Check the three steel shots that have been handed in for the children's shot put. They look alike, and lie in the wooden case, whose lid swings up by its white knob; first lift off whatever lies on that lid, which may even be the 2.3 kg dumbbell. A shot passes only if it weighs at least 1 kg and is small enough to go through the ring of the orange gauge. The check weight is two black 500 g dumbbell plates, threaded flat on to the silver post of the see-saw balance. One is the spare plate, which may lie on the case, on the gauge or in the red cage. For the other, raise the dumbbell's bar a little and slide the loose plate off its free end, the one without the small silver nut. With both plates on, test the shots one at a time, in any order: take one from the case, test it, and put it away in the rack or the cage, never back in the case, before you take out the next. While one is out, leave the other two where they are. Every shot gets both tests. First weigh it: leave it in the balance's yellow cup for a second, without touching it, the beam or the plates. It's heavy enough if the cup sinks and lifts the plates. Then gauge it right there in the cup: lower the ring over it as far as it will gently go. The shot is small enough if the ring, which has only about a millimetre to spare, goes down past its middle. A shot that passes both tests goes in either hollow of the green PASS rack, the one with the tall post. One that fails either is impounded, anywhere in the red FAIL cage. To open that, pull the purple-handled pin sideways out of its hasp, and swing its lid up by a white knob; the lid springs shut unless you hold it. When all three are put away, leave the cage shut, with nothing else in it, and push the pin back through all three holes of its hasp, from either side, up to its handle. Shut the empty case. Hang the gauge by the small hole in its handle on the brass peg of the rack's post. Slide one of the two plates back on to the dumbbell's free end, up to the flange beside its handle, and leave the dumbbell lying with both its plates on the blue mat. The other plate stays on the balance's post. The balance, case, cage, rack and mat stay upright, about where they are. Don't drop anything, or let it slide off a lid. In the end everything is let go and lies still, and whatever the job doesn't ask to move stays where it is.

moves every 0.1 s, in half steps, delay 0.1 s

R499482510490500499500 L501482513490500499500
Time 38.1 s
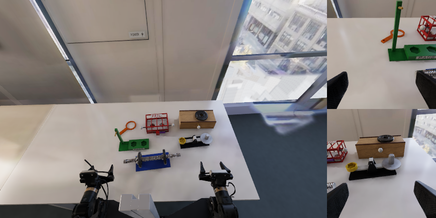C549 R562694322496528596600504503100 L414700321495543590600501505100

R497464518479500501500 L503464527478498500500
R497436547467500500500 L501442561466498498500
R496420571460502500500 L502428589457498496500
R498436587457502499500 L511438592462506500460
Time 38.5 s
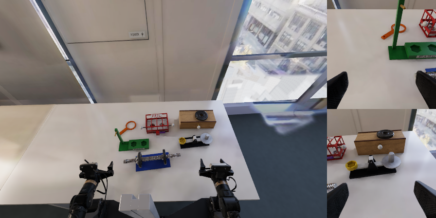C549 R562688326497542591600505501100 L414695326495556582600501506100

R499460591457502499500 L524454582470514505460
R502494584460502497500 L542470559479526511460
R505512578463502498500 L554476544485536517460
R510524593463502498500 L578472548486550523469
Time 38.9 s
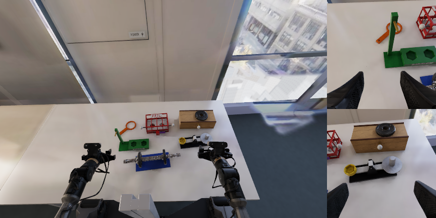C549 R562682340497562579600505500100 L418686339500568573600503497045

R513530613463502498500 L598470556487560527486
R514534633466502498500 L620474568487568532500
R513536643468502499500 L632480573488572534500
R514536648476500499500 L637496577488570534500
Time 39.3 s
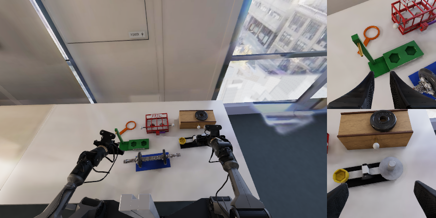C549 R563687359499577564600503497100 L434683349512575565592516464023

R514536648480500498500 L640504579488568534500
R515538642487498499500 L640520579490564533500
R514536638490500499500 L639530577491560534500
R514530615 L634546573493556533500
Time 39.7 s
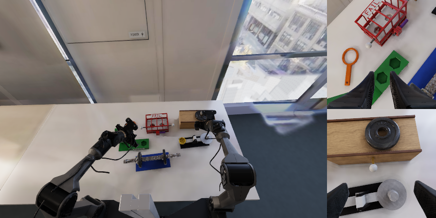C549 R565693384500583555600502497100 L457684363521582554568527432023

R511524595 L631556571494554532500
R509526577499498498500 L624572568495552529500
R507530571 L619584564495550529500
R506534558 L608596557494546528500
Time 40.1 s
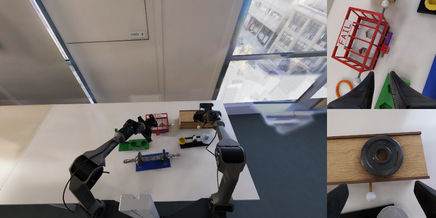C549 R567698400500584554600501498100 L478695375522587544540533414023

R505536549 L597604552496544527500
R505524530 L576600542495536522500
R504510517 L556590533497528518500
R504498510 L531572526499516513500
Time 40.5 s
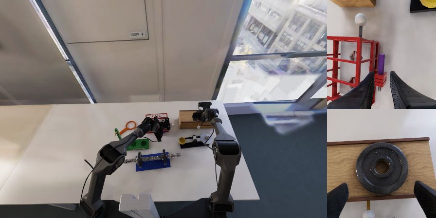C549 R567704407500585552600501498100 L493713384520591536514534407023

R503494508 L515556519500510507500
R503494508 L508530512
R503496508 L507510507
R503496505 L507494507
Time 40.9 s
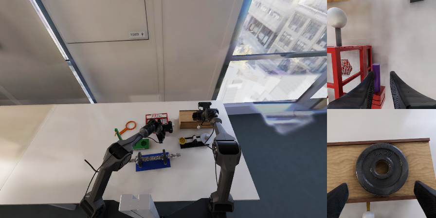C549 R567704407500585553600501498100 L495723386517593533507532406023

R502500503 L507490507
L507490507
L506490506
L506492506
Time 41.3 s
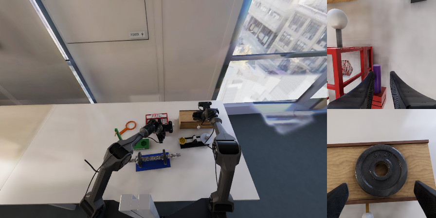C549 R567704408500585553600501498100 L495723386517593534507533406023

L504496502
hold
hold
hold
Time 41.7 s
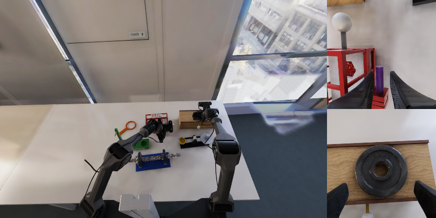C549 R567704408500585553600501498100 L496722387518592535507534406023

R500508507 L499506503
R501518516501502502500 L498510508502500499500
R502522522 L498514511
R502524525 L497518514503498498500
R502518525 L495514510
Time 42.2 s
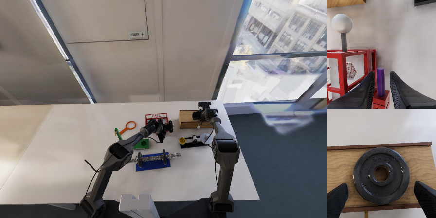C549 R568706410500585553600501498100 L496723388518592536507535407023

R501512528 L493510507
R501506528 L489508502498498501476
R502504525 L488510500497498502476
R500504512 L488510500497498502489
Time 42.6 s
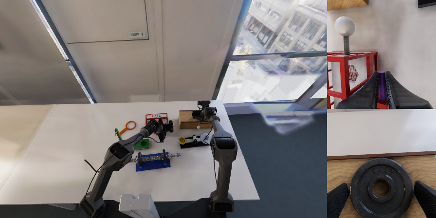C549 R568708416500584555600501498100 L497723389520591537507537407011

R500506500 L488510500497498502490
R500506493497500502460 L488510500497498502490
R500506493497500502460 L488510500
R500506493497500502460 L490508499
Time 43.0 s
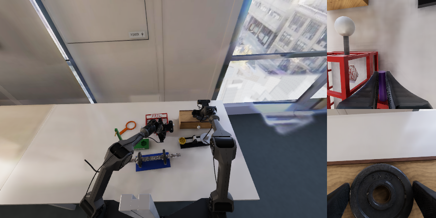C549 R568708417500583555600501498094 L497723389520591537507537407011

R500506493497502502460 L490508499
R500506493497502502460 L490508499
R500506493 L503508501
R500504493 L513506501
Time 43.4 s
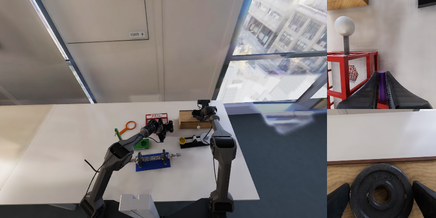C549 R568708417500583555600501499094 L497723389520591537507536407011

R498504494 L524506501
R498506494 L534506502
R500494496 L544504503
R500484496 L550504501
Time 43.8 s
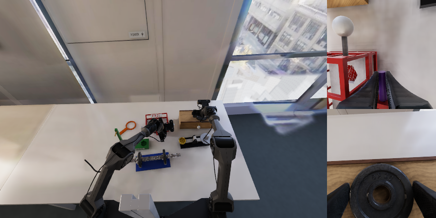C549 R568708417500583555600501499094 L498724390517592535508534406011

R500470496 L558504498
R501454497 L564504497504504495490
R500446500 L566504496504506495490
R500440504 L570504491504508495490
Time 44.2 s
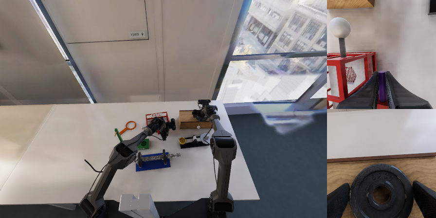C549 R568708416499586551600503497094 L500724392515592535511534407011

R499440510508498497490 L562504486505508497490
R499442517514498496490 L553504483505508497490
R499442524517498496490 L551504479504510495490
R500442526518498495490 L548504479504510495490
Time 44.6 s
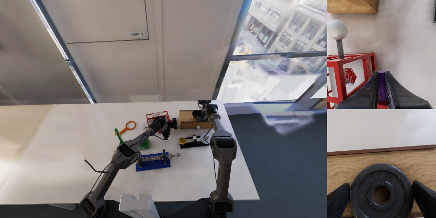C549 R568707413499589546600503497094 L502724393514592536512535407011

R500442526518498495490 L548504479504510495490
R500442526518498495490 L548504479502510496490
R499446524518496495490 L548506479502510496490
R500454522517498496490 L548504479504510495490
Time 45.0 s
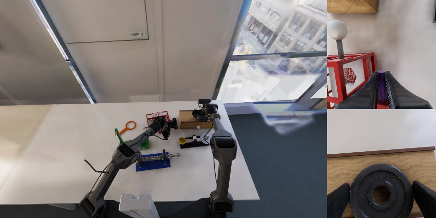C549 R568705414499588548600503496094 L502724393514592536512535407011

R499468517512498497490 L548504479504510495490
R499484510508498497490 L548506479504510495490
R499496506 L548506479504510495490
L548504479504510495490
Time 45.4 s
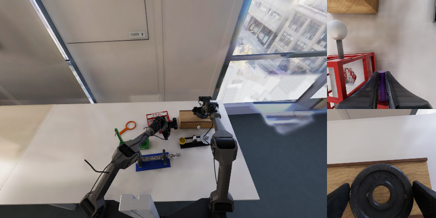C549 R568700416500585553600502497094 L502724393514592536512535407011

R500504500 L548504479503510493490
R502504499 L548506479503510493490
R502504499 L548506479504510495490
R503504479497496499490 L548490464503510493490
R504504457496492500490 L550472449503510493490
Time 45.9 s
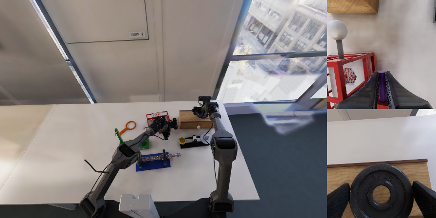C549 R568700416500584554600502498094 L502724393514592537512535407011

R507504436494488502490 L552444433502506489490
R509502425495488503490 L554416418499502484490
R511502420496488505490 L557402411499500479490
R509502418498488504490 L559390417502500477490
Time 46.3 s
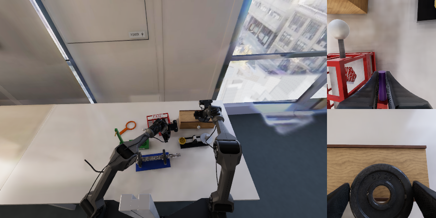C549 R569700406497586551600501505094 L503723386514593534511533406011

R510504404499486503490 L558378413504502473490
R511504391501484502490 L557372404504502473490
R510506396502488503490 L561376376501504471490
R509506409504490502490 L566380354500504469490
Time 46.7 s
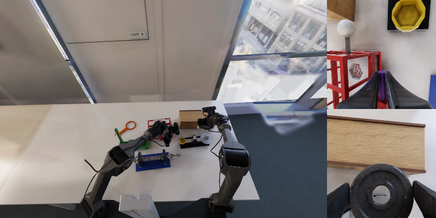C549 R571699390492586551599500514094 L505714373517594531514528405010

R505520433504494502490 L567400337495506470490
R504534447 L569416330493508471490
R502548470 L569440333490508473490
R500556486 L566466328486508478490
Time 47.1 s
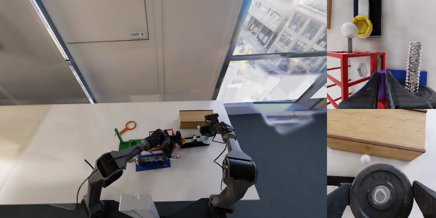C549 R572701379490584553598499520094 L508706350522594525513522403010

R498540494499502506490 L562498333480506484490
R501528497496502505490 L555516341478504488490
R500522496494504506490 L548526370479502492490
R498520494494504506490 L539532397481500496490
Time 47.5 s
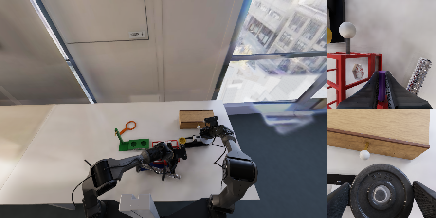C549 R572705379490583555598498520094 L513709329525595516510514402010

R498520494494504506490 L532550406479498501490
R498520494494504506490 L536554411479496501490
R498518494494504506490 L538548426486496497490
R498512494495502503490 L537544446491498494500
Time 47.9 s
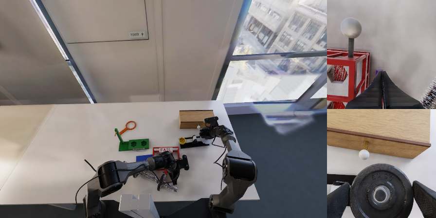C549 R572706379490584554598499519094 L514721317519598506511504401000

R498506497 L529550467496500493500
L521552477
R500500500 L500500500500500500500
L500500500
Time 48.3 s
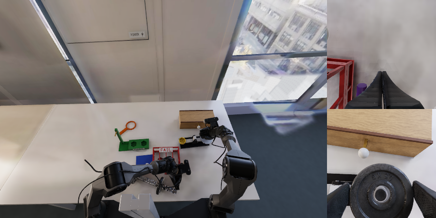C549 R572707378490584553598500519094 L517727313520598504513502401000

L497504495
L503502493
L504502491
L504502491
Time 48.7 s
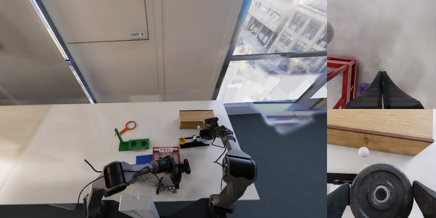C549 R572707378489584553598501518094 L516727314519598504513502401000

L504502491
R501496502 L505502492
L505502492
L503502493
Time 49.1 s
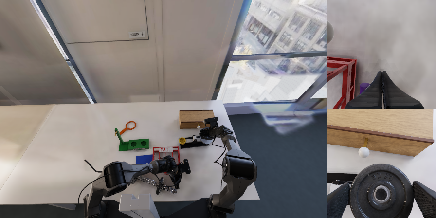C549 R572707378489584552598501519094 L516727314519598504513501401000

L501502494
L502502496
R501502497 L501482494
R500506496 L503462493
R500508493 L504440495
R498512489 L507418500
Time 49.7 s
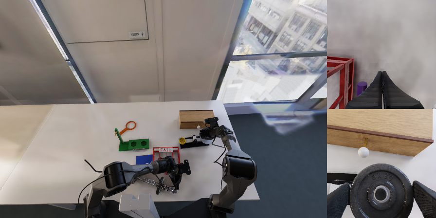C549 R572707378489585552598501519094 L516727313517599503512501401000

R499514491 L510402505503498493500
R500514493 L510394505504498491500
R501514497 L509404504504498491500
R500514500 L507414503503498493500
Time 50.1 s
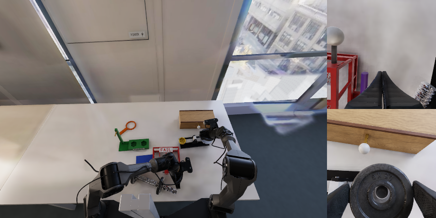C549 R571709377489585552598501519094 L516716312516599502512500401000

R501516502 L502432511506486494540
R501520502 L497444518508476495540
R500516500 L493452523510466494540
R501512497 L491454527512462492540
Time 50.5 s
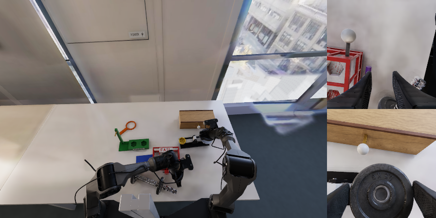C549 R572710378489584553598501519094 L516710313515599505519502402038

R500510496 L489452531513454491540
R500508496 L485452536515450490539
R500508496 L477454543517438489523
R500508496 L471456547520430487508
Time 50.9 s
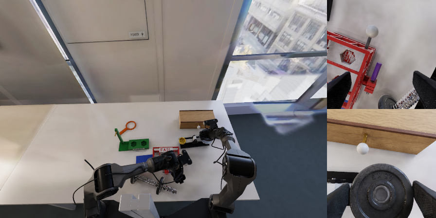C549 R572711378489584553598501519094 L515706317514598515543508410095

R499506498 L467460552522422486500
L466462555524420482500
L464466556527420478500
L463468557528420477500
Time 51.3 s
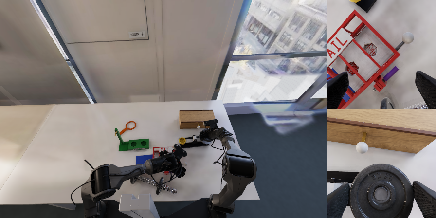C549 R572711377489584553598501519094 L510704325509594532576514436099

L464470556529422475500
L467472556529426472500
L470478550528434473500
L473482543526442474500
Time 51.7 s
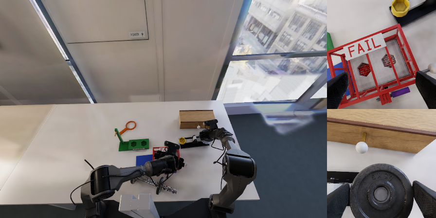C549 R572711377489584553598501518094 L505702333502588548596511475099

L478496533522456479500
L481508526518466484500
L489520519512480490500
L498528511509490492500
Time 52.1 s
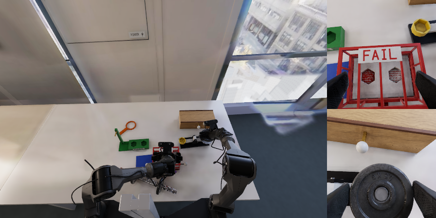C549 R572712377489584553598501519094 L502704338496582557600504500099

L504516507505498492500
L508502505503502493500
L508490505503502493500
L504486507504502495500
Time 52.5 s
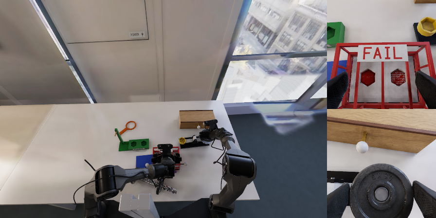C549 R572712377489584553598501519094 L501708339496581558600503503099

L503486505504500495500
L505488504503502493500
L505488504
L502488503
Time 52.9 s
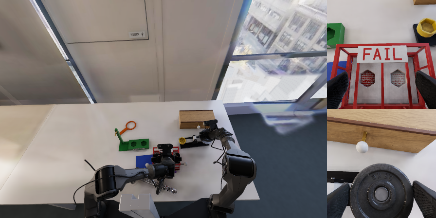C549 R572712377489584553598501519094 L501708339496581559600503503099

L501488502
L501492502
hold
hold
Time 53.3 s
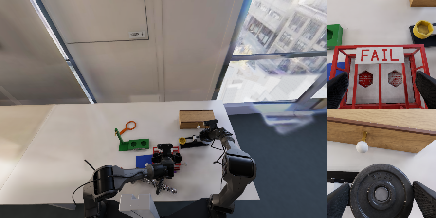C549 R572712377489584553598501519094 L502707339499580559600501502099

hold
R500512500 L497508502501498502500
R500524500 L494518506
R502536499 L494526506
R501542497 L496534505
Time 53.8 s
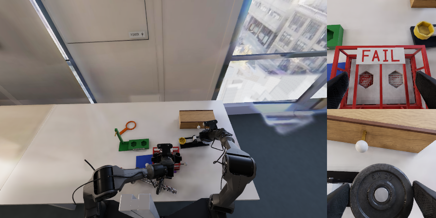C549 R572713377489584553598501519094 L502707339498580560600501502099

R500540496 L498538504
R498536494 L498540504
R498524494 L498530504
R498514494 L498520504
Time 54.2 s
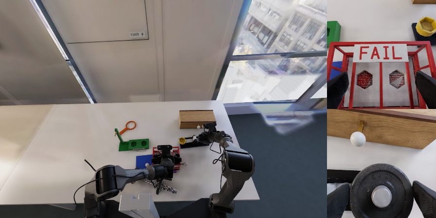C549 R572719377489584553598500519094 L502712340499580560600500502099

R497508495500500500514 L498512504499498503460
R497506495500500500507 L498510504499498503460
R497506495498500501506 L498510504499500503460
R496510490 L499510503499500503460
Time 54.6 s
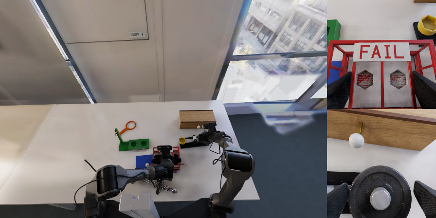C549 R572719378491583555598499518099 L502712340498580560600500502084

R494514490495498503500 L499508503498500501460
R494514490495498503500 L499508503498500501460
R494512490 L499508503
R496512490 L499508503
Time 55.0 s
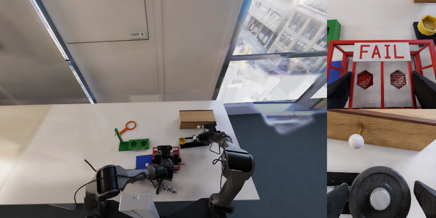C549 R572719378491583555598499518099 L502712340498580560600500502084

R500498481 L498508504
R503482472 L497508502
R506464461 L499494506
R510448456 L501482509
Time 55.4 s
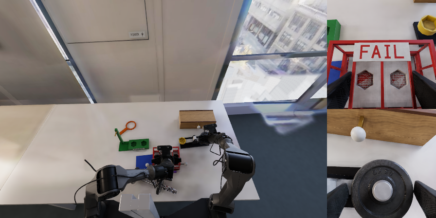C549 R572718375489584554598501518099 L502712340498580560600500502084

R509452459 L501470509
R510460463 L503458508
R508476479 L500448504
R505486490 L498436504
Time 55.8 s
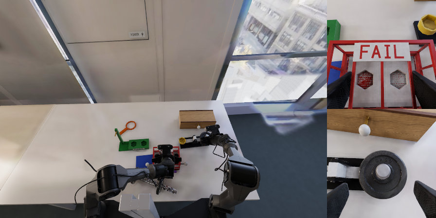C549 R572712368489584554598501519099 L502712340497581558600502502084

R505492497 L496428500
R503494498 L496418500507498496490
R504494500 L498422504508498495490
R504494500 L502424506509498492490
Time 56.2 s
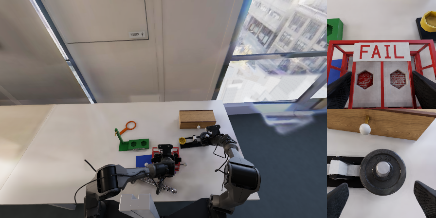C549 R572711367489584553598502519099 L500711339494583556600505502084

R504496500 L508424509511500491490
R503496501 L511426510511502488490
L511426510511502488490
L511426510511502488490
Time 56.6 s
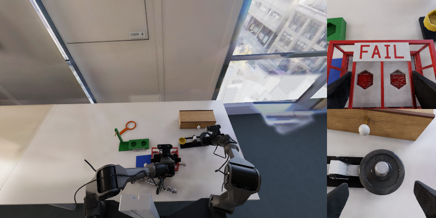C549 R573710367489584554598501518099 L500711339493583555600506503084

L511434510511502491490
L510452508507502493490
L506476506505502497490
L501494502
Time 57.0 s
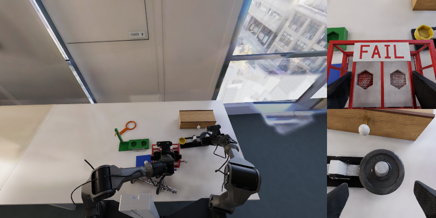C549 R573710367489584554598501518099 L501702340497581559600501503084

hold
L500504500
L500504500
L491502520500498500490
L483500537
L479498556502496499490
L477496572
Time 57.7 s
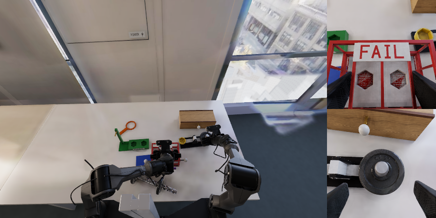C549 R573710367489584554598501518099 L500701342496581559600502503084

L483496585502496496490
L491496594
L498496601501500494490
L505496601500502493490
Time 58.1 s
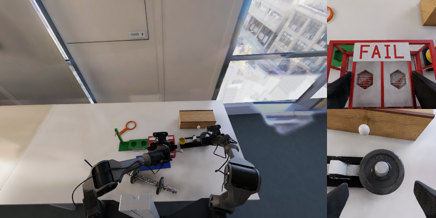C549 R573710367489584554598501518099 L495701355493580560600504507084

L507496600500502493490
L506498598500502493490
L507496600500502493490
L508494602502502492490
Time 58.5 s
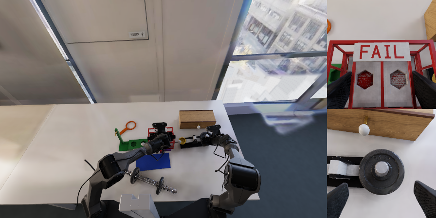C549 R573710367489584554598501518099 L493702371492580559600504508084

L505492601502502492490
L502490600504502491490
L495490593503500493490
L491490586503500493490
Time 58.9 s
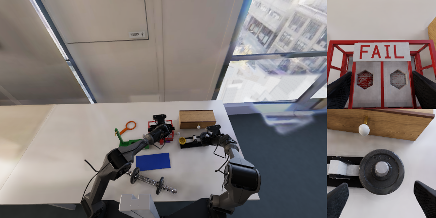C549 R573710367489584554598501518099 L493703386492581558600504508084

L487490580505500492490
L485490576504502491490
L485488576505502490490
L484488575505502490490
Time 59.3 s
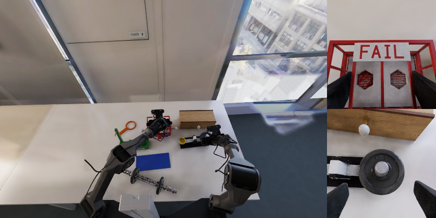C549 R573710367489584554598501518099 L489706398490582557599506510084

L489490561508502490490
L493494549508502490490
L500500533507504488490
L507502526509504487490
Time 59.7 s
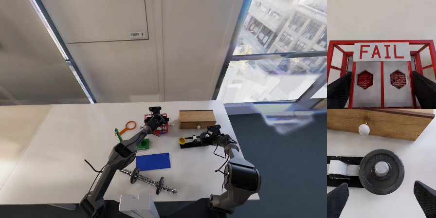C549 R573710367489584554598501518099 L484710405488582556599507511084

L514492522510506486490
L518484521510506486490
L516482518509504487490
L515480516508504490490
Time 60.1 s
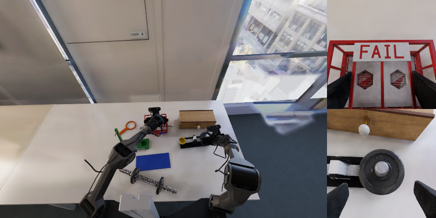C549 R573710367489584554598501518099 L483712406489582556599506511084

L514480515508504490490
L512480516510504489490
L514480515508504490490
L513482513506504491490
L508482509505502492490
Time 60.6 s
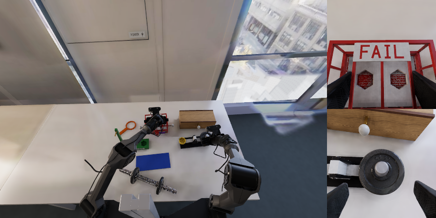C549 R573710367489584554598501518099 L484712407492581557599504510084

L506484506504500495490
L505486504
L503488501
L501490502
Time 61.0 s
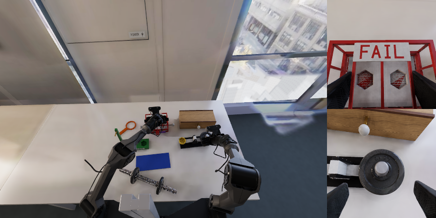C549 R573710367489584554598501518099 L485711408493581558600502509084

L501492502
L500498500
hold
hold
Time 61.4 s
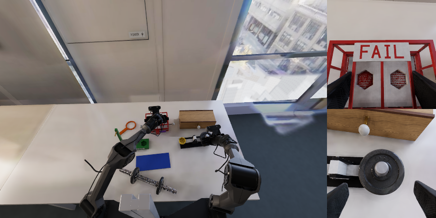C549 R573710367489584554598501518099 L485709408494580559600501509084

hold
R482500483497496502460 L500510500
R464500466493494504460 L500518500
R448502448488490508470 L500524500
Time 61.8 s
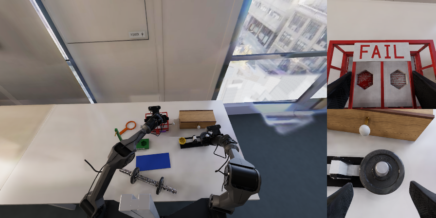C549 R572709367489583554598501519076 L485710408494580559600501509084

R436510434485488510490 L501530497
R427512423482484509500 L498534494
R421512417481482507500 L497536492
R406510401478474507500 L498536489
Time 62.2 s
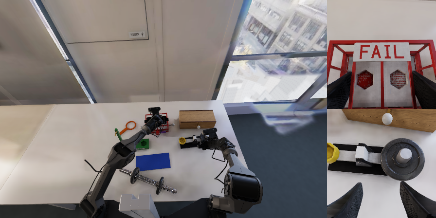C549 R563709358482586548597507525056 L485713408494580560600500510084

R392510386475468506500 L499538487
R383510376471458502500 L498538489
R381510369468452499500 L497538492
R383510366467444493500 L497536492494500502490
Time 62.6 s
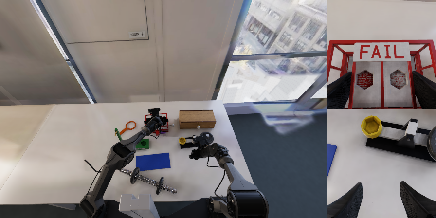C549 R545708341471590533590513542056 L485713407495579561600500509084

R386510366466440488500 L497536492494500502490
R390510368468434483500 L497538492494500502516
R393506376472430478500 L497534492494498502516
R394504382477430472500 L496532493494498502514
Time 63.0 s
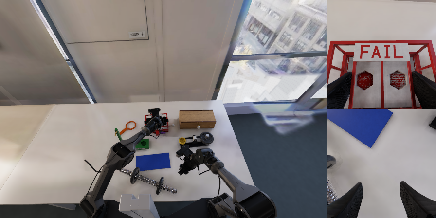C549 R525708321470595506570517569056 L486711408497577563600498508091

R398506385480432468500 L486550485487496509500
R415514400485442469500 L482548479483496511500
R431524414489452471500 L482528476485496510500
R460542445494472480500 L488498477488496508500
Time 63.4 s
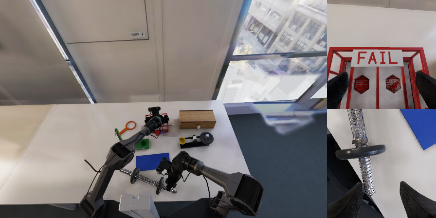C549 R507708304486598489542517589056 L486710408497576564600497508099

R482554469497486488500 L493476478492498505500
R496544486498496494500 L496460479493498504500
R501530494 L500452478495500503500
R502518496 L500458478492500503500
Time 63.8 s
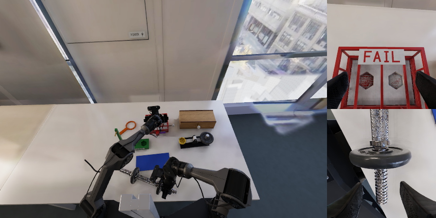C549 R504714298493599486535516592056 L485705407495578563600499509099

R504514495 L502466477492500503500
R504514495 L496480467489510509460
R504514495 L490488459486518516460
R504510495 L484492446483528522470
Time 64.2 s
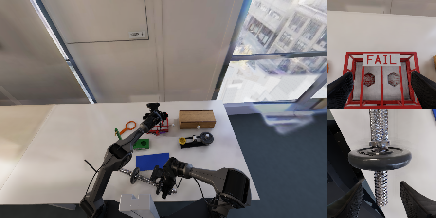C549 R504715298493599486535516592056 L485697405496578563600500507075

R503506498 L478496440481532526489
L472498435479534530500
L469498432479536530500
L459498413477546534500
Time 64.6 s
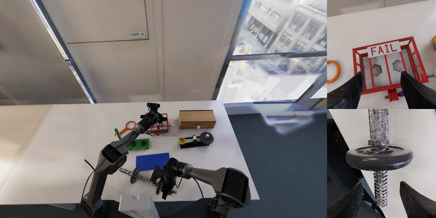C549 R504716298494599485535516592056 L482693397497581559599511489055

L449496397474554538500
L442498383472564542500
L440500377472568542500
L437510367471570540500
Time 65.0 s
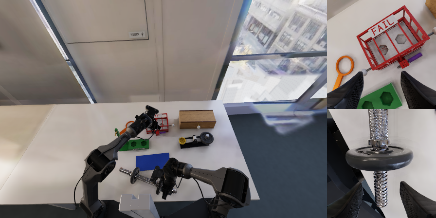C549 R504716298494599485535516592056 L474688382498586551587527458055

L435518364472570537500
L432528360470572535500
L432532360471574533500
L434542359470574531500
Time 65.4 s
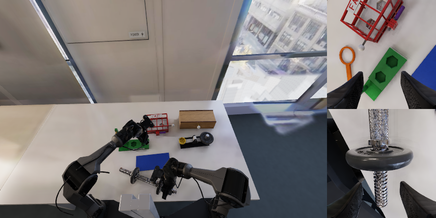C549 R504716298494599485535516592056 L463687362500591542557534425055

L436550358471576528500
L438562362467576526500
L437568364466574524500
L448570381466566522500
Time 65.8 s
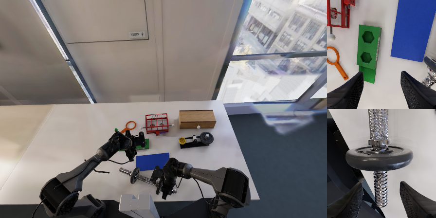C549 R504716298494599485535516592056 L452693342501595530516530406055

L455568396467558516500
L464564414468548513500
L470560424469540510500
L474566429468536509500
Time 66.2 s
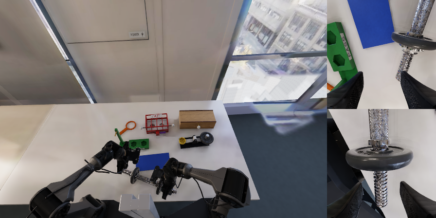C549 R504716298494599485535516592056 L445701328501598517483517403055

L474576433468534509500
L481578448474524507500
L491576468482514505500
L499554479487504501500
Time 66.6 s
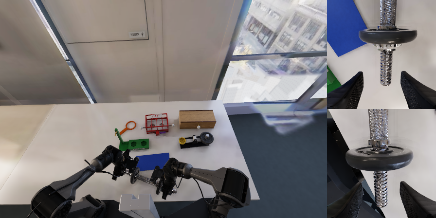C549 R504716298494599485535516592056 L441711321498600506467505406055

L501532483490502499500
L500520481491502501500
L497516481489500502500
L497516481489500502500
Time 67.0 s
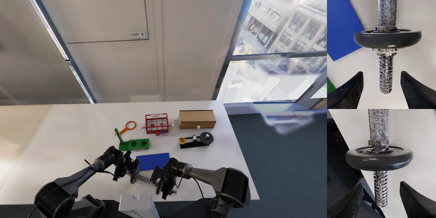C549 R504716298494599485535516592056 L442714321499600506466505406055

L497514481489500502500
L496512483489500502500
L497508488494500502500
L497504492
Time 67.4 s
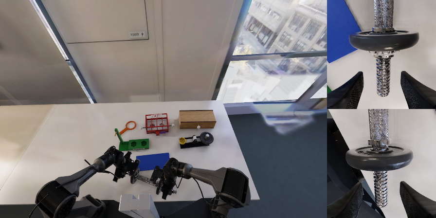C549 R504716298494599485535516592056 L441716320499600503466503406055

L498502494
hold
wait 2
R500510496501500502500 L500510500497502499500
R498520494 L501520502497504499500
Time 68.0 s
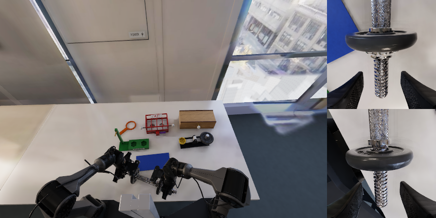C549 R504716298494599485535516592056 L441716319498600502466502406055

R497528495 L503530501
R495534496 L502536503
R493534497 L503536508
R493534497 L504536510
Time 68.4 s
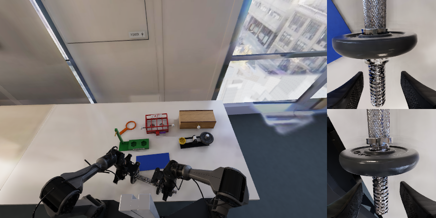C549 R505720297495599486535515593056 L441721318498600499465498406055

R493522497 L505524508
R493510497 L505512508
R496502498501500502460 L504504507503502498460
R496500498501500502460 L504502507503502498460
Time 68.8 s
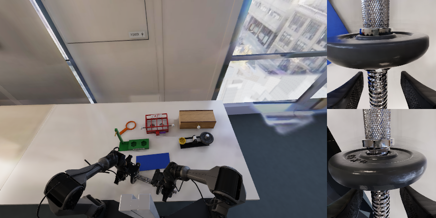C549 R504724297495599486535515592049 L441724318498600499465499406048

R496500498501500502460 L503502505502502499460
R497500499501500502478 L502502503502500499476
R497500499501500502478 L502502503502500499476
R497500499499500503478 L501502502500500500476
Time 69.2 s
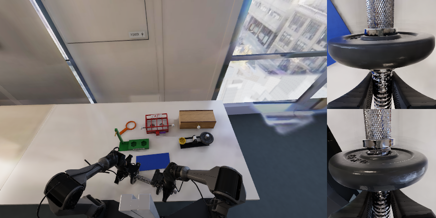C549 R504724297495599487535514593024 L441724319498600500465500406024

hold
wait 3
R491486501 L503488505
R488474503 L506474510
R489460502 L505460508
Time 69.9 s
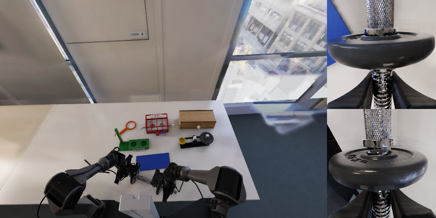C549 R504724297494599487535514593024 L441724319498600500465500406024

R489446502 L504446507
R493436504 L502438503
R496430505 L501432502505498497490
R494442506 L502442506508500497490
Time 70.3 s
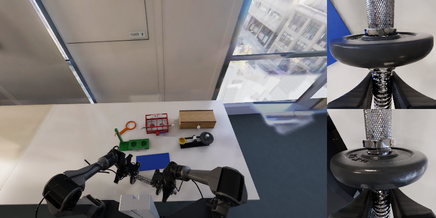C549 R504720296495599485535516592024 L441721318498600498464497407024

R494454509505500504490 L502456511508500497490
R495464510505502504490 L504466514508500497490
R495466510505502504490 L504468517508502497490
R495466510505502504490 L504468517508502497490
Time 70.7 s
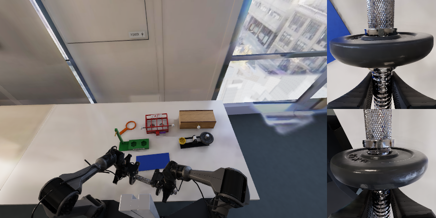C549 R504718295495599484534516593024 L441719317498600498465497406024

R495466510 L504468517508500497490
R495472510 L502474515508500497490
R492482510 L502482511506500498490
R493490507 L501490509
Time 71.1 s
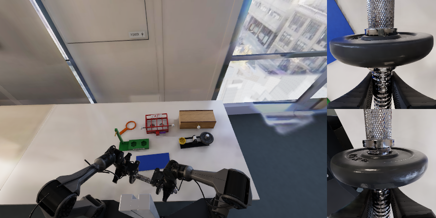C549 R505715296495599486534515593024 L441716317499600499465498406024

R493494504 L501496509
R493496504 L503498508
R494498502 L503498505
R494498502 L503500505
R494498502 L503500505
R498498515501496502490 L504498510504496500490
R502496529502492499490 L504496514507492500490
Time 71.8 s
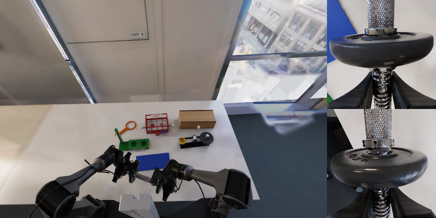C549 R504714297495599487534514593024 L441715318498600500466499406024

R509496556504484500490 L504494526509484499490
R517500575506478498490 L506496532511478498490
R521502593510474496490 L509498540511474498490
R521504600510472496490 L511500543511474498490
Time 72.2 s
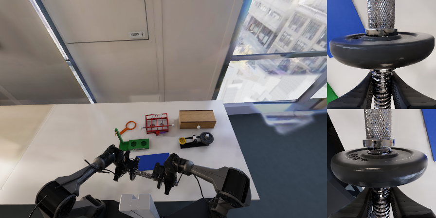C549 R506713305496599488525513596024 L441714321498600503475502403024

R521502603510472496490 L513500546511474498490
R519502604511472498490 L514500544511472498490
R518502602511470498490 L515502542511472498490
R516502604511470498490 L517502541511472498490
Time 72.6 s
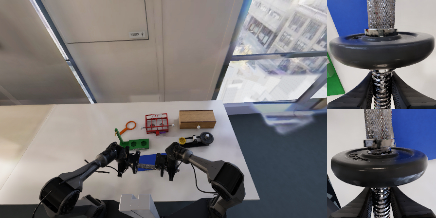C549 R509713322498600493510507599024 L442713327497600508490508401024

R515502597510472496490 L518506539510474496490
R514504588510474496490 L518508536510476496490
R511514569508480497490 L517518527508480497490
R510524553507484496490 L516526521506484498490
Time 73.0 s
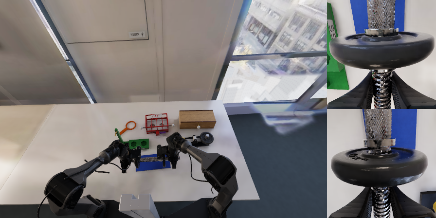C549 R511713337498600497496503600024 L444714333496599512505513401024

R507532533505490497490 L514534515505490497490
R504538521503494498490 L509540511503496498490
R501530509 L506530506
R502520503 L507520503
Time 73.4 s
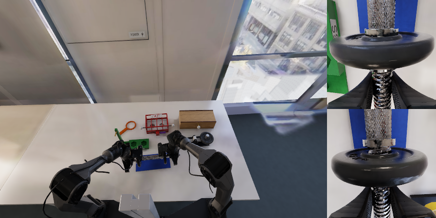C549 R512717343499600499491501600024 L445718335496599514510514401024

R502512499 L506510501
R502508499 L506508498
R502508499 L506506498
R502508499 L504506500
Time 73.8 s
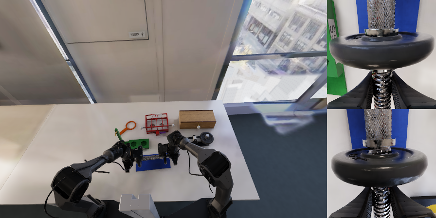C549 R512718343499600499491501600024 L445719335496599514510514402024

R502506499 L504506500
R502504499 L504504500
hold
hold
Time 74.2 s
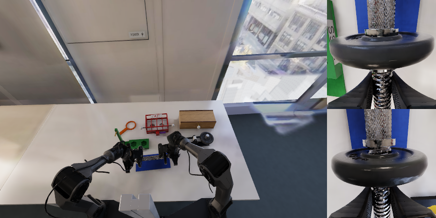C549 R512719343499600499490501600024 L446720335496599514510515402024

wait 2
R499508498 L501506502
R497514499 L501514502
R497520499 L501518502
R499522498 L500520500
R501520497 L500518496
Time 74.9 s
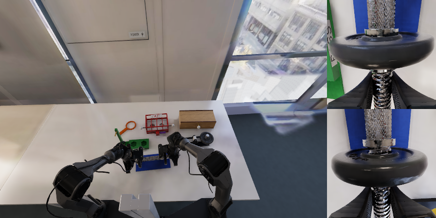C549 R512721343500600499490501600024 L446722335496599514510515402024

R503520493 L497516492
R503514493 L497510495
R504512495 L497508495
R504510495497498499533 L497508492500500500531
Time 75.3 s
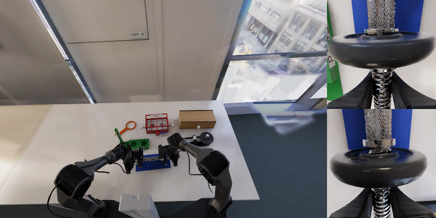C549 R512722343499600500490500600024 L446723335496599515510516402024

R503510493497498499533 L497508492498500501531
R505510492496498498526 L497508492497498499525
R510522486492500495507 L486518483490498504506
R513524483491500494500 L485518481492498505500
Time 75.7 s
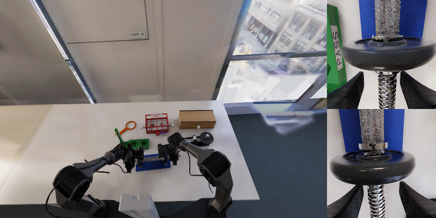C549 R511720344497600504490496599055 L447722337499598520509520402054

R512522485491500494500 L488516481492498505500
R510518486492500495500 L490514485492498505500
R508512490495500496500 L492510491495496503500
R505506492 L493506493
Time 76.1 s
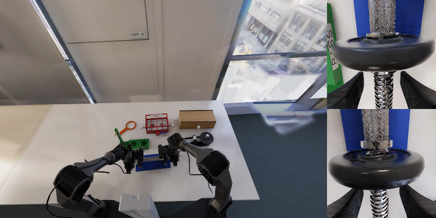C549 R512723343499600501490499600055 L446723336498598518509518402054

R502482496 L496482490
R502460499 L498462489
R502434499 L501434490
R498412501 L505416492
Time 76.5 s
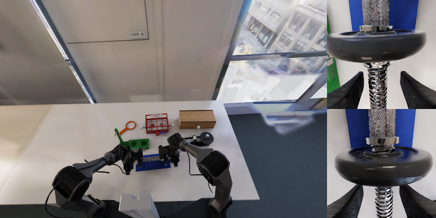C549 R513721342500600499490501599055 L445722333496599515510515402054

R498414504 L507418496
R500424504 L507428496
R503448505502512503540 L519440500505502490496
R503464505503524505540 L531448504507502481500
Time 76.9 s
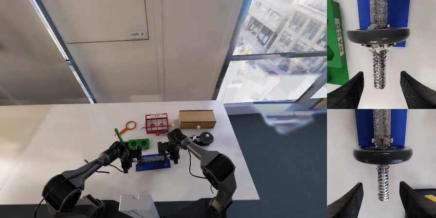C549 R512710342499600499490501599062 L445711332496599515511516402053

R503472505501544509530 L541450509509504473500
R499472506501558513511 L548450512511504469500
R500472504499570517500 L551452517511504469500
R500474504497578518500 L555454519511504469500
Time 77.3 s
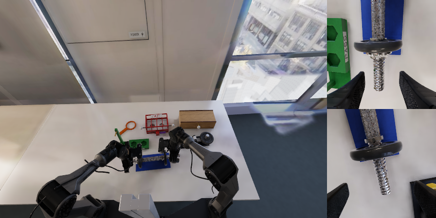C549 R513707342495600499512501599099 L450705331507598516511516402051

R499476503496582519500 L560460523509504470500
R499476506496584519500 L564464526508504469500
R497478507494584520500 L564474526505504471500
R498478508491584520500 L564484526502504473500
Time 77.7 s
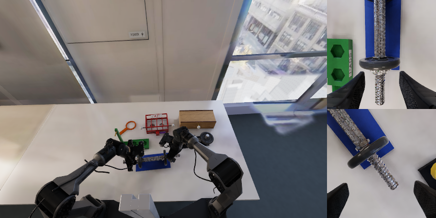C549 R513704341487599499553507585099 L459701333521596517511515402051

R498480508491582520500 L561496525499504477500
R500480507491582520500 L561502525498504478500
R499482506490576518500 L558510524496502479500
R498482508490572518500 L556516524495502482500
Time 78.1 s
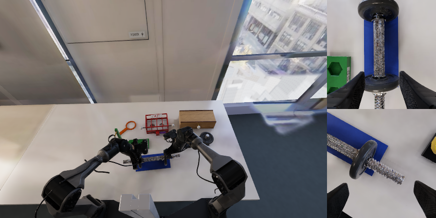C549 R514703341479598501583518553099 L467703334532594512510509401051

R498484508491560515500 L552522522495502484500
R498486508494550513500 L549526521493500485500
R500486507493550512500 L546530520494500487500
R500486507491556513500 L543532520498500489500
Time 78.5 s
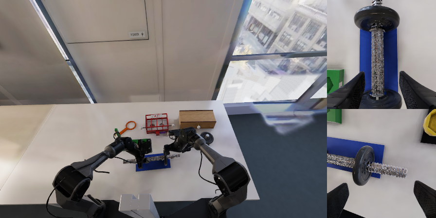C549 R514702341473596502594526522099 L474709335538592505511501401051

R500486507486566516500 L538530519502500492500
R500486507483574518500 L532530517505500492500
R500486507481578519500 L524516515506500494500
R501486509481580519500 L516504514507500496500
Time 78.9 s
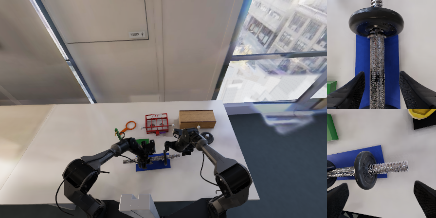C549 R514701341468595504594532486099 L479715336541591503511498401051

R501488509480580520500 L508498509505500497500
R499490510477580520500 L505496508
R499492510477580520500 L505496508
R501492509476580518500 L505496508
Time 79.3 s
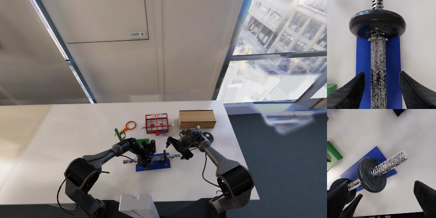C549 R514701341462592506575535443099 L480716337541591503510499401051

R501492509474578519500 L504496507
R501492509474578519500 L503496505
R500492507474572519500 L502498503
R502494506476566515500
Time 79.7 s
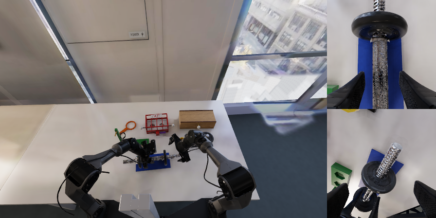C549 R514702341458590509541528413099 L480716338542591504511500401051

R502494506481552512500
R502492506488542510500
R502492506494524506500
R500490507499514506500
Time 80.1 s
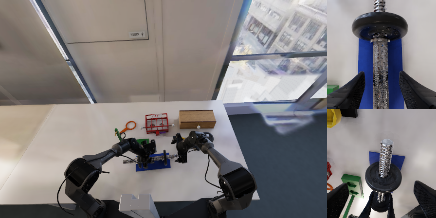C549 R514702341456589511514519403099 L480716338542591505511500401051

R500490507502506503500
R502492506
R502492506
R500492504
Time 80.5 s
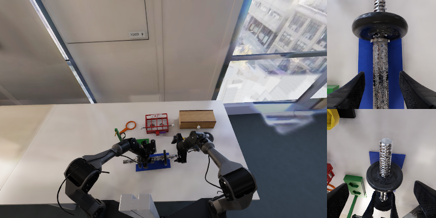C549 R514702342455588511511518402099 L480716338542591505511500401051

R500494504
R499496503
hold
hold
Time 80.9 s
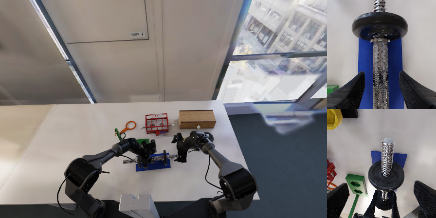C549 R514701342454588513510519402099 L480716338542591505511500401051

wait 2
L504508502
L508516505502500499500
L510524505
L512528504
L513532501
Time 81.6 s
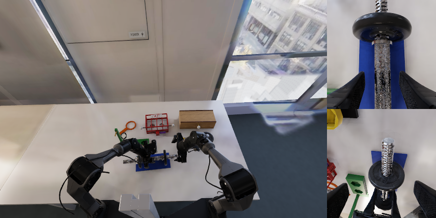C549 R514701342454588513510519402099 L481718339543590505511501401051

L511534498
L505524497
L500514496
L497508495498502501460
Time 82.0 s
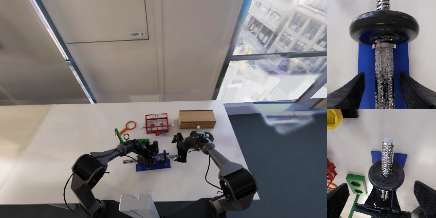C549 R514701342454588513510519402099 L484722340543590506511502401051

L496506493498502501460
L496506493498500501464
L496504498498500501476
L496504498498500501476
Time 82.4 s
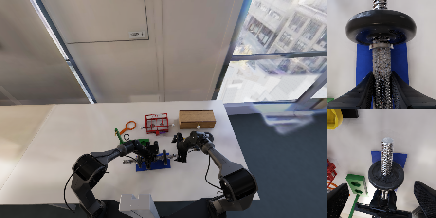C549 R514701342454588513510519402099 L484722339543590505510501400025

L496504498500500500476
L496504498
L496504498
L496504498
L496504498
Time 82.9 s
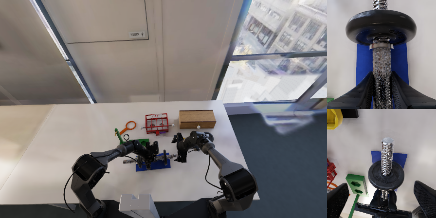C549 R514701342454588513510519402099 L484722339544590506510501401025

L501492502
L503480505
L507470507
L510462512502500499490
L510462512
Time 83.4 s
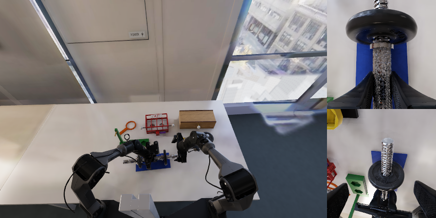C549 R514701342454588513510519402099 L484722339542591505511500401025

L510464512504502495490
L510464512506502494490
L510464512506502494490
L510464512506502494490
L511464514506502494490
L510466512506502494490
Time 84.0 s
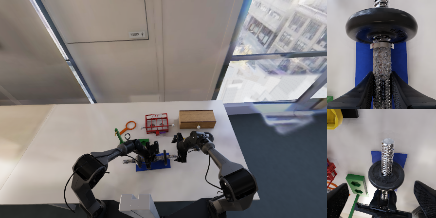C549 R514701342454588513510519402099 L483722339541591504510499401025

L511468514506500494490
L512472516507498493490
L512474516507498493490
L510474515508498495490
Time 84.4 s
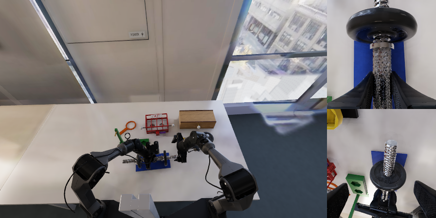C549 R514701342454588513510519402099 L483721338541591502509498400025

L510476515507498496490
R487498494500500496500 L508478512507498488490
R472496489500498493500 L505478508506498484490
R457494485501498490500 L502480503506500480490
R450492489504498488500 L499484498503500479490
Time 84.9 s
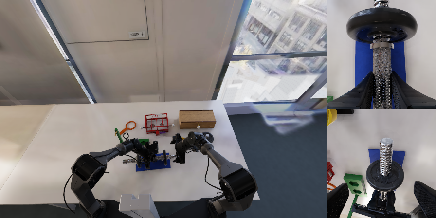C549 R511701340456589512510518402099 L483720338544590502508499400025

R452504495504500488500 L499488498503500479490
R458518501504502491500 L498494497503498482490
R471532507503502493500 L500496496501498487490
R480536513 L501500494500498493490
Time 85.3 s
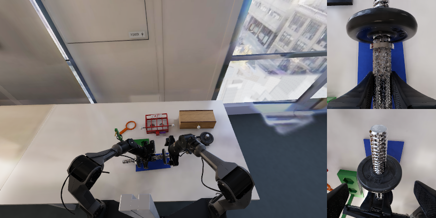C549 R503702338460591512511518402099 L482718339553585505508501400025

R491526513 L503502493
R497520507 L503504493
R501512502 L502504492
R503510501 L504504491493498497490
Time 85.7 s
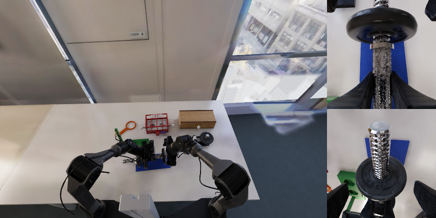C549 R501705339460591514510520402099 L482718339554584506508502400025

R503510501 L502504492493498497490
R504508502 L502504492
R503508501 L502504489
R503504501 L501506490
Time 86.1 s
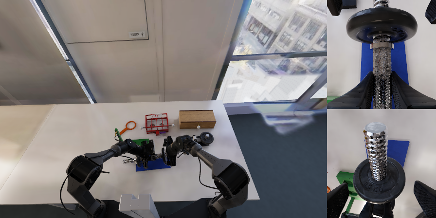C549 R501705339461591514510519402099 L482718340555583507510502400025

L501506490
L501504490
L501504490
L502504492
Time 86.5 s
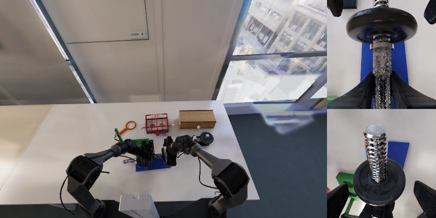C549 R501706339461591514511519402099 L482718340555583507509502400025

R498510504499502498500 L502504492
R496520509498502497500 L502504492
R492528510 L501504494
R488530510 L501504497
R484528512
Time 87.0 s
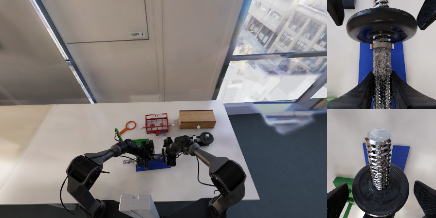C549 R501710340463592512511518402099 L483718339555583506509501400025

R485528510
R489520505
R492508503
R494500502499502503460
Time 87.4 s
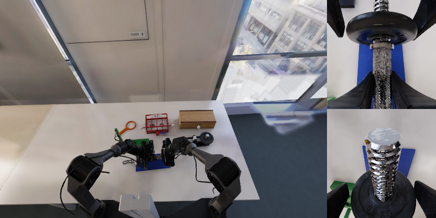C549 R499714341464592513511518402099 L483718338555583505510499400025

R494498502499502503460
R496496505502502503460
R496494505502502503460
R496494505501502502460
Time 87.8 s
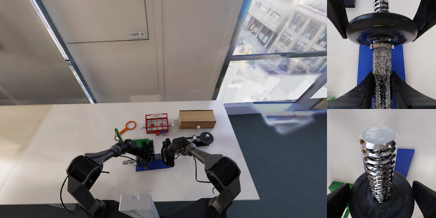C549 R499715341464593512511517402094 L483718339555583505511499401025

R496496505
R496496505
R496496505
R496496505
R509492506502498503490
R523490507503496505490
R536488508503496505490
R548486508504496502490
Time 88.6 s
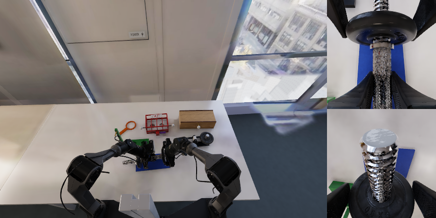C549 R500714341462592512512517402094 L483718339555583505511499401025

R552484507
R552484507
R551482505
R548482505
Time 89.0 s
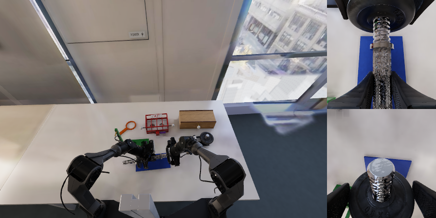C549 R507714342462592512512517402094 L483718339555583505511499401025

R548480505
R547480503
R545480504
R545478504
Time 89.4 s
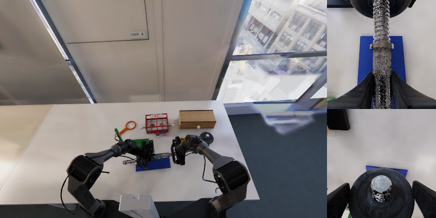C549 R515713342462592511512517402094 L483718339555583505510500401025

R544478503
R544476503
R542476502
R542476502
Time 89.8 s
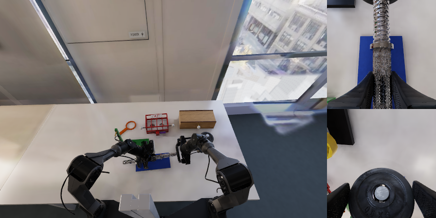C549 R522712343463592511512517402094 L483718339555583505510500401025

R539476501
R538476497
R523480492
R509484487 L498500504
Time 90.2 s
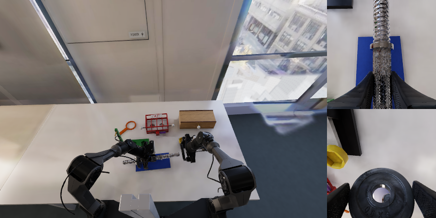C549 R529710345463592514511519403094 L483718338555583504508500400025

R500486488 L498500504
R495486489
R496484490
R496484490
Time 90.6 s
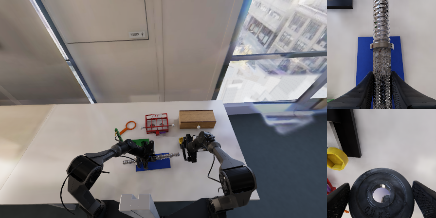C549 R530710345463592513512519403094 L483718338555583504508500400025

R497488492
R498492497
hold
hold
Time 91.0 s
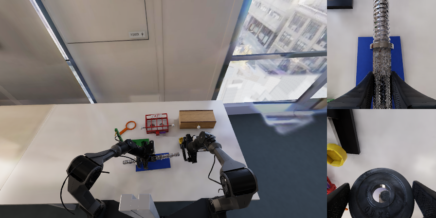C549 R530708344461591513513519403094 L483718338555583504508500400025

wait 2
R507496507511496495490 L499508503500500507490
R513490513521490492490 L501516502501500513490
R526484522537482484490 L504522502501500521490
R537482531549476476490 L507528503501500523490
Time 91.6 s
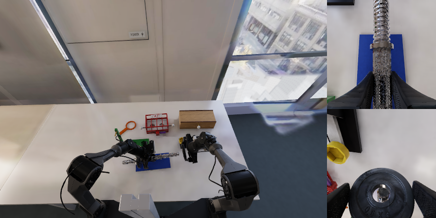C549 R530707344462591516516524404094 L482719339552585505510500401025

R550478542559470467490 L507530503499500524490
R556476550565466461490 L505532504502500525490
R562474556566464455490 L505532504502500525490
R566472562566464451490 L503534505502500525490
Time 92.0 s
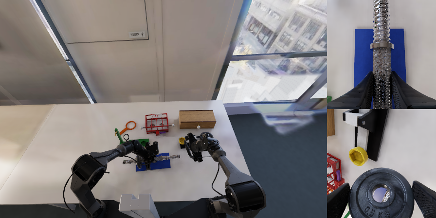C549 R537704349471588537536546419094 L483722338541591504510500401025

R571472566564466447490 L503534505502500525490
R573470570563466443490 L502534506502500525490
R575470573560466438490 L500530504502502518490
R574470576558466435490 L499524503502504511490
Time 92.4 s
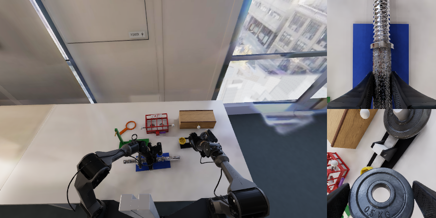C549 R548702356484580557562553443094 L484725338531595505512501401025

R573468577554464432490 L498520501502504506526
R571472578551464432490 L498518501502504506526
R567476576546464430490 L496520500502506506521
R562478572543464430490 L485540488495504510500
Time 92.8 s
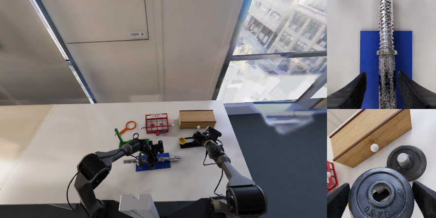C549 R560701365497569573587538468094 L486722341532594508512504401048

R551478565538468438490 L479524482494504513500
R543476556533474448490 L478496483495504510500
R531488549530478457490 L481460486495502508500
R524500544526480462490 L487432487494502506500
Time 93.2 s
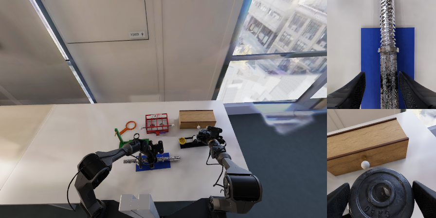C549 R570702372505559581598513485094 L485722341529595508511505401049

R513514535522484474490 L489428490
R503522527518488484490 L488438493
R496508519518492491490 L487466494
R493490519517492494490 L488488496
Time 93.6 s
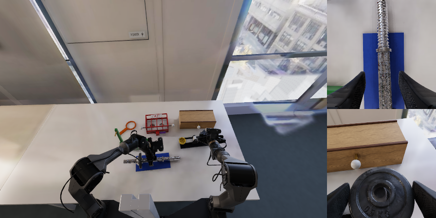C549 R573708375506555583600502491094 L485710339529595507510504401049

R492482517514494496490 L489500498
R492482514512494497490 L489504498
R492482514512496497490 L490504499
R492482514512494497490 L490504499
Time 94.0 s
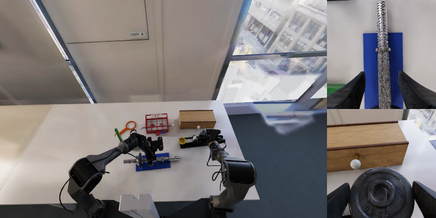C549 R573708376506554584600501492094 L485709339529596506510504401049

R494482513511496498490 L492504498
R495484510509496499490 L496502498
R495486508506498498490
R496492505
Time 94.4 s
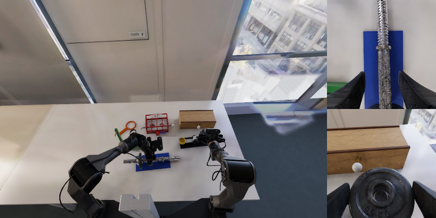C549 R572707377505551586600500494094 L484709339528596506510503401049

R499496503
R501496502
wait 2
R502502499
R502504496
R501508494
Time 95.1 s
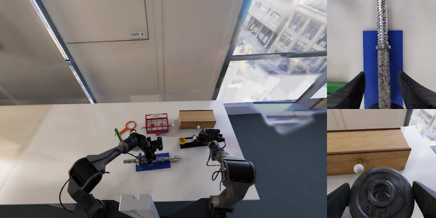C549 R572707377505550587600500495094 L484709339527596506510503401049

R502512492
R502516492
R503518493
R502518496
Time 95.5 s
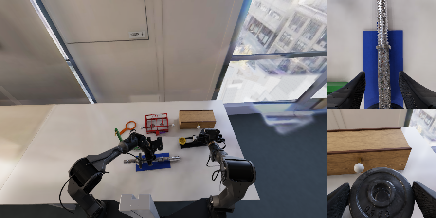C549 R572707377505549587600499495094 L484709339527596506510503401049

R502518496
R503518498
R503518498
R503514498
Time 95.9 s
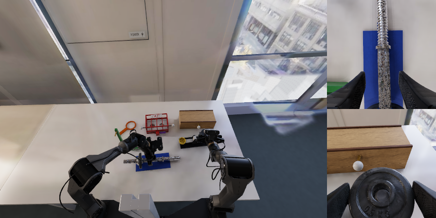C549 R572709377505549587600499495094 L484709339527596506510503401049

R502510496
R501508497
R501508497
R500508496
R501508497
R501508497
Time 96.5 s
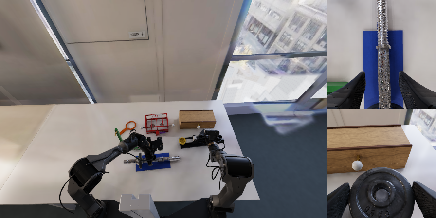C549 R572710377505549587600499495094 L484709339527596506510503401049

R501506497
R501504497
R499504498
hold
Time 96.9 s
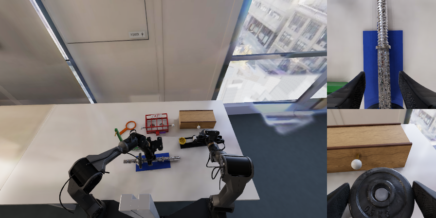C549 R572711377505549587600500494094 L484709339527596506510503401049

hold
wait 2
R501510497
R501522497
R500530496
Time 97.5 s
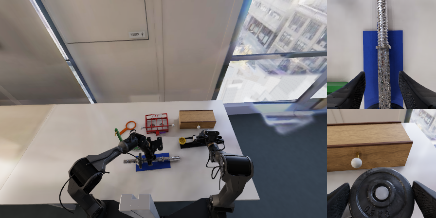C549 R572712377505550587600500494094 L484709339527596506510503401049

R501532494
R500522496
R500514496
R500510496500500500514
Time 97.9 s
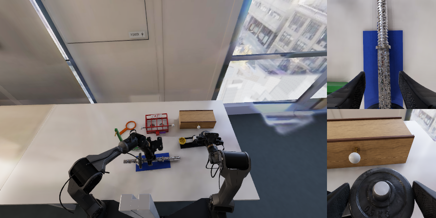C549 R572715377505549587600500494094 L484709339527596506510503401049

R500510496498500501507
R500510496497500499506
R500520488491500501500
R500524488488500500500
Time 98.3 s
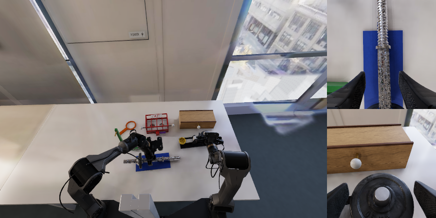C549 R572713378505544590600500494099 L484709339527596506510503401049

R500524488488500500500
R500520488491500501500
R500514493
R498498482
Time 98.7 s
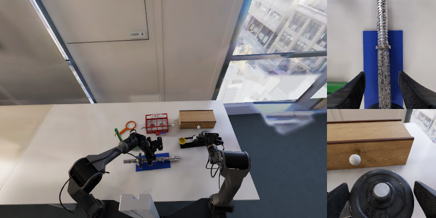C549 R572715377505547588600500494099 L484709339527596506510503401049

R498486471
R498466459
R498452452
R498454456
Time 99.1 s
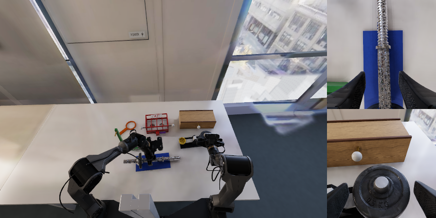C549 R572712372505548587600499494099 L484709339527596506510503401049

R499464461
R491474494490498499460
R483480522481496500460
R475482547471494502461
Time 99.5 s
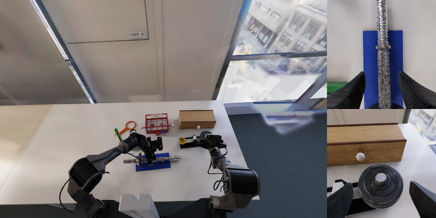C549 R571706368505551586600499494076 L484709339527596506510503401049

R469482560466494503480
R469488563462496503493
R468500561458494501500
R472510556456496502500
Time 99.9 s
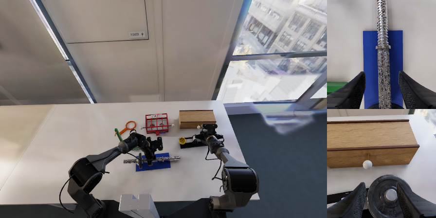C549 R567703378502566575600499498047 L484709339527596506510503401049

R471514552454496503500
R475522549454498503500
R475528549456498502500
R482540542471498502500
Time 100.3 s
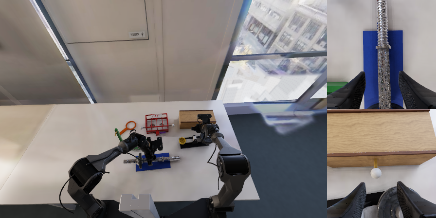C549 R562706387500583556600500500047 L484709339527596506510503401049

R490550537485500502500
R496552531494500502500
R498548530
R498524527
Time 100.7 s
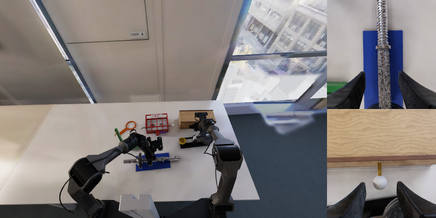C549 R561715392499589546600500500047 L484709339527596506510503401049

R498504523506500501500
R496492517507500500500
R497490514507500500500
R497492514506500501500
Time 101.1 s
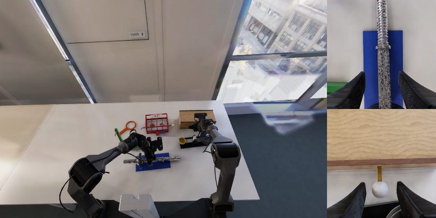C549 R561718393499589545600500500047 L484709339527596506510503401049

R498492511
R499492510
R499496506
R499498503
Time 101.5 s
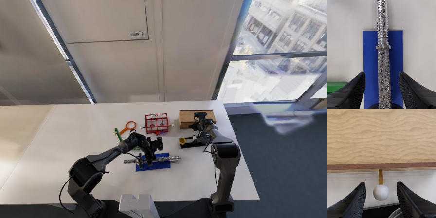C549 R561717395499588547600501500047 L484709339527596506510503401049

hold
hold
hold
R500500500500500500470
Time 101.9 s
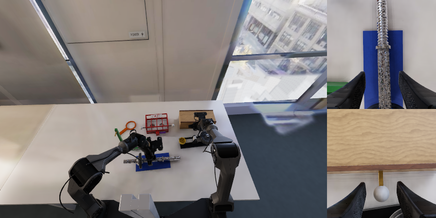C549 R560717395499588547600501500047 L484709339527596506510503401049

R500500500500500500470
R500500500500500500483
R500500500500500500495
R500500500500500500495
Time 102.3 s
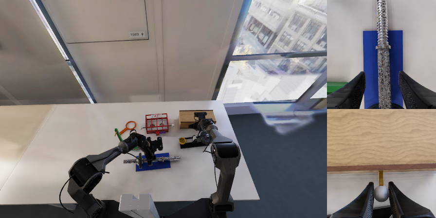C549 R560717395499588547600501500022 L484709339527596506510503401049

R500500500500500500495
R500500500500500500505
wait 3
R500480507504500500500
R500460514510500501500
R501440523516500499500
R501420535522500500500
R500406548526500500500
R499402558529500501500
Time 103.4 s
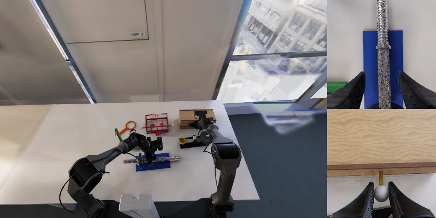C549 R560712397499586550600501500022 L484709339527596506510503401049

R499404569531500500500
R500410578531500500500
R501424583531500500500
R498440579526500500500
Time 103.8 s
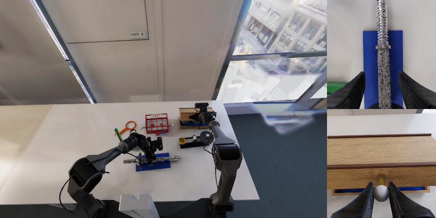C549 R560698407499579562600501501022 L484709339527596506510503401049

R499454577523500499500
R500462578522500500500
R499472581521500499500
R498478582519500500500
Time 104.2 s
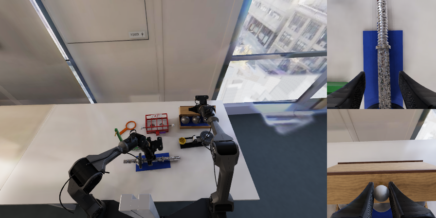C549 R560691420499570572600501501022 L484709339527596506510503401049

R498488575517500501500
R499494565516500499500
R498500556513500499500
R498502549512500500500
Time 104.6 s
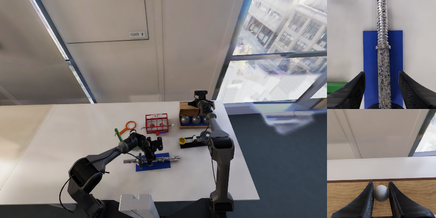C549 R560689432498562578600501501022 L484709339527596506510503401049

R499504543509500499500
R498506542509500499500
R498504527506500498500
R499504513
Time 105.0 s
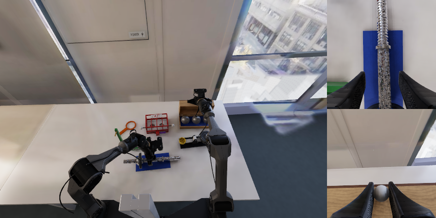C549 R560690440498557582600501501022 L484709339527596506510503401049

hold
hold
hold
L488486515504492495487
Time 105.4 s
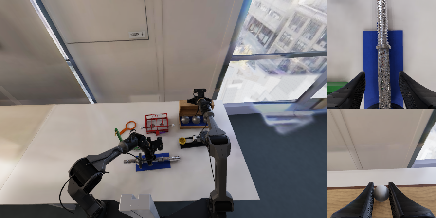C549 R560690441498556582600501501022 L484709339527596506510503401049

L475470528506484491486
R499502498500500500525 L452444554509468485492
R497502499500500500525 L437426573513458480500
R499500498500500500515 L420418591515448476500
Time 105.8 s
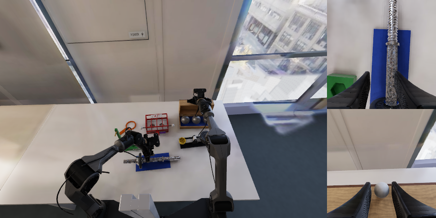C549 R560690441499556582600501501038 L479704345531595512520506402036

L414416603517444475500
R504490488 L407416614519442474500
R503478479 L405418622520442475500
R505460466 L401426627520444475500
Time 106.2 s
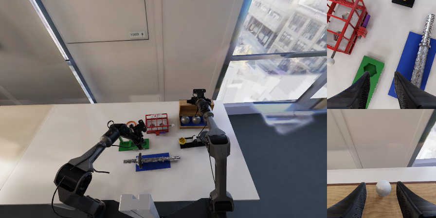C549 R560691440499558582600501501046 L465693361535589528549508413036

R504440457 L399432628520446475500
R503440460 L396448630518448477500
R505446466 L393456630517450478500
R516482469494496494533 L391462631515452479500
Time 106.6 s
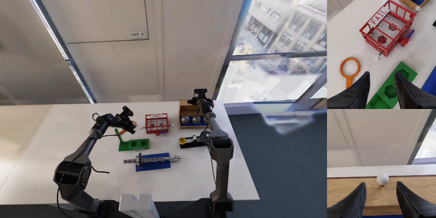C549 R560684434499557582600501501046 L448683381534582546572508432036

R528516466484492486533 L391466631515454479500
R541544457475486480519 L403474616515462479500
R550558452469484477500 L416478599514468481500
R553564445464480478500 L437500576509480487500
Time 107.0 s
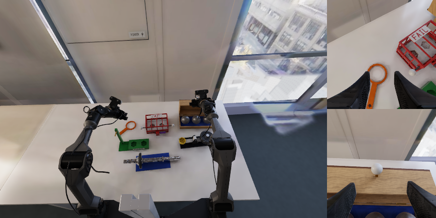C549 R564687429499563577600493507078 L432679400530575558587504450036

R553564442465478479500 L451518560503488493500
R563578431459470481500 L470548538495502503500
R571594422455462481500 L484572520488514508500
R566596429458462486500 L494586506483522514500
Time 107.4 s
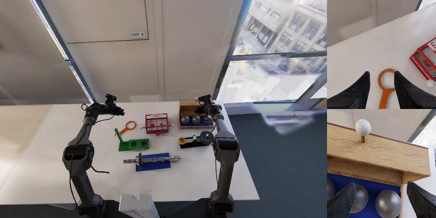C549 R573698420499577563596483523078 L425684409529575559589501455036

R555598441464464492500 L496594500481526515500
R528584473475476497500 L494592502481526515500
R507570496487486501500 L496592500482528516500
R494540506495494503500 L496592498482526516500
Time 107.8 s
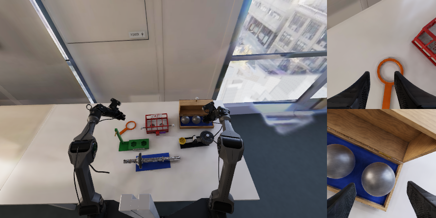C549 R582713412494588548589483542078 L425700410531583546582501443036

R494512509 L498594497482526516500
R495494508 L502590485486520511500
R496488509 L504588476491514508500
R495490508 L504572469498508504500
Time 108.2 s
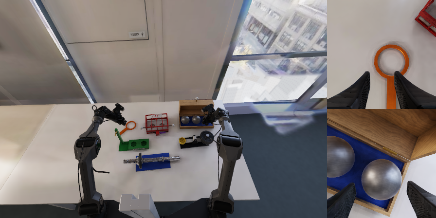C549 R582717412493589545589485544078 L424715408530589533574500433036

R495490508 L503560472
R496494505 L503540475
R498496501 L504520476
L502502489507500500500
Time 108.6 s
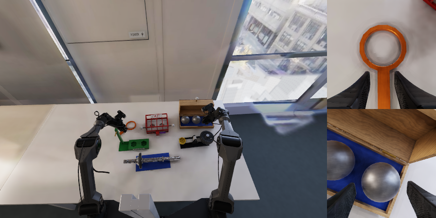C549 R582716413492588547589485544078 L424727401530591530572499431036

L502492499507500500500
L500490504
L500490504
L500492504
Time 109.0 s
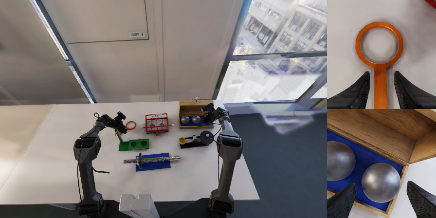C549 R581716413492588547589485544078 L424727400530590530572499431036

L500492504
L502492503
L501494502
hold
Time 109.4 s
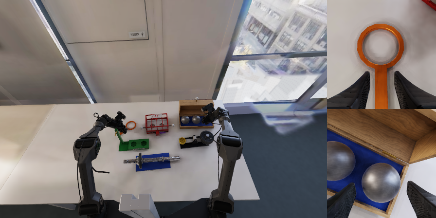C549 R581716413492588547589485544078 L424726400530590532572501431036

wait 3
R500508504 L500510500
R501516509 L498518501
R501524513 L497524502
R500530514 L497530502
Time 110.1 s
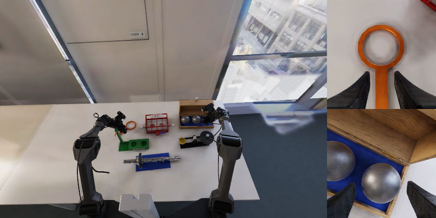C549 R581717414492588546589485544078 L424726401530589533572502431036

R499532517 L497534499
R497530521 L498534497
R497520518 L498526497
R495510515 L499518498
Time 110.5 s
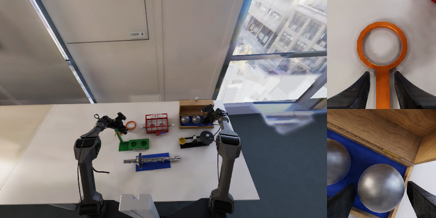C549 R582722415492589545589486544078 L424729401530589534572502431036

R495502510502500499460 L499514498
R496498509503500498460 L499512498
R498500508502500499460 L499512498
R496500509503500498460 L499512498
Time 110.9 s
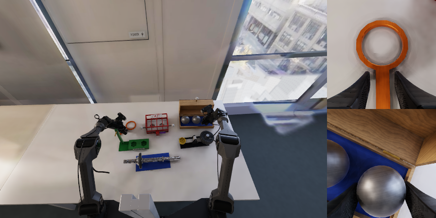C549 R582723416492589545589486544066 L424730401530589534572502431036

R498500508503500498460 L499510498
R498500508 L500506500497500499464
R502500506 L500500500498500501464
R502500506 L500500500500500500479
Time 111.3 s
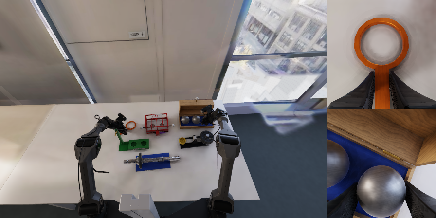C549 R582723416492589545589486544066 L424731401530590533572501431021

R502500506 L500500500500500500481
R502500506 L500500500498500501481
R502500506 L500500500498500501481
R502500506
R502500506
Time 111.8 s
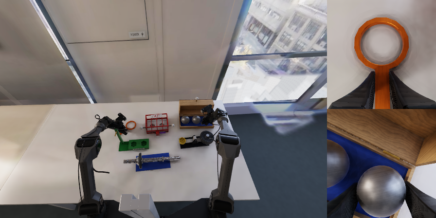C549 R582723416492589545589486544066 L424731401530590533573501431020

R502486515
R504472521
R503456524 L499486503
R506440527506502498490 L499472510
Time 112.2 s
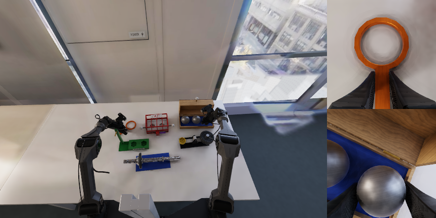C549 R582723416491590543588487545066 L424731401529590533573501431020

R504426521511502498490 L497458518
R502410518515502498490 L498448523
R499400513518502498490 L498436527
R496390509521500499490 L497428528
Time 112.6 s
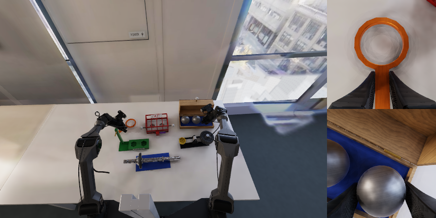C549 R582723415491592539589489545066 L424726404529590532572501431020

R498392511521500499490 L497414528505494497490
R498394515522500498490 L496404527508490495490
R501398521522502498490 L495386518517480489490
R502400525524502497490 L493362512525472484490
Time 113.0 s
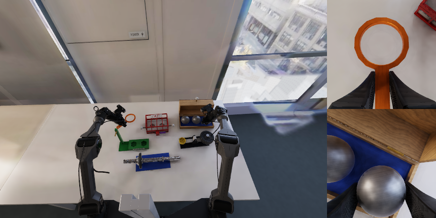C549 R581722413491592537588490546066 L425716408530590533574501433020

R504400526524502497490 L493346507532466480490
R504400526524502497490 L493342507535462477490
R504406526524502497490 L496348505535460477490
R505424523519502497490 L498354504534460478490
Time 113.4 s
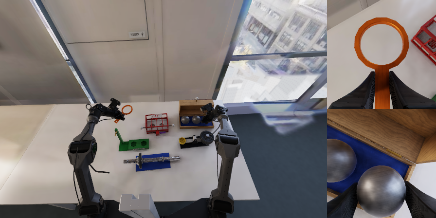C549 R581717414491592539588489546066 L425694409530581550584502446020

R505448518515500498490 L514392489523472483490
R505478511509500499490 L536428475512482490490
R503500505 L568464450500494496490
R503510501 L590482433493500500490
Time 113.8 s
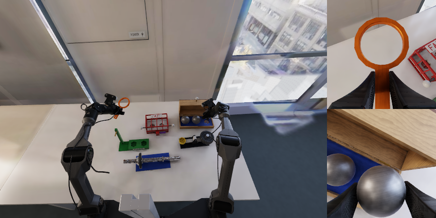C549 R581708417493588547588484544066 L427679406528574561591500459020

R503510501 L608492417491506501490
R503510501 L618494406490508504490
R502508499 L624502400489512505490
R502506499 L624508400490514506490
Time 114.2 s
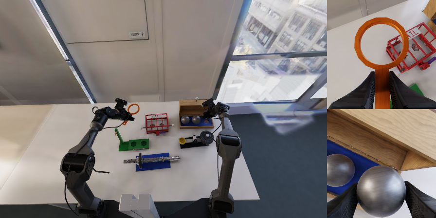C549 R581709417492588547588484544066 L446680392529580553589498455020

R499504498 L622518401490516506490
L617526401488516508490
L598528416491514508490
L581526430493512507490
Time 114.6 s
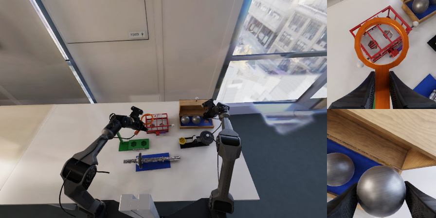C549 R581709417492588546588484544066 L467685376530585543584498446020

L567524441495510508490
L559524448495508508490
L550524456495506508490
L543526463495506508490
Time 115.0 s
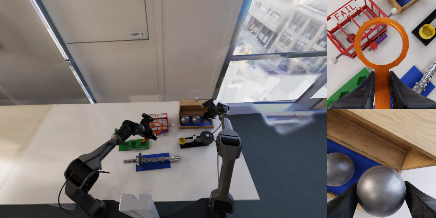C549 R581709417492588546588484544066 L479690365528588538580500440020

L524520478498504504490
L511510491
hold
hold
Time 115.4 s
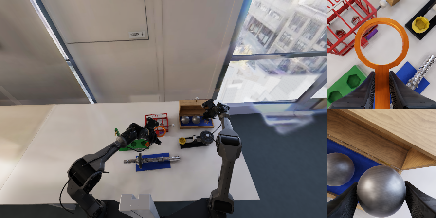C549 R581709417492588546588484544066 L483693361526590535579501438020

hold
L501496502
L501496502
L501496502
L502494503
L501494502
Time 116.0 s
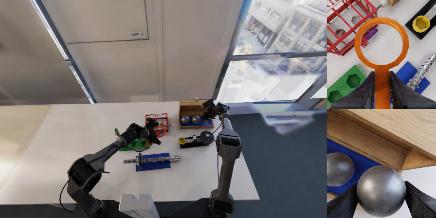C549 R581709417492588546588484544066 L483694361526590535579501439020

L501494502
L501496502
L500496500
hold
R484494486499500503490
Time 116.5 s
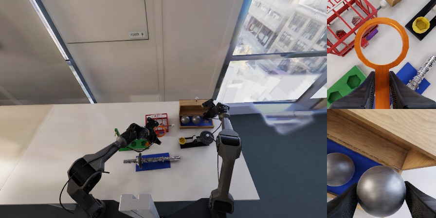C549 R581709417492588546588484544066 L483693361527590535579501439020

R468488473
R453482459497500507490
R444476453497498507490
R434476449498498508490
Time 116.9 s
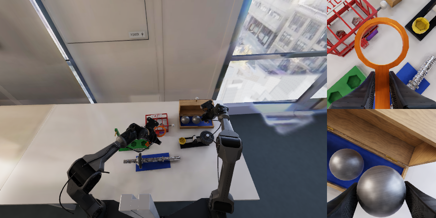C549 R577708412491589545588486545066 L483693361527590535579501439020

R428478444498500508490
R422482433496498509490
R414486424496498509490
R411492419495496510490
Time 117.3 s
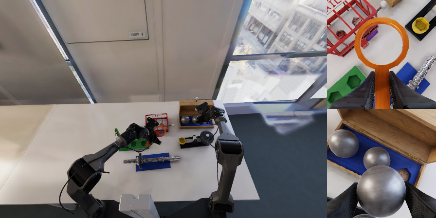C549 R565704402487589544588490547066 L483693361527590535579501439020

R408494419495494510490
R408500419495492510490
R409504420496492509490
R411508419495492508490
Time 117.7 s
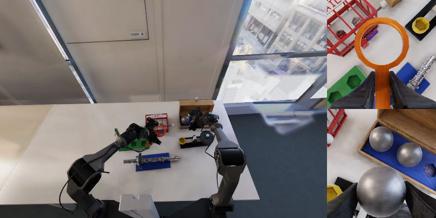C549 R549701388480588543586494551066 L483693361527590535579501439020

R411512419494492509490
R423516431494492509490
R434518440493492507490
R455536460494496506490
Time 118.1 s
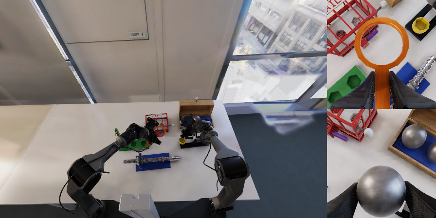C549 R535701376474588540582498557066 L483693361527590535579501439020

R471552473
R488564489
R497568495
R500554500
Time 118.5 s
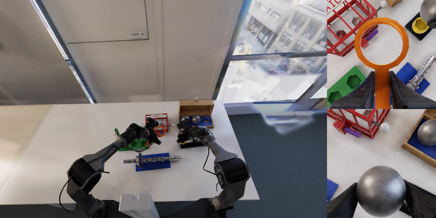C549 R530705371471587540582501557066 L483693361527590535579501439020

R502540499494498499490
R501528497493498497490
R501522497493498497490
R503522498493500497490
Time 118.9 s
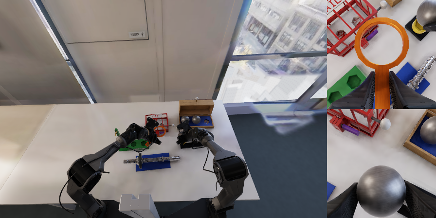C549 R530708371471587541582500558066 L483693361527590535579501439020

R503522498493500497490
R503520498494500499490
R502512499
R502506499
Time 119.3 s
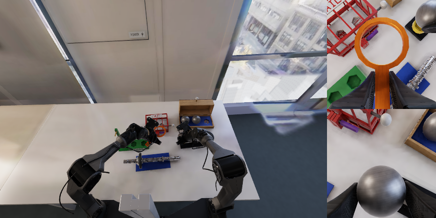C549 R530711371472588539582501558066 L483693361527590535579501439020

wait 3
R502506499
R502514499
R502520499
R502526496
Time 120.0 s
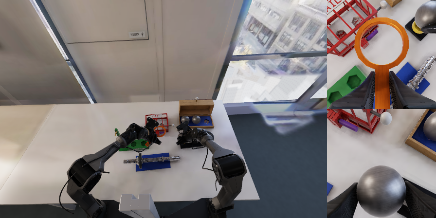C549 R530712371472588539582501558066 L483693361527590535579501439020

R502530489
R503530482
R502522485497500499521
R503520486496500498521
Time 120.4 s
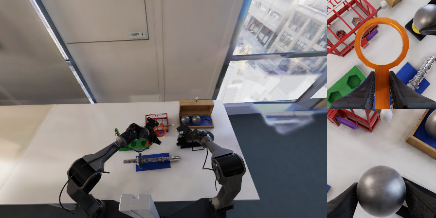C549 R530714371471587540582501557067 L483693361527590535579501439020

R502520485494500499518
R501542468485498498500
R501558457476496496500
R501562454476494496500
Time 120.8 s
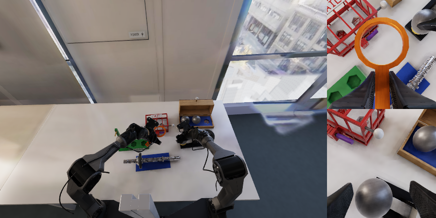C549 R530708376471582549583496555086 L483693361527590535579501439020

R501558454476494496500
R501548461481494496500
R500526478489496498500
R505490482
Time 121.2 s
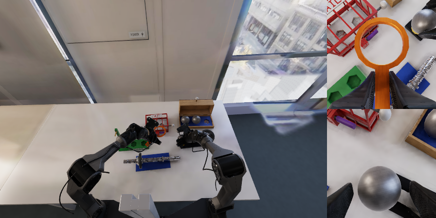C549 R530715371471587540582501557086 L483693361527590535579501439020

R513464483
R519438474
R527420471
R526424474
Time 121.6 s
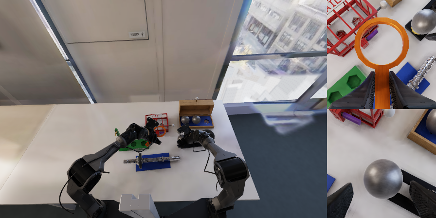C549 R531710367471588538581501559086 L483693361527590535579501439020

R524432478
R531448478506512501500 L520500502498504501490
R540460474508522502500 L540500500498506501490
R557468463511532502500 L567502500498512501490
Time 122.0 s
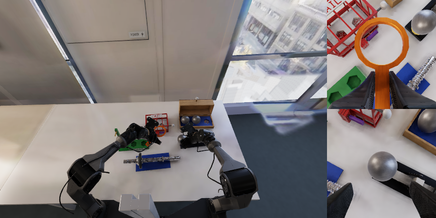C549 R535701362472588539582501557086 L484693362527589536579501438020

R569474456511538502500 L582508495495514503490
R573472458514540503500 L582510495495514503490
R570472460517540504500 L575510495495512503490
R565472464519538504500 L583510497497512502490
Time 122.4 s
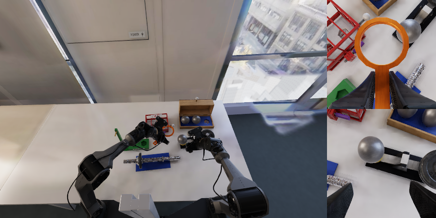C549 R545698353479586546592501540086 L497693362530589533573501432020

R561472466521536503500 L593510497497514502490
R564470466524538504500 L590510497498512501490
R569470463527542504500 L582512495498512501490
R562472467525538505500 L563526495498508501490
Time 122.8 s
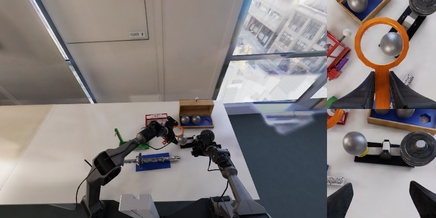C549 R554696345487581557598500521086 L512694362533589531568500427020

R552476474524532504500 L549538495497506502490
R533480488518520503500 L527550497
R519484500513510501500 L514552500
R509486506509506499500 L508534502
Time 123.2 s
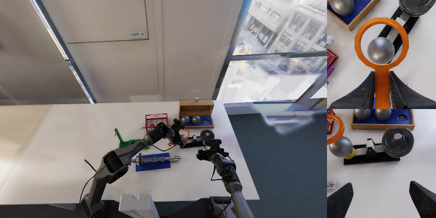C549 R561694340495576565600502506086 L519699361533590529565500424020

R505486508509502499500 L506520501
R504486507507502500500 L504512500
R504486507506502498500 L504508500
R502488506 L504510500
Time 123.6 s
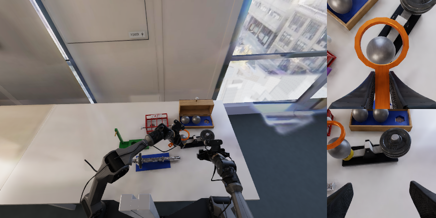C549 R562693340496575566600501505086 L519702362533590529565500424020

R502490506 L502508499
R500492504 L502506499
R500494504
R499494503
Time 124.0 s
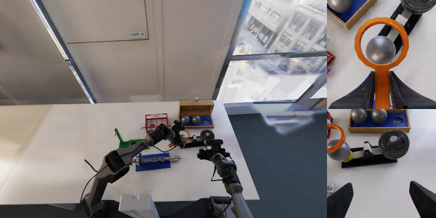C549 R562693340497574567600501503086 L519703362533590529565500424020

R499496503
hold
hold
hold
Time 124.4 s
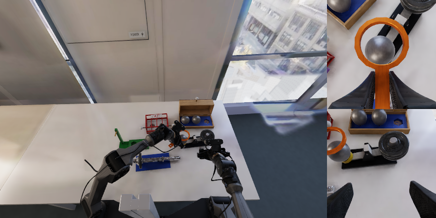C549 R562692340497574567600501503086 L520703361533590529565500424020

hold
L498506501
L497512502
L495514503503500501490
L495516503
L497516502
L498512501
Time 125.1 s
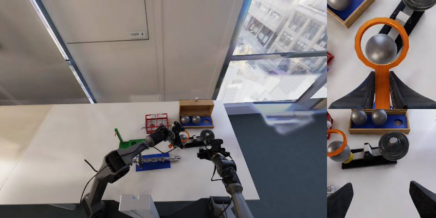C549 R562692341497574567600501503086 L519705362533590529565501424020

L498512501
L500514500
L500516500
L500518500
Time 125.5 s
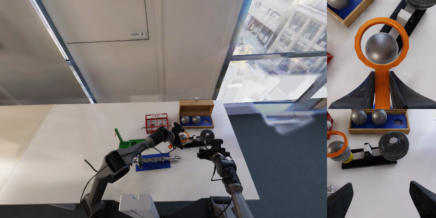C549 R562692341497574567600501503086 L519707362533589530565501424020

L500518500
L500516500
L500516500
L500518500
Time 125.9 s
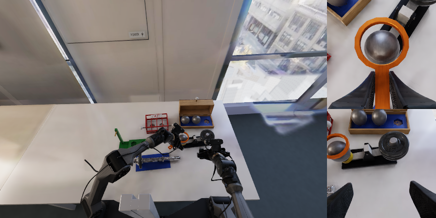C549 R562692341497574567600501503086 L519710362533590530565501424020

L500516500
L500518500
L499518498
L501516497
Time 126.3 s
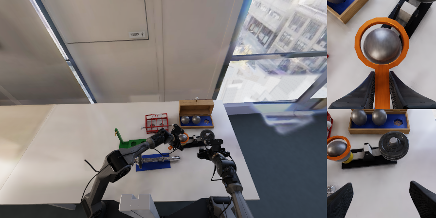C549 R562692341497574567600501503086 L519712362533590530565501424020

L501516497
L502518499
L500518500
L501520502
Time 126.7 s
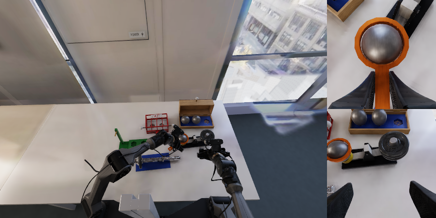C549 R562692341497574567600501503086 L519715362533590530565501424020

L501520502
L500500500
hold
hold
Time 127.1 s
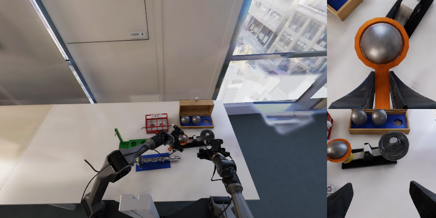C549 R562692341497574567600501503086 L519715362533590530565501424020

hold
L500480500
L500458500
L500434500
L499414498
L497410499
L494416499
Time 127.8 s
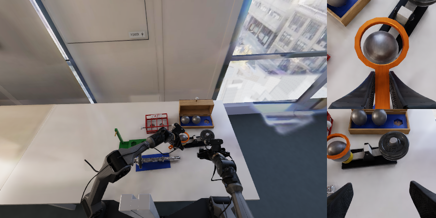C549 R562692341497574567600501503086 L520707362533590529565501424020

L471450502497506502490
L447480506496510505490
L428500510496516505490
L421512510496516505490
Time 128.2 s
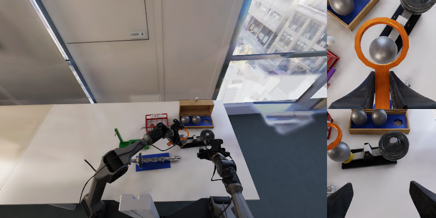C549 R562692341497574567600501503086 L516701362533590528562501422020

L415514512498518501490
L411512516501520497490
L420512516504518495490
L430512514504514495490
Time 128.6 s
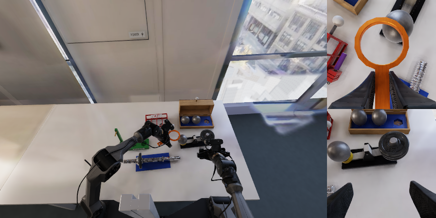C549 R562692341497574567600501503086 L501705364534591522554501416020

L459524510504510495490
L478536507501506494490
L493546504
L499554503
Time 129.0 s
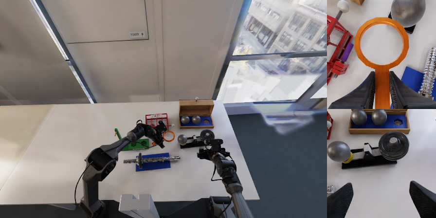C549 R562692341497574567600501503086 L494710366537590522550501413020

L499562503
L498564501
L498564501
L501564502
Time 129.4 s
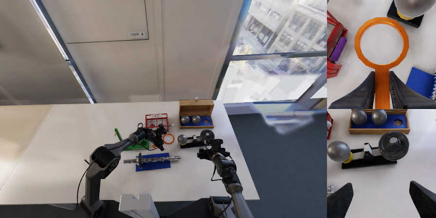C549 R562692341497574567600501503086 L494720366537590522550501413020

L503558501
L504552500
L503540498
L504532500
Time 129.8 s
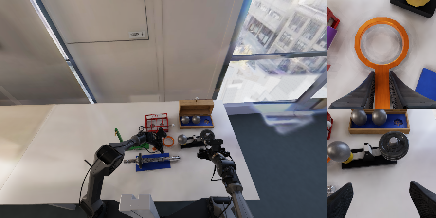C549 R562692341497574567600501503086 L494730366537590522550501413020

L503520498
L503510498
L501510494497500499517
L500510493498500501517
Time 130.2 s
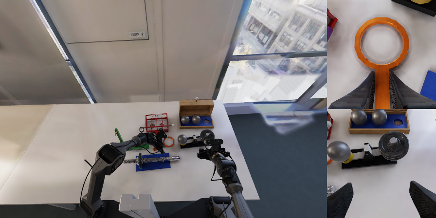C549 R562692341497574567600501503086 L495732367538590523550501413021

L500510493498500501514
L499510491
L498510489
L496508490
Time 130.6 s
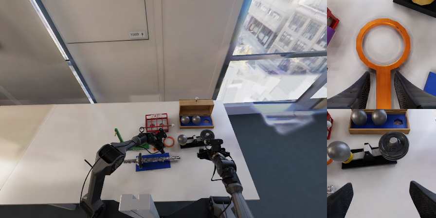C549 R562692341497574567600501503086 L495732368538589524550502414036

L497508492
L497508492
L497508492
L495488492
L495470492
L494446490
L497420495
L499414503
L502416511505500497500
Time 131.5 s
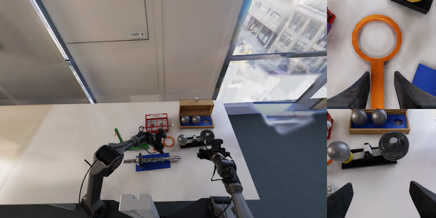C549 R562692341497574567600501503086 L493727364536591520550499413036

L495432518501490494510
L489444524497480492510
L479450530494466490505
L475450535492458488500
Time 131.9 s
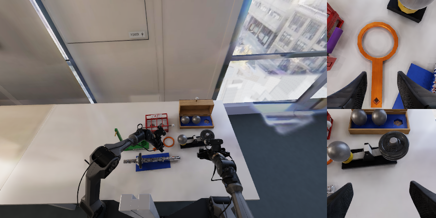C549 R562692341497574567600501503086 L492721364536591519555496416045

R490504506497490495460 L475448535492458488500
R478506514493482493460 L477450534494460487500
R458510527488468484460 L472448537491454487500
R443518534482458479471 L466448540488446484500
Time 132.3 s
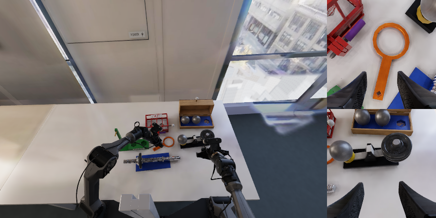C549 R560692342495575566600499509047 L488718367535591520572487431045

R437522538478450473483 L458446546485436484500
R435526539476448470495 L452446547484430482500
R442522532481454474500 L449448549482426483500
R451520527485462476500 L449448549481424481500
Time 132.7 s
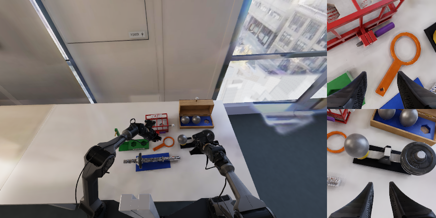C549 R549695350489583555593488535024 L482714372534592521589475462045

R451522527488462477500 L446452549482424483500
R445524533487458475500 L446456549482424483500
R428528543488448470500 L445462547482426483500
R415530552487440465500 L445466547482426483500
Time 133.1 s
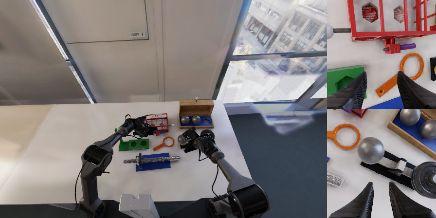C549 R540698356488588547580481556024 L475710378532592523594466506045

R404534559490434462500 L444474545482424483500
R402534562493432459500 L444478545483424485500
R397536566498432459500 L445478544483424485500
R394538568500432460500 L445480544483424485500
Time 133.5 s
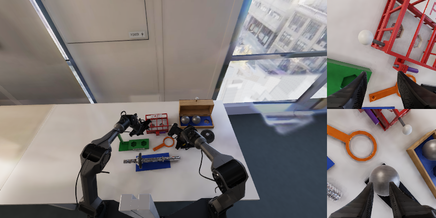C549 R523703368490591539550470581024 L467709383529592525579462548045

R393538571504434462500 L450480541485432488500
R393538571505436463500 L454482536488440489500
R414538562506448468500 L464488533490452492500
R432538553506460472500 L470492531493458493500
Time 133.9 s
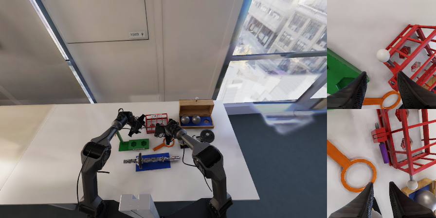C549 R503710381494592539510462592024 L460709388526593525554465577045

R464542537503476482500 L484510531497472495500
R488544526501488490500 L494528532501482497500
R503530512498496494500 L502534532504492500500
R504512507 L505532537507496500500
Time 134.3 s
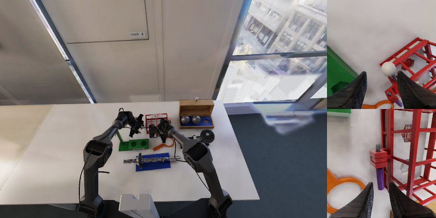C549 R496718387496592540494460592024 L458715390524594522541469586045

R504498507 L506510532510498501500
R503494505 L504494526509498499500
R505494504 L502480522511498498500
R507496503 L501478521509500499500
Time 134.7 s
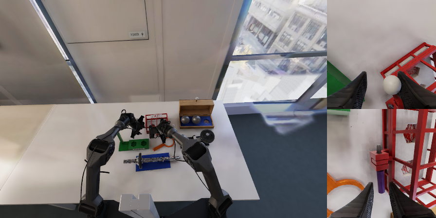C549 R496719387497592540493460591024 L459720392524595522540470586045

R506498501 L501478521509500499500
R506498501 L503478519509500499500
R503498501 L501480516509500499500
L500486512507500500500
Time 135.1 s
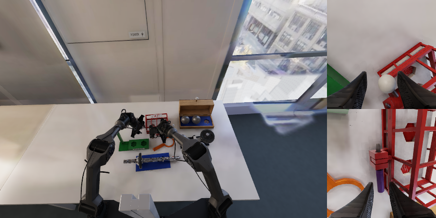C549 R496719388497592540493460591024 L459719394524594524540468586045

L500490507
L498492504
L499492503
L500494500
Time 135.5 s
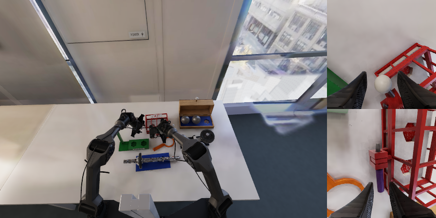C549 R496719388497592540493460591024 L459718395524594526540466585045

hold
hold
hold
hold
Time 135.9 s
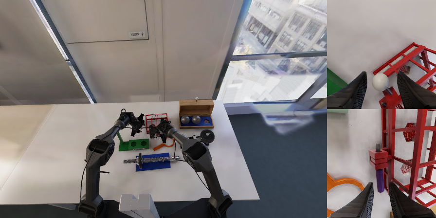C549 R496719388497592540493460591024 L459717395524593527540465585045

hold
R501506502 L496502498
R503514505 L492500498498498501500
R503520508499500503500 L493500497498498501460
R502526511 L493500497498498501460
R499532510 L493502497497498499469
R497536507 L496502498497498499479
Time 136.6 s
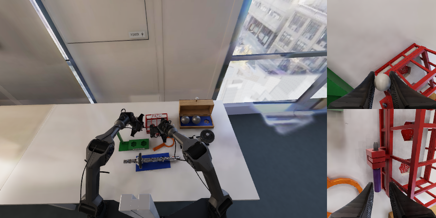C549 R497719389497591541493459591024 L459717395524593527540465585022

R496530505 L496502498497498499479
R497520502 L496500498497498499479
R497514502 L496500498
R497510502 L496502498
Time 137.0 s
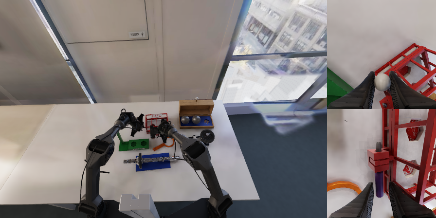C549 R497722389497592540493460591024 L459717395524593527540465585022

R497510502 L496502498
R496510500 L496500498
R496510500 L496500498
R497506499
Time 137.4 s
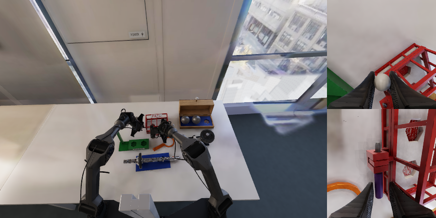C549 R497723390497591540493460591024 L459717395524593527540465585022

R499504498
hold
hold
hold
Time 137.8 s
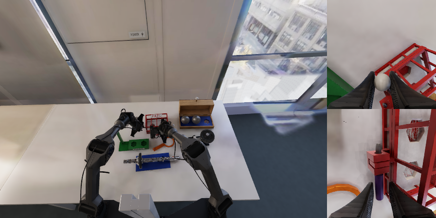C549 R497723390496592540493460591024 L459717395524593526539466585022

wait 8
R499502498
R501504497
R501504497
hold
hold
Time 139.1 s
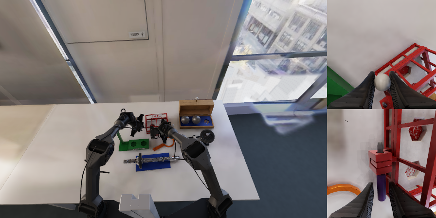C549 R497724389496592540493460592024 L459717395524594526539466586022

hold
R497498499500498500477
R497498499500500500477
R498498501500500500489
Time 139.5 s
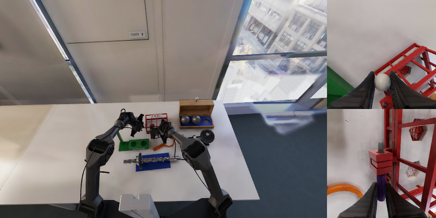C549 R497724389496592540493460592012 L459717395524594526539466586022

R498498501500500500490
R497498499500500500490
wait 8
R507500500
R513500501
R514500500
R520500502
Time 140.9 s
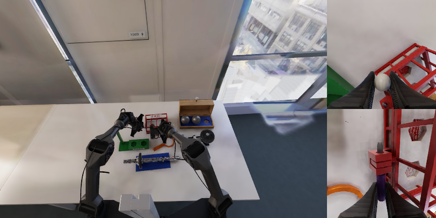C549 R497724389496592540493460591011 L458717394524594526539466586022

R523500502
R523500502
R523500502
R523500502
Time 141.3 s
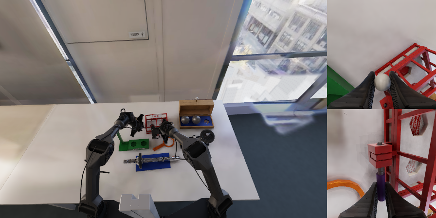C549 R499724389497592539494461592011 L458717394524594526539466586022

R520500502
R520500502
R521500503
R520500502
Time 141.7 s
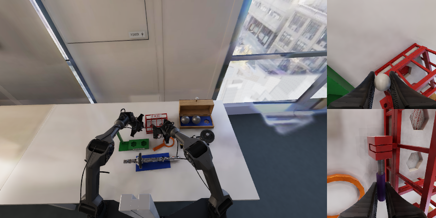C549 R502724390497592539494461592011 L458717394524594526539466586022

R523500502
R523500502
R520500502
R520500502
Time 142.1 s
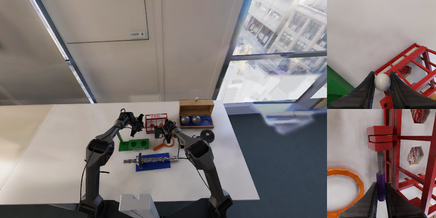C549 R504724390497592539494461592011 L458717394524594526539466586022

R523500502
R521498503
R521498503
R521498503
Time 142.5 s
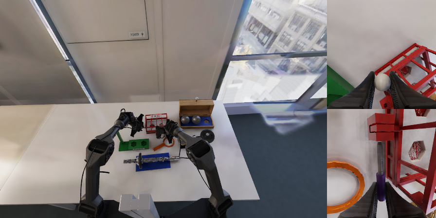C549 R506724390497592539493461592011 L458717394524594526539466586022

R519498504
R515498505
R509498504
R507498503
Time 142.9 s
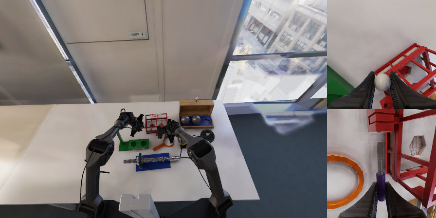C549 R508724390497592539493461592011 L458717394524594526539466586022

R504498502
R504498502
R504498502
hold
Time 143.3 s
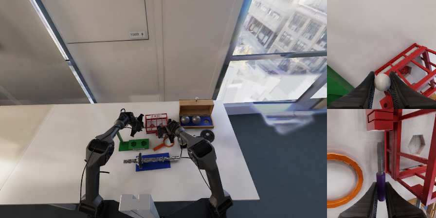C549 R509724390496592539493461592011 L458717394524594526539466586022

hold
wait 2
R500486486
R503470472
R514440463503496501490
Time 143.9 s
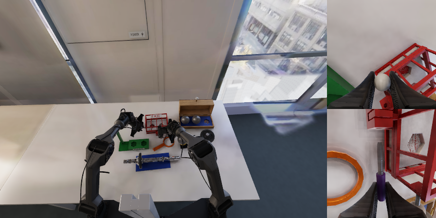C549 R510723389496592540493460592011 L458717394524594526539466586022

R521418458506494501490
R539408446504492500490
R557408437503492498490
R565430438501494497490
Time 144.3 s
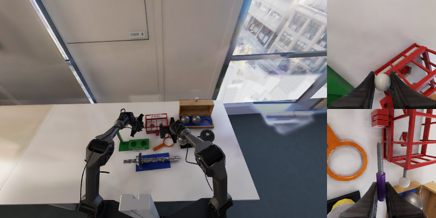C549 R513709383493590543491456589011 L458717394524594526539466586022

R561452442
R561470440493498497490
R564478433492498495490
R580490418488500493490
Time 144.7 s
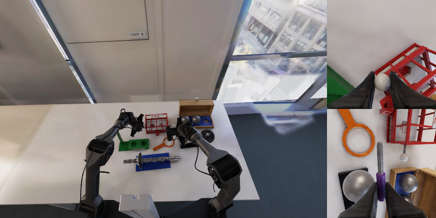C549 R523699373492589544489455589011 L458717394524594526539466586022

R593500405486500492490
R592516406481502493490 L498482508506500501490
R583526414479504492490 L496462517513500501490
R565536430477504493490 L494442532518500503490
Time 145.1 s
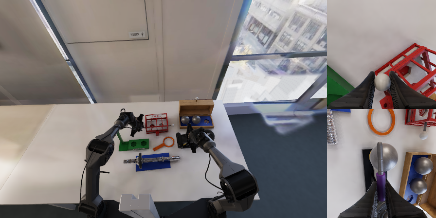C549 R538698360495592539488461591011 L458717395524593526539466586022

R554540440478504495490 L494426542524500504490
R556560438469504496490 L491424553525500503490
R560578431461504494490 L493430559528500503490
R555594434452504495490 L493438566528500503490
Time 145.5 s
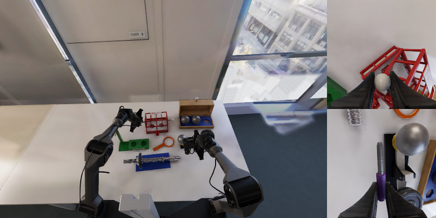C549 R548704350498596528491472596011 L458707401523590537539457581022

R545606440446504497490 L492446574528502503490
R530598457456502497490 L494456580529502505490
R518588469468500499490 L493464583531502504490
R509574480483500499490 L495474586531502504490
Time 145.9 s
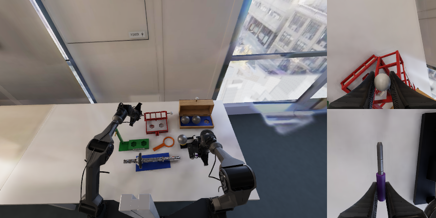C549 R555719343500600505493495600011 L456700411521585547539448576022

R504566491490500499490 L495482586531504504490
R501554494 L496492579528504503490
R500544496 L496500569524502504490
R498530494 L498504560521502503490
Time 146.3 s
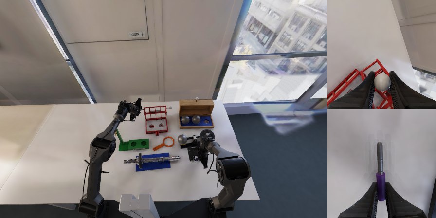C549 R556728342501600501493499600011 L455699423521579558540439569022

R499518491 L498508553521502503490
R499512491496498500518 L500506538517502504490
R499510491494498499518 L502502525511502502490
R499510491494498499513 L502502515507502503490
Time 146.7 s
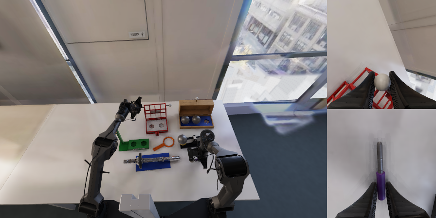C549 R555730342501600501493499600021 L455700429520575563540435564022

R499510491494500499500 L502500511506502501490
R499508491 L504500510
R500506493 L504500510
R500506493 L503500508
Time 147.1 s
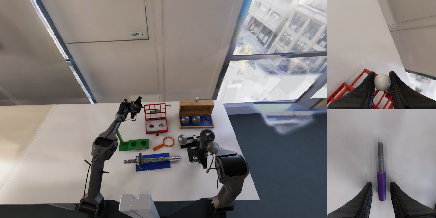C549 R555731342501600501493499600028 L455700430520574564540434564022

R501504494 L503500505
R501504494 L504500502
R501484494
R501462497
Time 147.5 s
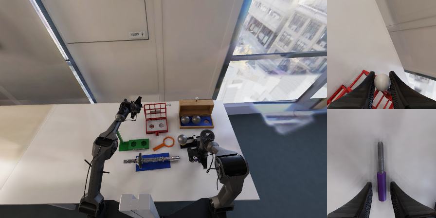C549 R555731342501600501493499600028 L455700431520573565540433563022

R500446496
R499432503
R492436514509506504540
R488444522516514506540
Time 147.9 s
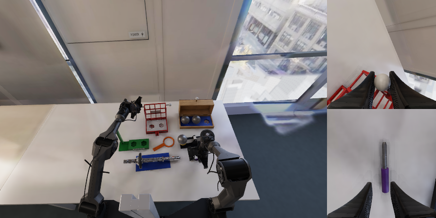C549 R555725340500600499493501600035 L455700431520573565540433562022

R476438537526528512540
R464428547532540517527
R447420565538552526514
R437418576539560532500
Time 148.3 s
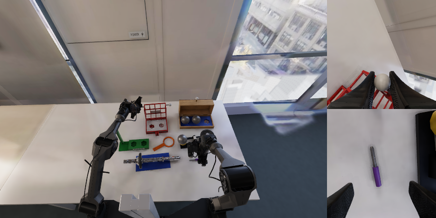C549 R552716344496599509508491599086 L455700431520573565540433562022

R435428580533560533500
R438438578527558535500
R448452567518548531500
R456464557513542527500
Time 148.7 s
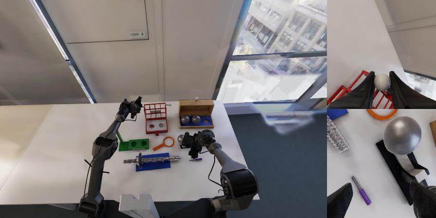C549 R542708354486595527540481590087 L455700431520573565540433562022

R458474553508540528500
R454478555508544531500
R457494558507540529500
R458508560506536525500
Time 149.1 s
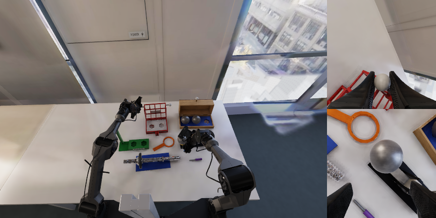C549 R536706361480592532561486578087 L455700431520573565541433562022

R466528555505522516500
R473542550506514510500
R479542545508506505500
R482536542508502502500
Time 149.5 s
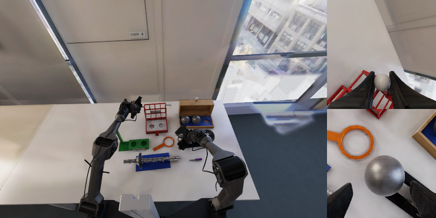C549 R531714367477591534571492570087 L455700431520573565541433562022

R486516530508500502500
R491498523508500502500
R494484520508500502500
R496482517507500503500
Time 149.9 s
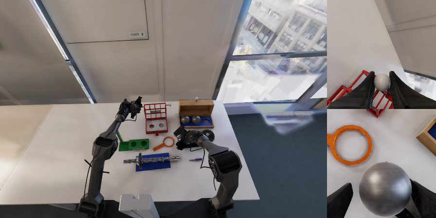C549 R530720369478591535572491569087 L455700431520573565541433562022

R496482517507500503500
R495484515507500503500
R499486513506500501500
R499490510
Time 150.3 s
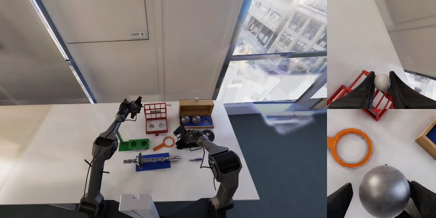C549 R529719371477590536571491569087 L455700431520573565541433562022

R502492506
R502494503
R501496502
hold
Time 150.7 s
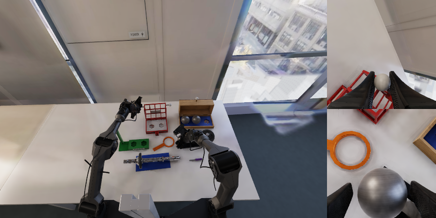C549 R529718371477590537572490569087 L455700431520573565541433562022

hold
R500498500500500500460
R500498500500500500460
R500500500500500500460
R499500498500500500460
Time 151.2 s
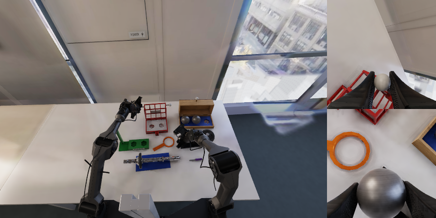C549 R529718372477590537572490569066 L455700431520573565541433562022

R500500500500500500460
R500500500500500500460
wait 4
R500488507
R498474515
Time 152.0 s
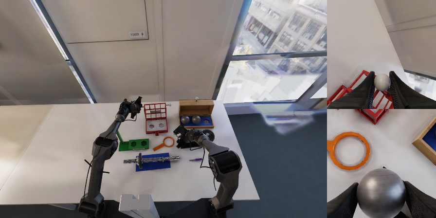C549 R529718372477590537572490569066 L455700431520573565541433562022

R496458517
R496446517
R498436511506502501490
R500430507508502502490
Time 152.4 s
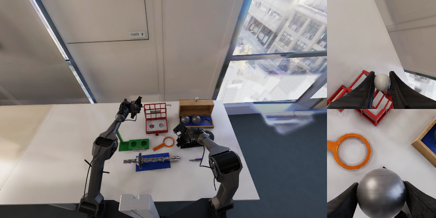C549 R529714372477591534571492570066 L455700431520573565541433562022

R499430503511502502490
R497420507515500505490
R494424516518500505490
R493432526520502506490
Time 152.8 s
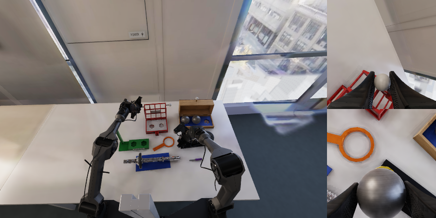C549 R530711368479593529571494571066 L455700431520573565541433562022

R493440533520502506490
R491442534520502506490
R491442534521502508490
R491442534523502507490
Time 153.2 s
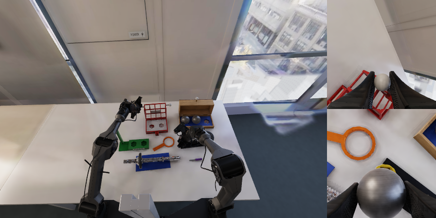C549 R530710367479593529570494571066 L455700431520573565541433562022

R493448533520502506490
R494460528515502505490
R497478518509502504490
R500492507
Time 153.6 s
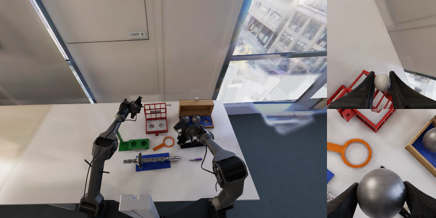C549 R529704371477590536571490570066 L455700431520573565541433562022

hold
hold
hold
R482504509499498503490
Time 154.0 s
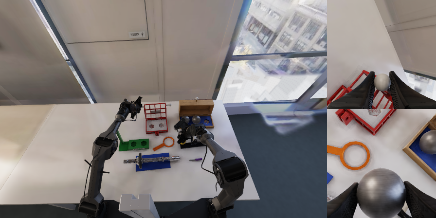C549 R529703372477590538571489569066 L455700431520573565541433562022

R464506521500496504490
R443506534500492507490
R429506545501490509490
R423504547502490511490
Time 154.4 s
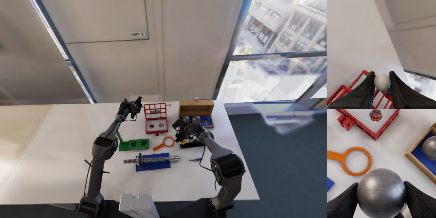C549 R525704375474589537571492570066 L455700431520573565541433562022

R422504545503488512490
R414506550504488514490
R403506560505488516490
R394504565508488516490
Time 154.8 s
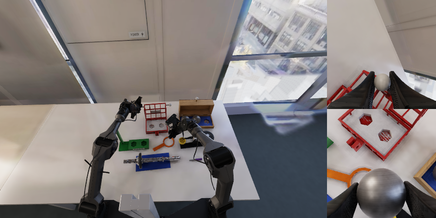C549 R512706383466587536567495574066 L455700431520573565541433562022

R390502565509488518490
R389498564510488520490
R389496564511490521490
R392492564511490521490
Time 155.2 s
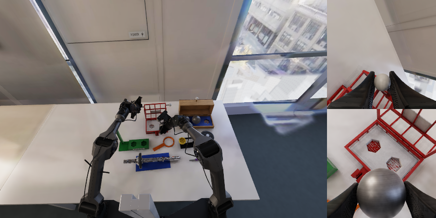C549 R496709394456582536563499578066 L455700431520573565541433562022

R393488563512490523490
R406486553514492522490
R418484543513492520490
R438498530510494515490
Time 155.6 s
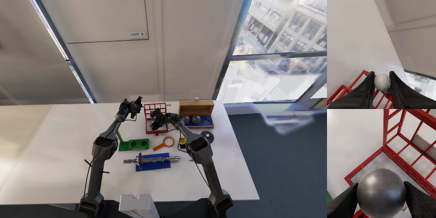C549 R481713404447576538560501580066 L455700431520573565541433562022

R454510525509496511490
R472516516508498509490
R483520511507498507490
R487500506506500506490
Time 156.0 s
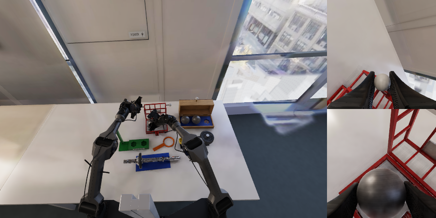C549 R475720407443573539558502582066 L455700431520573565541433562022

R489484505506500506490
R490476504505500504490
R491476501
R492476498
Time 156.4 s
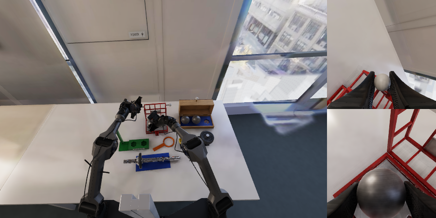C549 R475722408443572540558501582066 L455700431520573565541433562022

R492476498
R493476500
R493478500
R493480500
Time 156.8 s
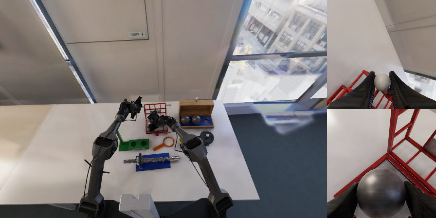C549 R474722408443572540558501581066 L455700431520573565541433562022

R496484500
R498490501
R498494501
hold
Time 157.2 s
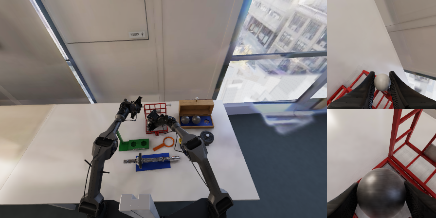C549 R474719408442571540558501582066 L455700431520573565541433562022

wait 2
R501510502
R501518502
R503528501
R503540498
R507552493
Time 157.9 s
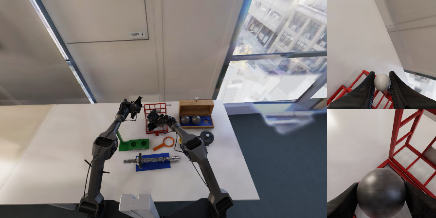C549 R473719408441569541557500582066 L455700431520573565541433562022

R509562487
R508554486496500498514
R505540490496500498510
R505536490494500499508
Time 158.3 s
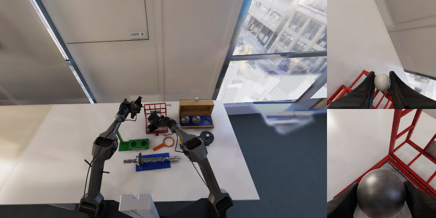C549 R473719409440566545558498581071 L455700431520573565541433562022

R510576475485496491500
R514630458473492484500
R514652455469492482500
R514642458470492483500
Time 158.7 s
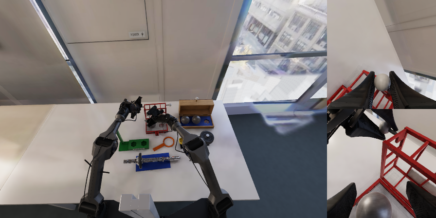C549 R472709412438559551561495579076 L455700431520573565541433562022

R511610465477492486500
R518548469487494491500
R526490474
R537448476
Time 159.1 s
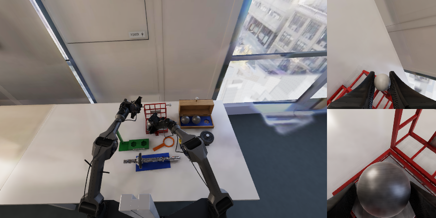C549 R475725406441569541558501582076 L455700431520573565541433562022

R547434473
R550426466498508501500
R552426459497514499500
R561434442490528495500 L499496479493500500490
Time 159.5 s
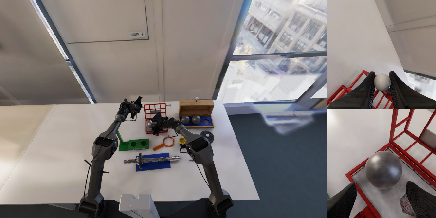C549 R482717400442571541558501581076 L455700431520573565541433562022

R570444427484540486500 L498494459488500500490
R571450422482548483500 L498494442483500499490
R567454422484550482500 L499498435480500498490
R551462439489542486500 L500506429477500498490
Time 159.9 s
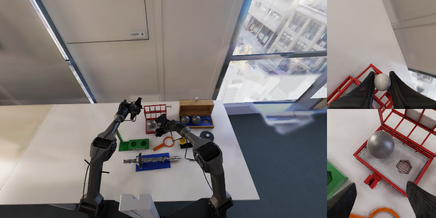C549 R493709387457580543573503568076 L455699424520577561540437566022

R540470451489532490500 L499514425476500499490
R524480475495520496500 L500524422475500497490
R511486488497510499500 L501532423473500498490
R502490499 L500542426473500498490
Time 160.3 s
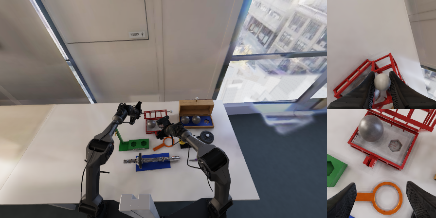C549 R500705379470585544584501555076 L456700412521584550540446574022

R498490501 L501548431473500498490
R497490502 L499554439475500497490
R497490502 L500558448477500498490
R497490502 L499552461480500498490
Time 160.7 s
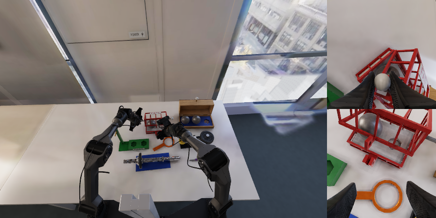C549 R500705378471585544584502554076 L457707401522590537539457581022

R497492502 L496546472485500498490
R497494502 L496542479487500499490
R498496504 L496544479485500498490
R499498503 L496532486489500498490
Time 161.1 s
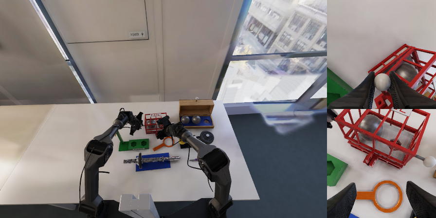C549 R500704378470585544584501554076 L458714396523593530539463584022

R499496503 L496520493493500500490
R499498503 L494512499497500499525
L494508499497500499525
L494508499497500499520
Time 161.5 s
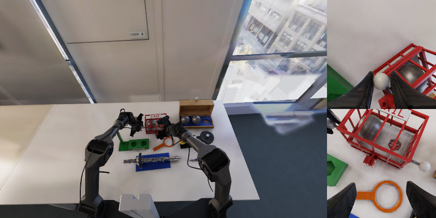C549 R500704378470585544584501554076 L458716394523593527539465585034

L494508499
L494508499
L493506500
L494506499
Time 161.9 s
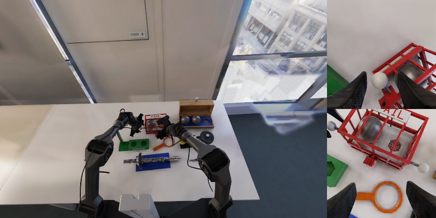C549 R500704379470584545584501554076 L458716394523593527539465585045

L497504499
hold
L497486495
L495470492
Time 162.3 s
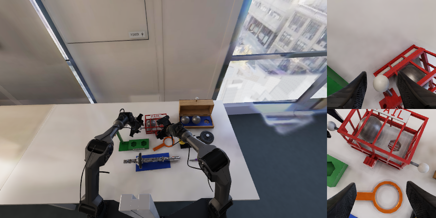C549 R500704379470584545584501554076 L457717394523594527539466586045

L492450488
L490432488
L492430491
L491436494
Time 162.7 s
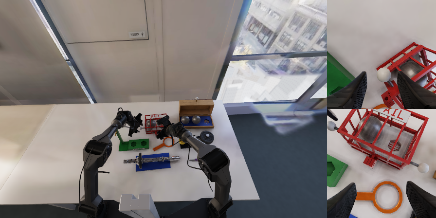C549 R500704379470584545584501554076 L456712392523594525539468586045

L493458497
L496474500
L497484502
L498484504
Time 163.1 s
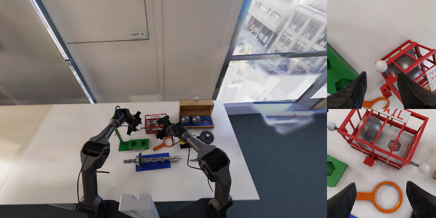C549 R500704379470584545584501554076 L455707391524594525539467586045

L498486504
L498486504
L499486503
L499490503
L500494500
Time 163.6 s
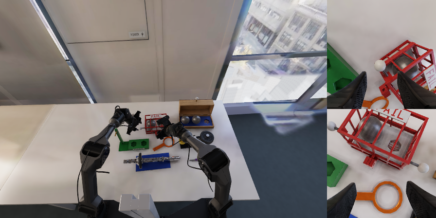C549 R500704379470584545584501554076 L455705391524594526539466586045

hold
hold
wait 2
R514498510498510501500 L507502496503512501491
R526496522498520504500 L513502491505522504491
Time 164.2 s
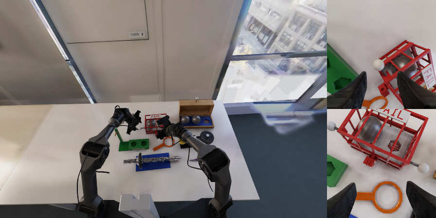C549 R500704379470584545584502554076 L455705392524593527539466585043

R544494536494530506500 L523502488509536506494
R555494546493538507500 L531502485513542506500
R558500543492538505500 L537502484515546505500
R556508540490536504500 L538502485515546505500
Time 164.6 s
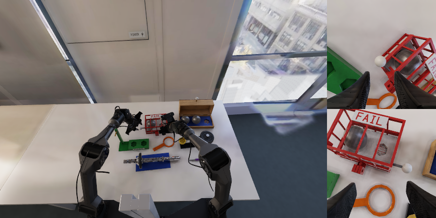C549 R506701385474583549592506539076 L457705389525593526554465576036

R567514545489542505500 L546502483519554507500
R578516555487550506500 L554504480524562508500
R593522568487560509500 L560506476527572509500
R605528575487568509500 L564508474528576511500
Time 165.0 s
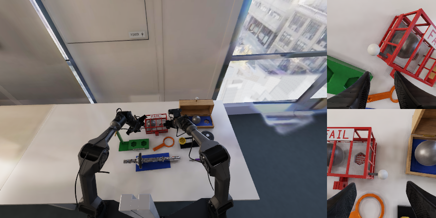C549 R517702393482584551598512514076 L463705386529592526576462553036

R605536575487568509500 L567510471531578511500
R602544570488566508500 L567512471532578513500
R579552557490552506500 L567516471532578513500
R561556547490542504500 L565518472532576513500
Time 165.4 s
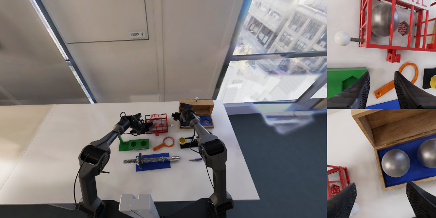C549 R533706406496586551596518477076 L472707380534591525592463509036

R536556534493524500500 L564522471535576513500
R519554526494512499500 L564524471535576513500
R509538513496504498500 L564528471535576513500
R504522507 L564530471535576513500
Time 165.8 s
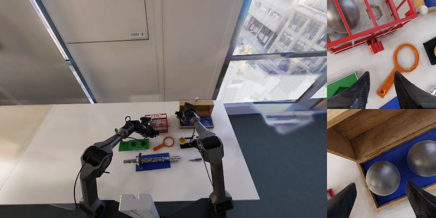C549 R539714412502588548591519463076 L481710374538589525589472464036

R503508505 L563538472536574515500
R503502505 L560548471534572516500
R502504503 L552554474530564517500
R502504503 L544556476526558514500
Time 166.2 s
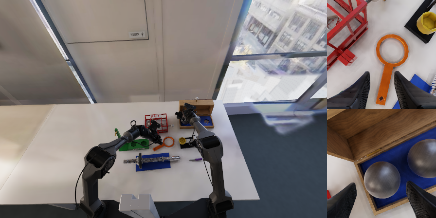C549 R539716412502588548591518463076 L490715369542588524567489426036

R501504502 L529560486518538510500
L519564493512522504500
L511550498506508501500
L504532500
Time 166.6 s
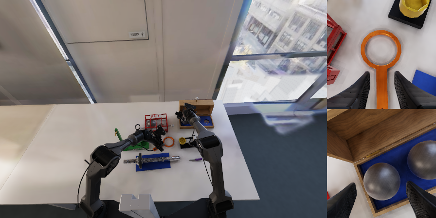C549 R539716413503588548591518463076 L495723367543587523549500413036

L504516500
L503512501
L502512499
L503512498
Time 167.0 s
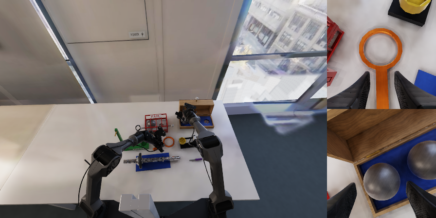C549 R539716413503588548591518463076 L495724367543587524548500412036

L502512499
L501510497
L501506497
hold
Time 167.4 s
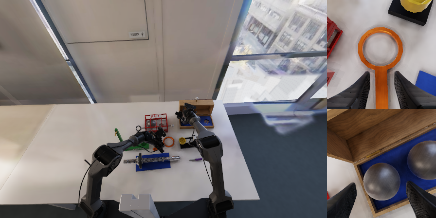C549 R539716413503588548591518463076 L495726367543587524548500413036

hold
hold
R501510502 L498506501
R500520504 L497514502501498502500
R502530511 L497522502
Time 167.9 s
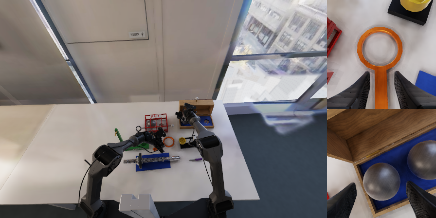C549 R539717413503588548591518462076 L495726367543587524549500413036

R501532516 L497526502
R500530522 L498524501
R502528525 L501522502
R503516519 L501512502
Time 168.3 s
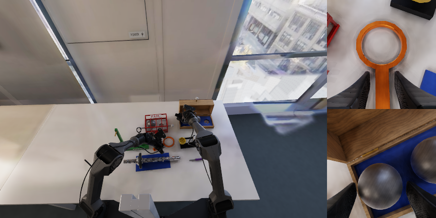C549 R539722414503588546591517462076 L494730367542587525549501413036

R503506512 L500506500
R504498510503500501460
R504494510503500501460
R504496507503500501460
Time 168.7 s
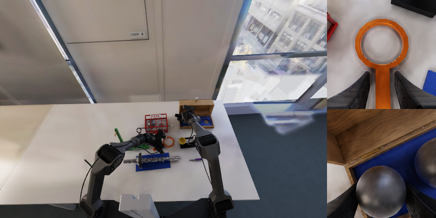C549 R539725415503589546591516462064 L495732367542587525549501413036

R503494508503500501460
R503496508503500501460
R503496508 L500500500500498500464
R503496508 L500500500500498500464
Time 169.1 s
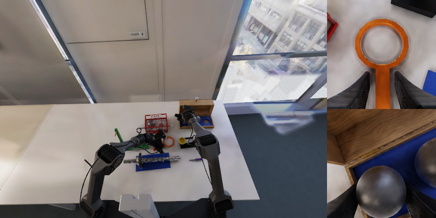C549 R539725415503589546591516462064 L495732367542587525549501413029

R503496508 L500500500500498500479
R504496507 L500500500500500500481
R504496507 L500500500500500500481
R504496507 L500500500500500500481
R504496507
R503496505
R501482513
R500468522
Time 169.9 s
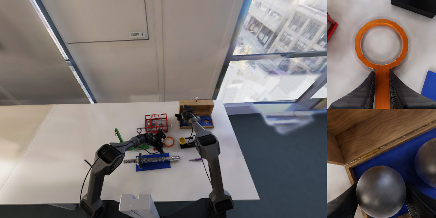C549 R539725415503589546591516462064 L495732367542587525549501413020

R499452524 L500480500
R497436525507500503490 L500460500
R500420522511500502490 L500434500
R501404516517500504490 L503410501
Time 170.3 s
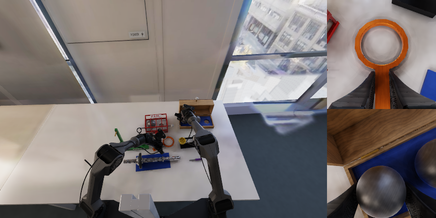C549 R539724415504591541591513461064 L494730367541588525550501413020

R500394512518500503490 L502396503501498497490
R500386507521498503490 L500392504
R495392508521498503490 L486402500500486500490
R490402511521496503490 L475412495500478500490
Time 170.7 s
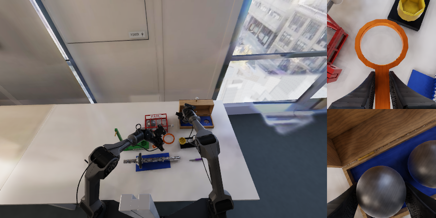C549 R541721415505591540591513460064 L494717366541588525551500414020

R488414515519496504490 L463416490500468500490
R488420515518496503490 L459414484500462500490
R488422515518498503490 L458420479499462498490
R488420515518498503490 L458426479499462498490
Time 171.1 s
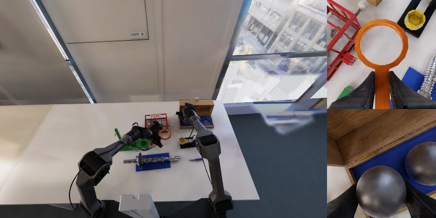C549 R541719414505591541591513460064 L489704365536588532565501424020

R488428515517498504490 L465436482502468499490
R489446512514498503490 L469444484502472499490
R492468510508498502490 L480462491502482499490
R494488506 L490476495502490499490
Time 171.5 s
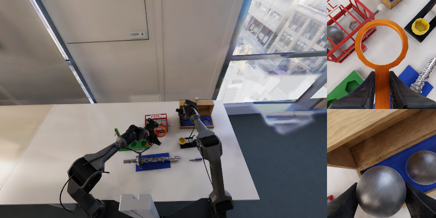C549 R540711416503588547591517461064 L484695363530588538578500437020

R495500503 L495486496
R498504501 L496488498
R498504501 L497486499
L498486501
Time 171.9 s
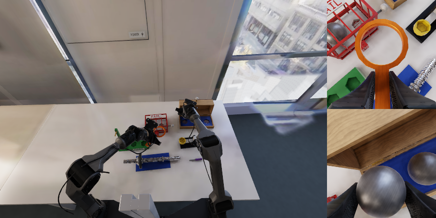C549 R539709416503588548591518462064 L483695362529588538580500440020

L500488500
L500490500
L501494502
L501494502
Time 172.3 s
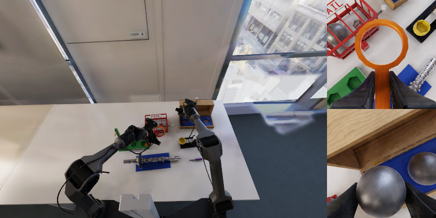C549 R539710416503588548591518462064 L483694362529588539580500440020

L502496503
L501496502
hold
hold
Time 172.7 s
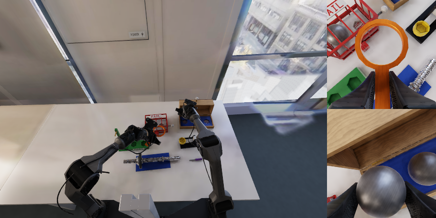C549 R539710416503588548591518462064 L483693362529587539580500440020

hold
R497498481496494498490
R493496459494490494490
R487494435490484492490
R482490419488480493490
R480488413490476492490
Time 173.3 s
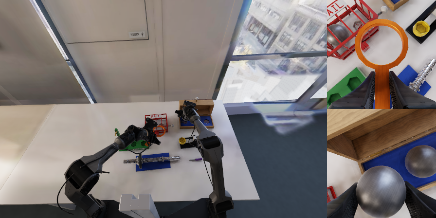C549 R539709410503589545593514467064 L483693362529587539580500440020

R480488413490476492490
R479490400489472490490
R477492386486468490490
R476494377486466490490
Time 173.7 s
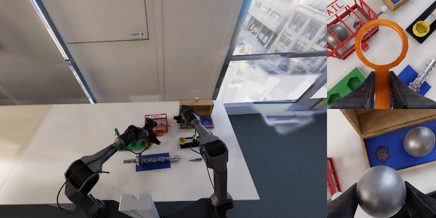C549 R535706396501591542598508481064 L483693362529587539580500440020

R475496376487464491490
R478500391490468492490
R482504405491472494490
R488524429492480495490
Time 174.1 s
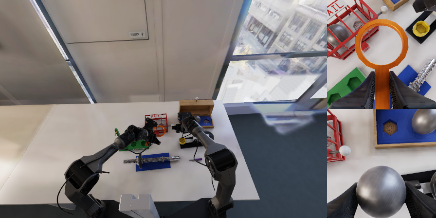C549 R531703379497593538600502501064 L483693362529587539580500440020

R492546446493486497490
R497560466494494499490
R500568478493498500490
R503550486493500500490
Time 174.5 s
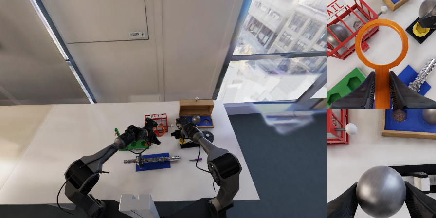C549 R530706372495593537600502509064 L483693362529587539580500440020

R504536491493502497490
R504526488493502497490
R506524487492502498490
R508524486492502498490
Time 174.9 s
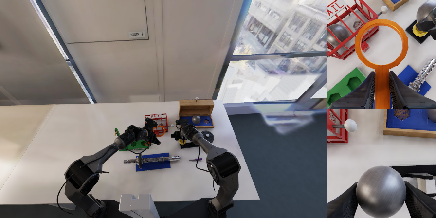C549 R529709372494592538599502510064 L483693362529587539580500440020

R508524486492502498490
R506522487492502498490
R505516490494502499490
R503508493
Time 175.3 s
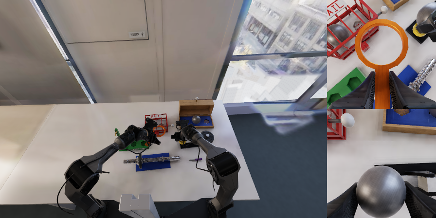C549 R530711371495593536599501510064 L483693362529587539580500440020

R502502496
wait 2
R500508500
R500516500498504501490
R499522498
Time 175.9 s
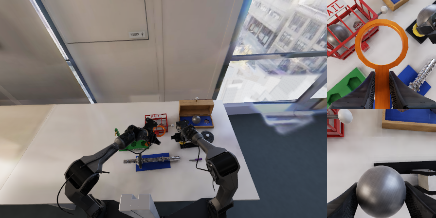C549 R530712370496594535600501510064 L483693362529587539580500440020

R499526498
R501526494
R502526489
R502518492502498499523
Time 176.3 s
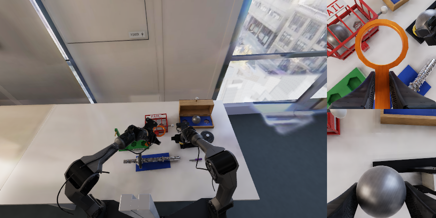C549 R530716370495594535600502507064 L483693362529587539580500440020

R504514491498498497523
R505514490495498496520
R509528480488500493500
R513536475487500491500
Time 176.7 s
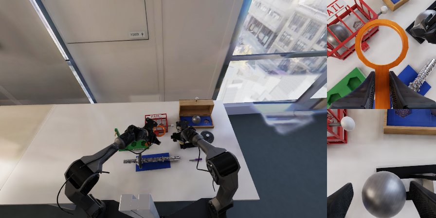C549 R529713372492591540600505508086 L483693362529587539580500440020

R512538474486500492500
R512536474486500492500
R511532476488498493500
R507524481490500495500
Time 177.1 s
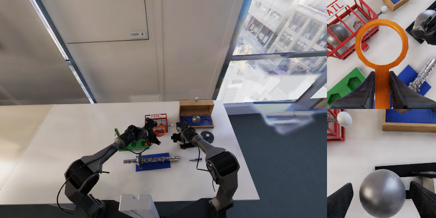C549 R530715371494592538600503508086 L483693362529587539580500440020

R505492482
R503464482
R502434477
R499412477
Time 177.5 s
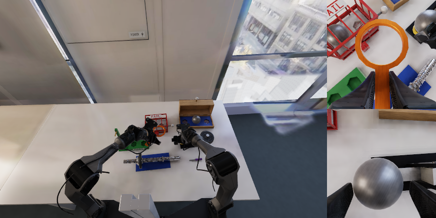C549 R531715367497594533600501507086 L483693362529587539580500440020

R495412482505498504500
R495420484505498504500
R512442478506498506500
R528458470510496508500
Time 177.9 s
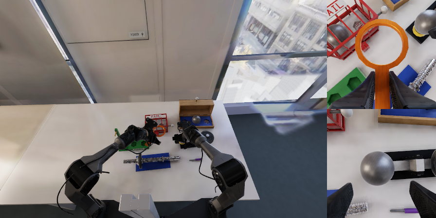C549 R532703363497594534600500508086 L483693362529587539580500440020

R547470463513496509500 L522502500500504500490
R557476459515496509500 L540502500498508501490
R563474457523498509500 L567504500498512501490
R566470458527500509500 L578512500497514502490
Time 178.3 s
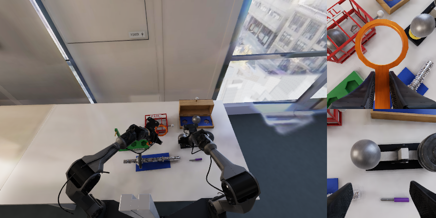C549 R540700356494592538599502510086 L487692362531587539578500437020

R566468458531502508500 L577516498495514503490
R567468460532504506500 L573518499495512503490
R565468461535506503500 L580518499497512502490
R563468462538508500500 L593518500498514501490
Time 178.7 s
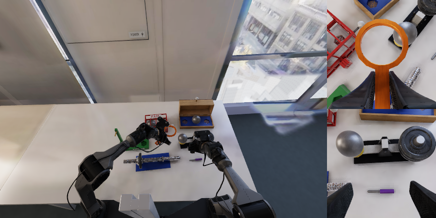C549 R552697347492586550600504509086 L501692362534587535572500431020

R556470469537510498500 L587516502498512501490
R549472476534510497500 L578518500498510501490
R530478488523506499500 L559532500498508501490
R514482500515504502500 L546544501
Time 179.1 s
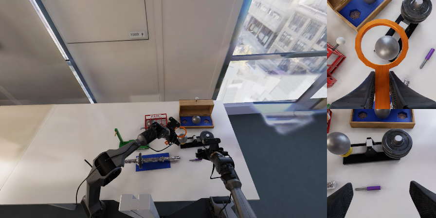C549 R561694340496577563600501505086 L515694361537587533566500425020

R504484507511502502500 L525556503
R501486509508502502500 L515558505
R501486509508502502500 L507540507
R500486507508502502500 L502526506
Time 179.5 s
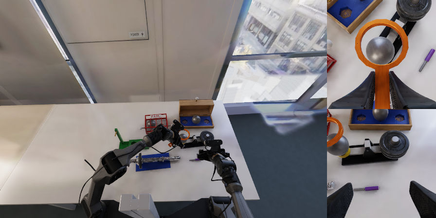C549 R562694339496576565600501505086 L519700361537588531565500424020

R502488506507502500500 L500518504
R500492504 L500514504
L499514503
L499514503
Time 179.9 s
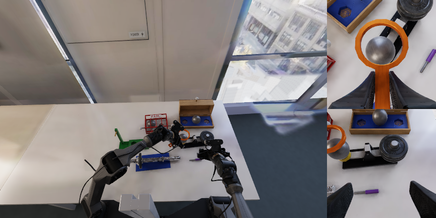C549 R562692340497574568600501504086 L520701361537587532565500424020

L499512503
L499510503
L500506500
hold
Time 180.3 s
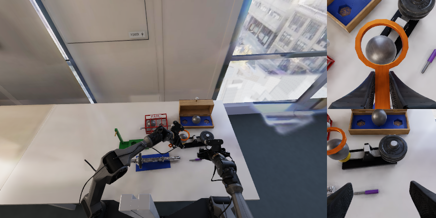C549 R562692340497574568600501503086 L520703362537587532565500424020

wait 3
L500504500
L497510499503502501490
L497514499
L497514499
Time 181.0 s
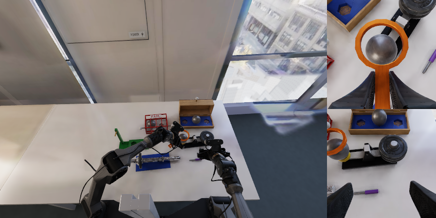C549 R562692340497574568600501503086 L519704362536587532565500424020

L499512498
L501510497
L501512497
L502512499
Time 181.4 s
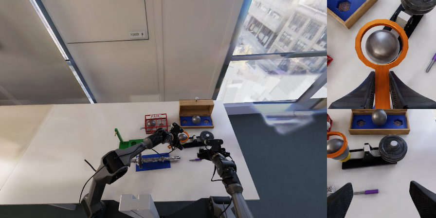C549 R562692340497574568600501503086 L519707362536587532565501424020

L502512499
L502514499
L502518499
L502518499
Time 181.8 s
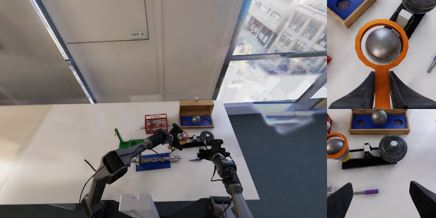C549 R562692340497574568600501503086 L518709362537587533566501424020

L502518499
L502518499
L502518499
L502518499
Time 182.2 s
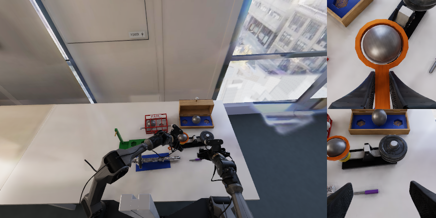C549 R562692340497574568600501503086 L519711362537587533565501424020

L499520498
L499520498
L499520498
L499522498
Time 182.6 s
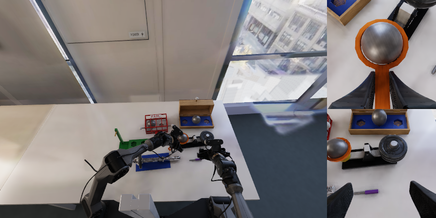C549 R562692340497574568600501503086 L519714362537587533565501424020

L499520498
L499520498
L499520498
L501518497
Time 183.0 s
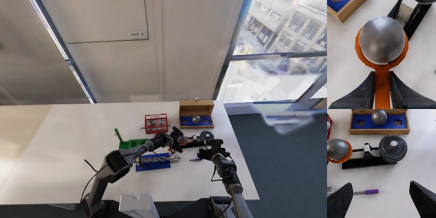C549 R562692340497574568600501503086 L519717362537587533565501424020

L502518499
L503518501
L504518500
L503512498
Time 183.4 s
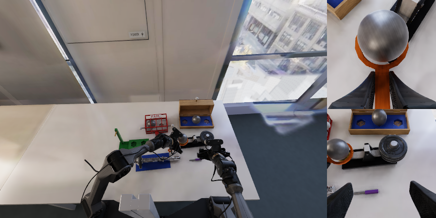C549 R562692340497574568600501503086 L519719362537587533565501424020

L502506499
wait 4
L504496500
L508490502
L508482502
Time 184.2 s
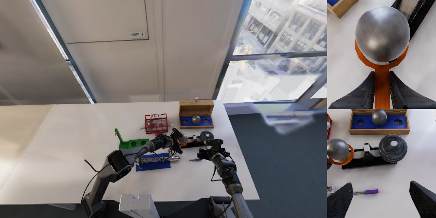C549 R562692340497574568600501503086 L519721362537587533565501424020

L507476503
L503474501
L500472500
L499468498
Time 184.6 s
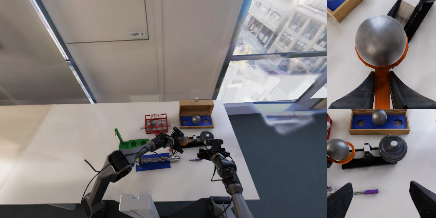C549 R562692340497574568600501503086 L520719362537587533565501424020

L499464498
L500460500
L501456502
L502450503
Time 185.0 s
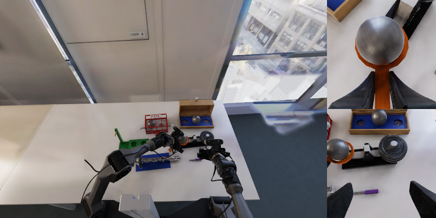C549 R562692340497574568600501503086 L520717361535588531565501424020

L505444504
L505426504
L507410503
L494408506504504495490
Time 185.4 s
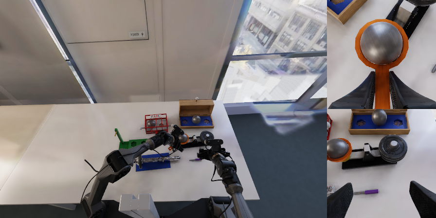C549 R562692340497574568600501503086 L519712362534589531565501424020

L479412508504506495490
L446442516501508497490
L421466522500508500490
L394494527498508501490
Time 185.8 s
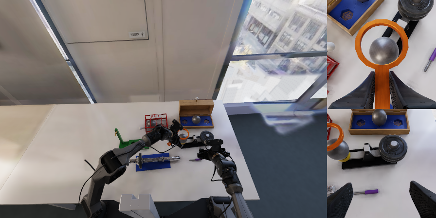C549 R562692340497574568600501503086 L516700364538587532562502421020

L380516531498508501490
L400530528498506501490
L421536524
L458540515
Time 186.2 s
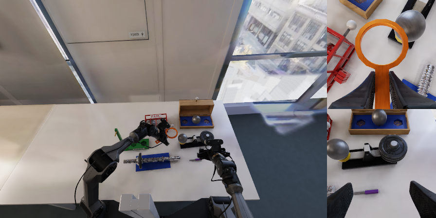C549 R562692340497574568600501503086 L498705368537588528558502419020

L481544507
L496546505
L499554506
L499562506498500497490
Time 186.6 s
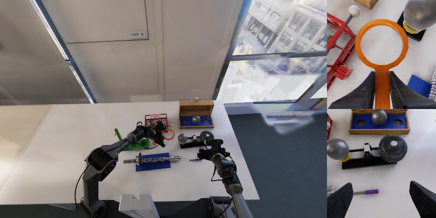C549 R562692340497574568600501503086 L495712369538588529557502418020

L499564503
L499562503
L498560504
L499554506
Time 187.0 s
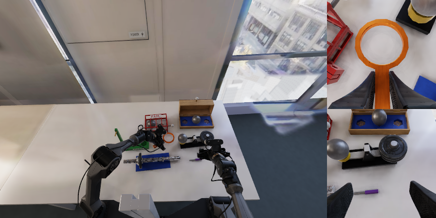C549 R562692340497574568600501503086 L495723369539588528557501418020

L500550504
L500540504
L502532503
L503520501
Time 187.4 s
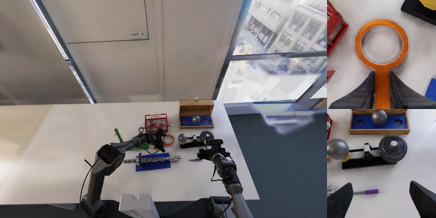C549 R562692340497574568600501503086 L495731370539587529557501418020

L502510499
L501506497497500499517
L500508496497500499517
L500508496497500499514
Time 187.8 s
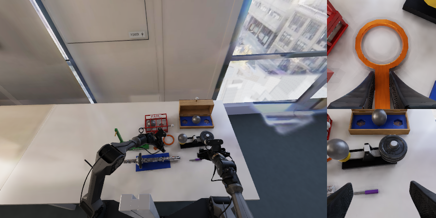C549 R562692340497574568600501503086 L495732370540587529557502418028

L500506496
L500506496
L498506497
L498506497
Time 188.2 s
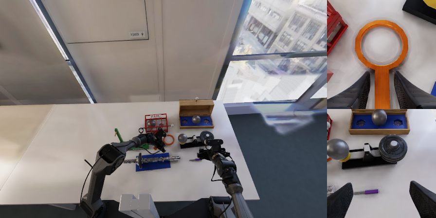C549 R562692340497574568600501503086 L495732370540587529557501418035

R484506512493492500500 L498504497
R467510526486486500500 L498504497
R449512539483480499500 L497486495
R441518545477478498500 L494468494
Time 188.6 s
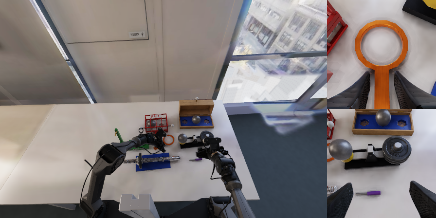C549 R559692343494575566600501508086 L496732370540587529557501418035

R436522548476478496500 L493444493
R435524551476480496500 L492418495
R424526560476478496500 L495414503
R414528566475476495500 L495418508
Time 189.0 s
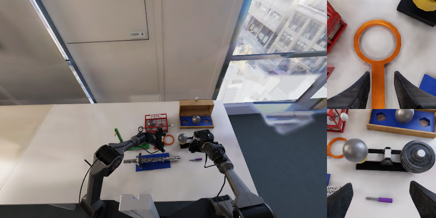C549 R548695352487583555598501521086 L494726368539588526556499417035

R418528562480480494500 L490436514500488496510
R432526553482484495500 L484450515496478493510
R450536544488488496500 L477456520489466490506
R462546541491492496500 L473456524487460487500
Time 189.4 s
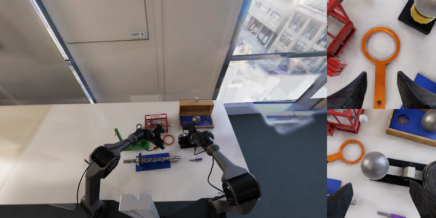C549 R535699363483588545595501532086 L493720368539588526562496422045

R473560536493496497500 L471454525487458487500
R479566537 L471454525489458486500
R485560536 L463452528485450484500
R489554531 L457452532481440481500
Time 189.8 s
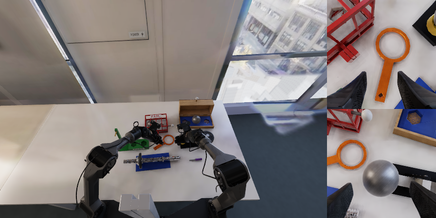C549 R531709368484590541594501534086 L488716371537589526578485439045

R492532521 L447450536478432481500
R494516513 L444452538475426480500
R497504507 L441454538475424480500
R496502505 L441456538475424480500
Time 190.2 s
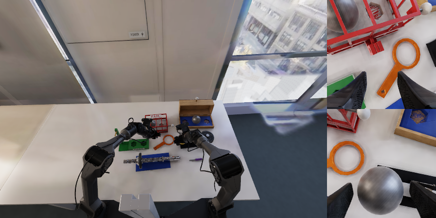C549 R530714371484590541594501534086 L480712376535590527593471475045

R498502504 L441460538477424482500
R498502504 L441464538477424482500
L440470536477422482500
L437478535477422482500
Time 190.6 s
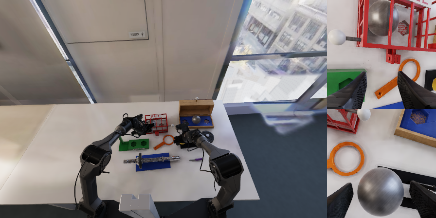C549 R530714371484590541594501534086 L472708381532591527590462521045

L439484534476422485500
L439488534476422485500
L445488533479428485500
L449490528483434487500
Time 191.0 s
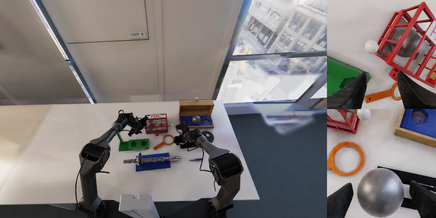C549 R530714371484590541594501534086 L463708386528592527568461562045

L460494523486446490500
L468496520488456493500
L482516523492470495500
L494534528496480498500
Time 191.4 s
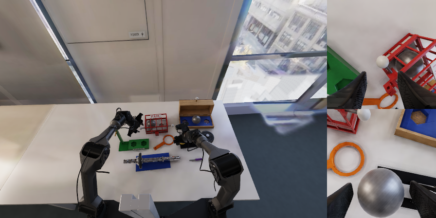C549 R530714371484590541594501534086 L457709390525593526545465582045

L503542527500490500500
L507542529504494500500
L507518526507498500500
L508498521510500501500
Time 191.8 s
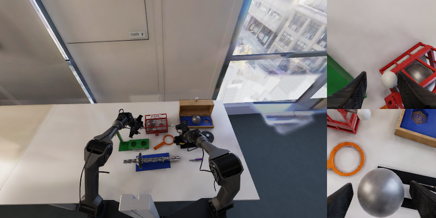C549 R530714371484590541594501534086 L457718392524594523540469586045

L508486516509500499500
L505482516509500499500
L504482514507500500500
L504482514507500500500
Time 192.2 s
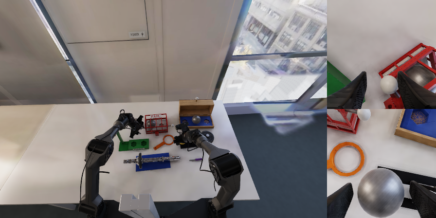C549 R530714371484590541594501534086 L457719392524594524540468586045

L503484512507500500500
L502488506
L500492504
L500494500
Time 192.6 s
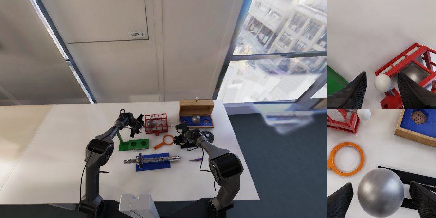C549 R530714371484590541594501534086 L458718394524593526539466585045

L500494500
L500496500
hold
hold
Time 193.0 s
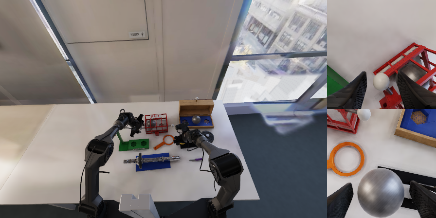C549 R530714371484590541594501534086 L458717394524593527539465585045

hold
R500500500500500500460 L497500499497498499500
R500500500500500500460 L493500500
R500500500500500500460 L493500500497498499460
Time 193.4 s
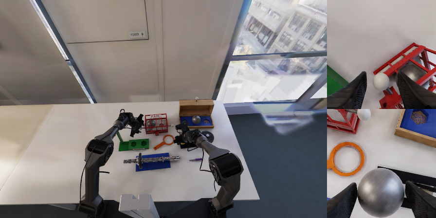C549 R530714371484590541594501534068 L458717394524593527539465585045

R500500500500500500460 L493502497497498499460
R500500500500500500460 L493502497497498499468
R500500500500500500460 L494500499500498500479
L494500499500498500479
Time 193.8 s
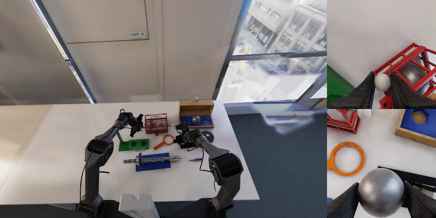C549 R530714371484590541594501534064 L458717394524593527539466585022

L494502499497498499479
L494500499
L494500499
R498486508 L496500500
R496474517 L496500500
R495458518 L495482508504500500490
R495442518 L495462518510500501490
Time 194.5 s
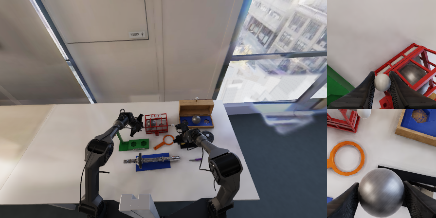C549 R530714371484591539594501534064 L458717394524593527539465585022

R495426515508500502490 L493442530518500503490
R495412510512500504490 L494426542524500501490
R496404512518500505490 L492422555527500502490
R495398515520500506490 L492424562528500503490
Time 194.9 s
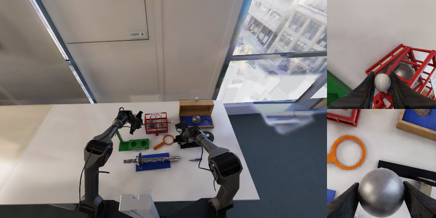C549 R530712369486594532594502535064 L457710398523591533539460583022

R495410522523500507490 L490430570530500502490
R495424525523500507490 L491436575530500502490
R496436527520502506490 L491446582533500503490
R496440527520502506490 L491454586533500503490
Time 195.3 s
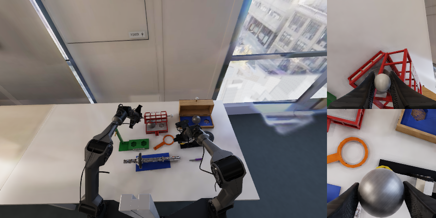C549 R530707368485593533594502535064 L457703407523587544540451577022

R496442527520502506490 L491464591534500502490
R496440527520502506490 L490474592533500503490
R495448525518500505490 L492484584530500502490
R495462522514500503490 L492492574527500502490
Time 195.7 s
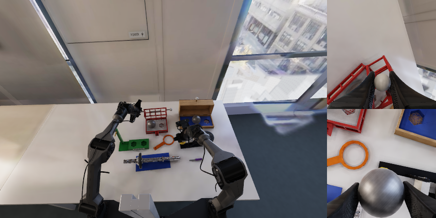C549 R530704369484592537594502535064 L456699419522581555540442570022

R497480514508500502490 L493500564524500501490
R499494506 L494504558523500502490
L496502543517500501490
L497500528511500502490
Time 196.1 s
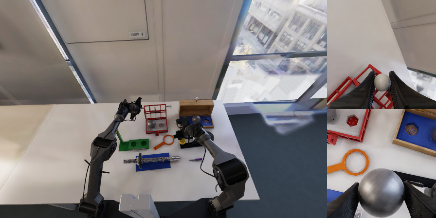C549 R529700371483590541594502535064 L455699427521575562541435564022

L497500518507500500490
L498498515507500500490
L499498513506500501490
L499498513506500501490
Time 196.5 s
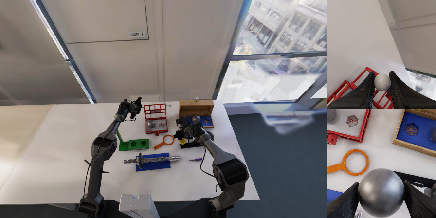C549 R529700371483590541594502535064 L455700429521574563541434563022

L498498511
L498498508
L499498506
L499498503
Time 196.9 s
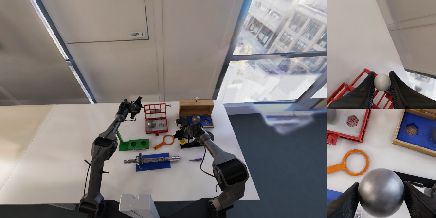C549 R529700372483589541594502535064 L455700430521573565541433562022

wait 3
R484506515501492497490
R467508530501486497490
R450512548502478496490
R440512555502474496490
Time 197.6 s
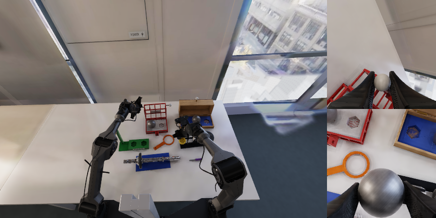C549 R527701374483590541593501538064 L455700430521573565541433562022

R429514564505470497490
R423514568505468497490
R412516575508464497490
R406518579509460499490
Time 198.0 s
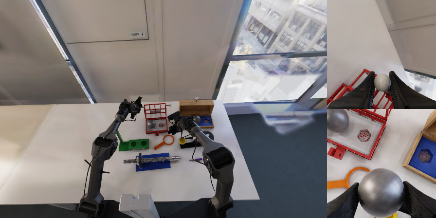C549 R517704386479589541586497552064 L455700430521573565541433562022

R401518582512460500490
R399516583514460500490
R411510573517464501490
R421506562517468501490
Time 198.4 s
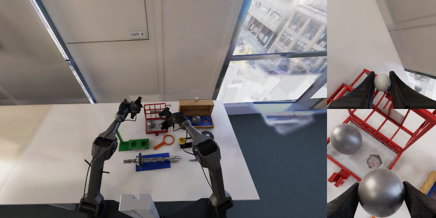C549 R503709401471586542573491568064 L455700430521573565541433562022

R441514545513476501490
R455524533509484504490
R470534517505490504490
R480536510505496504490
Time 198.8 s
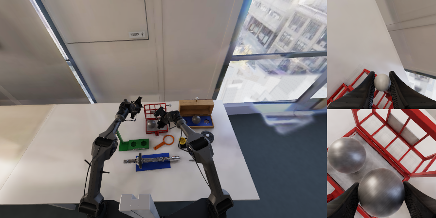C549 R495715408467584542563487576064 L455700430521573565541433562022

R485516507505498504490
R486496504505498504490
R488484503504498507490
R488478503504498507490
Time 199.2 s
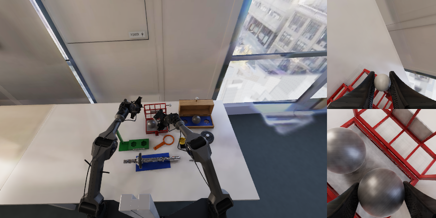C549 R494722409467584542562487577064 L455700430521573565541433562022

R488478503504500507490
R489478502503500505490
R492480503
R492482503
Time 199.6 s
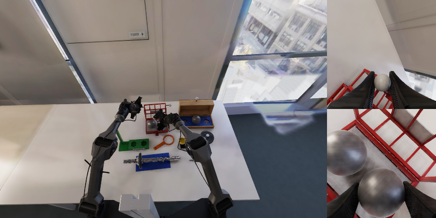C549 R493721409465584542562487577064 L455700430521573565541433562022

R494484502
R494488502
R497490502
R498496501
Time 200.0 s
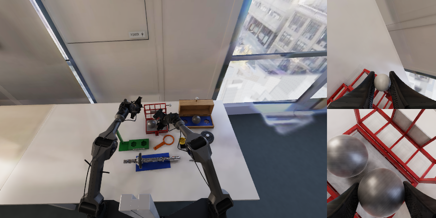C549 R493720409464583543563487577064 L455700430521573565541433562022

hold
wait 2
R503510501
R503518501
R504528500
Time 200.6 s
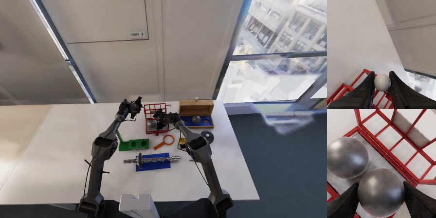C549 R492719409464583543562487577064 L455700430521573565541433562022

R507538496
R510550489
R513556483
R510546486497500499514
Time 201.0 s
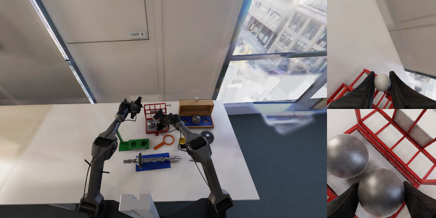C549 R493722409463582544562486577064 L455700430521573565541433562022

R508532490497500499510
R507532488493500497508
R513562475483500492500
R519600462474498488500
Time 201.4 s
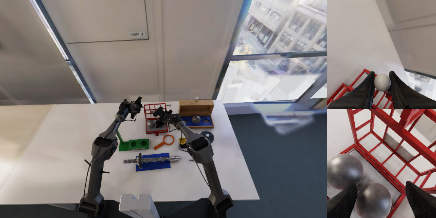C549 R491712413459574554564481574073 L455700430521573565541433562022

R521614458471498485500
R519606462473498487500
R514580470479498490500
R516524473488498493500
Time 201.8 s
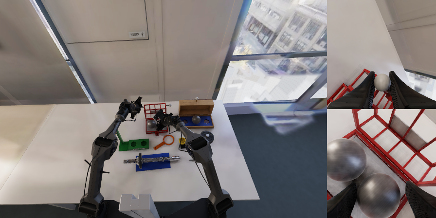C549 R493722409462580547563485576073 L455700430521573565541433562022

R518474477
R525444468
R530426465
R537420457499508503500
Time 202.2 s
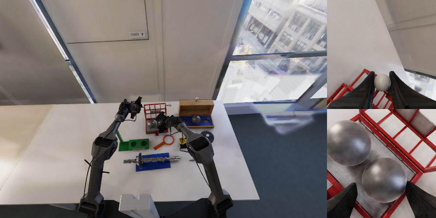C549 R496721404464582543563487577073 L455700430521573565541433562022

R544422453500514504500
R563436439495532508500 L500496481494500499490
R576448426491548513500 L500494460487500499490
R580456425490556514500 L502494440483500499490
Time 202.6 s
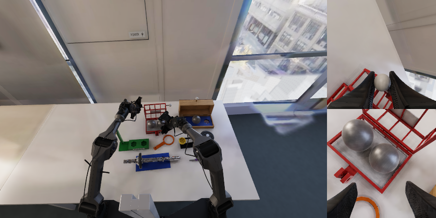C549 R504711394467584544570491571073 L455700429521574564541434563022

R577458432492558514500 L504498429477500498490
R562462449496546512500 L503506420473500498490
R547466463499536510500 L505514414470500498490
R526474486503520508500 L505524411470500498490
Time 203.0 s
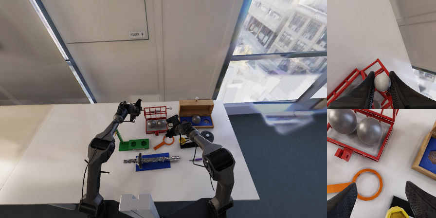C549 R515706381475585546588500547073 L456699419521579557540440569022

R513482499503510505500 L505534411469500496490
R503486505504504502500 L505544414467500497490
R502488506 L504552417467500497490
R500488504 L504560424467500497490
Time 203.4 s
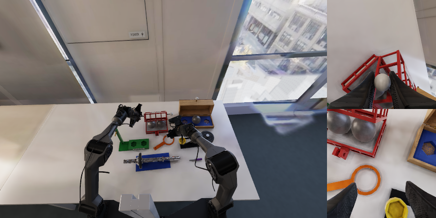C549 R518705379477585547591502542073 L457702408522585547540448575022

R500488504 L503566430467500497490
R500488504 L503564441470500498490
R500492504 L501564450473500498490
R500494504 L501562457475500497490
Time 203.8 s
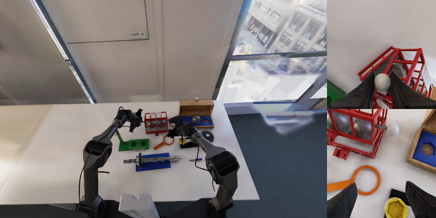C549 R518704379477585547591501542073 L457708400523590538539456581022

R500496504 L500562460476500499490
R499498503 L498552468478500500490
L499542477483500499490
L498532482487500499525
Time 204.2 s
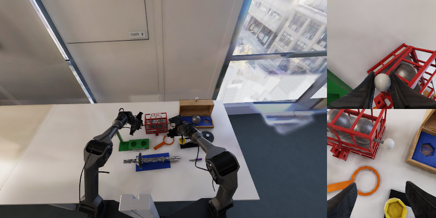C549 R518704380477585548591501542073 L458713396524592531539461583022

L498526485490500499525
L499524487490500499520
L504522483490500499500
L508518483491502501500
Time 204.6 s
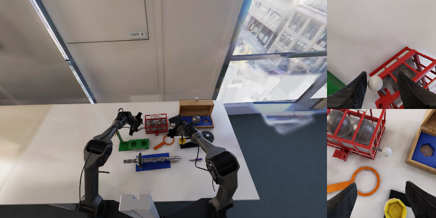C549 R518704380477584548591501542073 L456715396524592530538462585045

L509514485493502500500
L509510485493502500500
L508508486493502500500
L507506488
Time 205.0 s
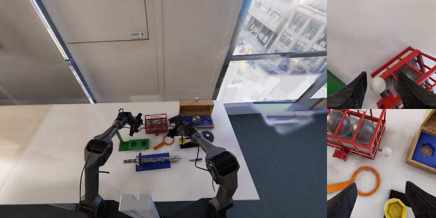C549 R518704380477584548591501542073 L456716395524593529538464585045

L501488490
L496470490
L491450489
L488430489
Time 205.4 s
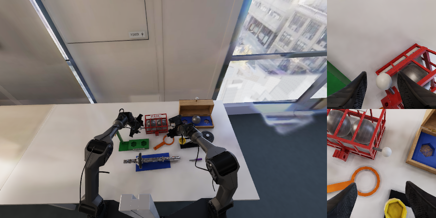C549 R518704380477584548591501542073 L457716393524594525539467586045

L486430492
L485436498507498500500
L486454504507498500500
L487470509506498501500
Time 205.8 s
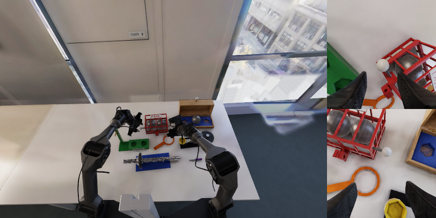C549 R518704380477584548591501542073 L457708390525594525540467586045

L488480508
L489482509
L489482509
L489482509
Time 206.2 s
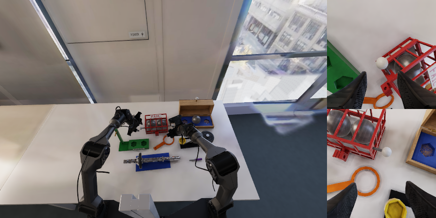C549 R518704380477584548591501542073 L456707390525594525540467586045

L491484508
L494488506
L498494504
hold
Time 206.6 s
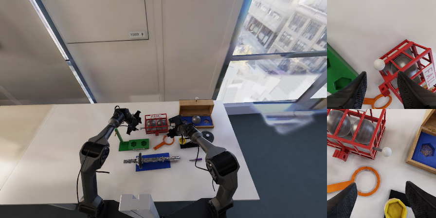C549 R518704380477584548591501542073 L455705391524593527539466585045

hold
hold
R517502513501506502505 L507500496503510501491
R537506524501512502505 L512500492507520503491
R558510539501518502500 L521500489512534507494
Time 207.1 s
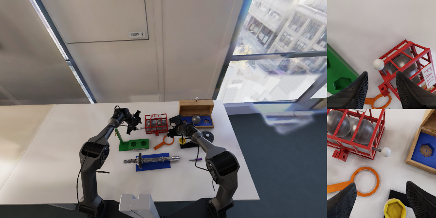C549 R519703381477584549591501541076 L455704391524593527541465584039

R571516547500520500500 L531502485514542508500
R576520551500522500500 L538504485514544508500
R576522551500522500500 L539504487513542506500
R592524562501526502500 L547506484517550508500
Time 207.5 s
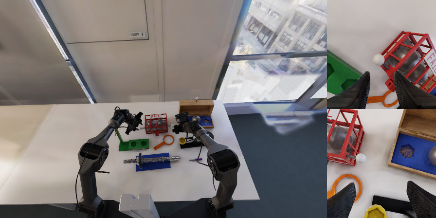C549 R530704388482583552595501530078 L458704389525593527559463572036

R608528573503528501500 L554506480521558508500
R623530581506532501500 L559508477526566512500
R625530581506532501500 L564510474527572513500
R604534574506526501500 L565512472530574514500
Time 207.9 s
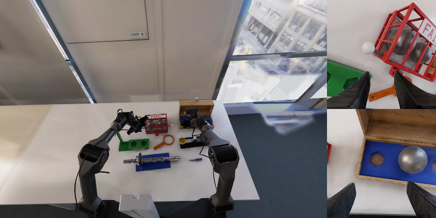C549 R547708399491582557599501514078 L464705385529592528580461546036

R585538567503520501500 L567516471530576514500
R549544551503510501500 L567518471531576516500
R524548542 L567520471531574516500
R508536523 L567524471531574516500
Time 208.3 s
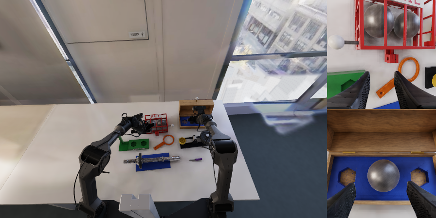C549 R560713410497580560600501504078 L474707380533590528593464503036

R500522512 L567526471532574517500
R500512504 L565530472532572517500
R500508504 L563536472532572517500
R501508502 L562544470532572517500
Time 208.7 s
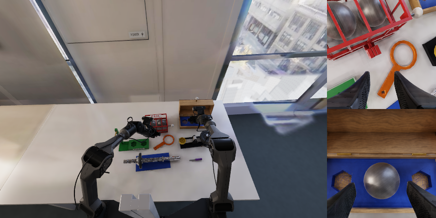C549 R560716412497580560600501504078 L483710375537588529588476459036

R501510502 L560554471532570520500
R500508500 L552558474529562519500
R503506501 L545558478525554517500
L531562485516536511500
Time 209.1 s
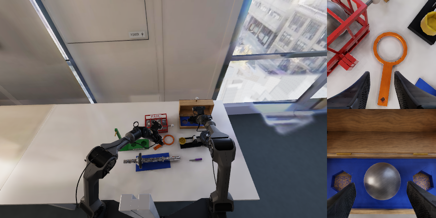C549 R560717412497580560600501504078 L491716371539587529567494426036

L518566491509520506500
L508550495504508502500
L505534497
L505518497
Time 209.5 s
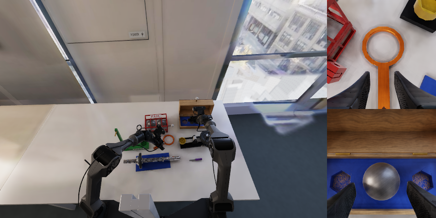C549 R560717412497580560600501504078 L494724370540587528557500418036

L505514497
L504514495
L504514495
L502512496
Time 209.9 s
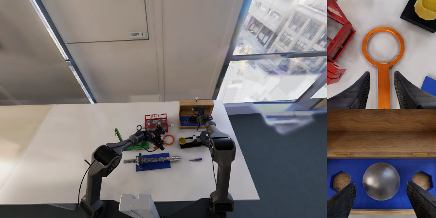C549 R560717412497580560600501504078 L494724370540587529557501418036

L501510497
L501506497
hold
hold
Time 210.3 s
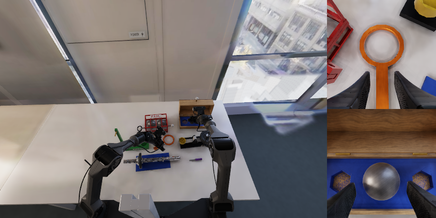C549 R560717412497580560600501504078 L494726369540587529557501418036

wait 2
R499508506497502499500 L504508502
R499516510 L508514505
R499526513 L508522505
R497532514 L506522506
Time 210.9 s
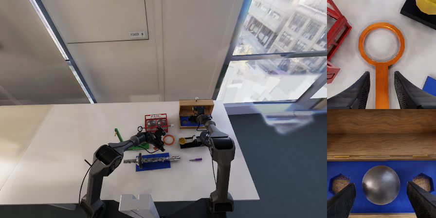C549 R561718414497580560600502503078 L494728369540588528557500418036

R496534517 L506518506
R496530519 L504516507
R496518512 L503510505
R495506508 L502504503
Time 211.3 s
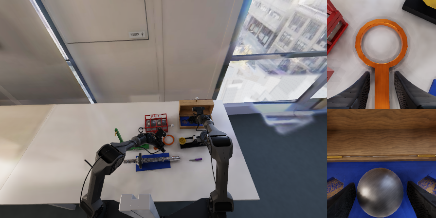C549 R561723416497581558600502502078 L495731370540587528557500418036

R495500503502498499460
R494496502502498499460
R496498500502498499460
R497498499502500499460
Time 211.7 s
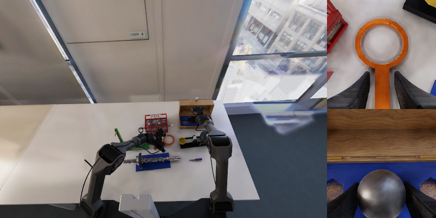C549 R560724417497581559600502503064 L495732370540587528557501418036

R497498499500500500460
R497500499
R498498501 L500500500501502502464
R498498501 L500500500501502502464
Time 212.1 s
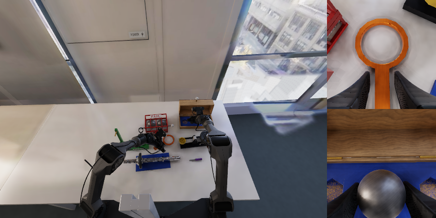C549 R560724417497581559600502503064 L495732370540587529557501418029

L502500499500502500479
L500500500500502500481
L500500500500502500481
L500500500500502500481
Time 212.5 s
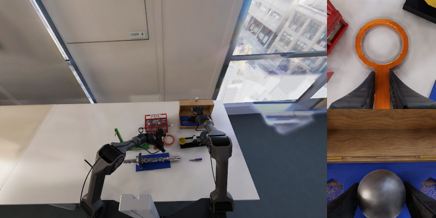C549 R560724417497581559600502503064 L495732370540587529557501418020

hold
hold
R500486507
R500470514
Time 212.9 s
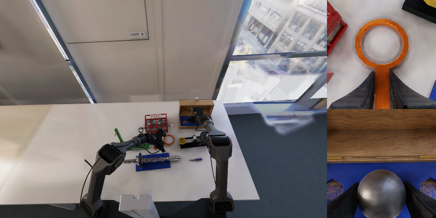C549 R560724417497581558600502503064 L495732370540587529556501417020

R498454520 L499480498
R499438524 L499458498
R498422520510500501490 L500432500
R500406514514500500490 L500406504
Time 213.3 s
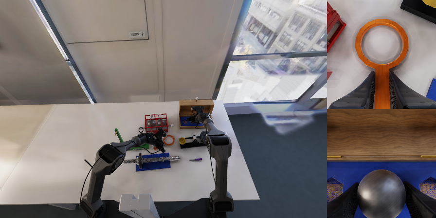C549 R560724417497585553600501503064 L495730369540588527556500417020

R498396508517500501490 L497392507503496498490
R499386503520500502490 L492390505503492498490
R499390510523502502490 L479404497502486499490
R500396522525502503490 L469414489500480500490
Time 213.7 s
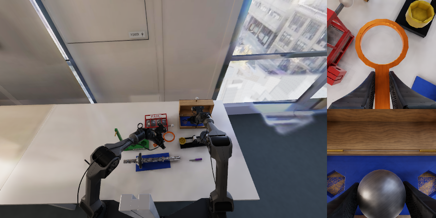C549 R560722413497587549600501504064 L495717369539588527557500418020

R500398533527502502490 L459416481500472500490
R500398538530502502490 L452416474500468500490
R500398538530502502490 L451422472502466499490
R500398538530502502490 L456428471504468500490
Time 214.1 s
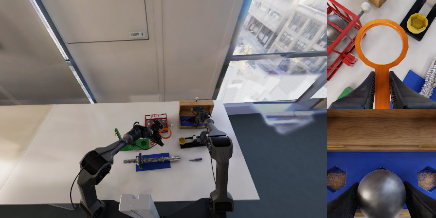C549 R560722412497587549600501504064 L490704366535588532568500426020

R501406535527502502490 L462438474504472500490
R502424532523500502490 L468444475503476498490
R502450525517500501490 L479462482503486498490
R504478514509500499490 L489476490503492498490
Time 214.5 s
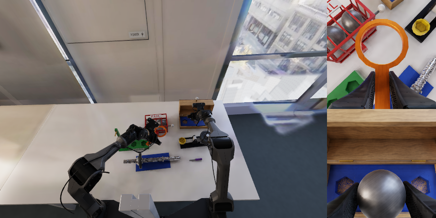C549 R560711416497582557600501504064 L484695363530588537578500437020

R504500502 L495486496
R503510498 L496490498
R503510498 L496488498
R502510496 L496488498
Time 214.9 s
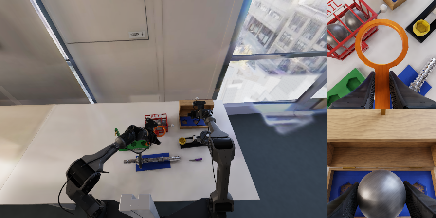C549 R560709417497580560600501503064 L483694362529588538579500439020

R502510496 L499490498
R501508497 L500492500
R501508497
R501506497
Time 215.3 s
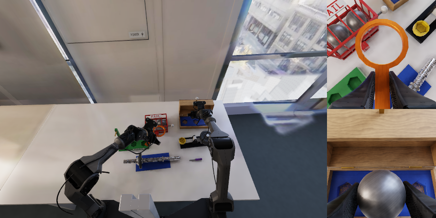C549 R560709417497580560600501503064 L483693362529587539579500439020

hold
hold
hold
hold
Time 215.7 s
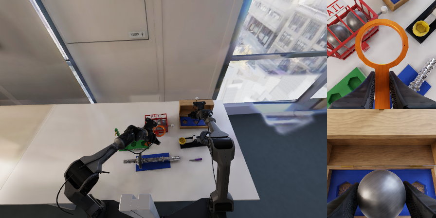C549 R560710417497580559600501503064 L483693362529587539579501439020

R485496481497498499490
R473494461496494500490
R458492441493492500490
R446484435493488500490
R437478427493486500490
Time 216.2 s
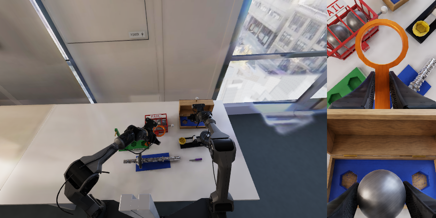C549 R558711410496583556600501505064 L483693362529587539579501439020

R430476419493484500490
R425480405490480499490
R421484394490478499490
R419488388487476499490
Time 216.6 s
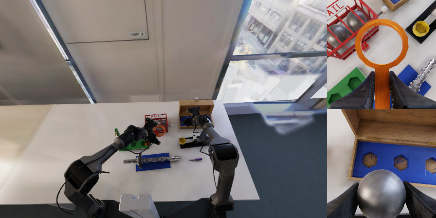C549 R547706397492585553599501515064 L483693362529587539579501439020

R417492385487476499490
R426494395490478499490
R435496406491480501490
R452516429493484500490
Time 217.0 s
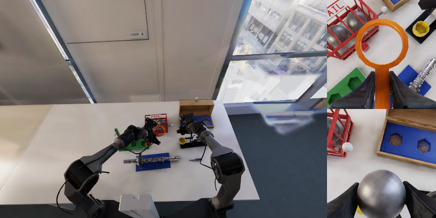C549 R535703380486587548596501528064 L483693362529587539579501439020

R466536446493488500490
R480556468494492499490
R488564484
R492548495
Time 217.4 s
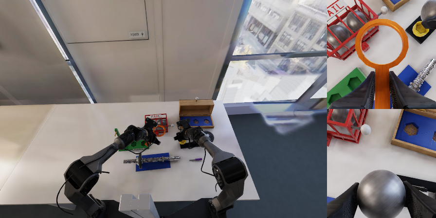C549 R530706372483587545594501534064 L483693362529587539579501439020

R494532499
R493520497
R494516494
R494516494
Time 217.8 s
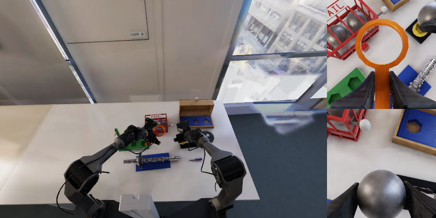C549 R530709373483587546594501534064 L483693362529587539579501439020

R494516494
R496516493
R497512495
R500506496
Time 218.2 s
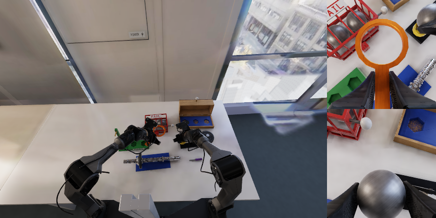C549 R529711372482588545594501535064 L483693362529587539579501439020

hold
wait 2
R500508500
R500516500
R500522500
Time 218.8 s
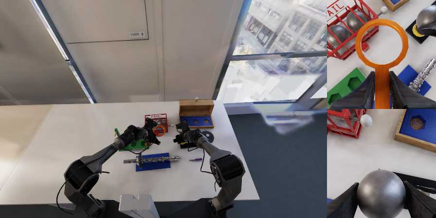C549 R529712372482588544594501535064 L483693362529587539579501439020

R501526497
R502528492
R503528486
R504518491500500500523
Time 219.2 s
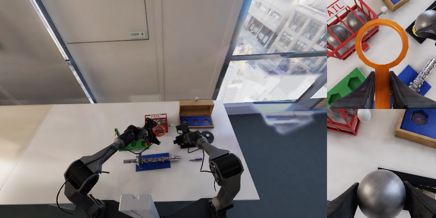C549 R529715372482587545594502534064 L483693362529587539579501439020

R504518488496500498523
R503518486493500497519
R509542470482500495500
R514560458476500492500
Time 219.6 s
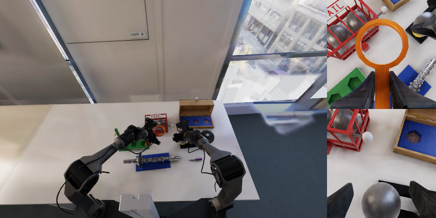C549 R528709376479581554594501534085 L483693362529587539579501439020

R515564457475498490500
R514560458476498492500
R512550464479498492500
R507530477488500496500
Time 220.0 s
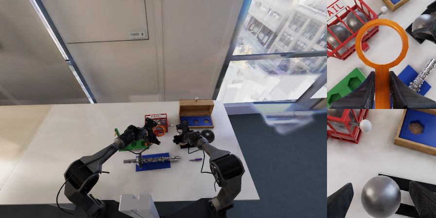C549 R529714373481585549594502534085 L483693362529587539579501439020

R507492481
R508464479
R511436472
R513418468
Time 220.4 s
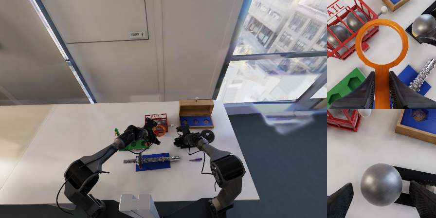C549 R530714369482588544594502534085 L483693362529587539579501439020

R514424470
R514432474
R527450476506504501500
R540460474508508502500
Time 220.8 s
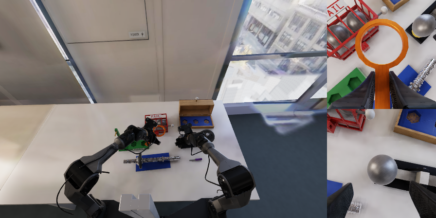C549 R532704363482588544594502534085 L483693362529587539579501439020

R555468467509512504500 L520502502498504501490
R561474459509514504500 L540502500498508501490
R565474454512516504500 L565504501498512501490
R569472451515518505500 L577510498495514503490
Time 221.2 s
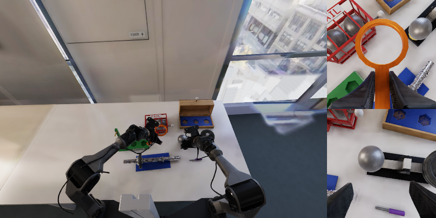C549 R541700356484586548596501528085 L487692362531586539578501437020

R569470451518520505500 L576512497493514504490
R566468455521522503500 L571514495493512504490
R564468459524524504500 L581514496495512503490
R565470461525524503500 L590514497497514502490
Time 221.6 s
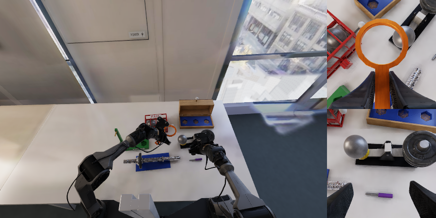C549 R552697347489582555598501518085 L500692362534587536572500431020

R559472467524524504500 L586514497497512502490
R551474472523520502500 L578514495497510502490
R530478488517512501500 L557528497497508502490
R514482500513506501500 L544542498497506502490
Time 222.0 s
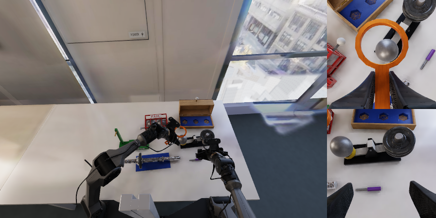C549 R561694340495577564600501506085 L515694362538586533566500425020

R504486507508504502500 L522552500
R503486508507502500500 L513554501
R502488506507502500500 L507536503
R502488506507502500500 L501524502
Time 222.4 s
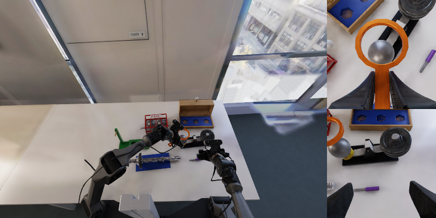C549 R562694340496576565600501505085 L519700362538587532565500424020

R502490506 L500516500
R502494503 L500512500
R501496502 L500510500
L500510500
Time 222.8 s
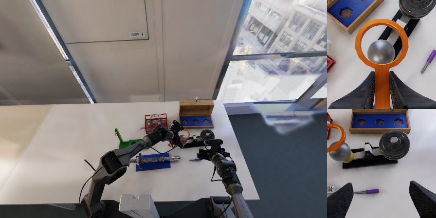C549 R562692340497574567600501503085 L519701362538587532565500424020

L500510500
L500506500
hold
hold
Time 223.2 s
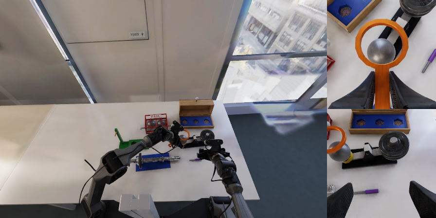C549 R562692340497574567600501503085 L519703362537587532565500424020

hold
L499506498
L496510498503500501490
L496514498
L496516498
L496512498
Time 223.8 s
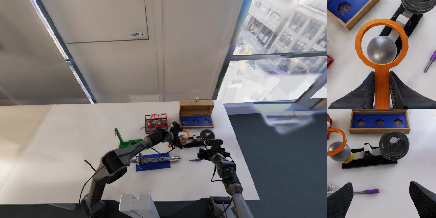C549 R562692340497574567600501503085 L519705362537587532565500424020

L498510497
L499510498
L500510500
L501508502
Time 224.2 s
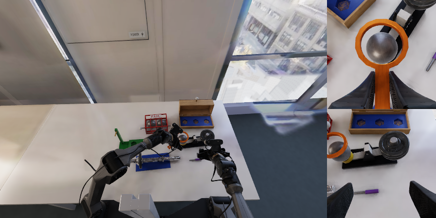C549 R562692340497574567600501503085 L518708361537587532565501424020

L500512500
L500516500
L498518501
L498520501
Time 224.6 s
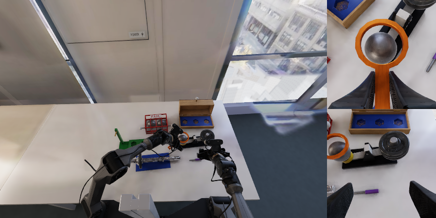C549 R562692340497574567600501503085 L519709361537587532565501424020

L498520501
L498518501
L498518501
L500520500
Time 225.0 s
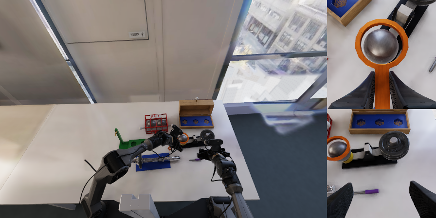C549 R562692340497574567600501503085 L519712361537587532565501424020

L500518500
L499518498
L499518498
L499518498
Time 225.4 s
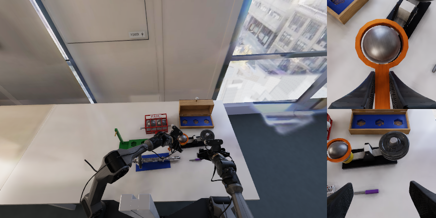C549 R562692340497574567600501503085 L519714361537587532565501424020

L500518500
L500520500
L499520498
L499520498
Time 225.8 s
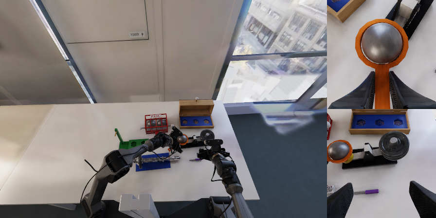C549 R562692340497574568600501503085 L519717361537587533565501424020

L497520499
L497518499
L499520498
L500520500
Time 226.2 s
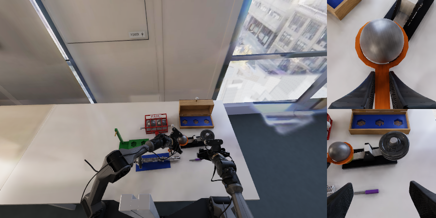C549 R562692340497574568600501503085 L519719361537587533565501424020

L500520500
L500514500
L500508500
L499502498
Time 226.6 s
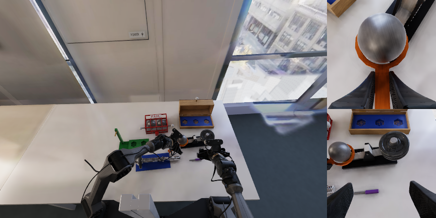C549 R562692340497574568600501503085 L519722362537587533565501424020

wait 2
L503496501
L505488504
L505480504
L502476503
L498474501
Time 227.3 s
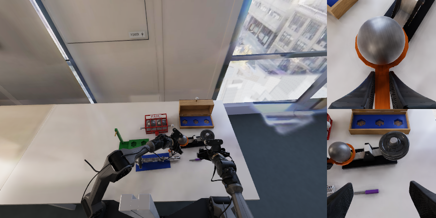C549 R562692340497574568600501503085 L519721362537587533565501424020

L501468502
L501462502
L502456503
L502442503
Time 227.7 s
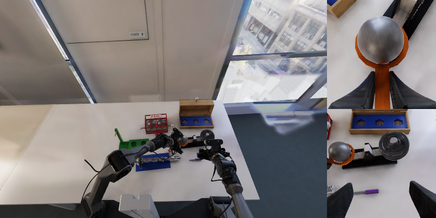C549 R562692340497574568600501503085 L519720361536588531565501424020

L503430505
L500414504
L494406506
R484508512493494500500 L459414514502498499490
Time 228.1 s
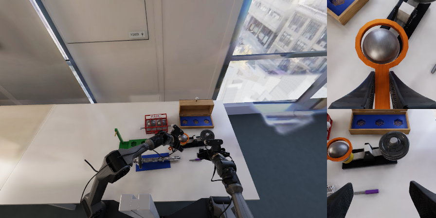C549 R562692340497574568600501503085 L520711362536588532565501424020

R467514526486488500500 L422426523501494502490
R449520539480482498500 L387438532501492502490
R443530544476478499500 L368448534501490502490
R437534547476478496500 L362450533501490502490
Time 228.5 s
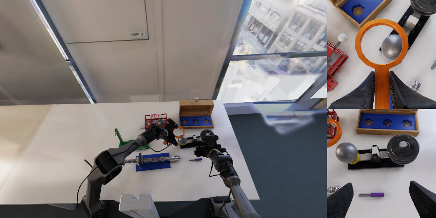C549 R556693345492577563599501511085 L509699366536586535567502425020

R436538548476478496500 L364450532503488501490
R421540558476476496500 L366448531504488500490
R412544566476476496500 L366448531506486498490
R418542562481480496500 L366448531508486497490
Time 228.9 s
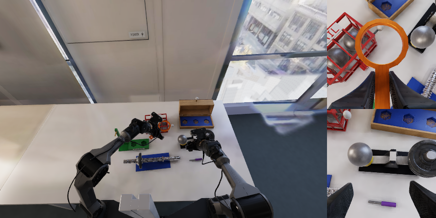C549 R545698355486585552597501524085 L487691372534585540572504430020

R431538551483484496500 L366448528508486497490
R448544541488488496500 L366448528511484498490
R460554537491492496500 L368450527511484498490
R472568534493494497500 L368450527512484500490
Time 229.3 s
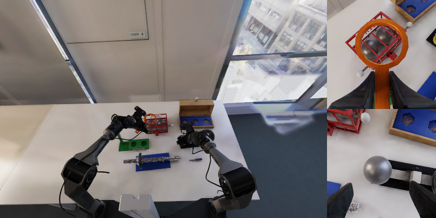C549 R533703364483588544594502533085 L465683379531582548578508437020

R480572536 L369450529513484499490
R485566533 L372450527514484500490
R488558529 L376452525514484500490
R491538520 L393468514508492505490
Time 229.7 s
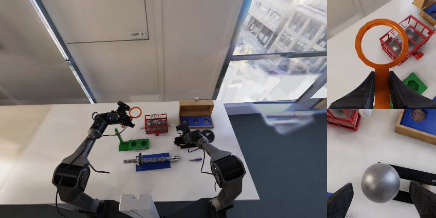C549 R530714369484590541594501535085 L444675385525577558583513446020

R495520510 L408480504503498505490
R496508505 L410496493495506508490
R497506502 L405508489492510510490
R498506501 L396526486487512509490
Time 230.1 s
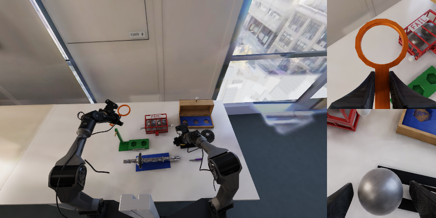C549 R530717371484589542594501535085 L427673386521577560584518448020

R497506499 L392546486481512507490
R497506499 L393562485478514502490
R499504498 L399572486477514498490
L409582484477516491490
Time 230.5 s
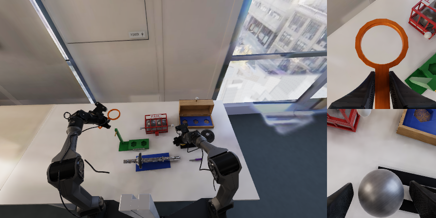C549 R529717371483589542594501535085 L408681385520583552580517442020

L418590486477516486490
L439592487481516486490
L456594490484514486490
L481590493491510489490
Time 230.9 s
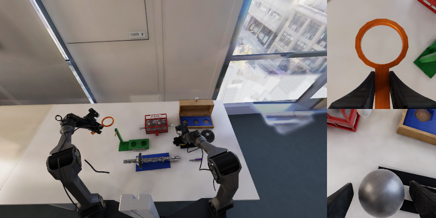C549 R529718371483589542594501535085 L394697383527588540576506435020

L498588497495506492490
L508590497497502492490
L510592501
L513594501
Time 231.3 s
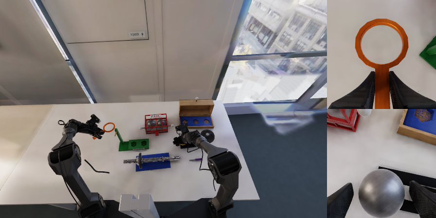C549 R529718371483589542594501535085 L392712382531588536574501433020

L515592502
L515578502
L513566501
L510548501
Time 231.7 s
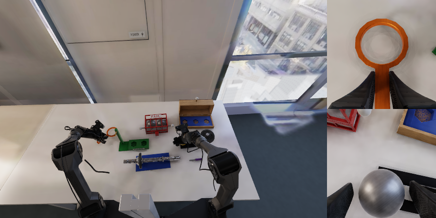C549 R529718371483589542594501535085 L394726382531588536574501433020

L509536499
L509522499
L508510497
L508508495498502494517
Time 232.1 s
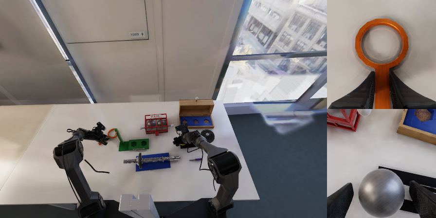C549 R529718371483589542594501535085 L394731383531588537574502433020

L510506494497502495517
L508506495497502495514
L508506495
L507504496
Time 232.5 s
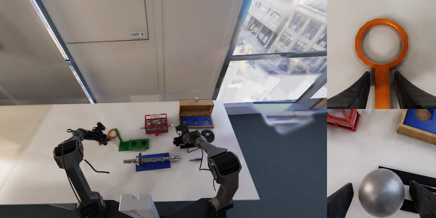C549 R529718371483589541594501535085 L394732383531588537574502433035

L507504496
L507504496
L506504494
L504504495
L501488494
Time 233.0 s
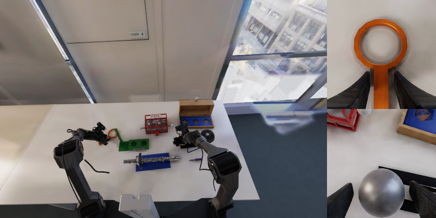C549 R529718371483589541594501535085 L394732383532587537574501433035

L498472494
L494452494
L490432495
L486426500
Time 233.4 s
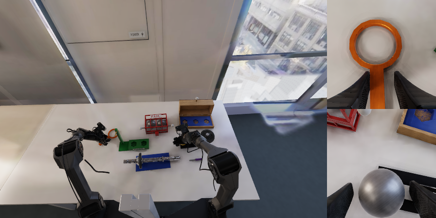C549 R529718371483589541594501535085 L396730381534588534573497432035

L484430501505498504500
L485452502505498504500
L488468503505498504500
L487478506505498504500
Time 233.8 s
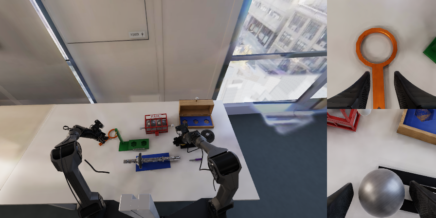C549 R529718371483589541594501535085 L395722381535587534573497432036

L490480506505498504500
L490480506505498504500
L488480508505498504500
L490482506505498504500
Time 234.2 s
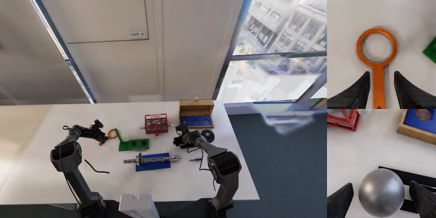C549 R529718371483589541594501535085 L395722381534587534573498432036

L493488504
L497494502
hold
hold
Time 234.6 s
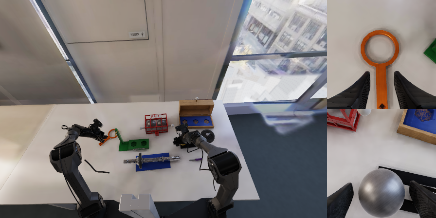C549 R529718371483589541594501535085 L394720381533587536574500432036

hold
R500500500500502500460 L498502501495490496500
R500500500500502500460 L498502501490480492500
R501500502500500500460 L498502501484468486500
R501500502500500500460 L500502500480460484500
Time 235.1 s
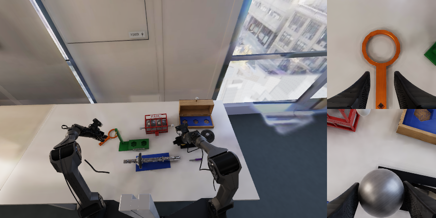C549 R529718371483589542594502535064 L393720381533588536578496438036

R500500500500500500460 L503504498479460482500
R500500500500500500460 L505506497482462483500
R496488509 L508506497478458481500
R495476518 L511506498474450478500
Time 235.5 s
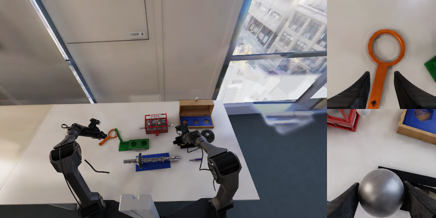C549 R529718371483589542594502535064 L392719382531588535590484458036

R493460519 L511506498469440474500
R493444519 L511508498468434473500
R494434513 L510510496467430471500
R498424508508500502490 L510512496467430471500
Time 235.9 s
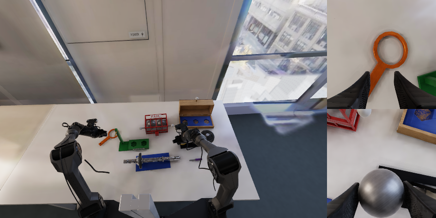C549 R529715371484591538594502534064 L393718382531589533595469494036

R499422506511500502490 L511512495467428474500
R498424504512500504490 L511512495467428474500
R495426510515500505490 L510512496467428474500
R494430520518500505490 L511510498469428474500
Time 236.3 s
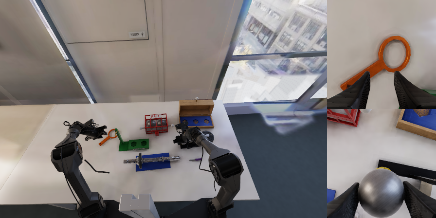C549 R530713368486593533594502534064 L393719382530590531583459539036

R492432531521500508490 L510512496468428475500
R489432535524500508490 L510512496469428477500
R489432535524500508490 L510512496469426477500
R490432537524500508490 L510512496469426477500
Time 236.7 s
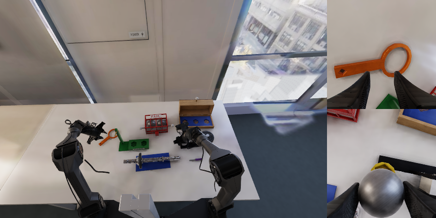C549 R530712367486594532594502534064 L393718382529591529553460575036

R491440534521500508490 L510512496472426478500
R492452531518500505490 L510512496472426478500
R496470524514500503490 L508512497471424481500
R497484514508500502490 L508512497471424481500
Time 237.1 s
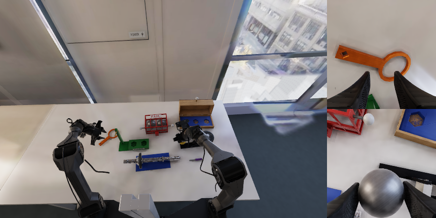C549 R529705370484591539594502535064 L393719383527592528511468594036

R499496506 L508512497472424482500
L508514495474424481500
L508514495475426483500
L507514496475428483500
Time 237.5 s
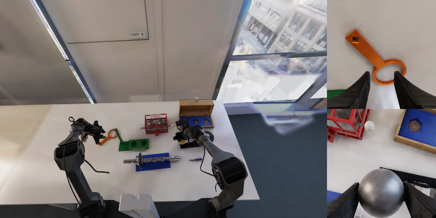C549 R529704371483590541594502535064 L393719383524593526467482593036

L508512497479438485500
L508512497481448489500
L510512496486464492500
L508514495490478495500
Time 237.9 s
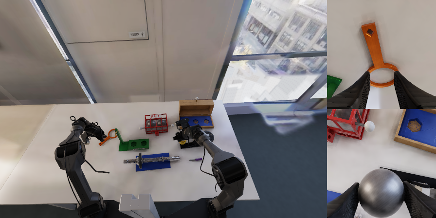C549 R529704371483590541594502535064 L392719383521594526435494576036

L508514495491488496500
L508514495493494497500
L508516495493496497500
L508520495493496497500
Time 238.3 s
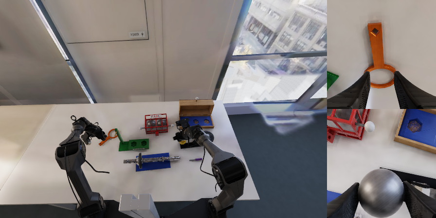C549 R529704371483590541594502535064 L392719383520595525428497570036

L510534496493496497500
L508548497494498499500
L508544497
L508532497
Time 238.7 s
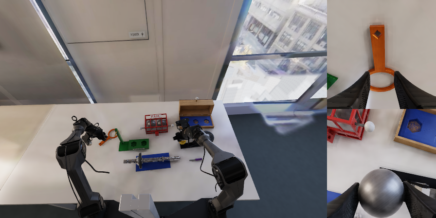C549 R529704371483590541594502535064 L392722383520595524427499568036

L510522496
L510516496
L510516496
L510516496
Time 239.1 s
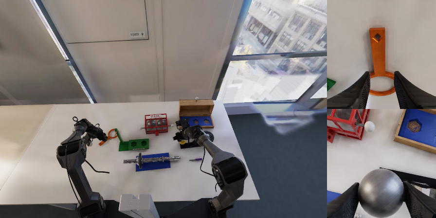C549 R529704371483590541594502535064 L392724383520595523427499568036

L508514497
L506510498
L502504499
hold
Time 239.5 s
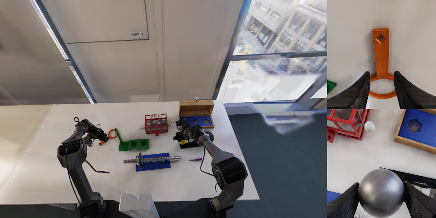C549 R529704371483590541594502535064 L393725382521595522427500568036

hold
hold
R478502500500496500490 L497508499499496498500
R458502498497490499490 L493516497499494498500
R432502498497484499490 L493524497499494498500
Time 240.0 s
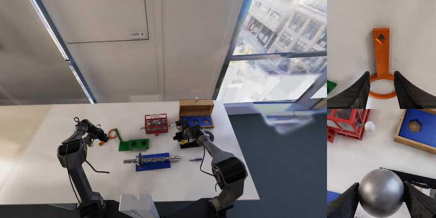C549 R528704371483590541594501535064 L393726382521595522427500568036

R417502496497480499490 L493526497
R412504492497478499490 L493524500
R415506490494480499490 L493522500
R405506489494478499490 L493514500
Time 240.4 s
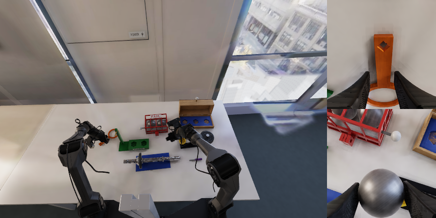C549 R515705372478589539589501546064 L393730382521595522426501567036

R394506490496476498490 L494506499
R384506489497474499490 L494506499
R379504489498476501490 L495506496
R378502488498476501490 L495506496500498500464
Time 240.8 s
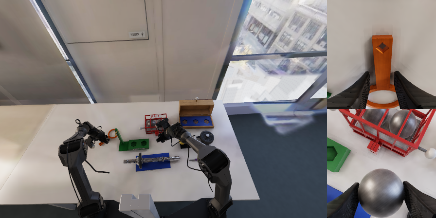C549 R498706372474590535582501557064 L393731382521595523426501567036

R380502486500478500490 L494504499500498500464
R383500487501480502490 L494504499498498501479
R385500488502480503490 L493506497498498501481
R401498490502484503490 L494504499498498501481
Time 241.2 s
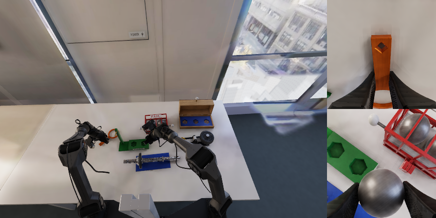C549 R477708371469589532574501568064 L393731382521595523425501567020

R416496492502486503490 L494504499498498501481
R441510493502490503490 L496482498
R459524495501494502490 L496460498
R479534497 L496444498
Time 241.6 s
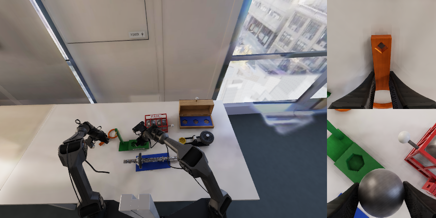C549 R464711370465589531568501573064 L393731382521595523425501566020

R488538500 L500430500
R493518500 L503436505
R496500498 L507448507
R496486498 L506462506
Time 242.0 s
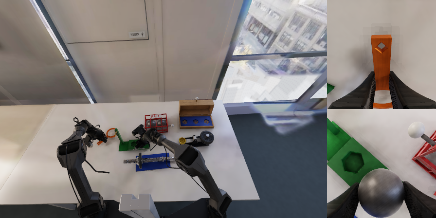C549 R463719370466589530568501574064 L392726382520596521424501565020

R496480498 L508468505
R496480498 L506468506
R496480498 L506468506
R496480498 L506474506
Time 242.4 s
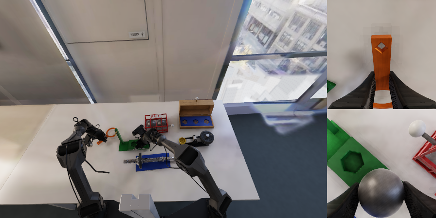C549 R463719370466589530568501574064 L392725382520596521424501565020

R496484498 L505484504
R498488497 L504492502
R499496498 L503498501
hold
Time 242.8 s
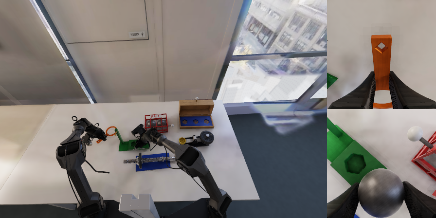C549 R462717370464588531567501574064 L392722382520595523424501566020

R502504499
R500504500
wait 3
R500510500 L494478494501504502490
R501520502 L486456490503508505490
R503528501 L480444484511526517490
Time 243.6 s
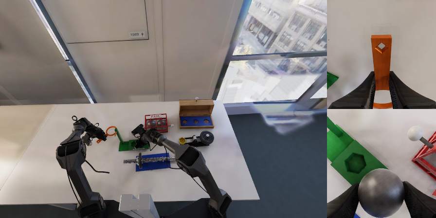C549 R462717370464588531567501574064 L392720382520595522425500566020

R506536498 L475444480517540527490
R510542494 L476452477521554536490
R512546490 L477464475521560541490
R511534491500502500514 L477468479522564545490
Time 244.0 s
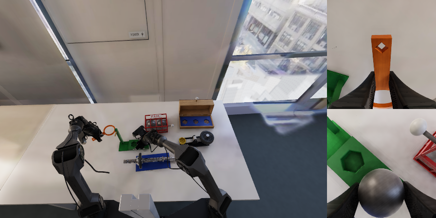C549 R463720370464587532568501574064 L390710379513595527443485581020

R511530491496502498510 L478466481523566547490
R511530491495500496508 L481466481522568550490
R523562480487500487500 L484464482521568551490
R543580463479500478500 L485464481517566553490
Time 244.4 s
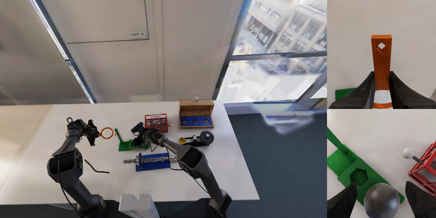C549 R459710373454579541567501574073 L388704375502593536481465592020

R555572453475500476500 L488464481517566556490
R561540447478500476500 L488464481517564556490
R561506447480500480500 L490464480515564557490
R557500452483500480500 L493464481513564558490
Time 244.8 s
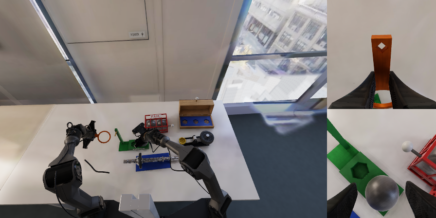C549 R462708370456581539568501574073 L387697370491589545525458587020

R555512456483500480500 L493464481513564561490
R567544460483494473460 L494464480511562562490
R581572460483488466460 L497466481509560563490
R598586461485482458470 L499466479509558566490
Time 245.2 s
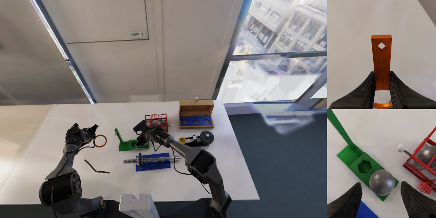C549 R466698367456581539567500575050 L387692365482582554564468570020

R606590458485476455489 L500466478509558566490
R611586455485474455500 L509466477511558566490
R613582454485472455500 L518464479515558564490
R633584448483466451500 L561466473535552551490
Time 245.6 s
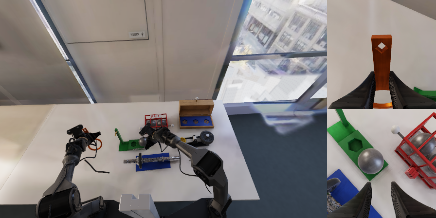C549 R479701364464586536557490582029 L388687360475572564590493543020

R650586442480462446500 L601470464552550538490
R668588436477458446500 L621476449566546522490
R674588431474456445500 L621476437571544514490
R677584428472456449500 L609482463554534499490
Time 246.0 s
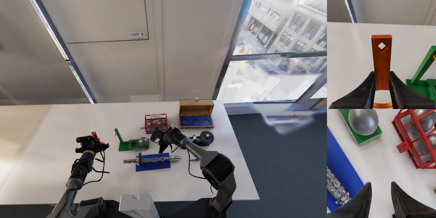C549 R499704360475592531536479591029 L404684352484549586599505516020

R676582423467458452500 L603486494537526488490
R675578421464460459500 L581508512515510486490
R673576418460462464500 L559530515497496488490
R667574415456468469500 L534564505482486497490
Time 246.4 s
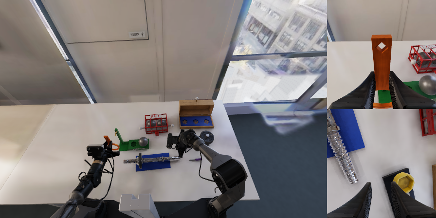C549 R525709355489596524512478597029 L423683349502533595600498498020

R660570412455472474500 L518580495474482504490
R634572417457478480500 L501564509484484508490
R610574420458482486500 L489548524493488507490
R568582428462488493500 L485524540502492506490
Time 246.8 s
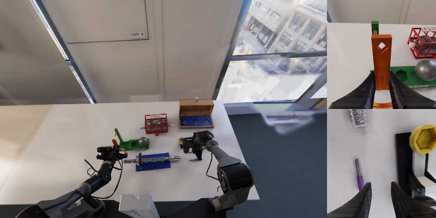C549 R548714350497599514497486599029 L428696349498546589600498503020

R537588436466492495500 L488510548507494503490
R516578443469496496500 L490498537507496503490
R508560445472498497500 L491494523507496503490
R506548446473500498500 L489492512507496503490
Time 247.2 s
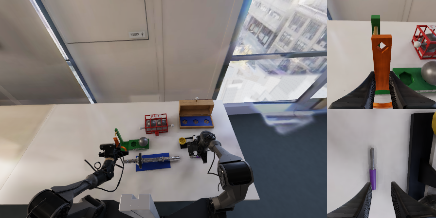C549 R554720349499599511492489599029 L428700354497547588600499505020

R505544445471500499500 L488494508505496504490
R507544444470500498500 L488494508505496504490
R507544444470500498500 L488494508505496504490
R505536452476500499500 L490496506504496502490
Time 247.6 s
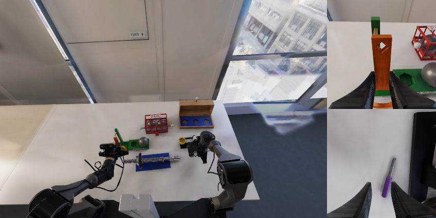C549 R554722347499600508492492599029 L427699354496546589600499505020

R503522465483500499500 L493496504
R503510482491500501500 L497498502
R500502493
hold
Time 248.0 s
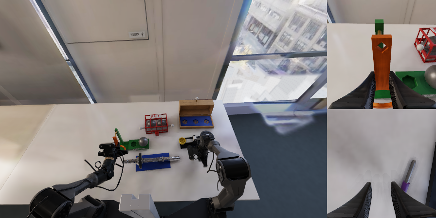C549 R555726342500600500492500600029 L426699355494545589600500506020

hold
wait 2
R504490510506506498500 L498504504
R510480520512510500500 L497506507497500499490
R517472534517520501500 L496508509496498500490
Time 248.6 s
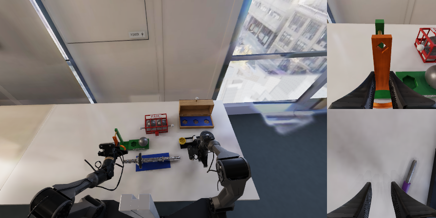C549 R555725342499600499493501600029 L426699356494545589600500506020

R524468549522526500500 L498508511
R527478561521528499500 L499510506
R527490568518528498500 L498510501
R521506555512520497500 L502508499
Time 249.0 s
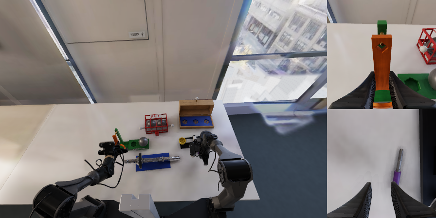C549 R558723347499600505506495600029 L425699357493545589600500508020

R516520540508512497500 L503506498
R510516527508504497500 L502506496
R507504522508502497500 L502506496
R505498518508502497500 L502506496
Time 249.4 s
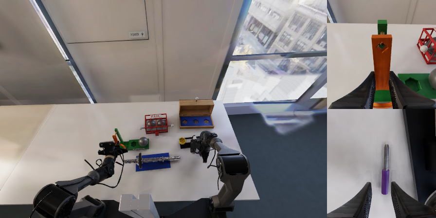C549 R560726351500600507513493599029 L425700357493545589600501508020

R504496514506500498500 L501504497
R504496514506500498500
R506496513
R505496511
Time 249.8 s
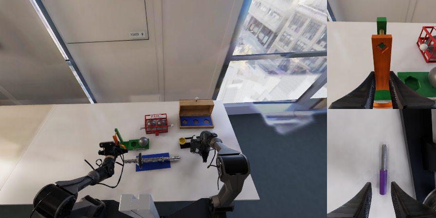C549 R560726351500600508514492599029 L425700357493546588600500507020

R503498508
R502498506
R500498504
hold
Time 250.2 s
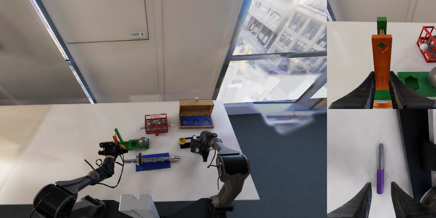C549 R560726352500600509513491599029 L425700357493546588600500507020

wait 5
R500508500500506500500 L500500504
R503516501500510500500 L501502509498502501490
R503524501500510500500 L501502513
R501530497499508498500 L502504515
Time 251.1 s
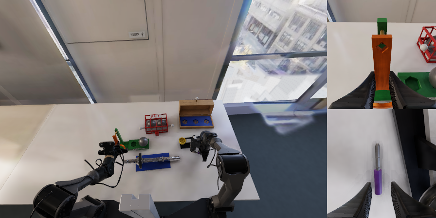C549 R561726353501599511517489598029 L425700358494546588600501507020

R500530493 L502506515
R501528490 L501506516
R498520489 L500506514
R495512489 L501506516
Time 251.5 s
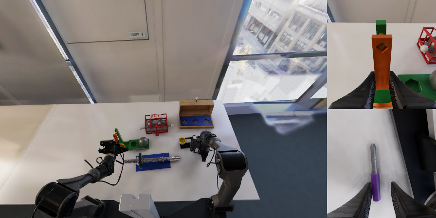C549 R561730354502599511520489597029 L425700360494546588600501506020

R497508488 L500506512
R497510488 L500506507
R497510488497498502471 L500504504
R497508488498498501471 L502504503
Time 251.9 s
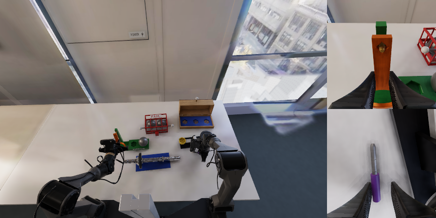C549 R561730354502599511520489597022 L425700361494546588600501506020

R497508492498498501486 L501504502
R498506494498500501490 L501504502
R498506494498500501490 L501504502
R498506494498500501490
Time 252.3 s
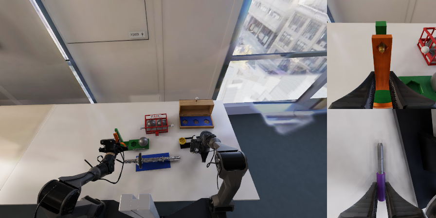C549 R561730354502599511520489597011 L425701361494547588600501506020

R497506495
R498506494
R498506494
R498506494
R498484494
R498464494
R490434499504498500490
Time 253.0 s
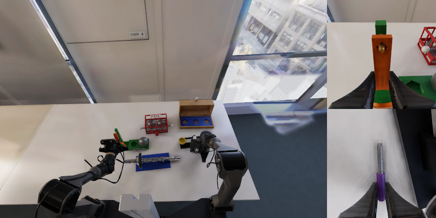C549 R561730353502599511520489597011 L425701361494547588600501506020

R485410510512496500490
R463386531527490502490
R446372546539486501490
R419380566540480503490
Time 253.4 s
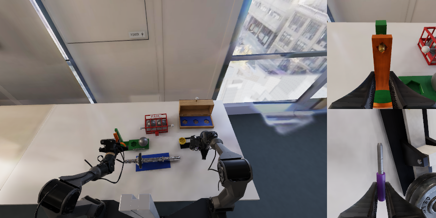C549 R558717356501598519517481597011 L425701361494547588600501506020

R401392582538478504490
R389426590527478504490
R384454593519478504490
R401488580511484502490
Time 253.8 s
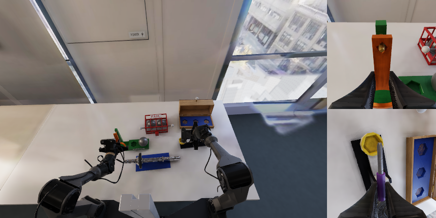C549 R541702369495592538505462593011 L425701361494547588600501506020

R419506566506488501490
R429520560502490499490
R429528560502492499490
R427554561497492499490
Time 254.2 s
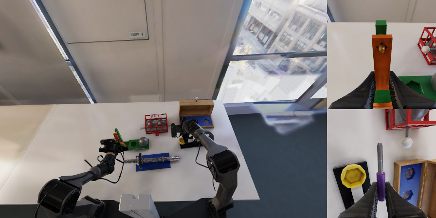C549 R528705380492592539497461592011 L425701361494547588600501506020

R427576561493494497490
R438582551493496497490
R451574538493498497490
R455544522
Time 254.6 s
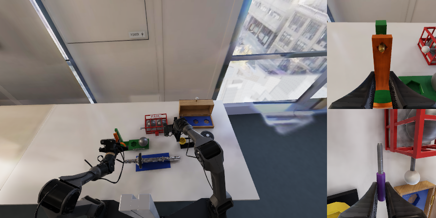C549 R517720388493594533493466594011 L425701361494547588600501506020

R452516514
R448494507
R448486504
R468486502
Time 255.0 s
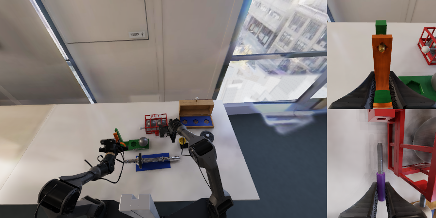C549 R509725390494594533493467594011 L425701361494547588600501506020

R486488500
R498490501
R499488503
R499488503
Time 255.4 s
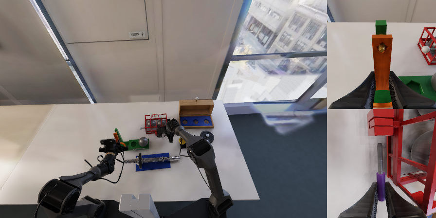C549 R507725390493594533493467594011 L425701361494547588600501506020

R498490501
R500494500
R500494500
R498496501
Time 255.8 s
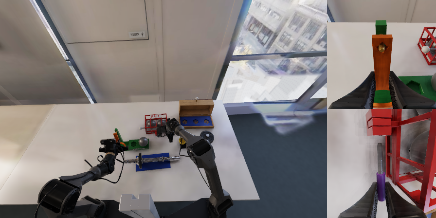C549 R507725390494594533493467594011 L425701361494547588600501506020

R498494501
R498496501
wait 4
R499494498500498500490 L498502508
R501492497 L498504515
R501494497 L500504522
L499504524
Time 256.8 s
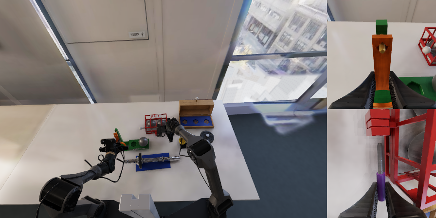C549 R507723390494594533493467594011 L425702363494547588600500507020

L498502515
L498502508
L499500503501500502517
L499500503501500502517
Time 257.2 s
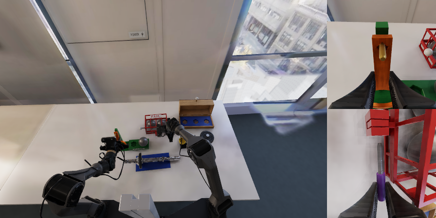C549 R507723390494594533493467594011 L425702365494547588600500507021

L500500500501500502514
hold
hold
hold
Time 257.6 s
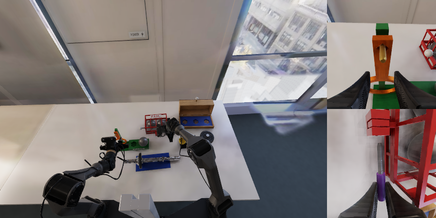C549 R507723390494594533492467594011 L425702365493547588600500507035

hold
hold
hold
L500490486
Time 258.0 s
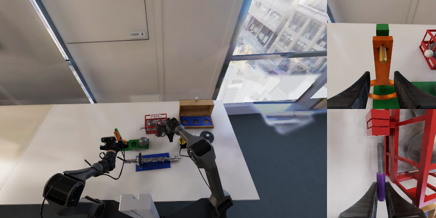C549 R507723390494594533492467594011 L425702365493546588600500507035

L502476473
L503462456
L504458443
L504464443
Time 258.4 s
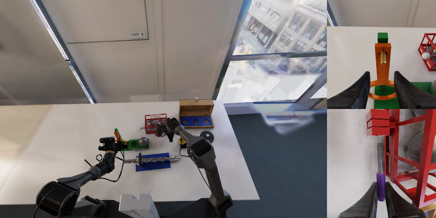C549 R507723390494594533492467594011 L425696362492544589600501508035

L505472449
L506488468494504499500
L507498481
L508504490
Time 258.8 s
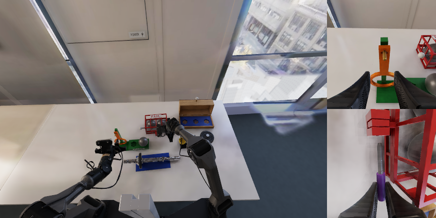C549 R507723390494594533492467594011 L425691356492545589600501509035

L507506493
L507506493
L507504493
L506504494
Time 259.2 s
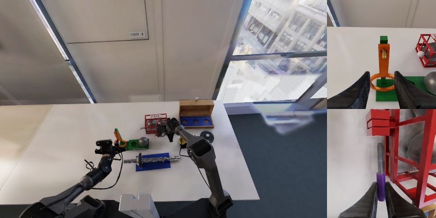C549 R507723390494594533492467594011 L425691355492546589600501508035

L503502498
hold
hold
hold
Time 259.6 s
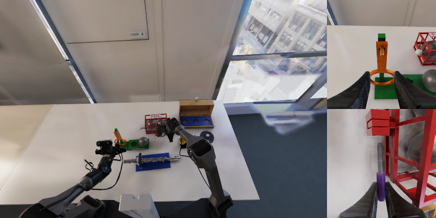C549 R507723390494594533492467594011 L426692354494547588600500507035

hold
hold
hold
hold
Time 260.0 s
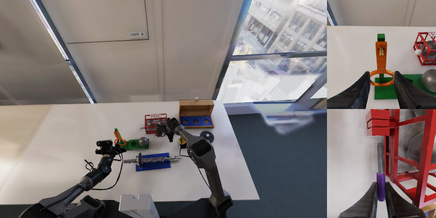C549 R507723390494594533492467594011 L426692354494547588600501506035

hold
hold
hold
hold
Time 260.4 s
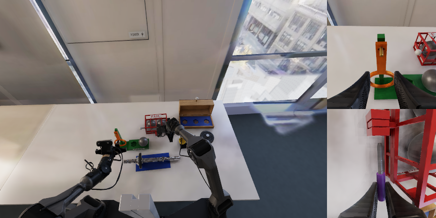C549 R507723390494594533492467594011 L426692354494547588600500506035

hold
hold
hold
hold
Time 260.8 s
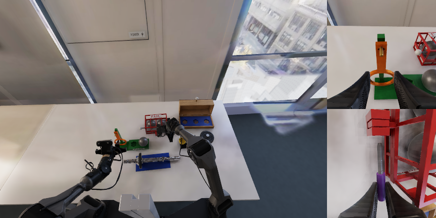C549 R507723390494594533492467594011 L426692354494547588600500506035

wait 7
R496502498
R492502498
R489502498
R486502497
R482502497
R480502498
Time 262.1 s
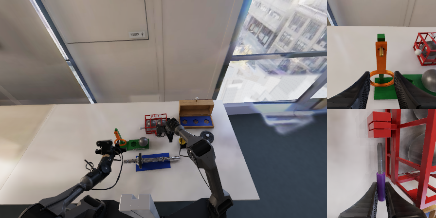C549 R506723389494594533492467594011 L426692354494547588600500506035

R479502501
R482502502
R485502502
R487502501
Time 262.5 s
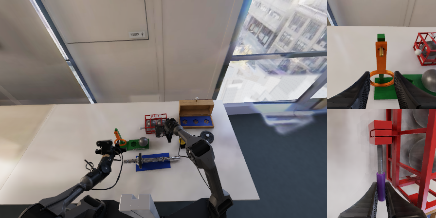C549 R504723389493594532493467594011 L426692354494547588600500506035

R489500502
R492500503
R492500503
R492500503
R492500503
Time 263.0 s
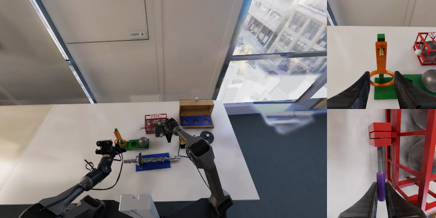C549 R504723389493594532493467594011 L426692354494547588600500506035

R497502502
hold
hold
hold
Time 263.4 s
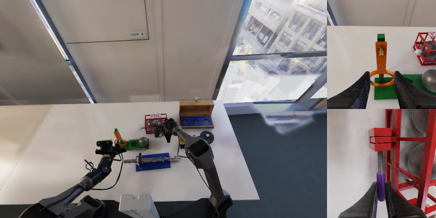C549 R502723389493594533492467594011 L426692354494547588600500506035

hold
R496500500
R490502499499500503490
R486502500
R486502500
R483500499
R482500497
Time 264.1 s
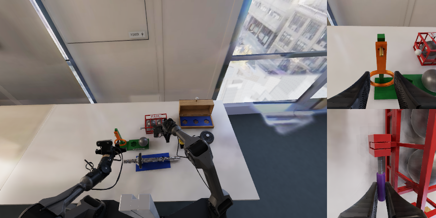C549 R501724389493594533492466594011 L426692354494547588600500506035

R485500498
R485500498
R485500498
R489500498
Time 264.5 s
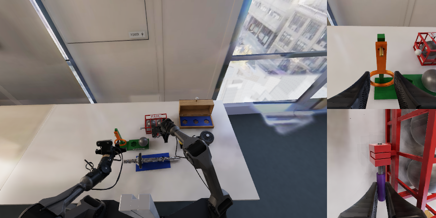C549 R498724389492594533492467594011 L426692354494547588600500506035

R487500499
R487500499
R488500500
R488500500
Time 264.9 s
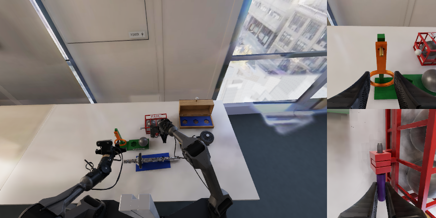C549 R495724389492594533492467594011 L426692354494547588600500506035

R487500499
R490500499
R491500501
R494500502
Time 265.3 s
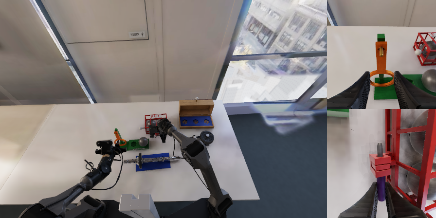C549 R495724389493594532493467594011 L426692354494547588600500506035

R494500502
R494500502
R494500502
R494500502
R494500502
R494500502
R494500502
R494500502
R494500502
R496500500
R500500500
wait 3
R500500500500500500514
R500500500500500500512
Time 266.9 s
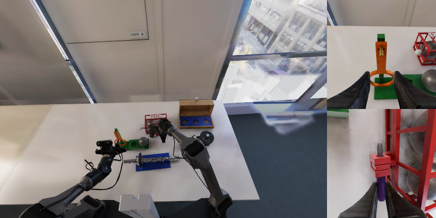C549 R495724389493594532493467594012 L426692354494547588600500506035

R500500500500500500509
R508500497
R513502499
R515502498
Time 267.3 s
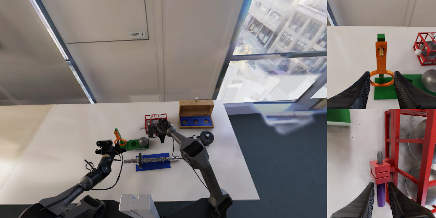C549 R492723389492594534492466594022 L426692354494547588600500506035

R513502499
R511500498
R507486493
R504470488
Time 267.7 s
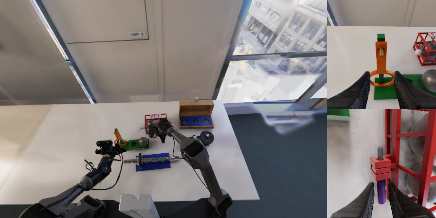C549 R494724388493594532493467594022 L426692354494547588600500506035

R503450482
R503436479
R502440477
R501452476
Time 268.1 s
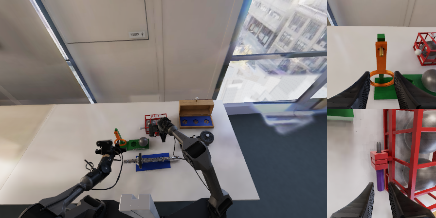C549 R495717387493594533493467594022 L426692354494547588600500506035

R511458491503506505524
R520462506505516511524
R543448527511534521513
R561436547515546531500
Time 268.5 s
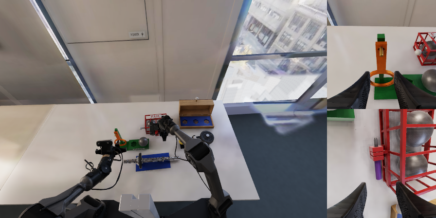C549 R498710386493594534499466594045 L426692354494547588600500506035

R577424565520558539500
R585420574522562543500
R593424578524566544500
R595430579525566546500
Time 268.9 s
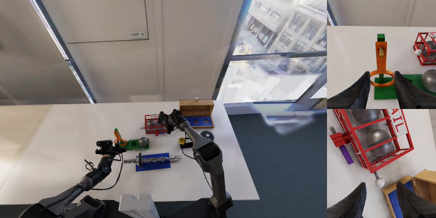C549 R511700396489588546534460585046 L426692354494547588600500506035

R598438582525566546500
R600442583526564548500
R603448586527564549500
R605448590528562551500
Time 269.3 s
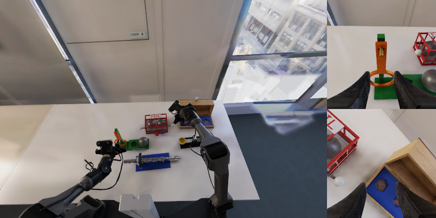C549 R529692408490579560571464560046 L426692354494547588600500506035

R606454591529562550500
R607462593531560552500
R597470585528552548500
R587474577528546544500
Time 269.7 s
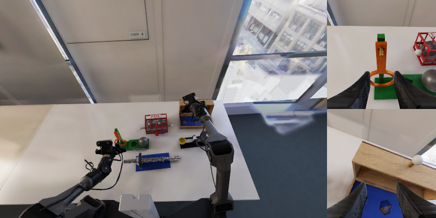C549 R548687422494568573594480526046 L426692354494547588600500506035

R565480565524536537500
R549484559522528531500
R527498561517516520500
R513508565512508511500
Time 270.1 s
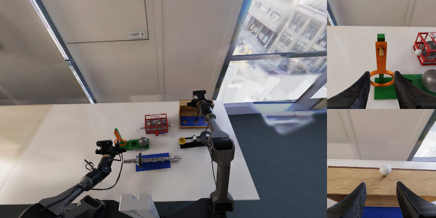C549 R559686431498560580600497504046 L426692354494547588600500506035

R501516561509504506500
R497518554507502503500
R498510534
R497502518
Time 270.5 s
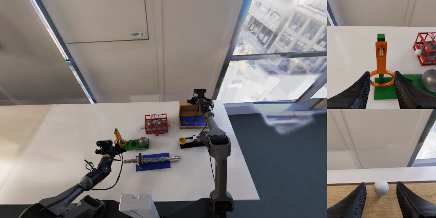C549 R561691441499557582600501501046 L426692354494547588600500506035

R497494507
R496488505
R496488505
R496488505
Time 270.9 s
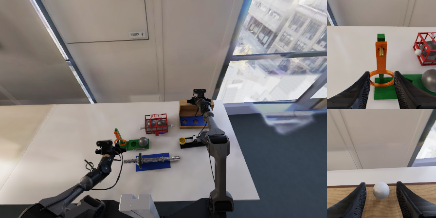C549 R561692442499557582600501501046 L426692354494547588600500506035

R497490502
R497494502
R497496502
R497496502
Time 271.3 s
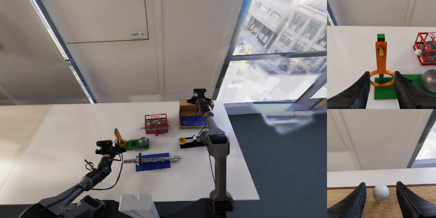C549 R561691442499556583600501501046 L426692354494547588600500506035

R497496502
R498496501
hold
hold
hold
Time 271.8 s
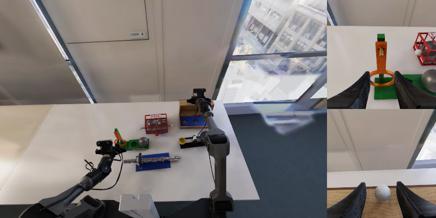C549 R560691442499556583600501501046 L426692354494547588600500506035

hold
R500500500500500500470
R500500500500500500470
R500500500500500500483
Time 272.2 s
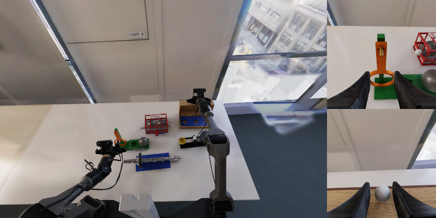C549 R560690442499556583600501501028 L426692354494547588600500506035

R497500499498500501495
R497500499500500500495
R500500500500500500495
R500500500498500501505
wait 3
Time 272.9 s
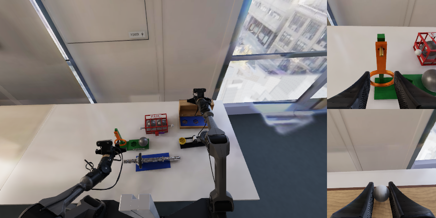C549 R560690442499556583600501501022 L426692354494547588600500506035

R500496478496500500500
R501494457488500500500
R502494432484500501500
R502496421481500500500
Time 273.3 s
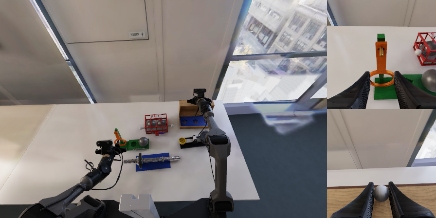C549 R560690439499558581600501501022 L426692354494547588600500506035

R503504415479500501500
R502510413479500501500
R502520411478500500500
R502526411477500501500
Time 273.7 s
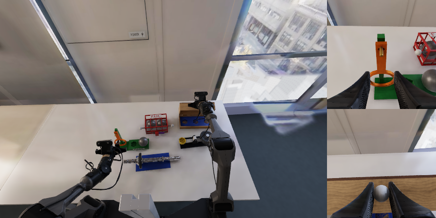C549 R560690426499566575600501501022 L426692354494547588600500506035

R502536413477500501500
R503544415477500501500
R502552421477500501500
R503558422477500501500
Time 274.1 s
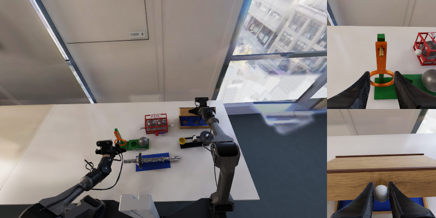C549 R560694413499574567600501501022 L426692354494547588600500506035

R501566428477500501500
R502574432477500501500
R501572442477500501500
R502570451479500501500
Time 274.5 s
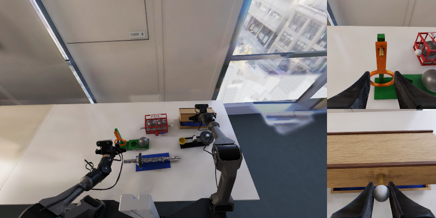C549 R560703402499581558600501501022 L426692354494547588600500506035

R502562463484500501500
R502560470484500501500
R501554476487500501500
R500552478488500500500
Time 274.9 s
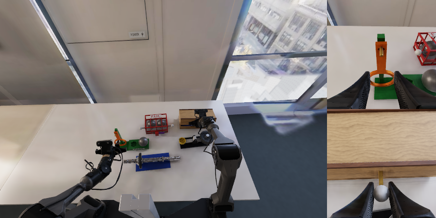C549 R560711397499586551600501501022 L426692354494547588600500506035

R502540485491500501500
R502526489
R501514494497500499525
R501510494498500501525
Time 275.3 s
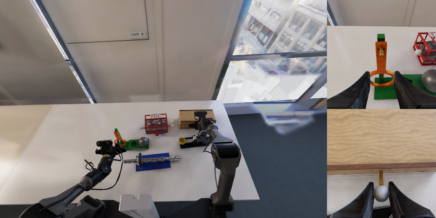C549 R560716395499588548600501501026 L426692354494547588600500506035

R501510494498500501515
R501510494
R503510493
R503510493
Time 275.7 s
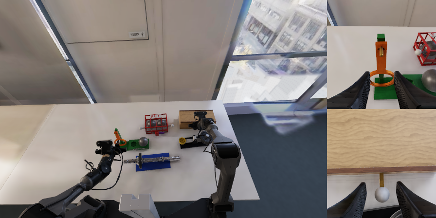C549 R560716395498588548600502501045 L426692354494547588600500506035

R504508495
R503504498
hold
R501488494
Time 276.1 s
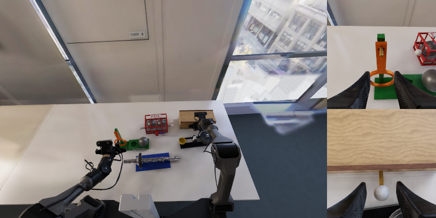C549 R560716395498588548600502501045 L426692354494547588600500506035

R500472488
R502454480
R502438473
R500440474
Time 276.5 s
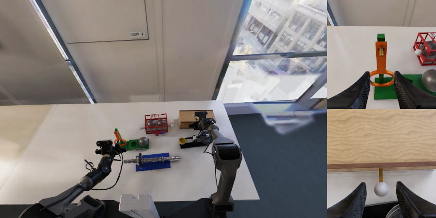C549 R560713393498588548600502501045 L426692354494547588600500506035

R501450476
R505464471506502498540
R511472465518502498540
R516478459527504497540
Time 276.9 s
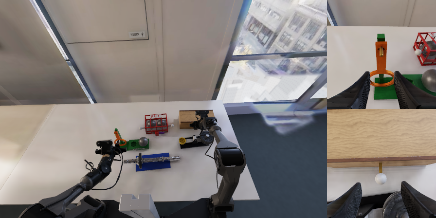C549 R561706389498587549600502501069 L426692354494547588600500506035

R520478461534504497521
R523476454538504497509
R525476446544504495500
R528480437547504496500
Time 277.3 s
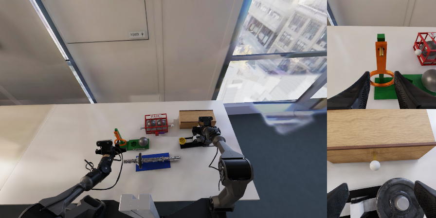C549 R564705381500578562600501498099 L426692354494547588600500506035

R529486434548504498500
R527492435547504499500
R525494439544504498500
R519504462535504499500
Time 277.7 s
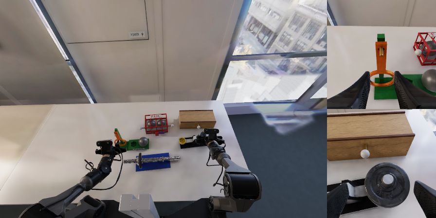C549 R569706368504562579600501495099 L426692354494547588600500506035

R515512486528504499500
R509518513519502500500
R507524529509500499500
R503514524
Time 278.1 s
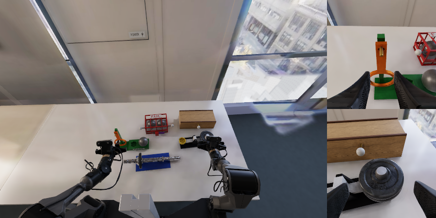C549 R571709365505551586600501493099 L426692354494547588600500506035

R501504516
R500492512
R499490510
R499492510
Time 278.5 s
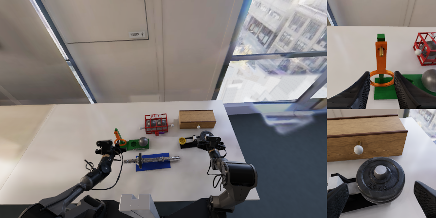C549 R571711367505551586600501493099 L426692354494547588600500506035

R499492510
R498492508
R499496506
hold
hold
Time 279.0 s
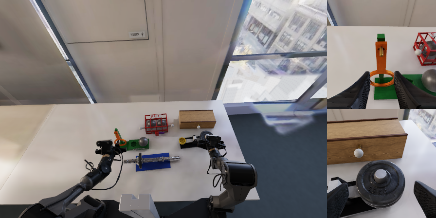C549 R572710368505550587600501493099 L426692354494547588600500506035

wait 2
R500510507
R500520514
R500526522
R500524526503500501500
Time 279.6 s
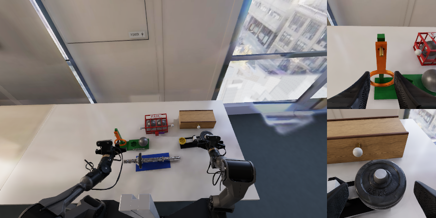C549 R572713369505550586600501493099 L426692354494547588600500506035

R499518529
R502512529
R502506529
R501504528
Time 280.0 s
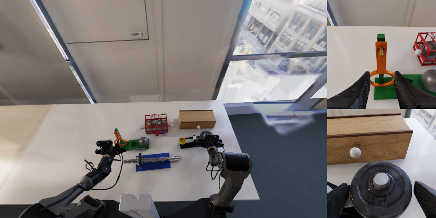C549 R572716374505549587600501494099 L426692354494547588600500506035

R500502519
R500502507
R500504500498500501460
R499506498498500501460
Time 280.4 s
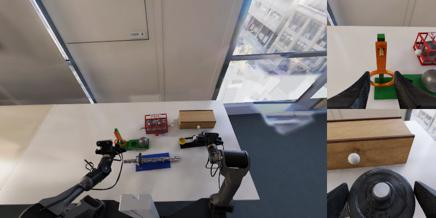C549 R572716377505548588600501494097 L426692354494547588600500506035

R500506496498500501460
R500506496498502501460
R501504497498500501460
R501504497
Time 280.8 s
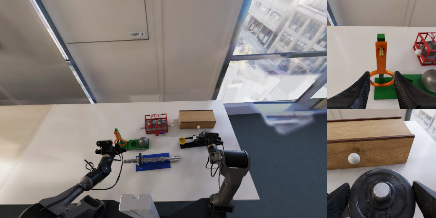C549 R572716377505548588600501494094 L426692354494547588600500506035

R499504498
R501504497
R501504497
R501498502
R500490504
R501486509
R500480512
R501474513500500493490
R501468516502500485490
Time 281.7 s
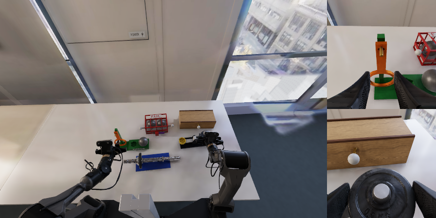C549 R572716378505550587600501494094 L426692354494547588600500506035

R501458516505500482490
R501450516508500486490
R499440517510500489490
R498430515512500492490
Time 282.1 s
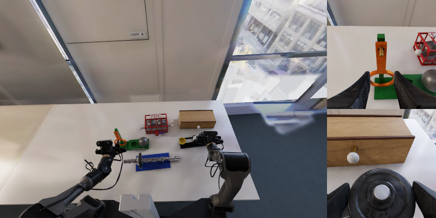C549 R572715377508553584600495494094 L426692354494547588600500506035

R499422517514500496490
R499416517518500498490
R498424520518500498490
R498434520518500498490
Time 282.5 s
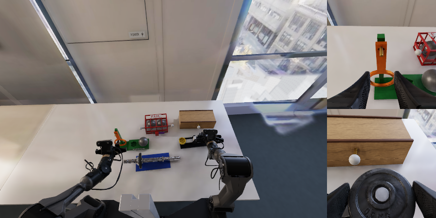C549 R572712377509555583600493494094 L426692354494547588600500506035

R498440520518500498490
R498442520519500497490
R498442520521500499490
R498442520521500499490
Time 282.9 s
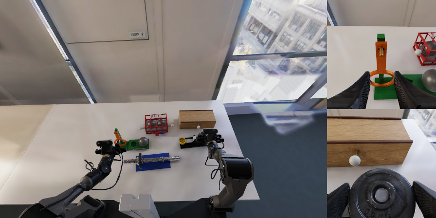C549 R572711377509555583600493494094 L426692354494547588600500506035

R498448520518498498490
R499462517513500499490
R500474514511500498490
R501484509506500498490
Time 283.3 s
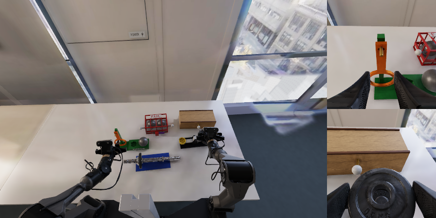C549 R572705379509550586600493494094 L426692354494547588600500506035

R500494504
hold
hold
hold
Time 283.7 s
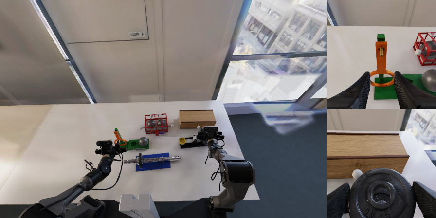C549 R572704379509549587600492494094 L426692354494547588600500506035

R494492494499504510490 L517500496497510502514
R490484488497508521490 L532500491493520504514
R480476477494512535490 L552502488490534506507
R473474469491516546490 L564502485487542509500
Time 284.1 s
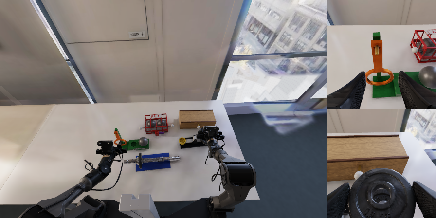C549 R571702379509549587600497492094 L428692353499548587600502501049

R471480466489516545490 L568500488487544509500
R472488468487516544490 L566500489488544510500
R470492464484516546490 L577506484484552515500
R464492459481518552490 L590510481479560518500
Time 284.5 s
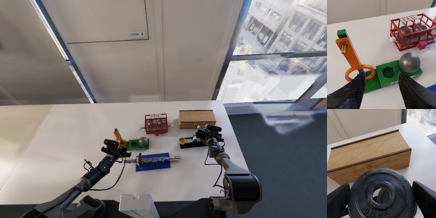C549 R567697374504553585597520483094 L439693351517556581597505476049

R456494450475522561490 L599518477473568522500
R449498442468524565490 L600528474471572525500
R446510437462526567490 L599536473468572528500
R443520437458526567490 L596542472467572526500
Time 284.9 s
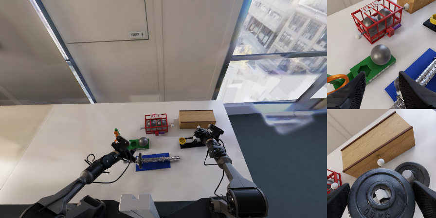C549 R560694367496562578583546468094 L454696347536569563581510442049

R445532436450528563490 L593546471465572527500
R446540437444530562490 L589550469465574527500
R449546438440530555490 L583554471465574527500
R451552439435530551490 L578558469467574526500
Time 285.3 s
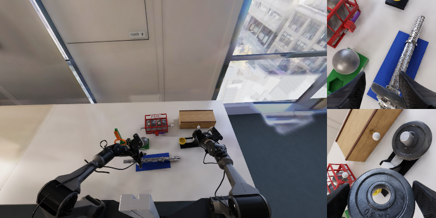C549 R552696358485575564558559444094 L468703343544584532551506414049

R455562441429530545490 L565560472469564522500
R458572441424530541490 L555560474474554519500
R465574444424530537490 L540560481481534512500
R467572445426530533490 L529558486490520506500
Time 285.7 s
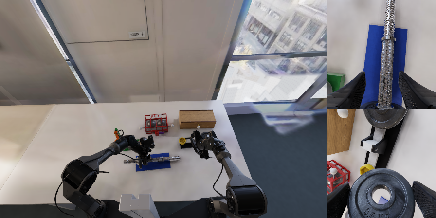C549 R545703352475587542534549419094 L478712340540592504520496402049

R458560449436524526490 L515538490495510503500
R444552450445520521490 L511518495
R436538455459510514490 L509506499
R433528458470504509490 L507504500
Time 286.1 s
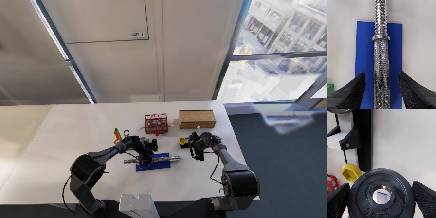C549 R540710350469592524517530406094 L480718338537593498513493401049

R454520461477502508490 L506504501
R476518466480502506490 L506504501
R491516470483502504490 L506504501
R494516473483500504490 L504502500
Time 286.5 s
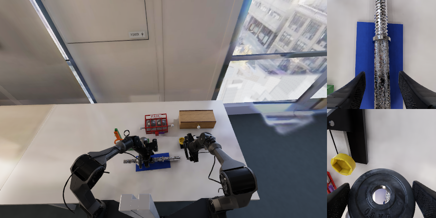C549 R533711348466592521515527405094 L480718338537593498513493401049

R495518470482500502490
R495518470482500502490
R495514470485500502490
R497510476487498501490
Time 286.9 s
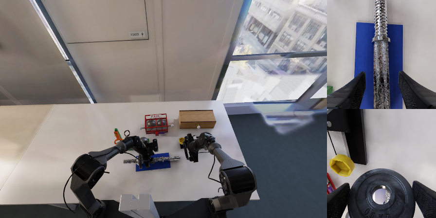C549 R533712347466592519514525404094 L481719338537593498513493401049

R498508482491498501490
R500506488
R500502496
hold
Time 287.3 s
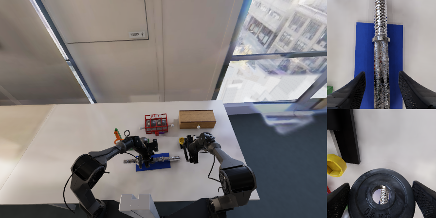C549 R533713345466593514515521403094 L481719338537593498513493401049

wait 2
L503508501499498498500
L507516500
L509526499
L508532497
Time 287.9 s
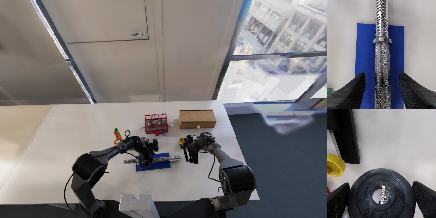C549 R533713345466593514515521403094 L482720339538592498514493401049

L506536494
L505538492
L502528492
L498516494
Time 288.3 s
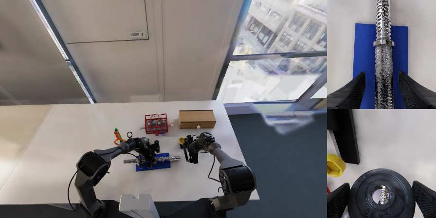C549 R533713345466593514515521403094 L483725339539592499514493401049

L496508493498500501460
L496506493498500501460
L496506493498500501465
L494506494498498501476
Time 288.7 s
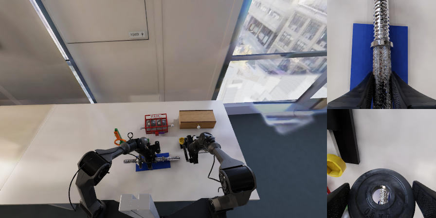C549 R533713345466593514515521403094 L484725338539592499513493401025

L494506494498498501476
L494506494498500501476
L495504496
L495504496
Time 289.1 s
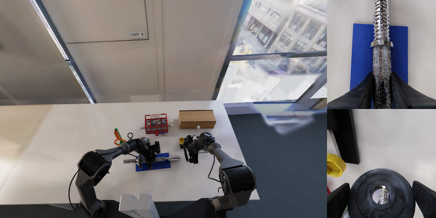C549 R533713345466593514515521403094 L484725338539592499513493401025

L495504496
L495504496
L498496497
L500488500
L502482503500498500490
L506476506
L506478506
L506478506
L506478506
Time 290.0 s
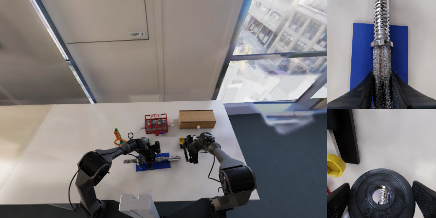C549 R533713345466593514515521403094 L484725338538592499514493401025

L506478506
L503474505502500492490
L502470503502500485490
L498468501503502479490
L498466501504502473490
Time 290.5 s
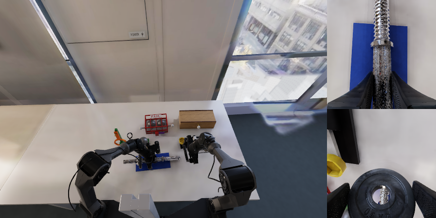C549 R533713345466593514515521403094 L483725338540592499514493401025

L498466501504500473490
L498466501504500473490
L500468500503502475490
L500468500503502475490
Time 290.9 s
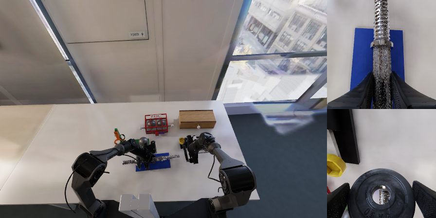C549 R533713345466593514515521403094 L483722338551586500513493401025

L501474502503502482490
L504478502501502487490
L504480502502500492490
L504480502502500492490
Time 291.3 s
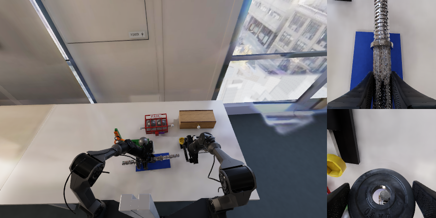C549 R533713345466593514515521403094 L482721337556583500512492401025

L504482502501500494490
L505482504501500494490
L505484504
L505484504
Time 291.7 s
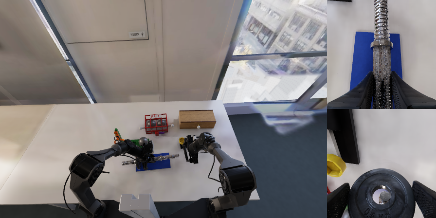C549 R533713345466593514515521403094 L482721337557582500512492401025

L505486504
L507486503
L507488503
L508488505
L508488505
R491508496499500506490 L508490505
R481516493496500512490 L507490503
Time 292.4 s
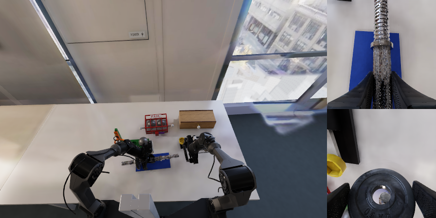C549 R533713345465593514515520403094 L481721337557582500512491401025

R475522490495500518490 L507490503
R471524492496498519490 L507490503
R475522497497500518490 L505492504
R476520499499500517490 L505492504
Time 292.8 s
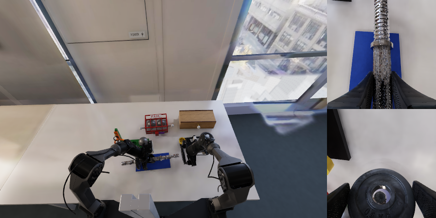C549 R528717342457590510514517402094 L481721337557582500512491401025

R487514501500500512490 L505492504
R495506503502500506490 L505494504
L504494502
L504494502
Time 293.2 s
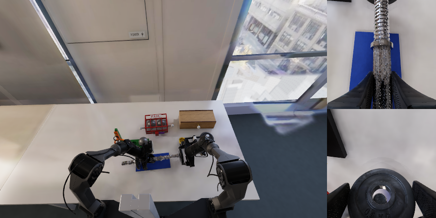C549 R526719342452587510513518402094 L482720337557582500512492401025

L504496502
L502496503
L502496503
hold
hold
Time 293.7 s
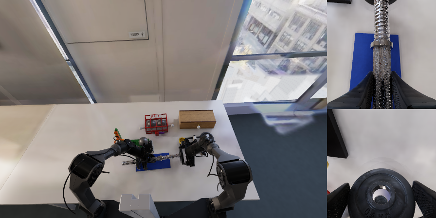C549 R526719342452587510513519403094 L482720337558582500511492401025

hold
hold
hold
hold
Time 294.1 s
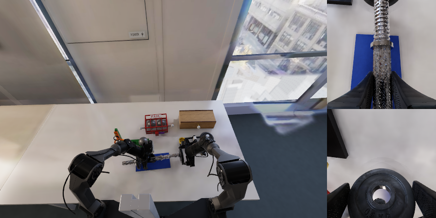C549 R526719342452587510513518403094 L482719337558581500511492401025

L497504499
L497504499
R500496500501502497490
R503492501
R504488502501502494490
R505484504505500492490
R502484503506498494490
R499484506505498497490
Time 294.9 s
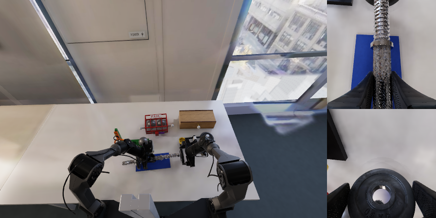C549 R527719342454588510511517402094 L482719337558581500511492401025

R498486508
R498488508
R497488507
R497488507
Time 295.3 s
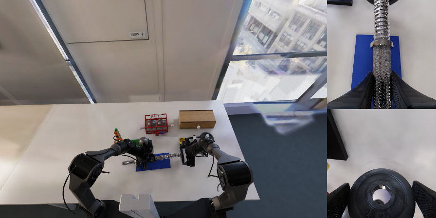C549 R527718342455588511511518402094 L482719337558581500511492401025

R499490506
R499494503
hold
hold
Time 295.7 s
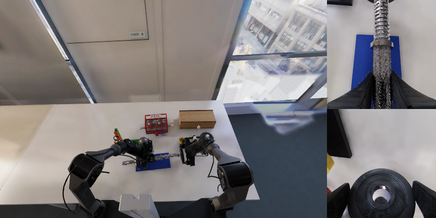C549 R527717343455588512512519403094 L482719337558581500511492401025

hold
R500494500501498497490
R500490500
R501488502501498494490
R502488503501498494490
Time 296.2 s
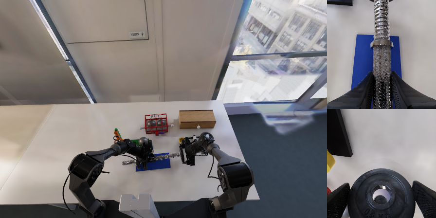C549 R527716343456589512513520403094 L482719337558581500512492401025

R502492503
R501496502
hold
hold
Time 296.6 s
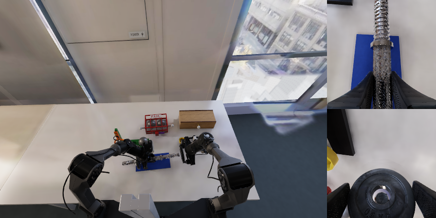C549 R527715343458590512514520403094 L482719337558581500512492401025

hold
R496500500498502501490
R491502501
R487502499
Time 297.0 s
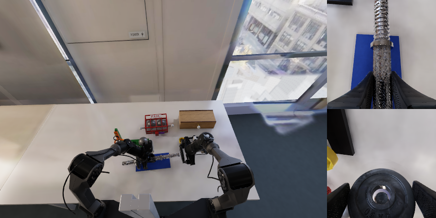C549 R527715343458590512514519403094 L482719337558581500512492401025

R486502500
R484504501
R485504502
R486504504
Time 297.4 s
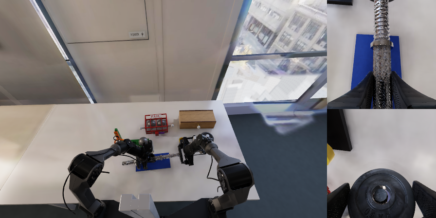C549 R524714342457590511515518403094 L482719337558581500512492401025

R486504504
R481506503
R476506503
R471506499 L504498500
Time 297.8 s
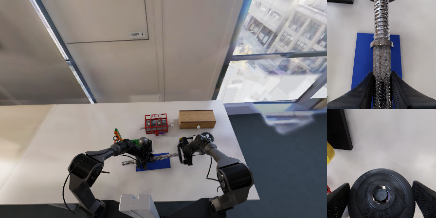C549 R523715343458590512513519403094 L481720338558582501512492401025

R466504498 L506498498
R469502496 L506498498
R472502494 L506496498
R482498497 L504498500
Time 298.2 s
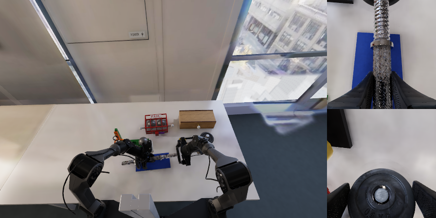C549 R521716343459590512514519403094 L481720337558582501512492401025

R491500501
R496500505
R496500505
R496500505
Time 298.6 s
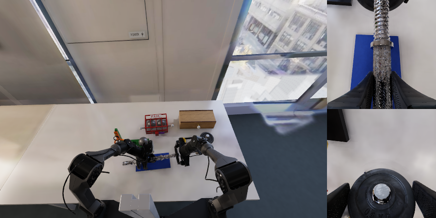C549 R519715342458590511515519403094 L482719337558581500511492401025

R498502504
hold
hold
hold
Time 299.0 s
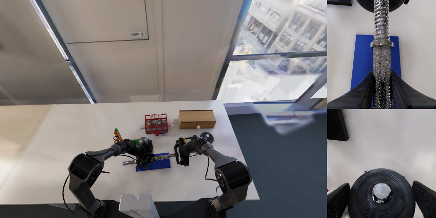C549 R518715342457590511514518403094 L482719337558581500511492401025

hold
R490500499
R477500498503502498490
R468502499
R463502498
R463502498
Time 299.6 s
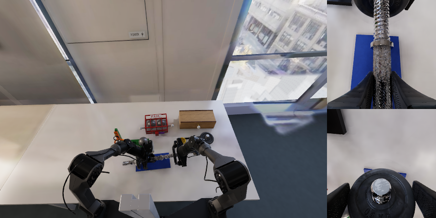C549 R514716342457590512513519403094 L482719337558581500511492401025

R460504497
R460504497
R458504498
R460504500
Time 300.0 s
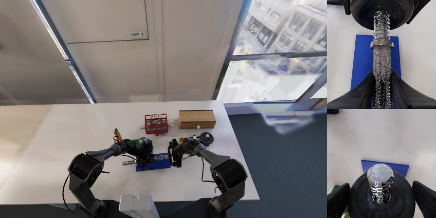C549 R507716340458590512513519403094 L482719337558581500511492401025

R460504500
R461504499
R464502499
R469502500
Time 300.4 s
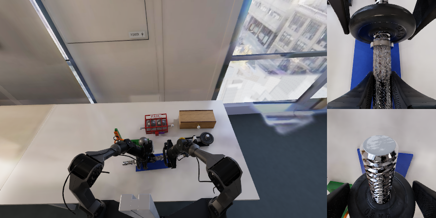C549 R500717339458590511513518402094 L482719337558581500511492401025

R475502502
R485500502
R494498506
R495498503
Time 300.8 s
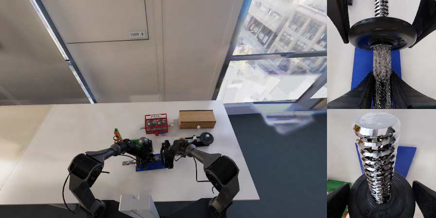C549 R497717339459590512512518402094 L482719337558581500511492401025

R495498503
R495498503
R495498503
R495498503
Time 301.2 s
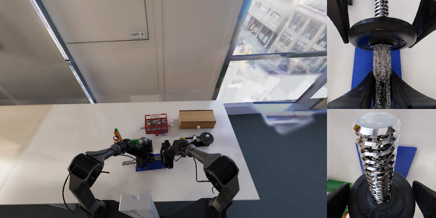C549 R497718340459590512512518402094 L482719337558581500512492401025

R497498502
R497498502
R496498500
R496498500
R498506501500500507490 L502508499499500503490
R501512502498500511490 L502516499498500508490
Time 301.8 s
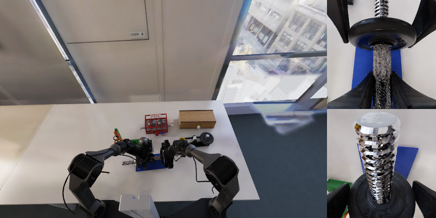C549 R497718340459590513513519403094 L482719338558582501512492401025

R503518501498500515490 L502522499499500513490
R506522498496502517490 L502526496497502514490
R507516496496502512490 L501522494498502511490
R506510494494502506490 L501518494497502507490
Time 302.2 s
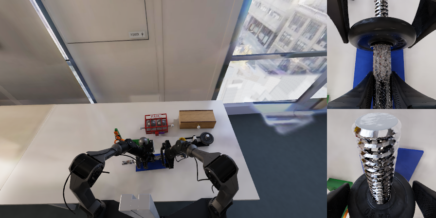C549 R497720341453587513512521403094 L482721338554584502513493401025

R505506492 L500514493498502504526
R505504492 L500514493497502502526
R505504492 L499516491497502502521
R503498493 L485532481493502507500
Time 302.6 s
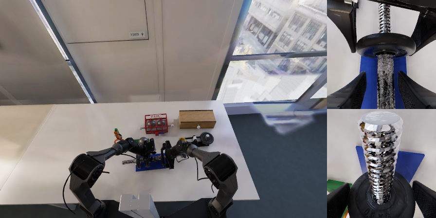C549 R497721341452587513512521403094 L484718340556583504514496401048

R503498493 L482536479492504510500
R503498493 L484534482492502510500
R501498494 L487526487495502508500
R501498494498500501514 L492514491
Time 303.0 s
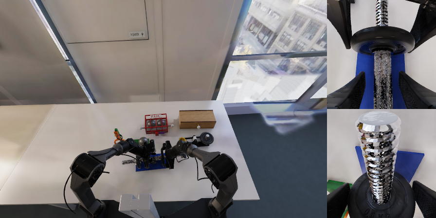C549 R497721341451586513511520403094 L483721339554584502513494401049

R501498494500500500507 L496506498
R501498494500498500506
R506510494 L499500506
R510518496497498495500 L499500506
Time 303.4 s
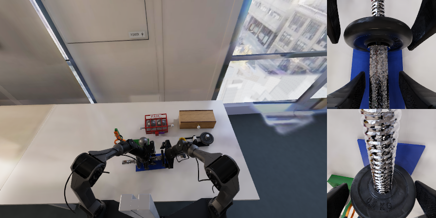C549 R496718341449585514510521403099 L482722337553585500512493401049

R510518496
R508518497 L495478503
R508514497 L489458502
R512494497 L484430501
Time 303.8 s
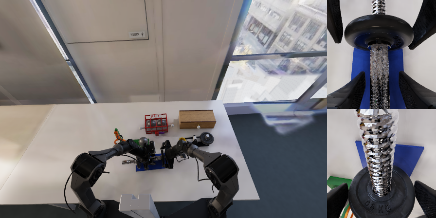C549 R496719340450585513510520403099 L482722337552586501513493401049

R516474495 L481410503
R521450492 L481412503
R521432492 L481422500
R522424493 L487448499
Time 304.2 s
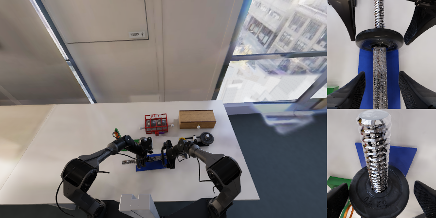C549 R499716339451586511511519402099 L479710338552585501512494401049

R523422495 L494468499
R520432494 L498482501
R517442496 L501486502
R509462499 L501486502
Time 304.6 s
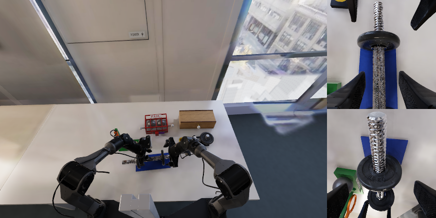C549 R502705338451586511511519402099 L478707338552586500512493401049

R504476502 L501484502
R501486502 L501486502
R500488504 L501492502
R500488504 L500496500
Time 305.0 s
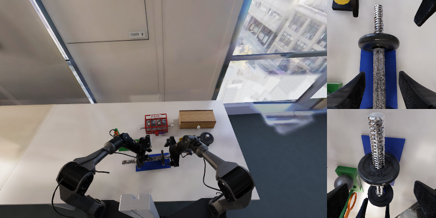C549 R503703337451587511511518402099 L478706338553585501512493401049

R499488506
R498490504
R499494503
hold
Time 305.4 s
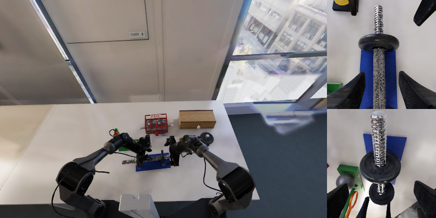C549 R503702338451586512511519402099 L478705338553585501512493401049

hold
hold
hold
hold
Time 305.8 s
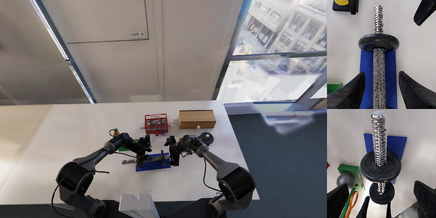C549 R503702338450586512510520403099 L478705338553585501512493401049

hold
hold
hold
hold
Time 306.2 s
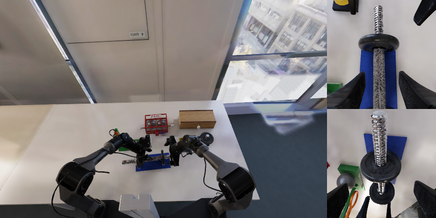C549 R503702338450586512510520403099 L478705338553585501512493401049

hold
hold
hold
hold
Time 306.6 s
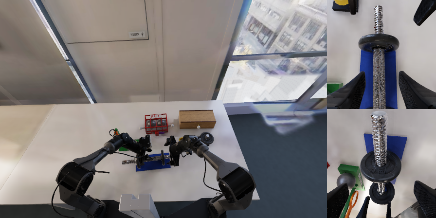C549 R503702338450586512510520403099 L478705338553585501512493401049

done
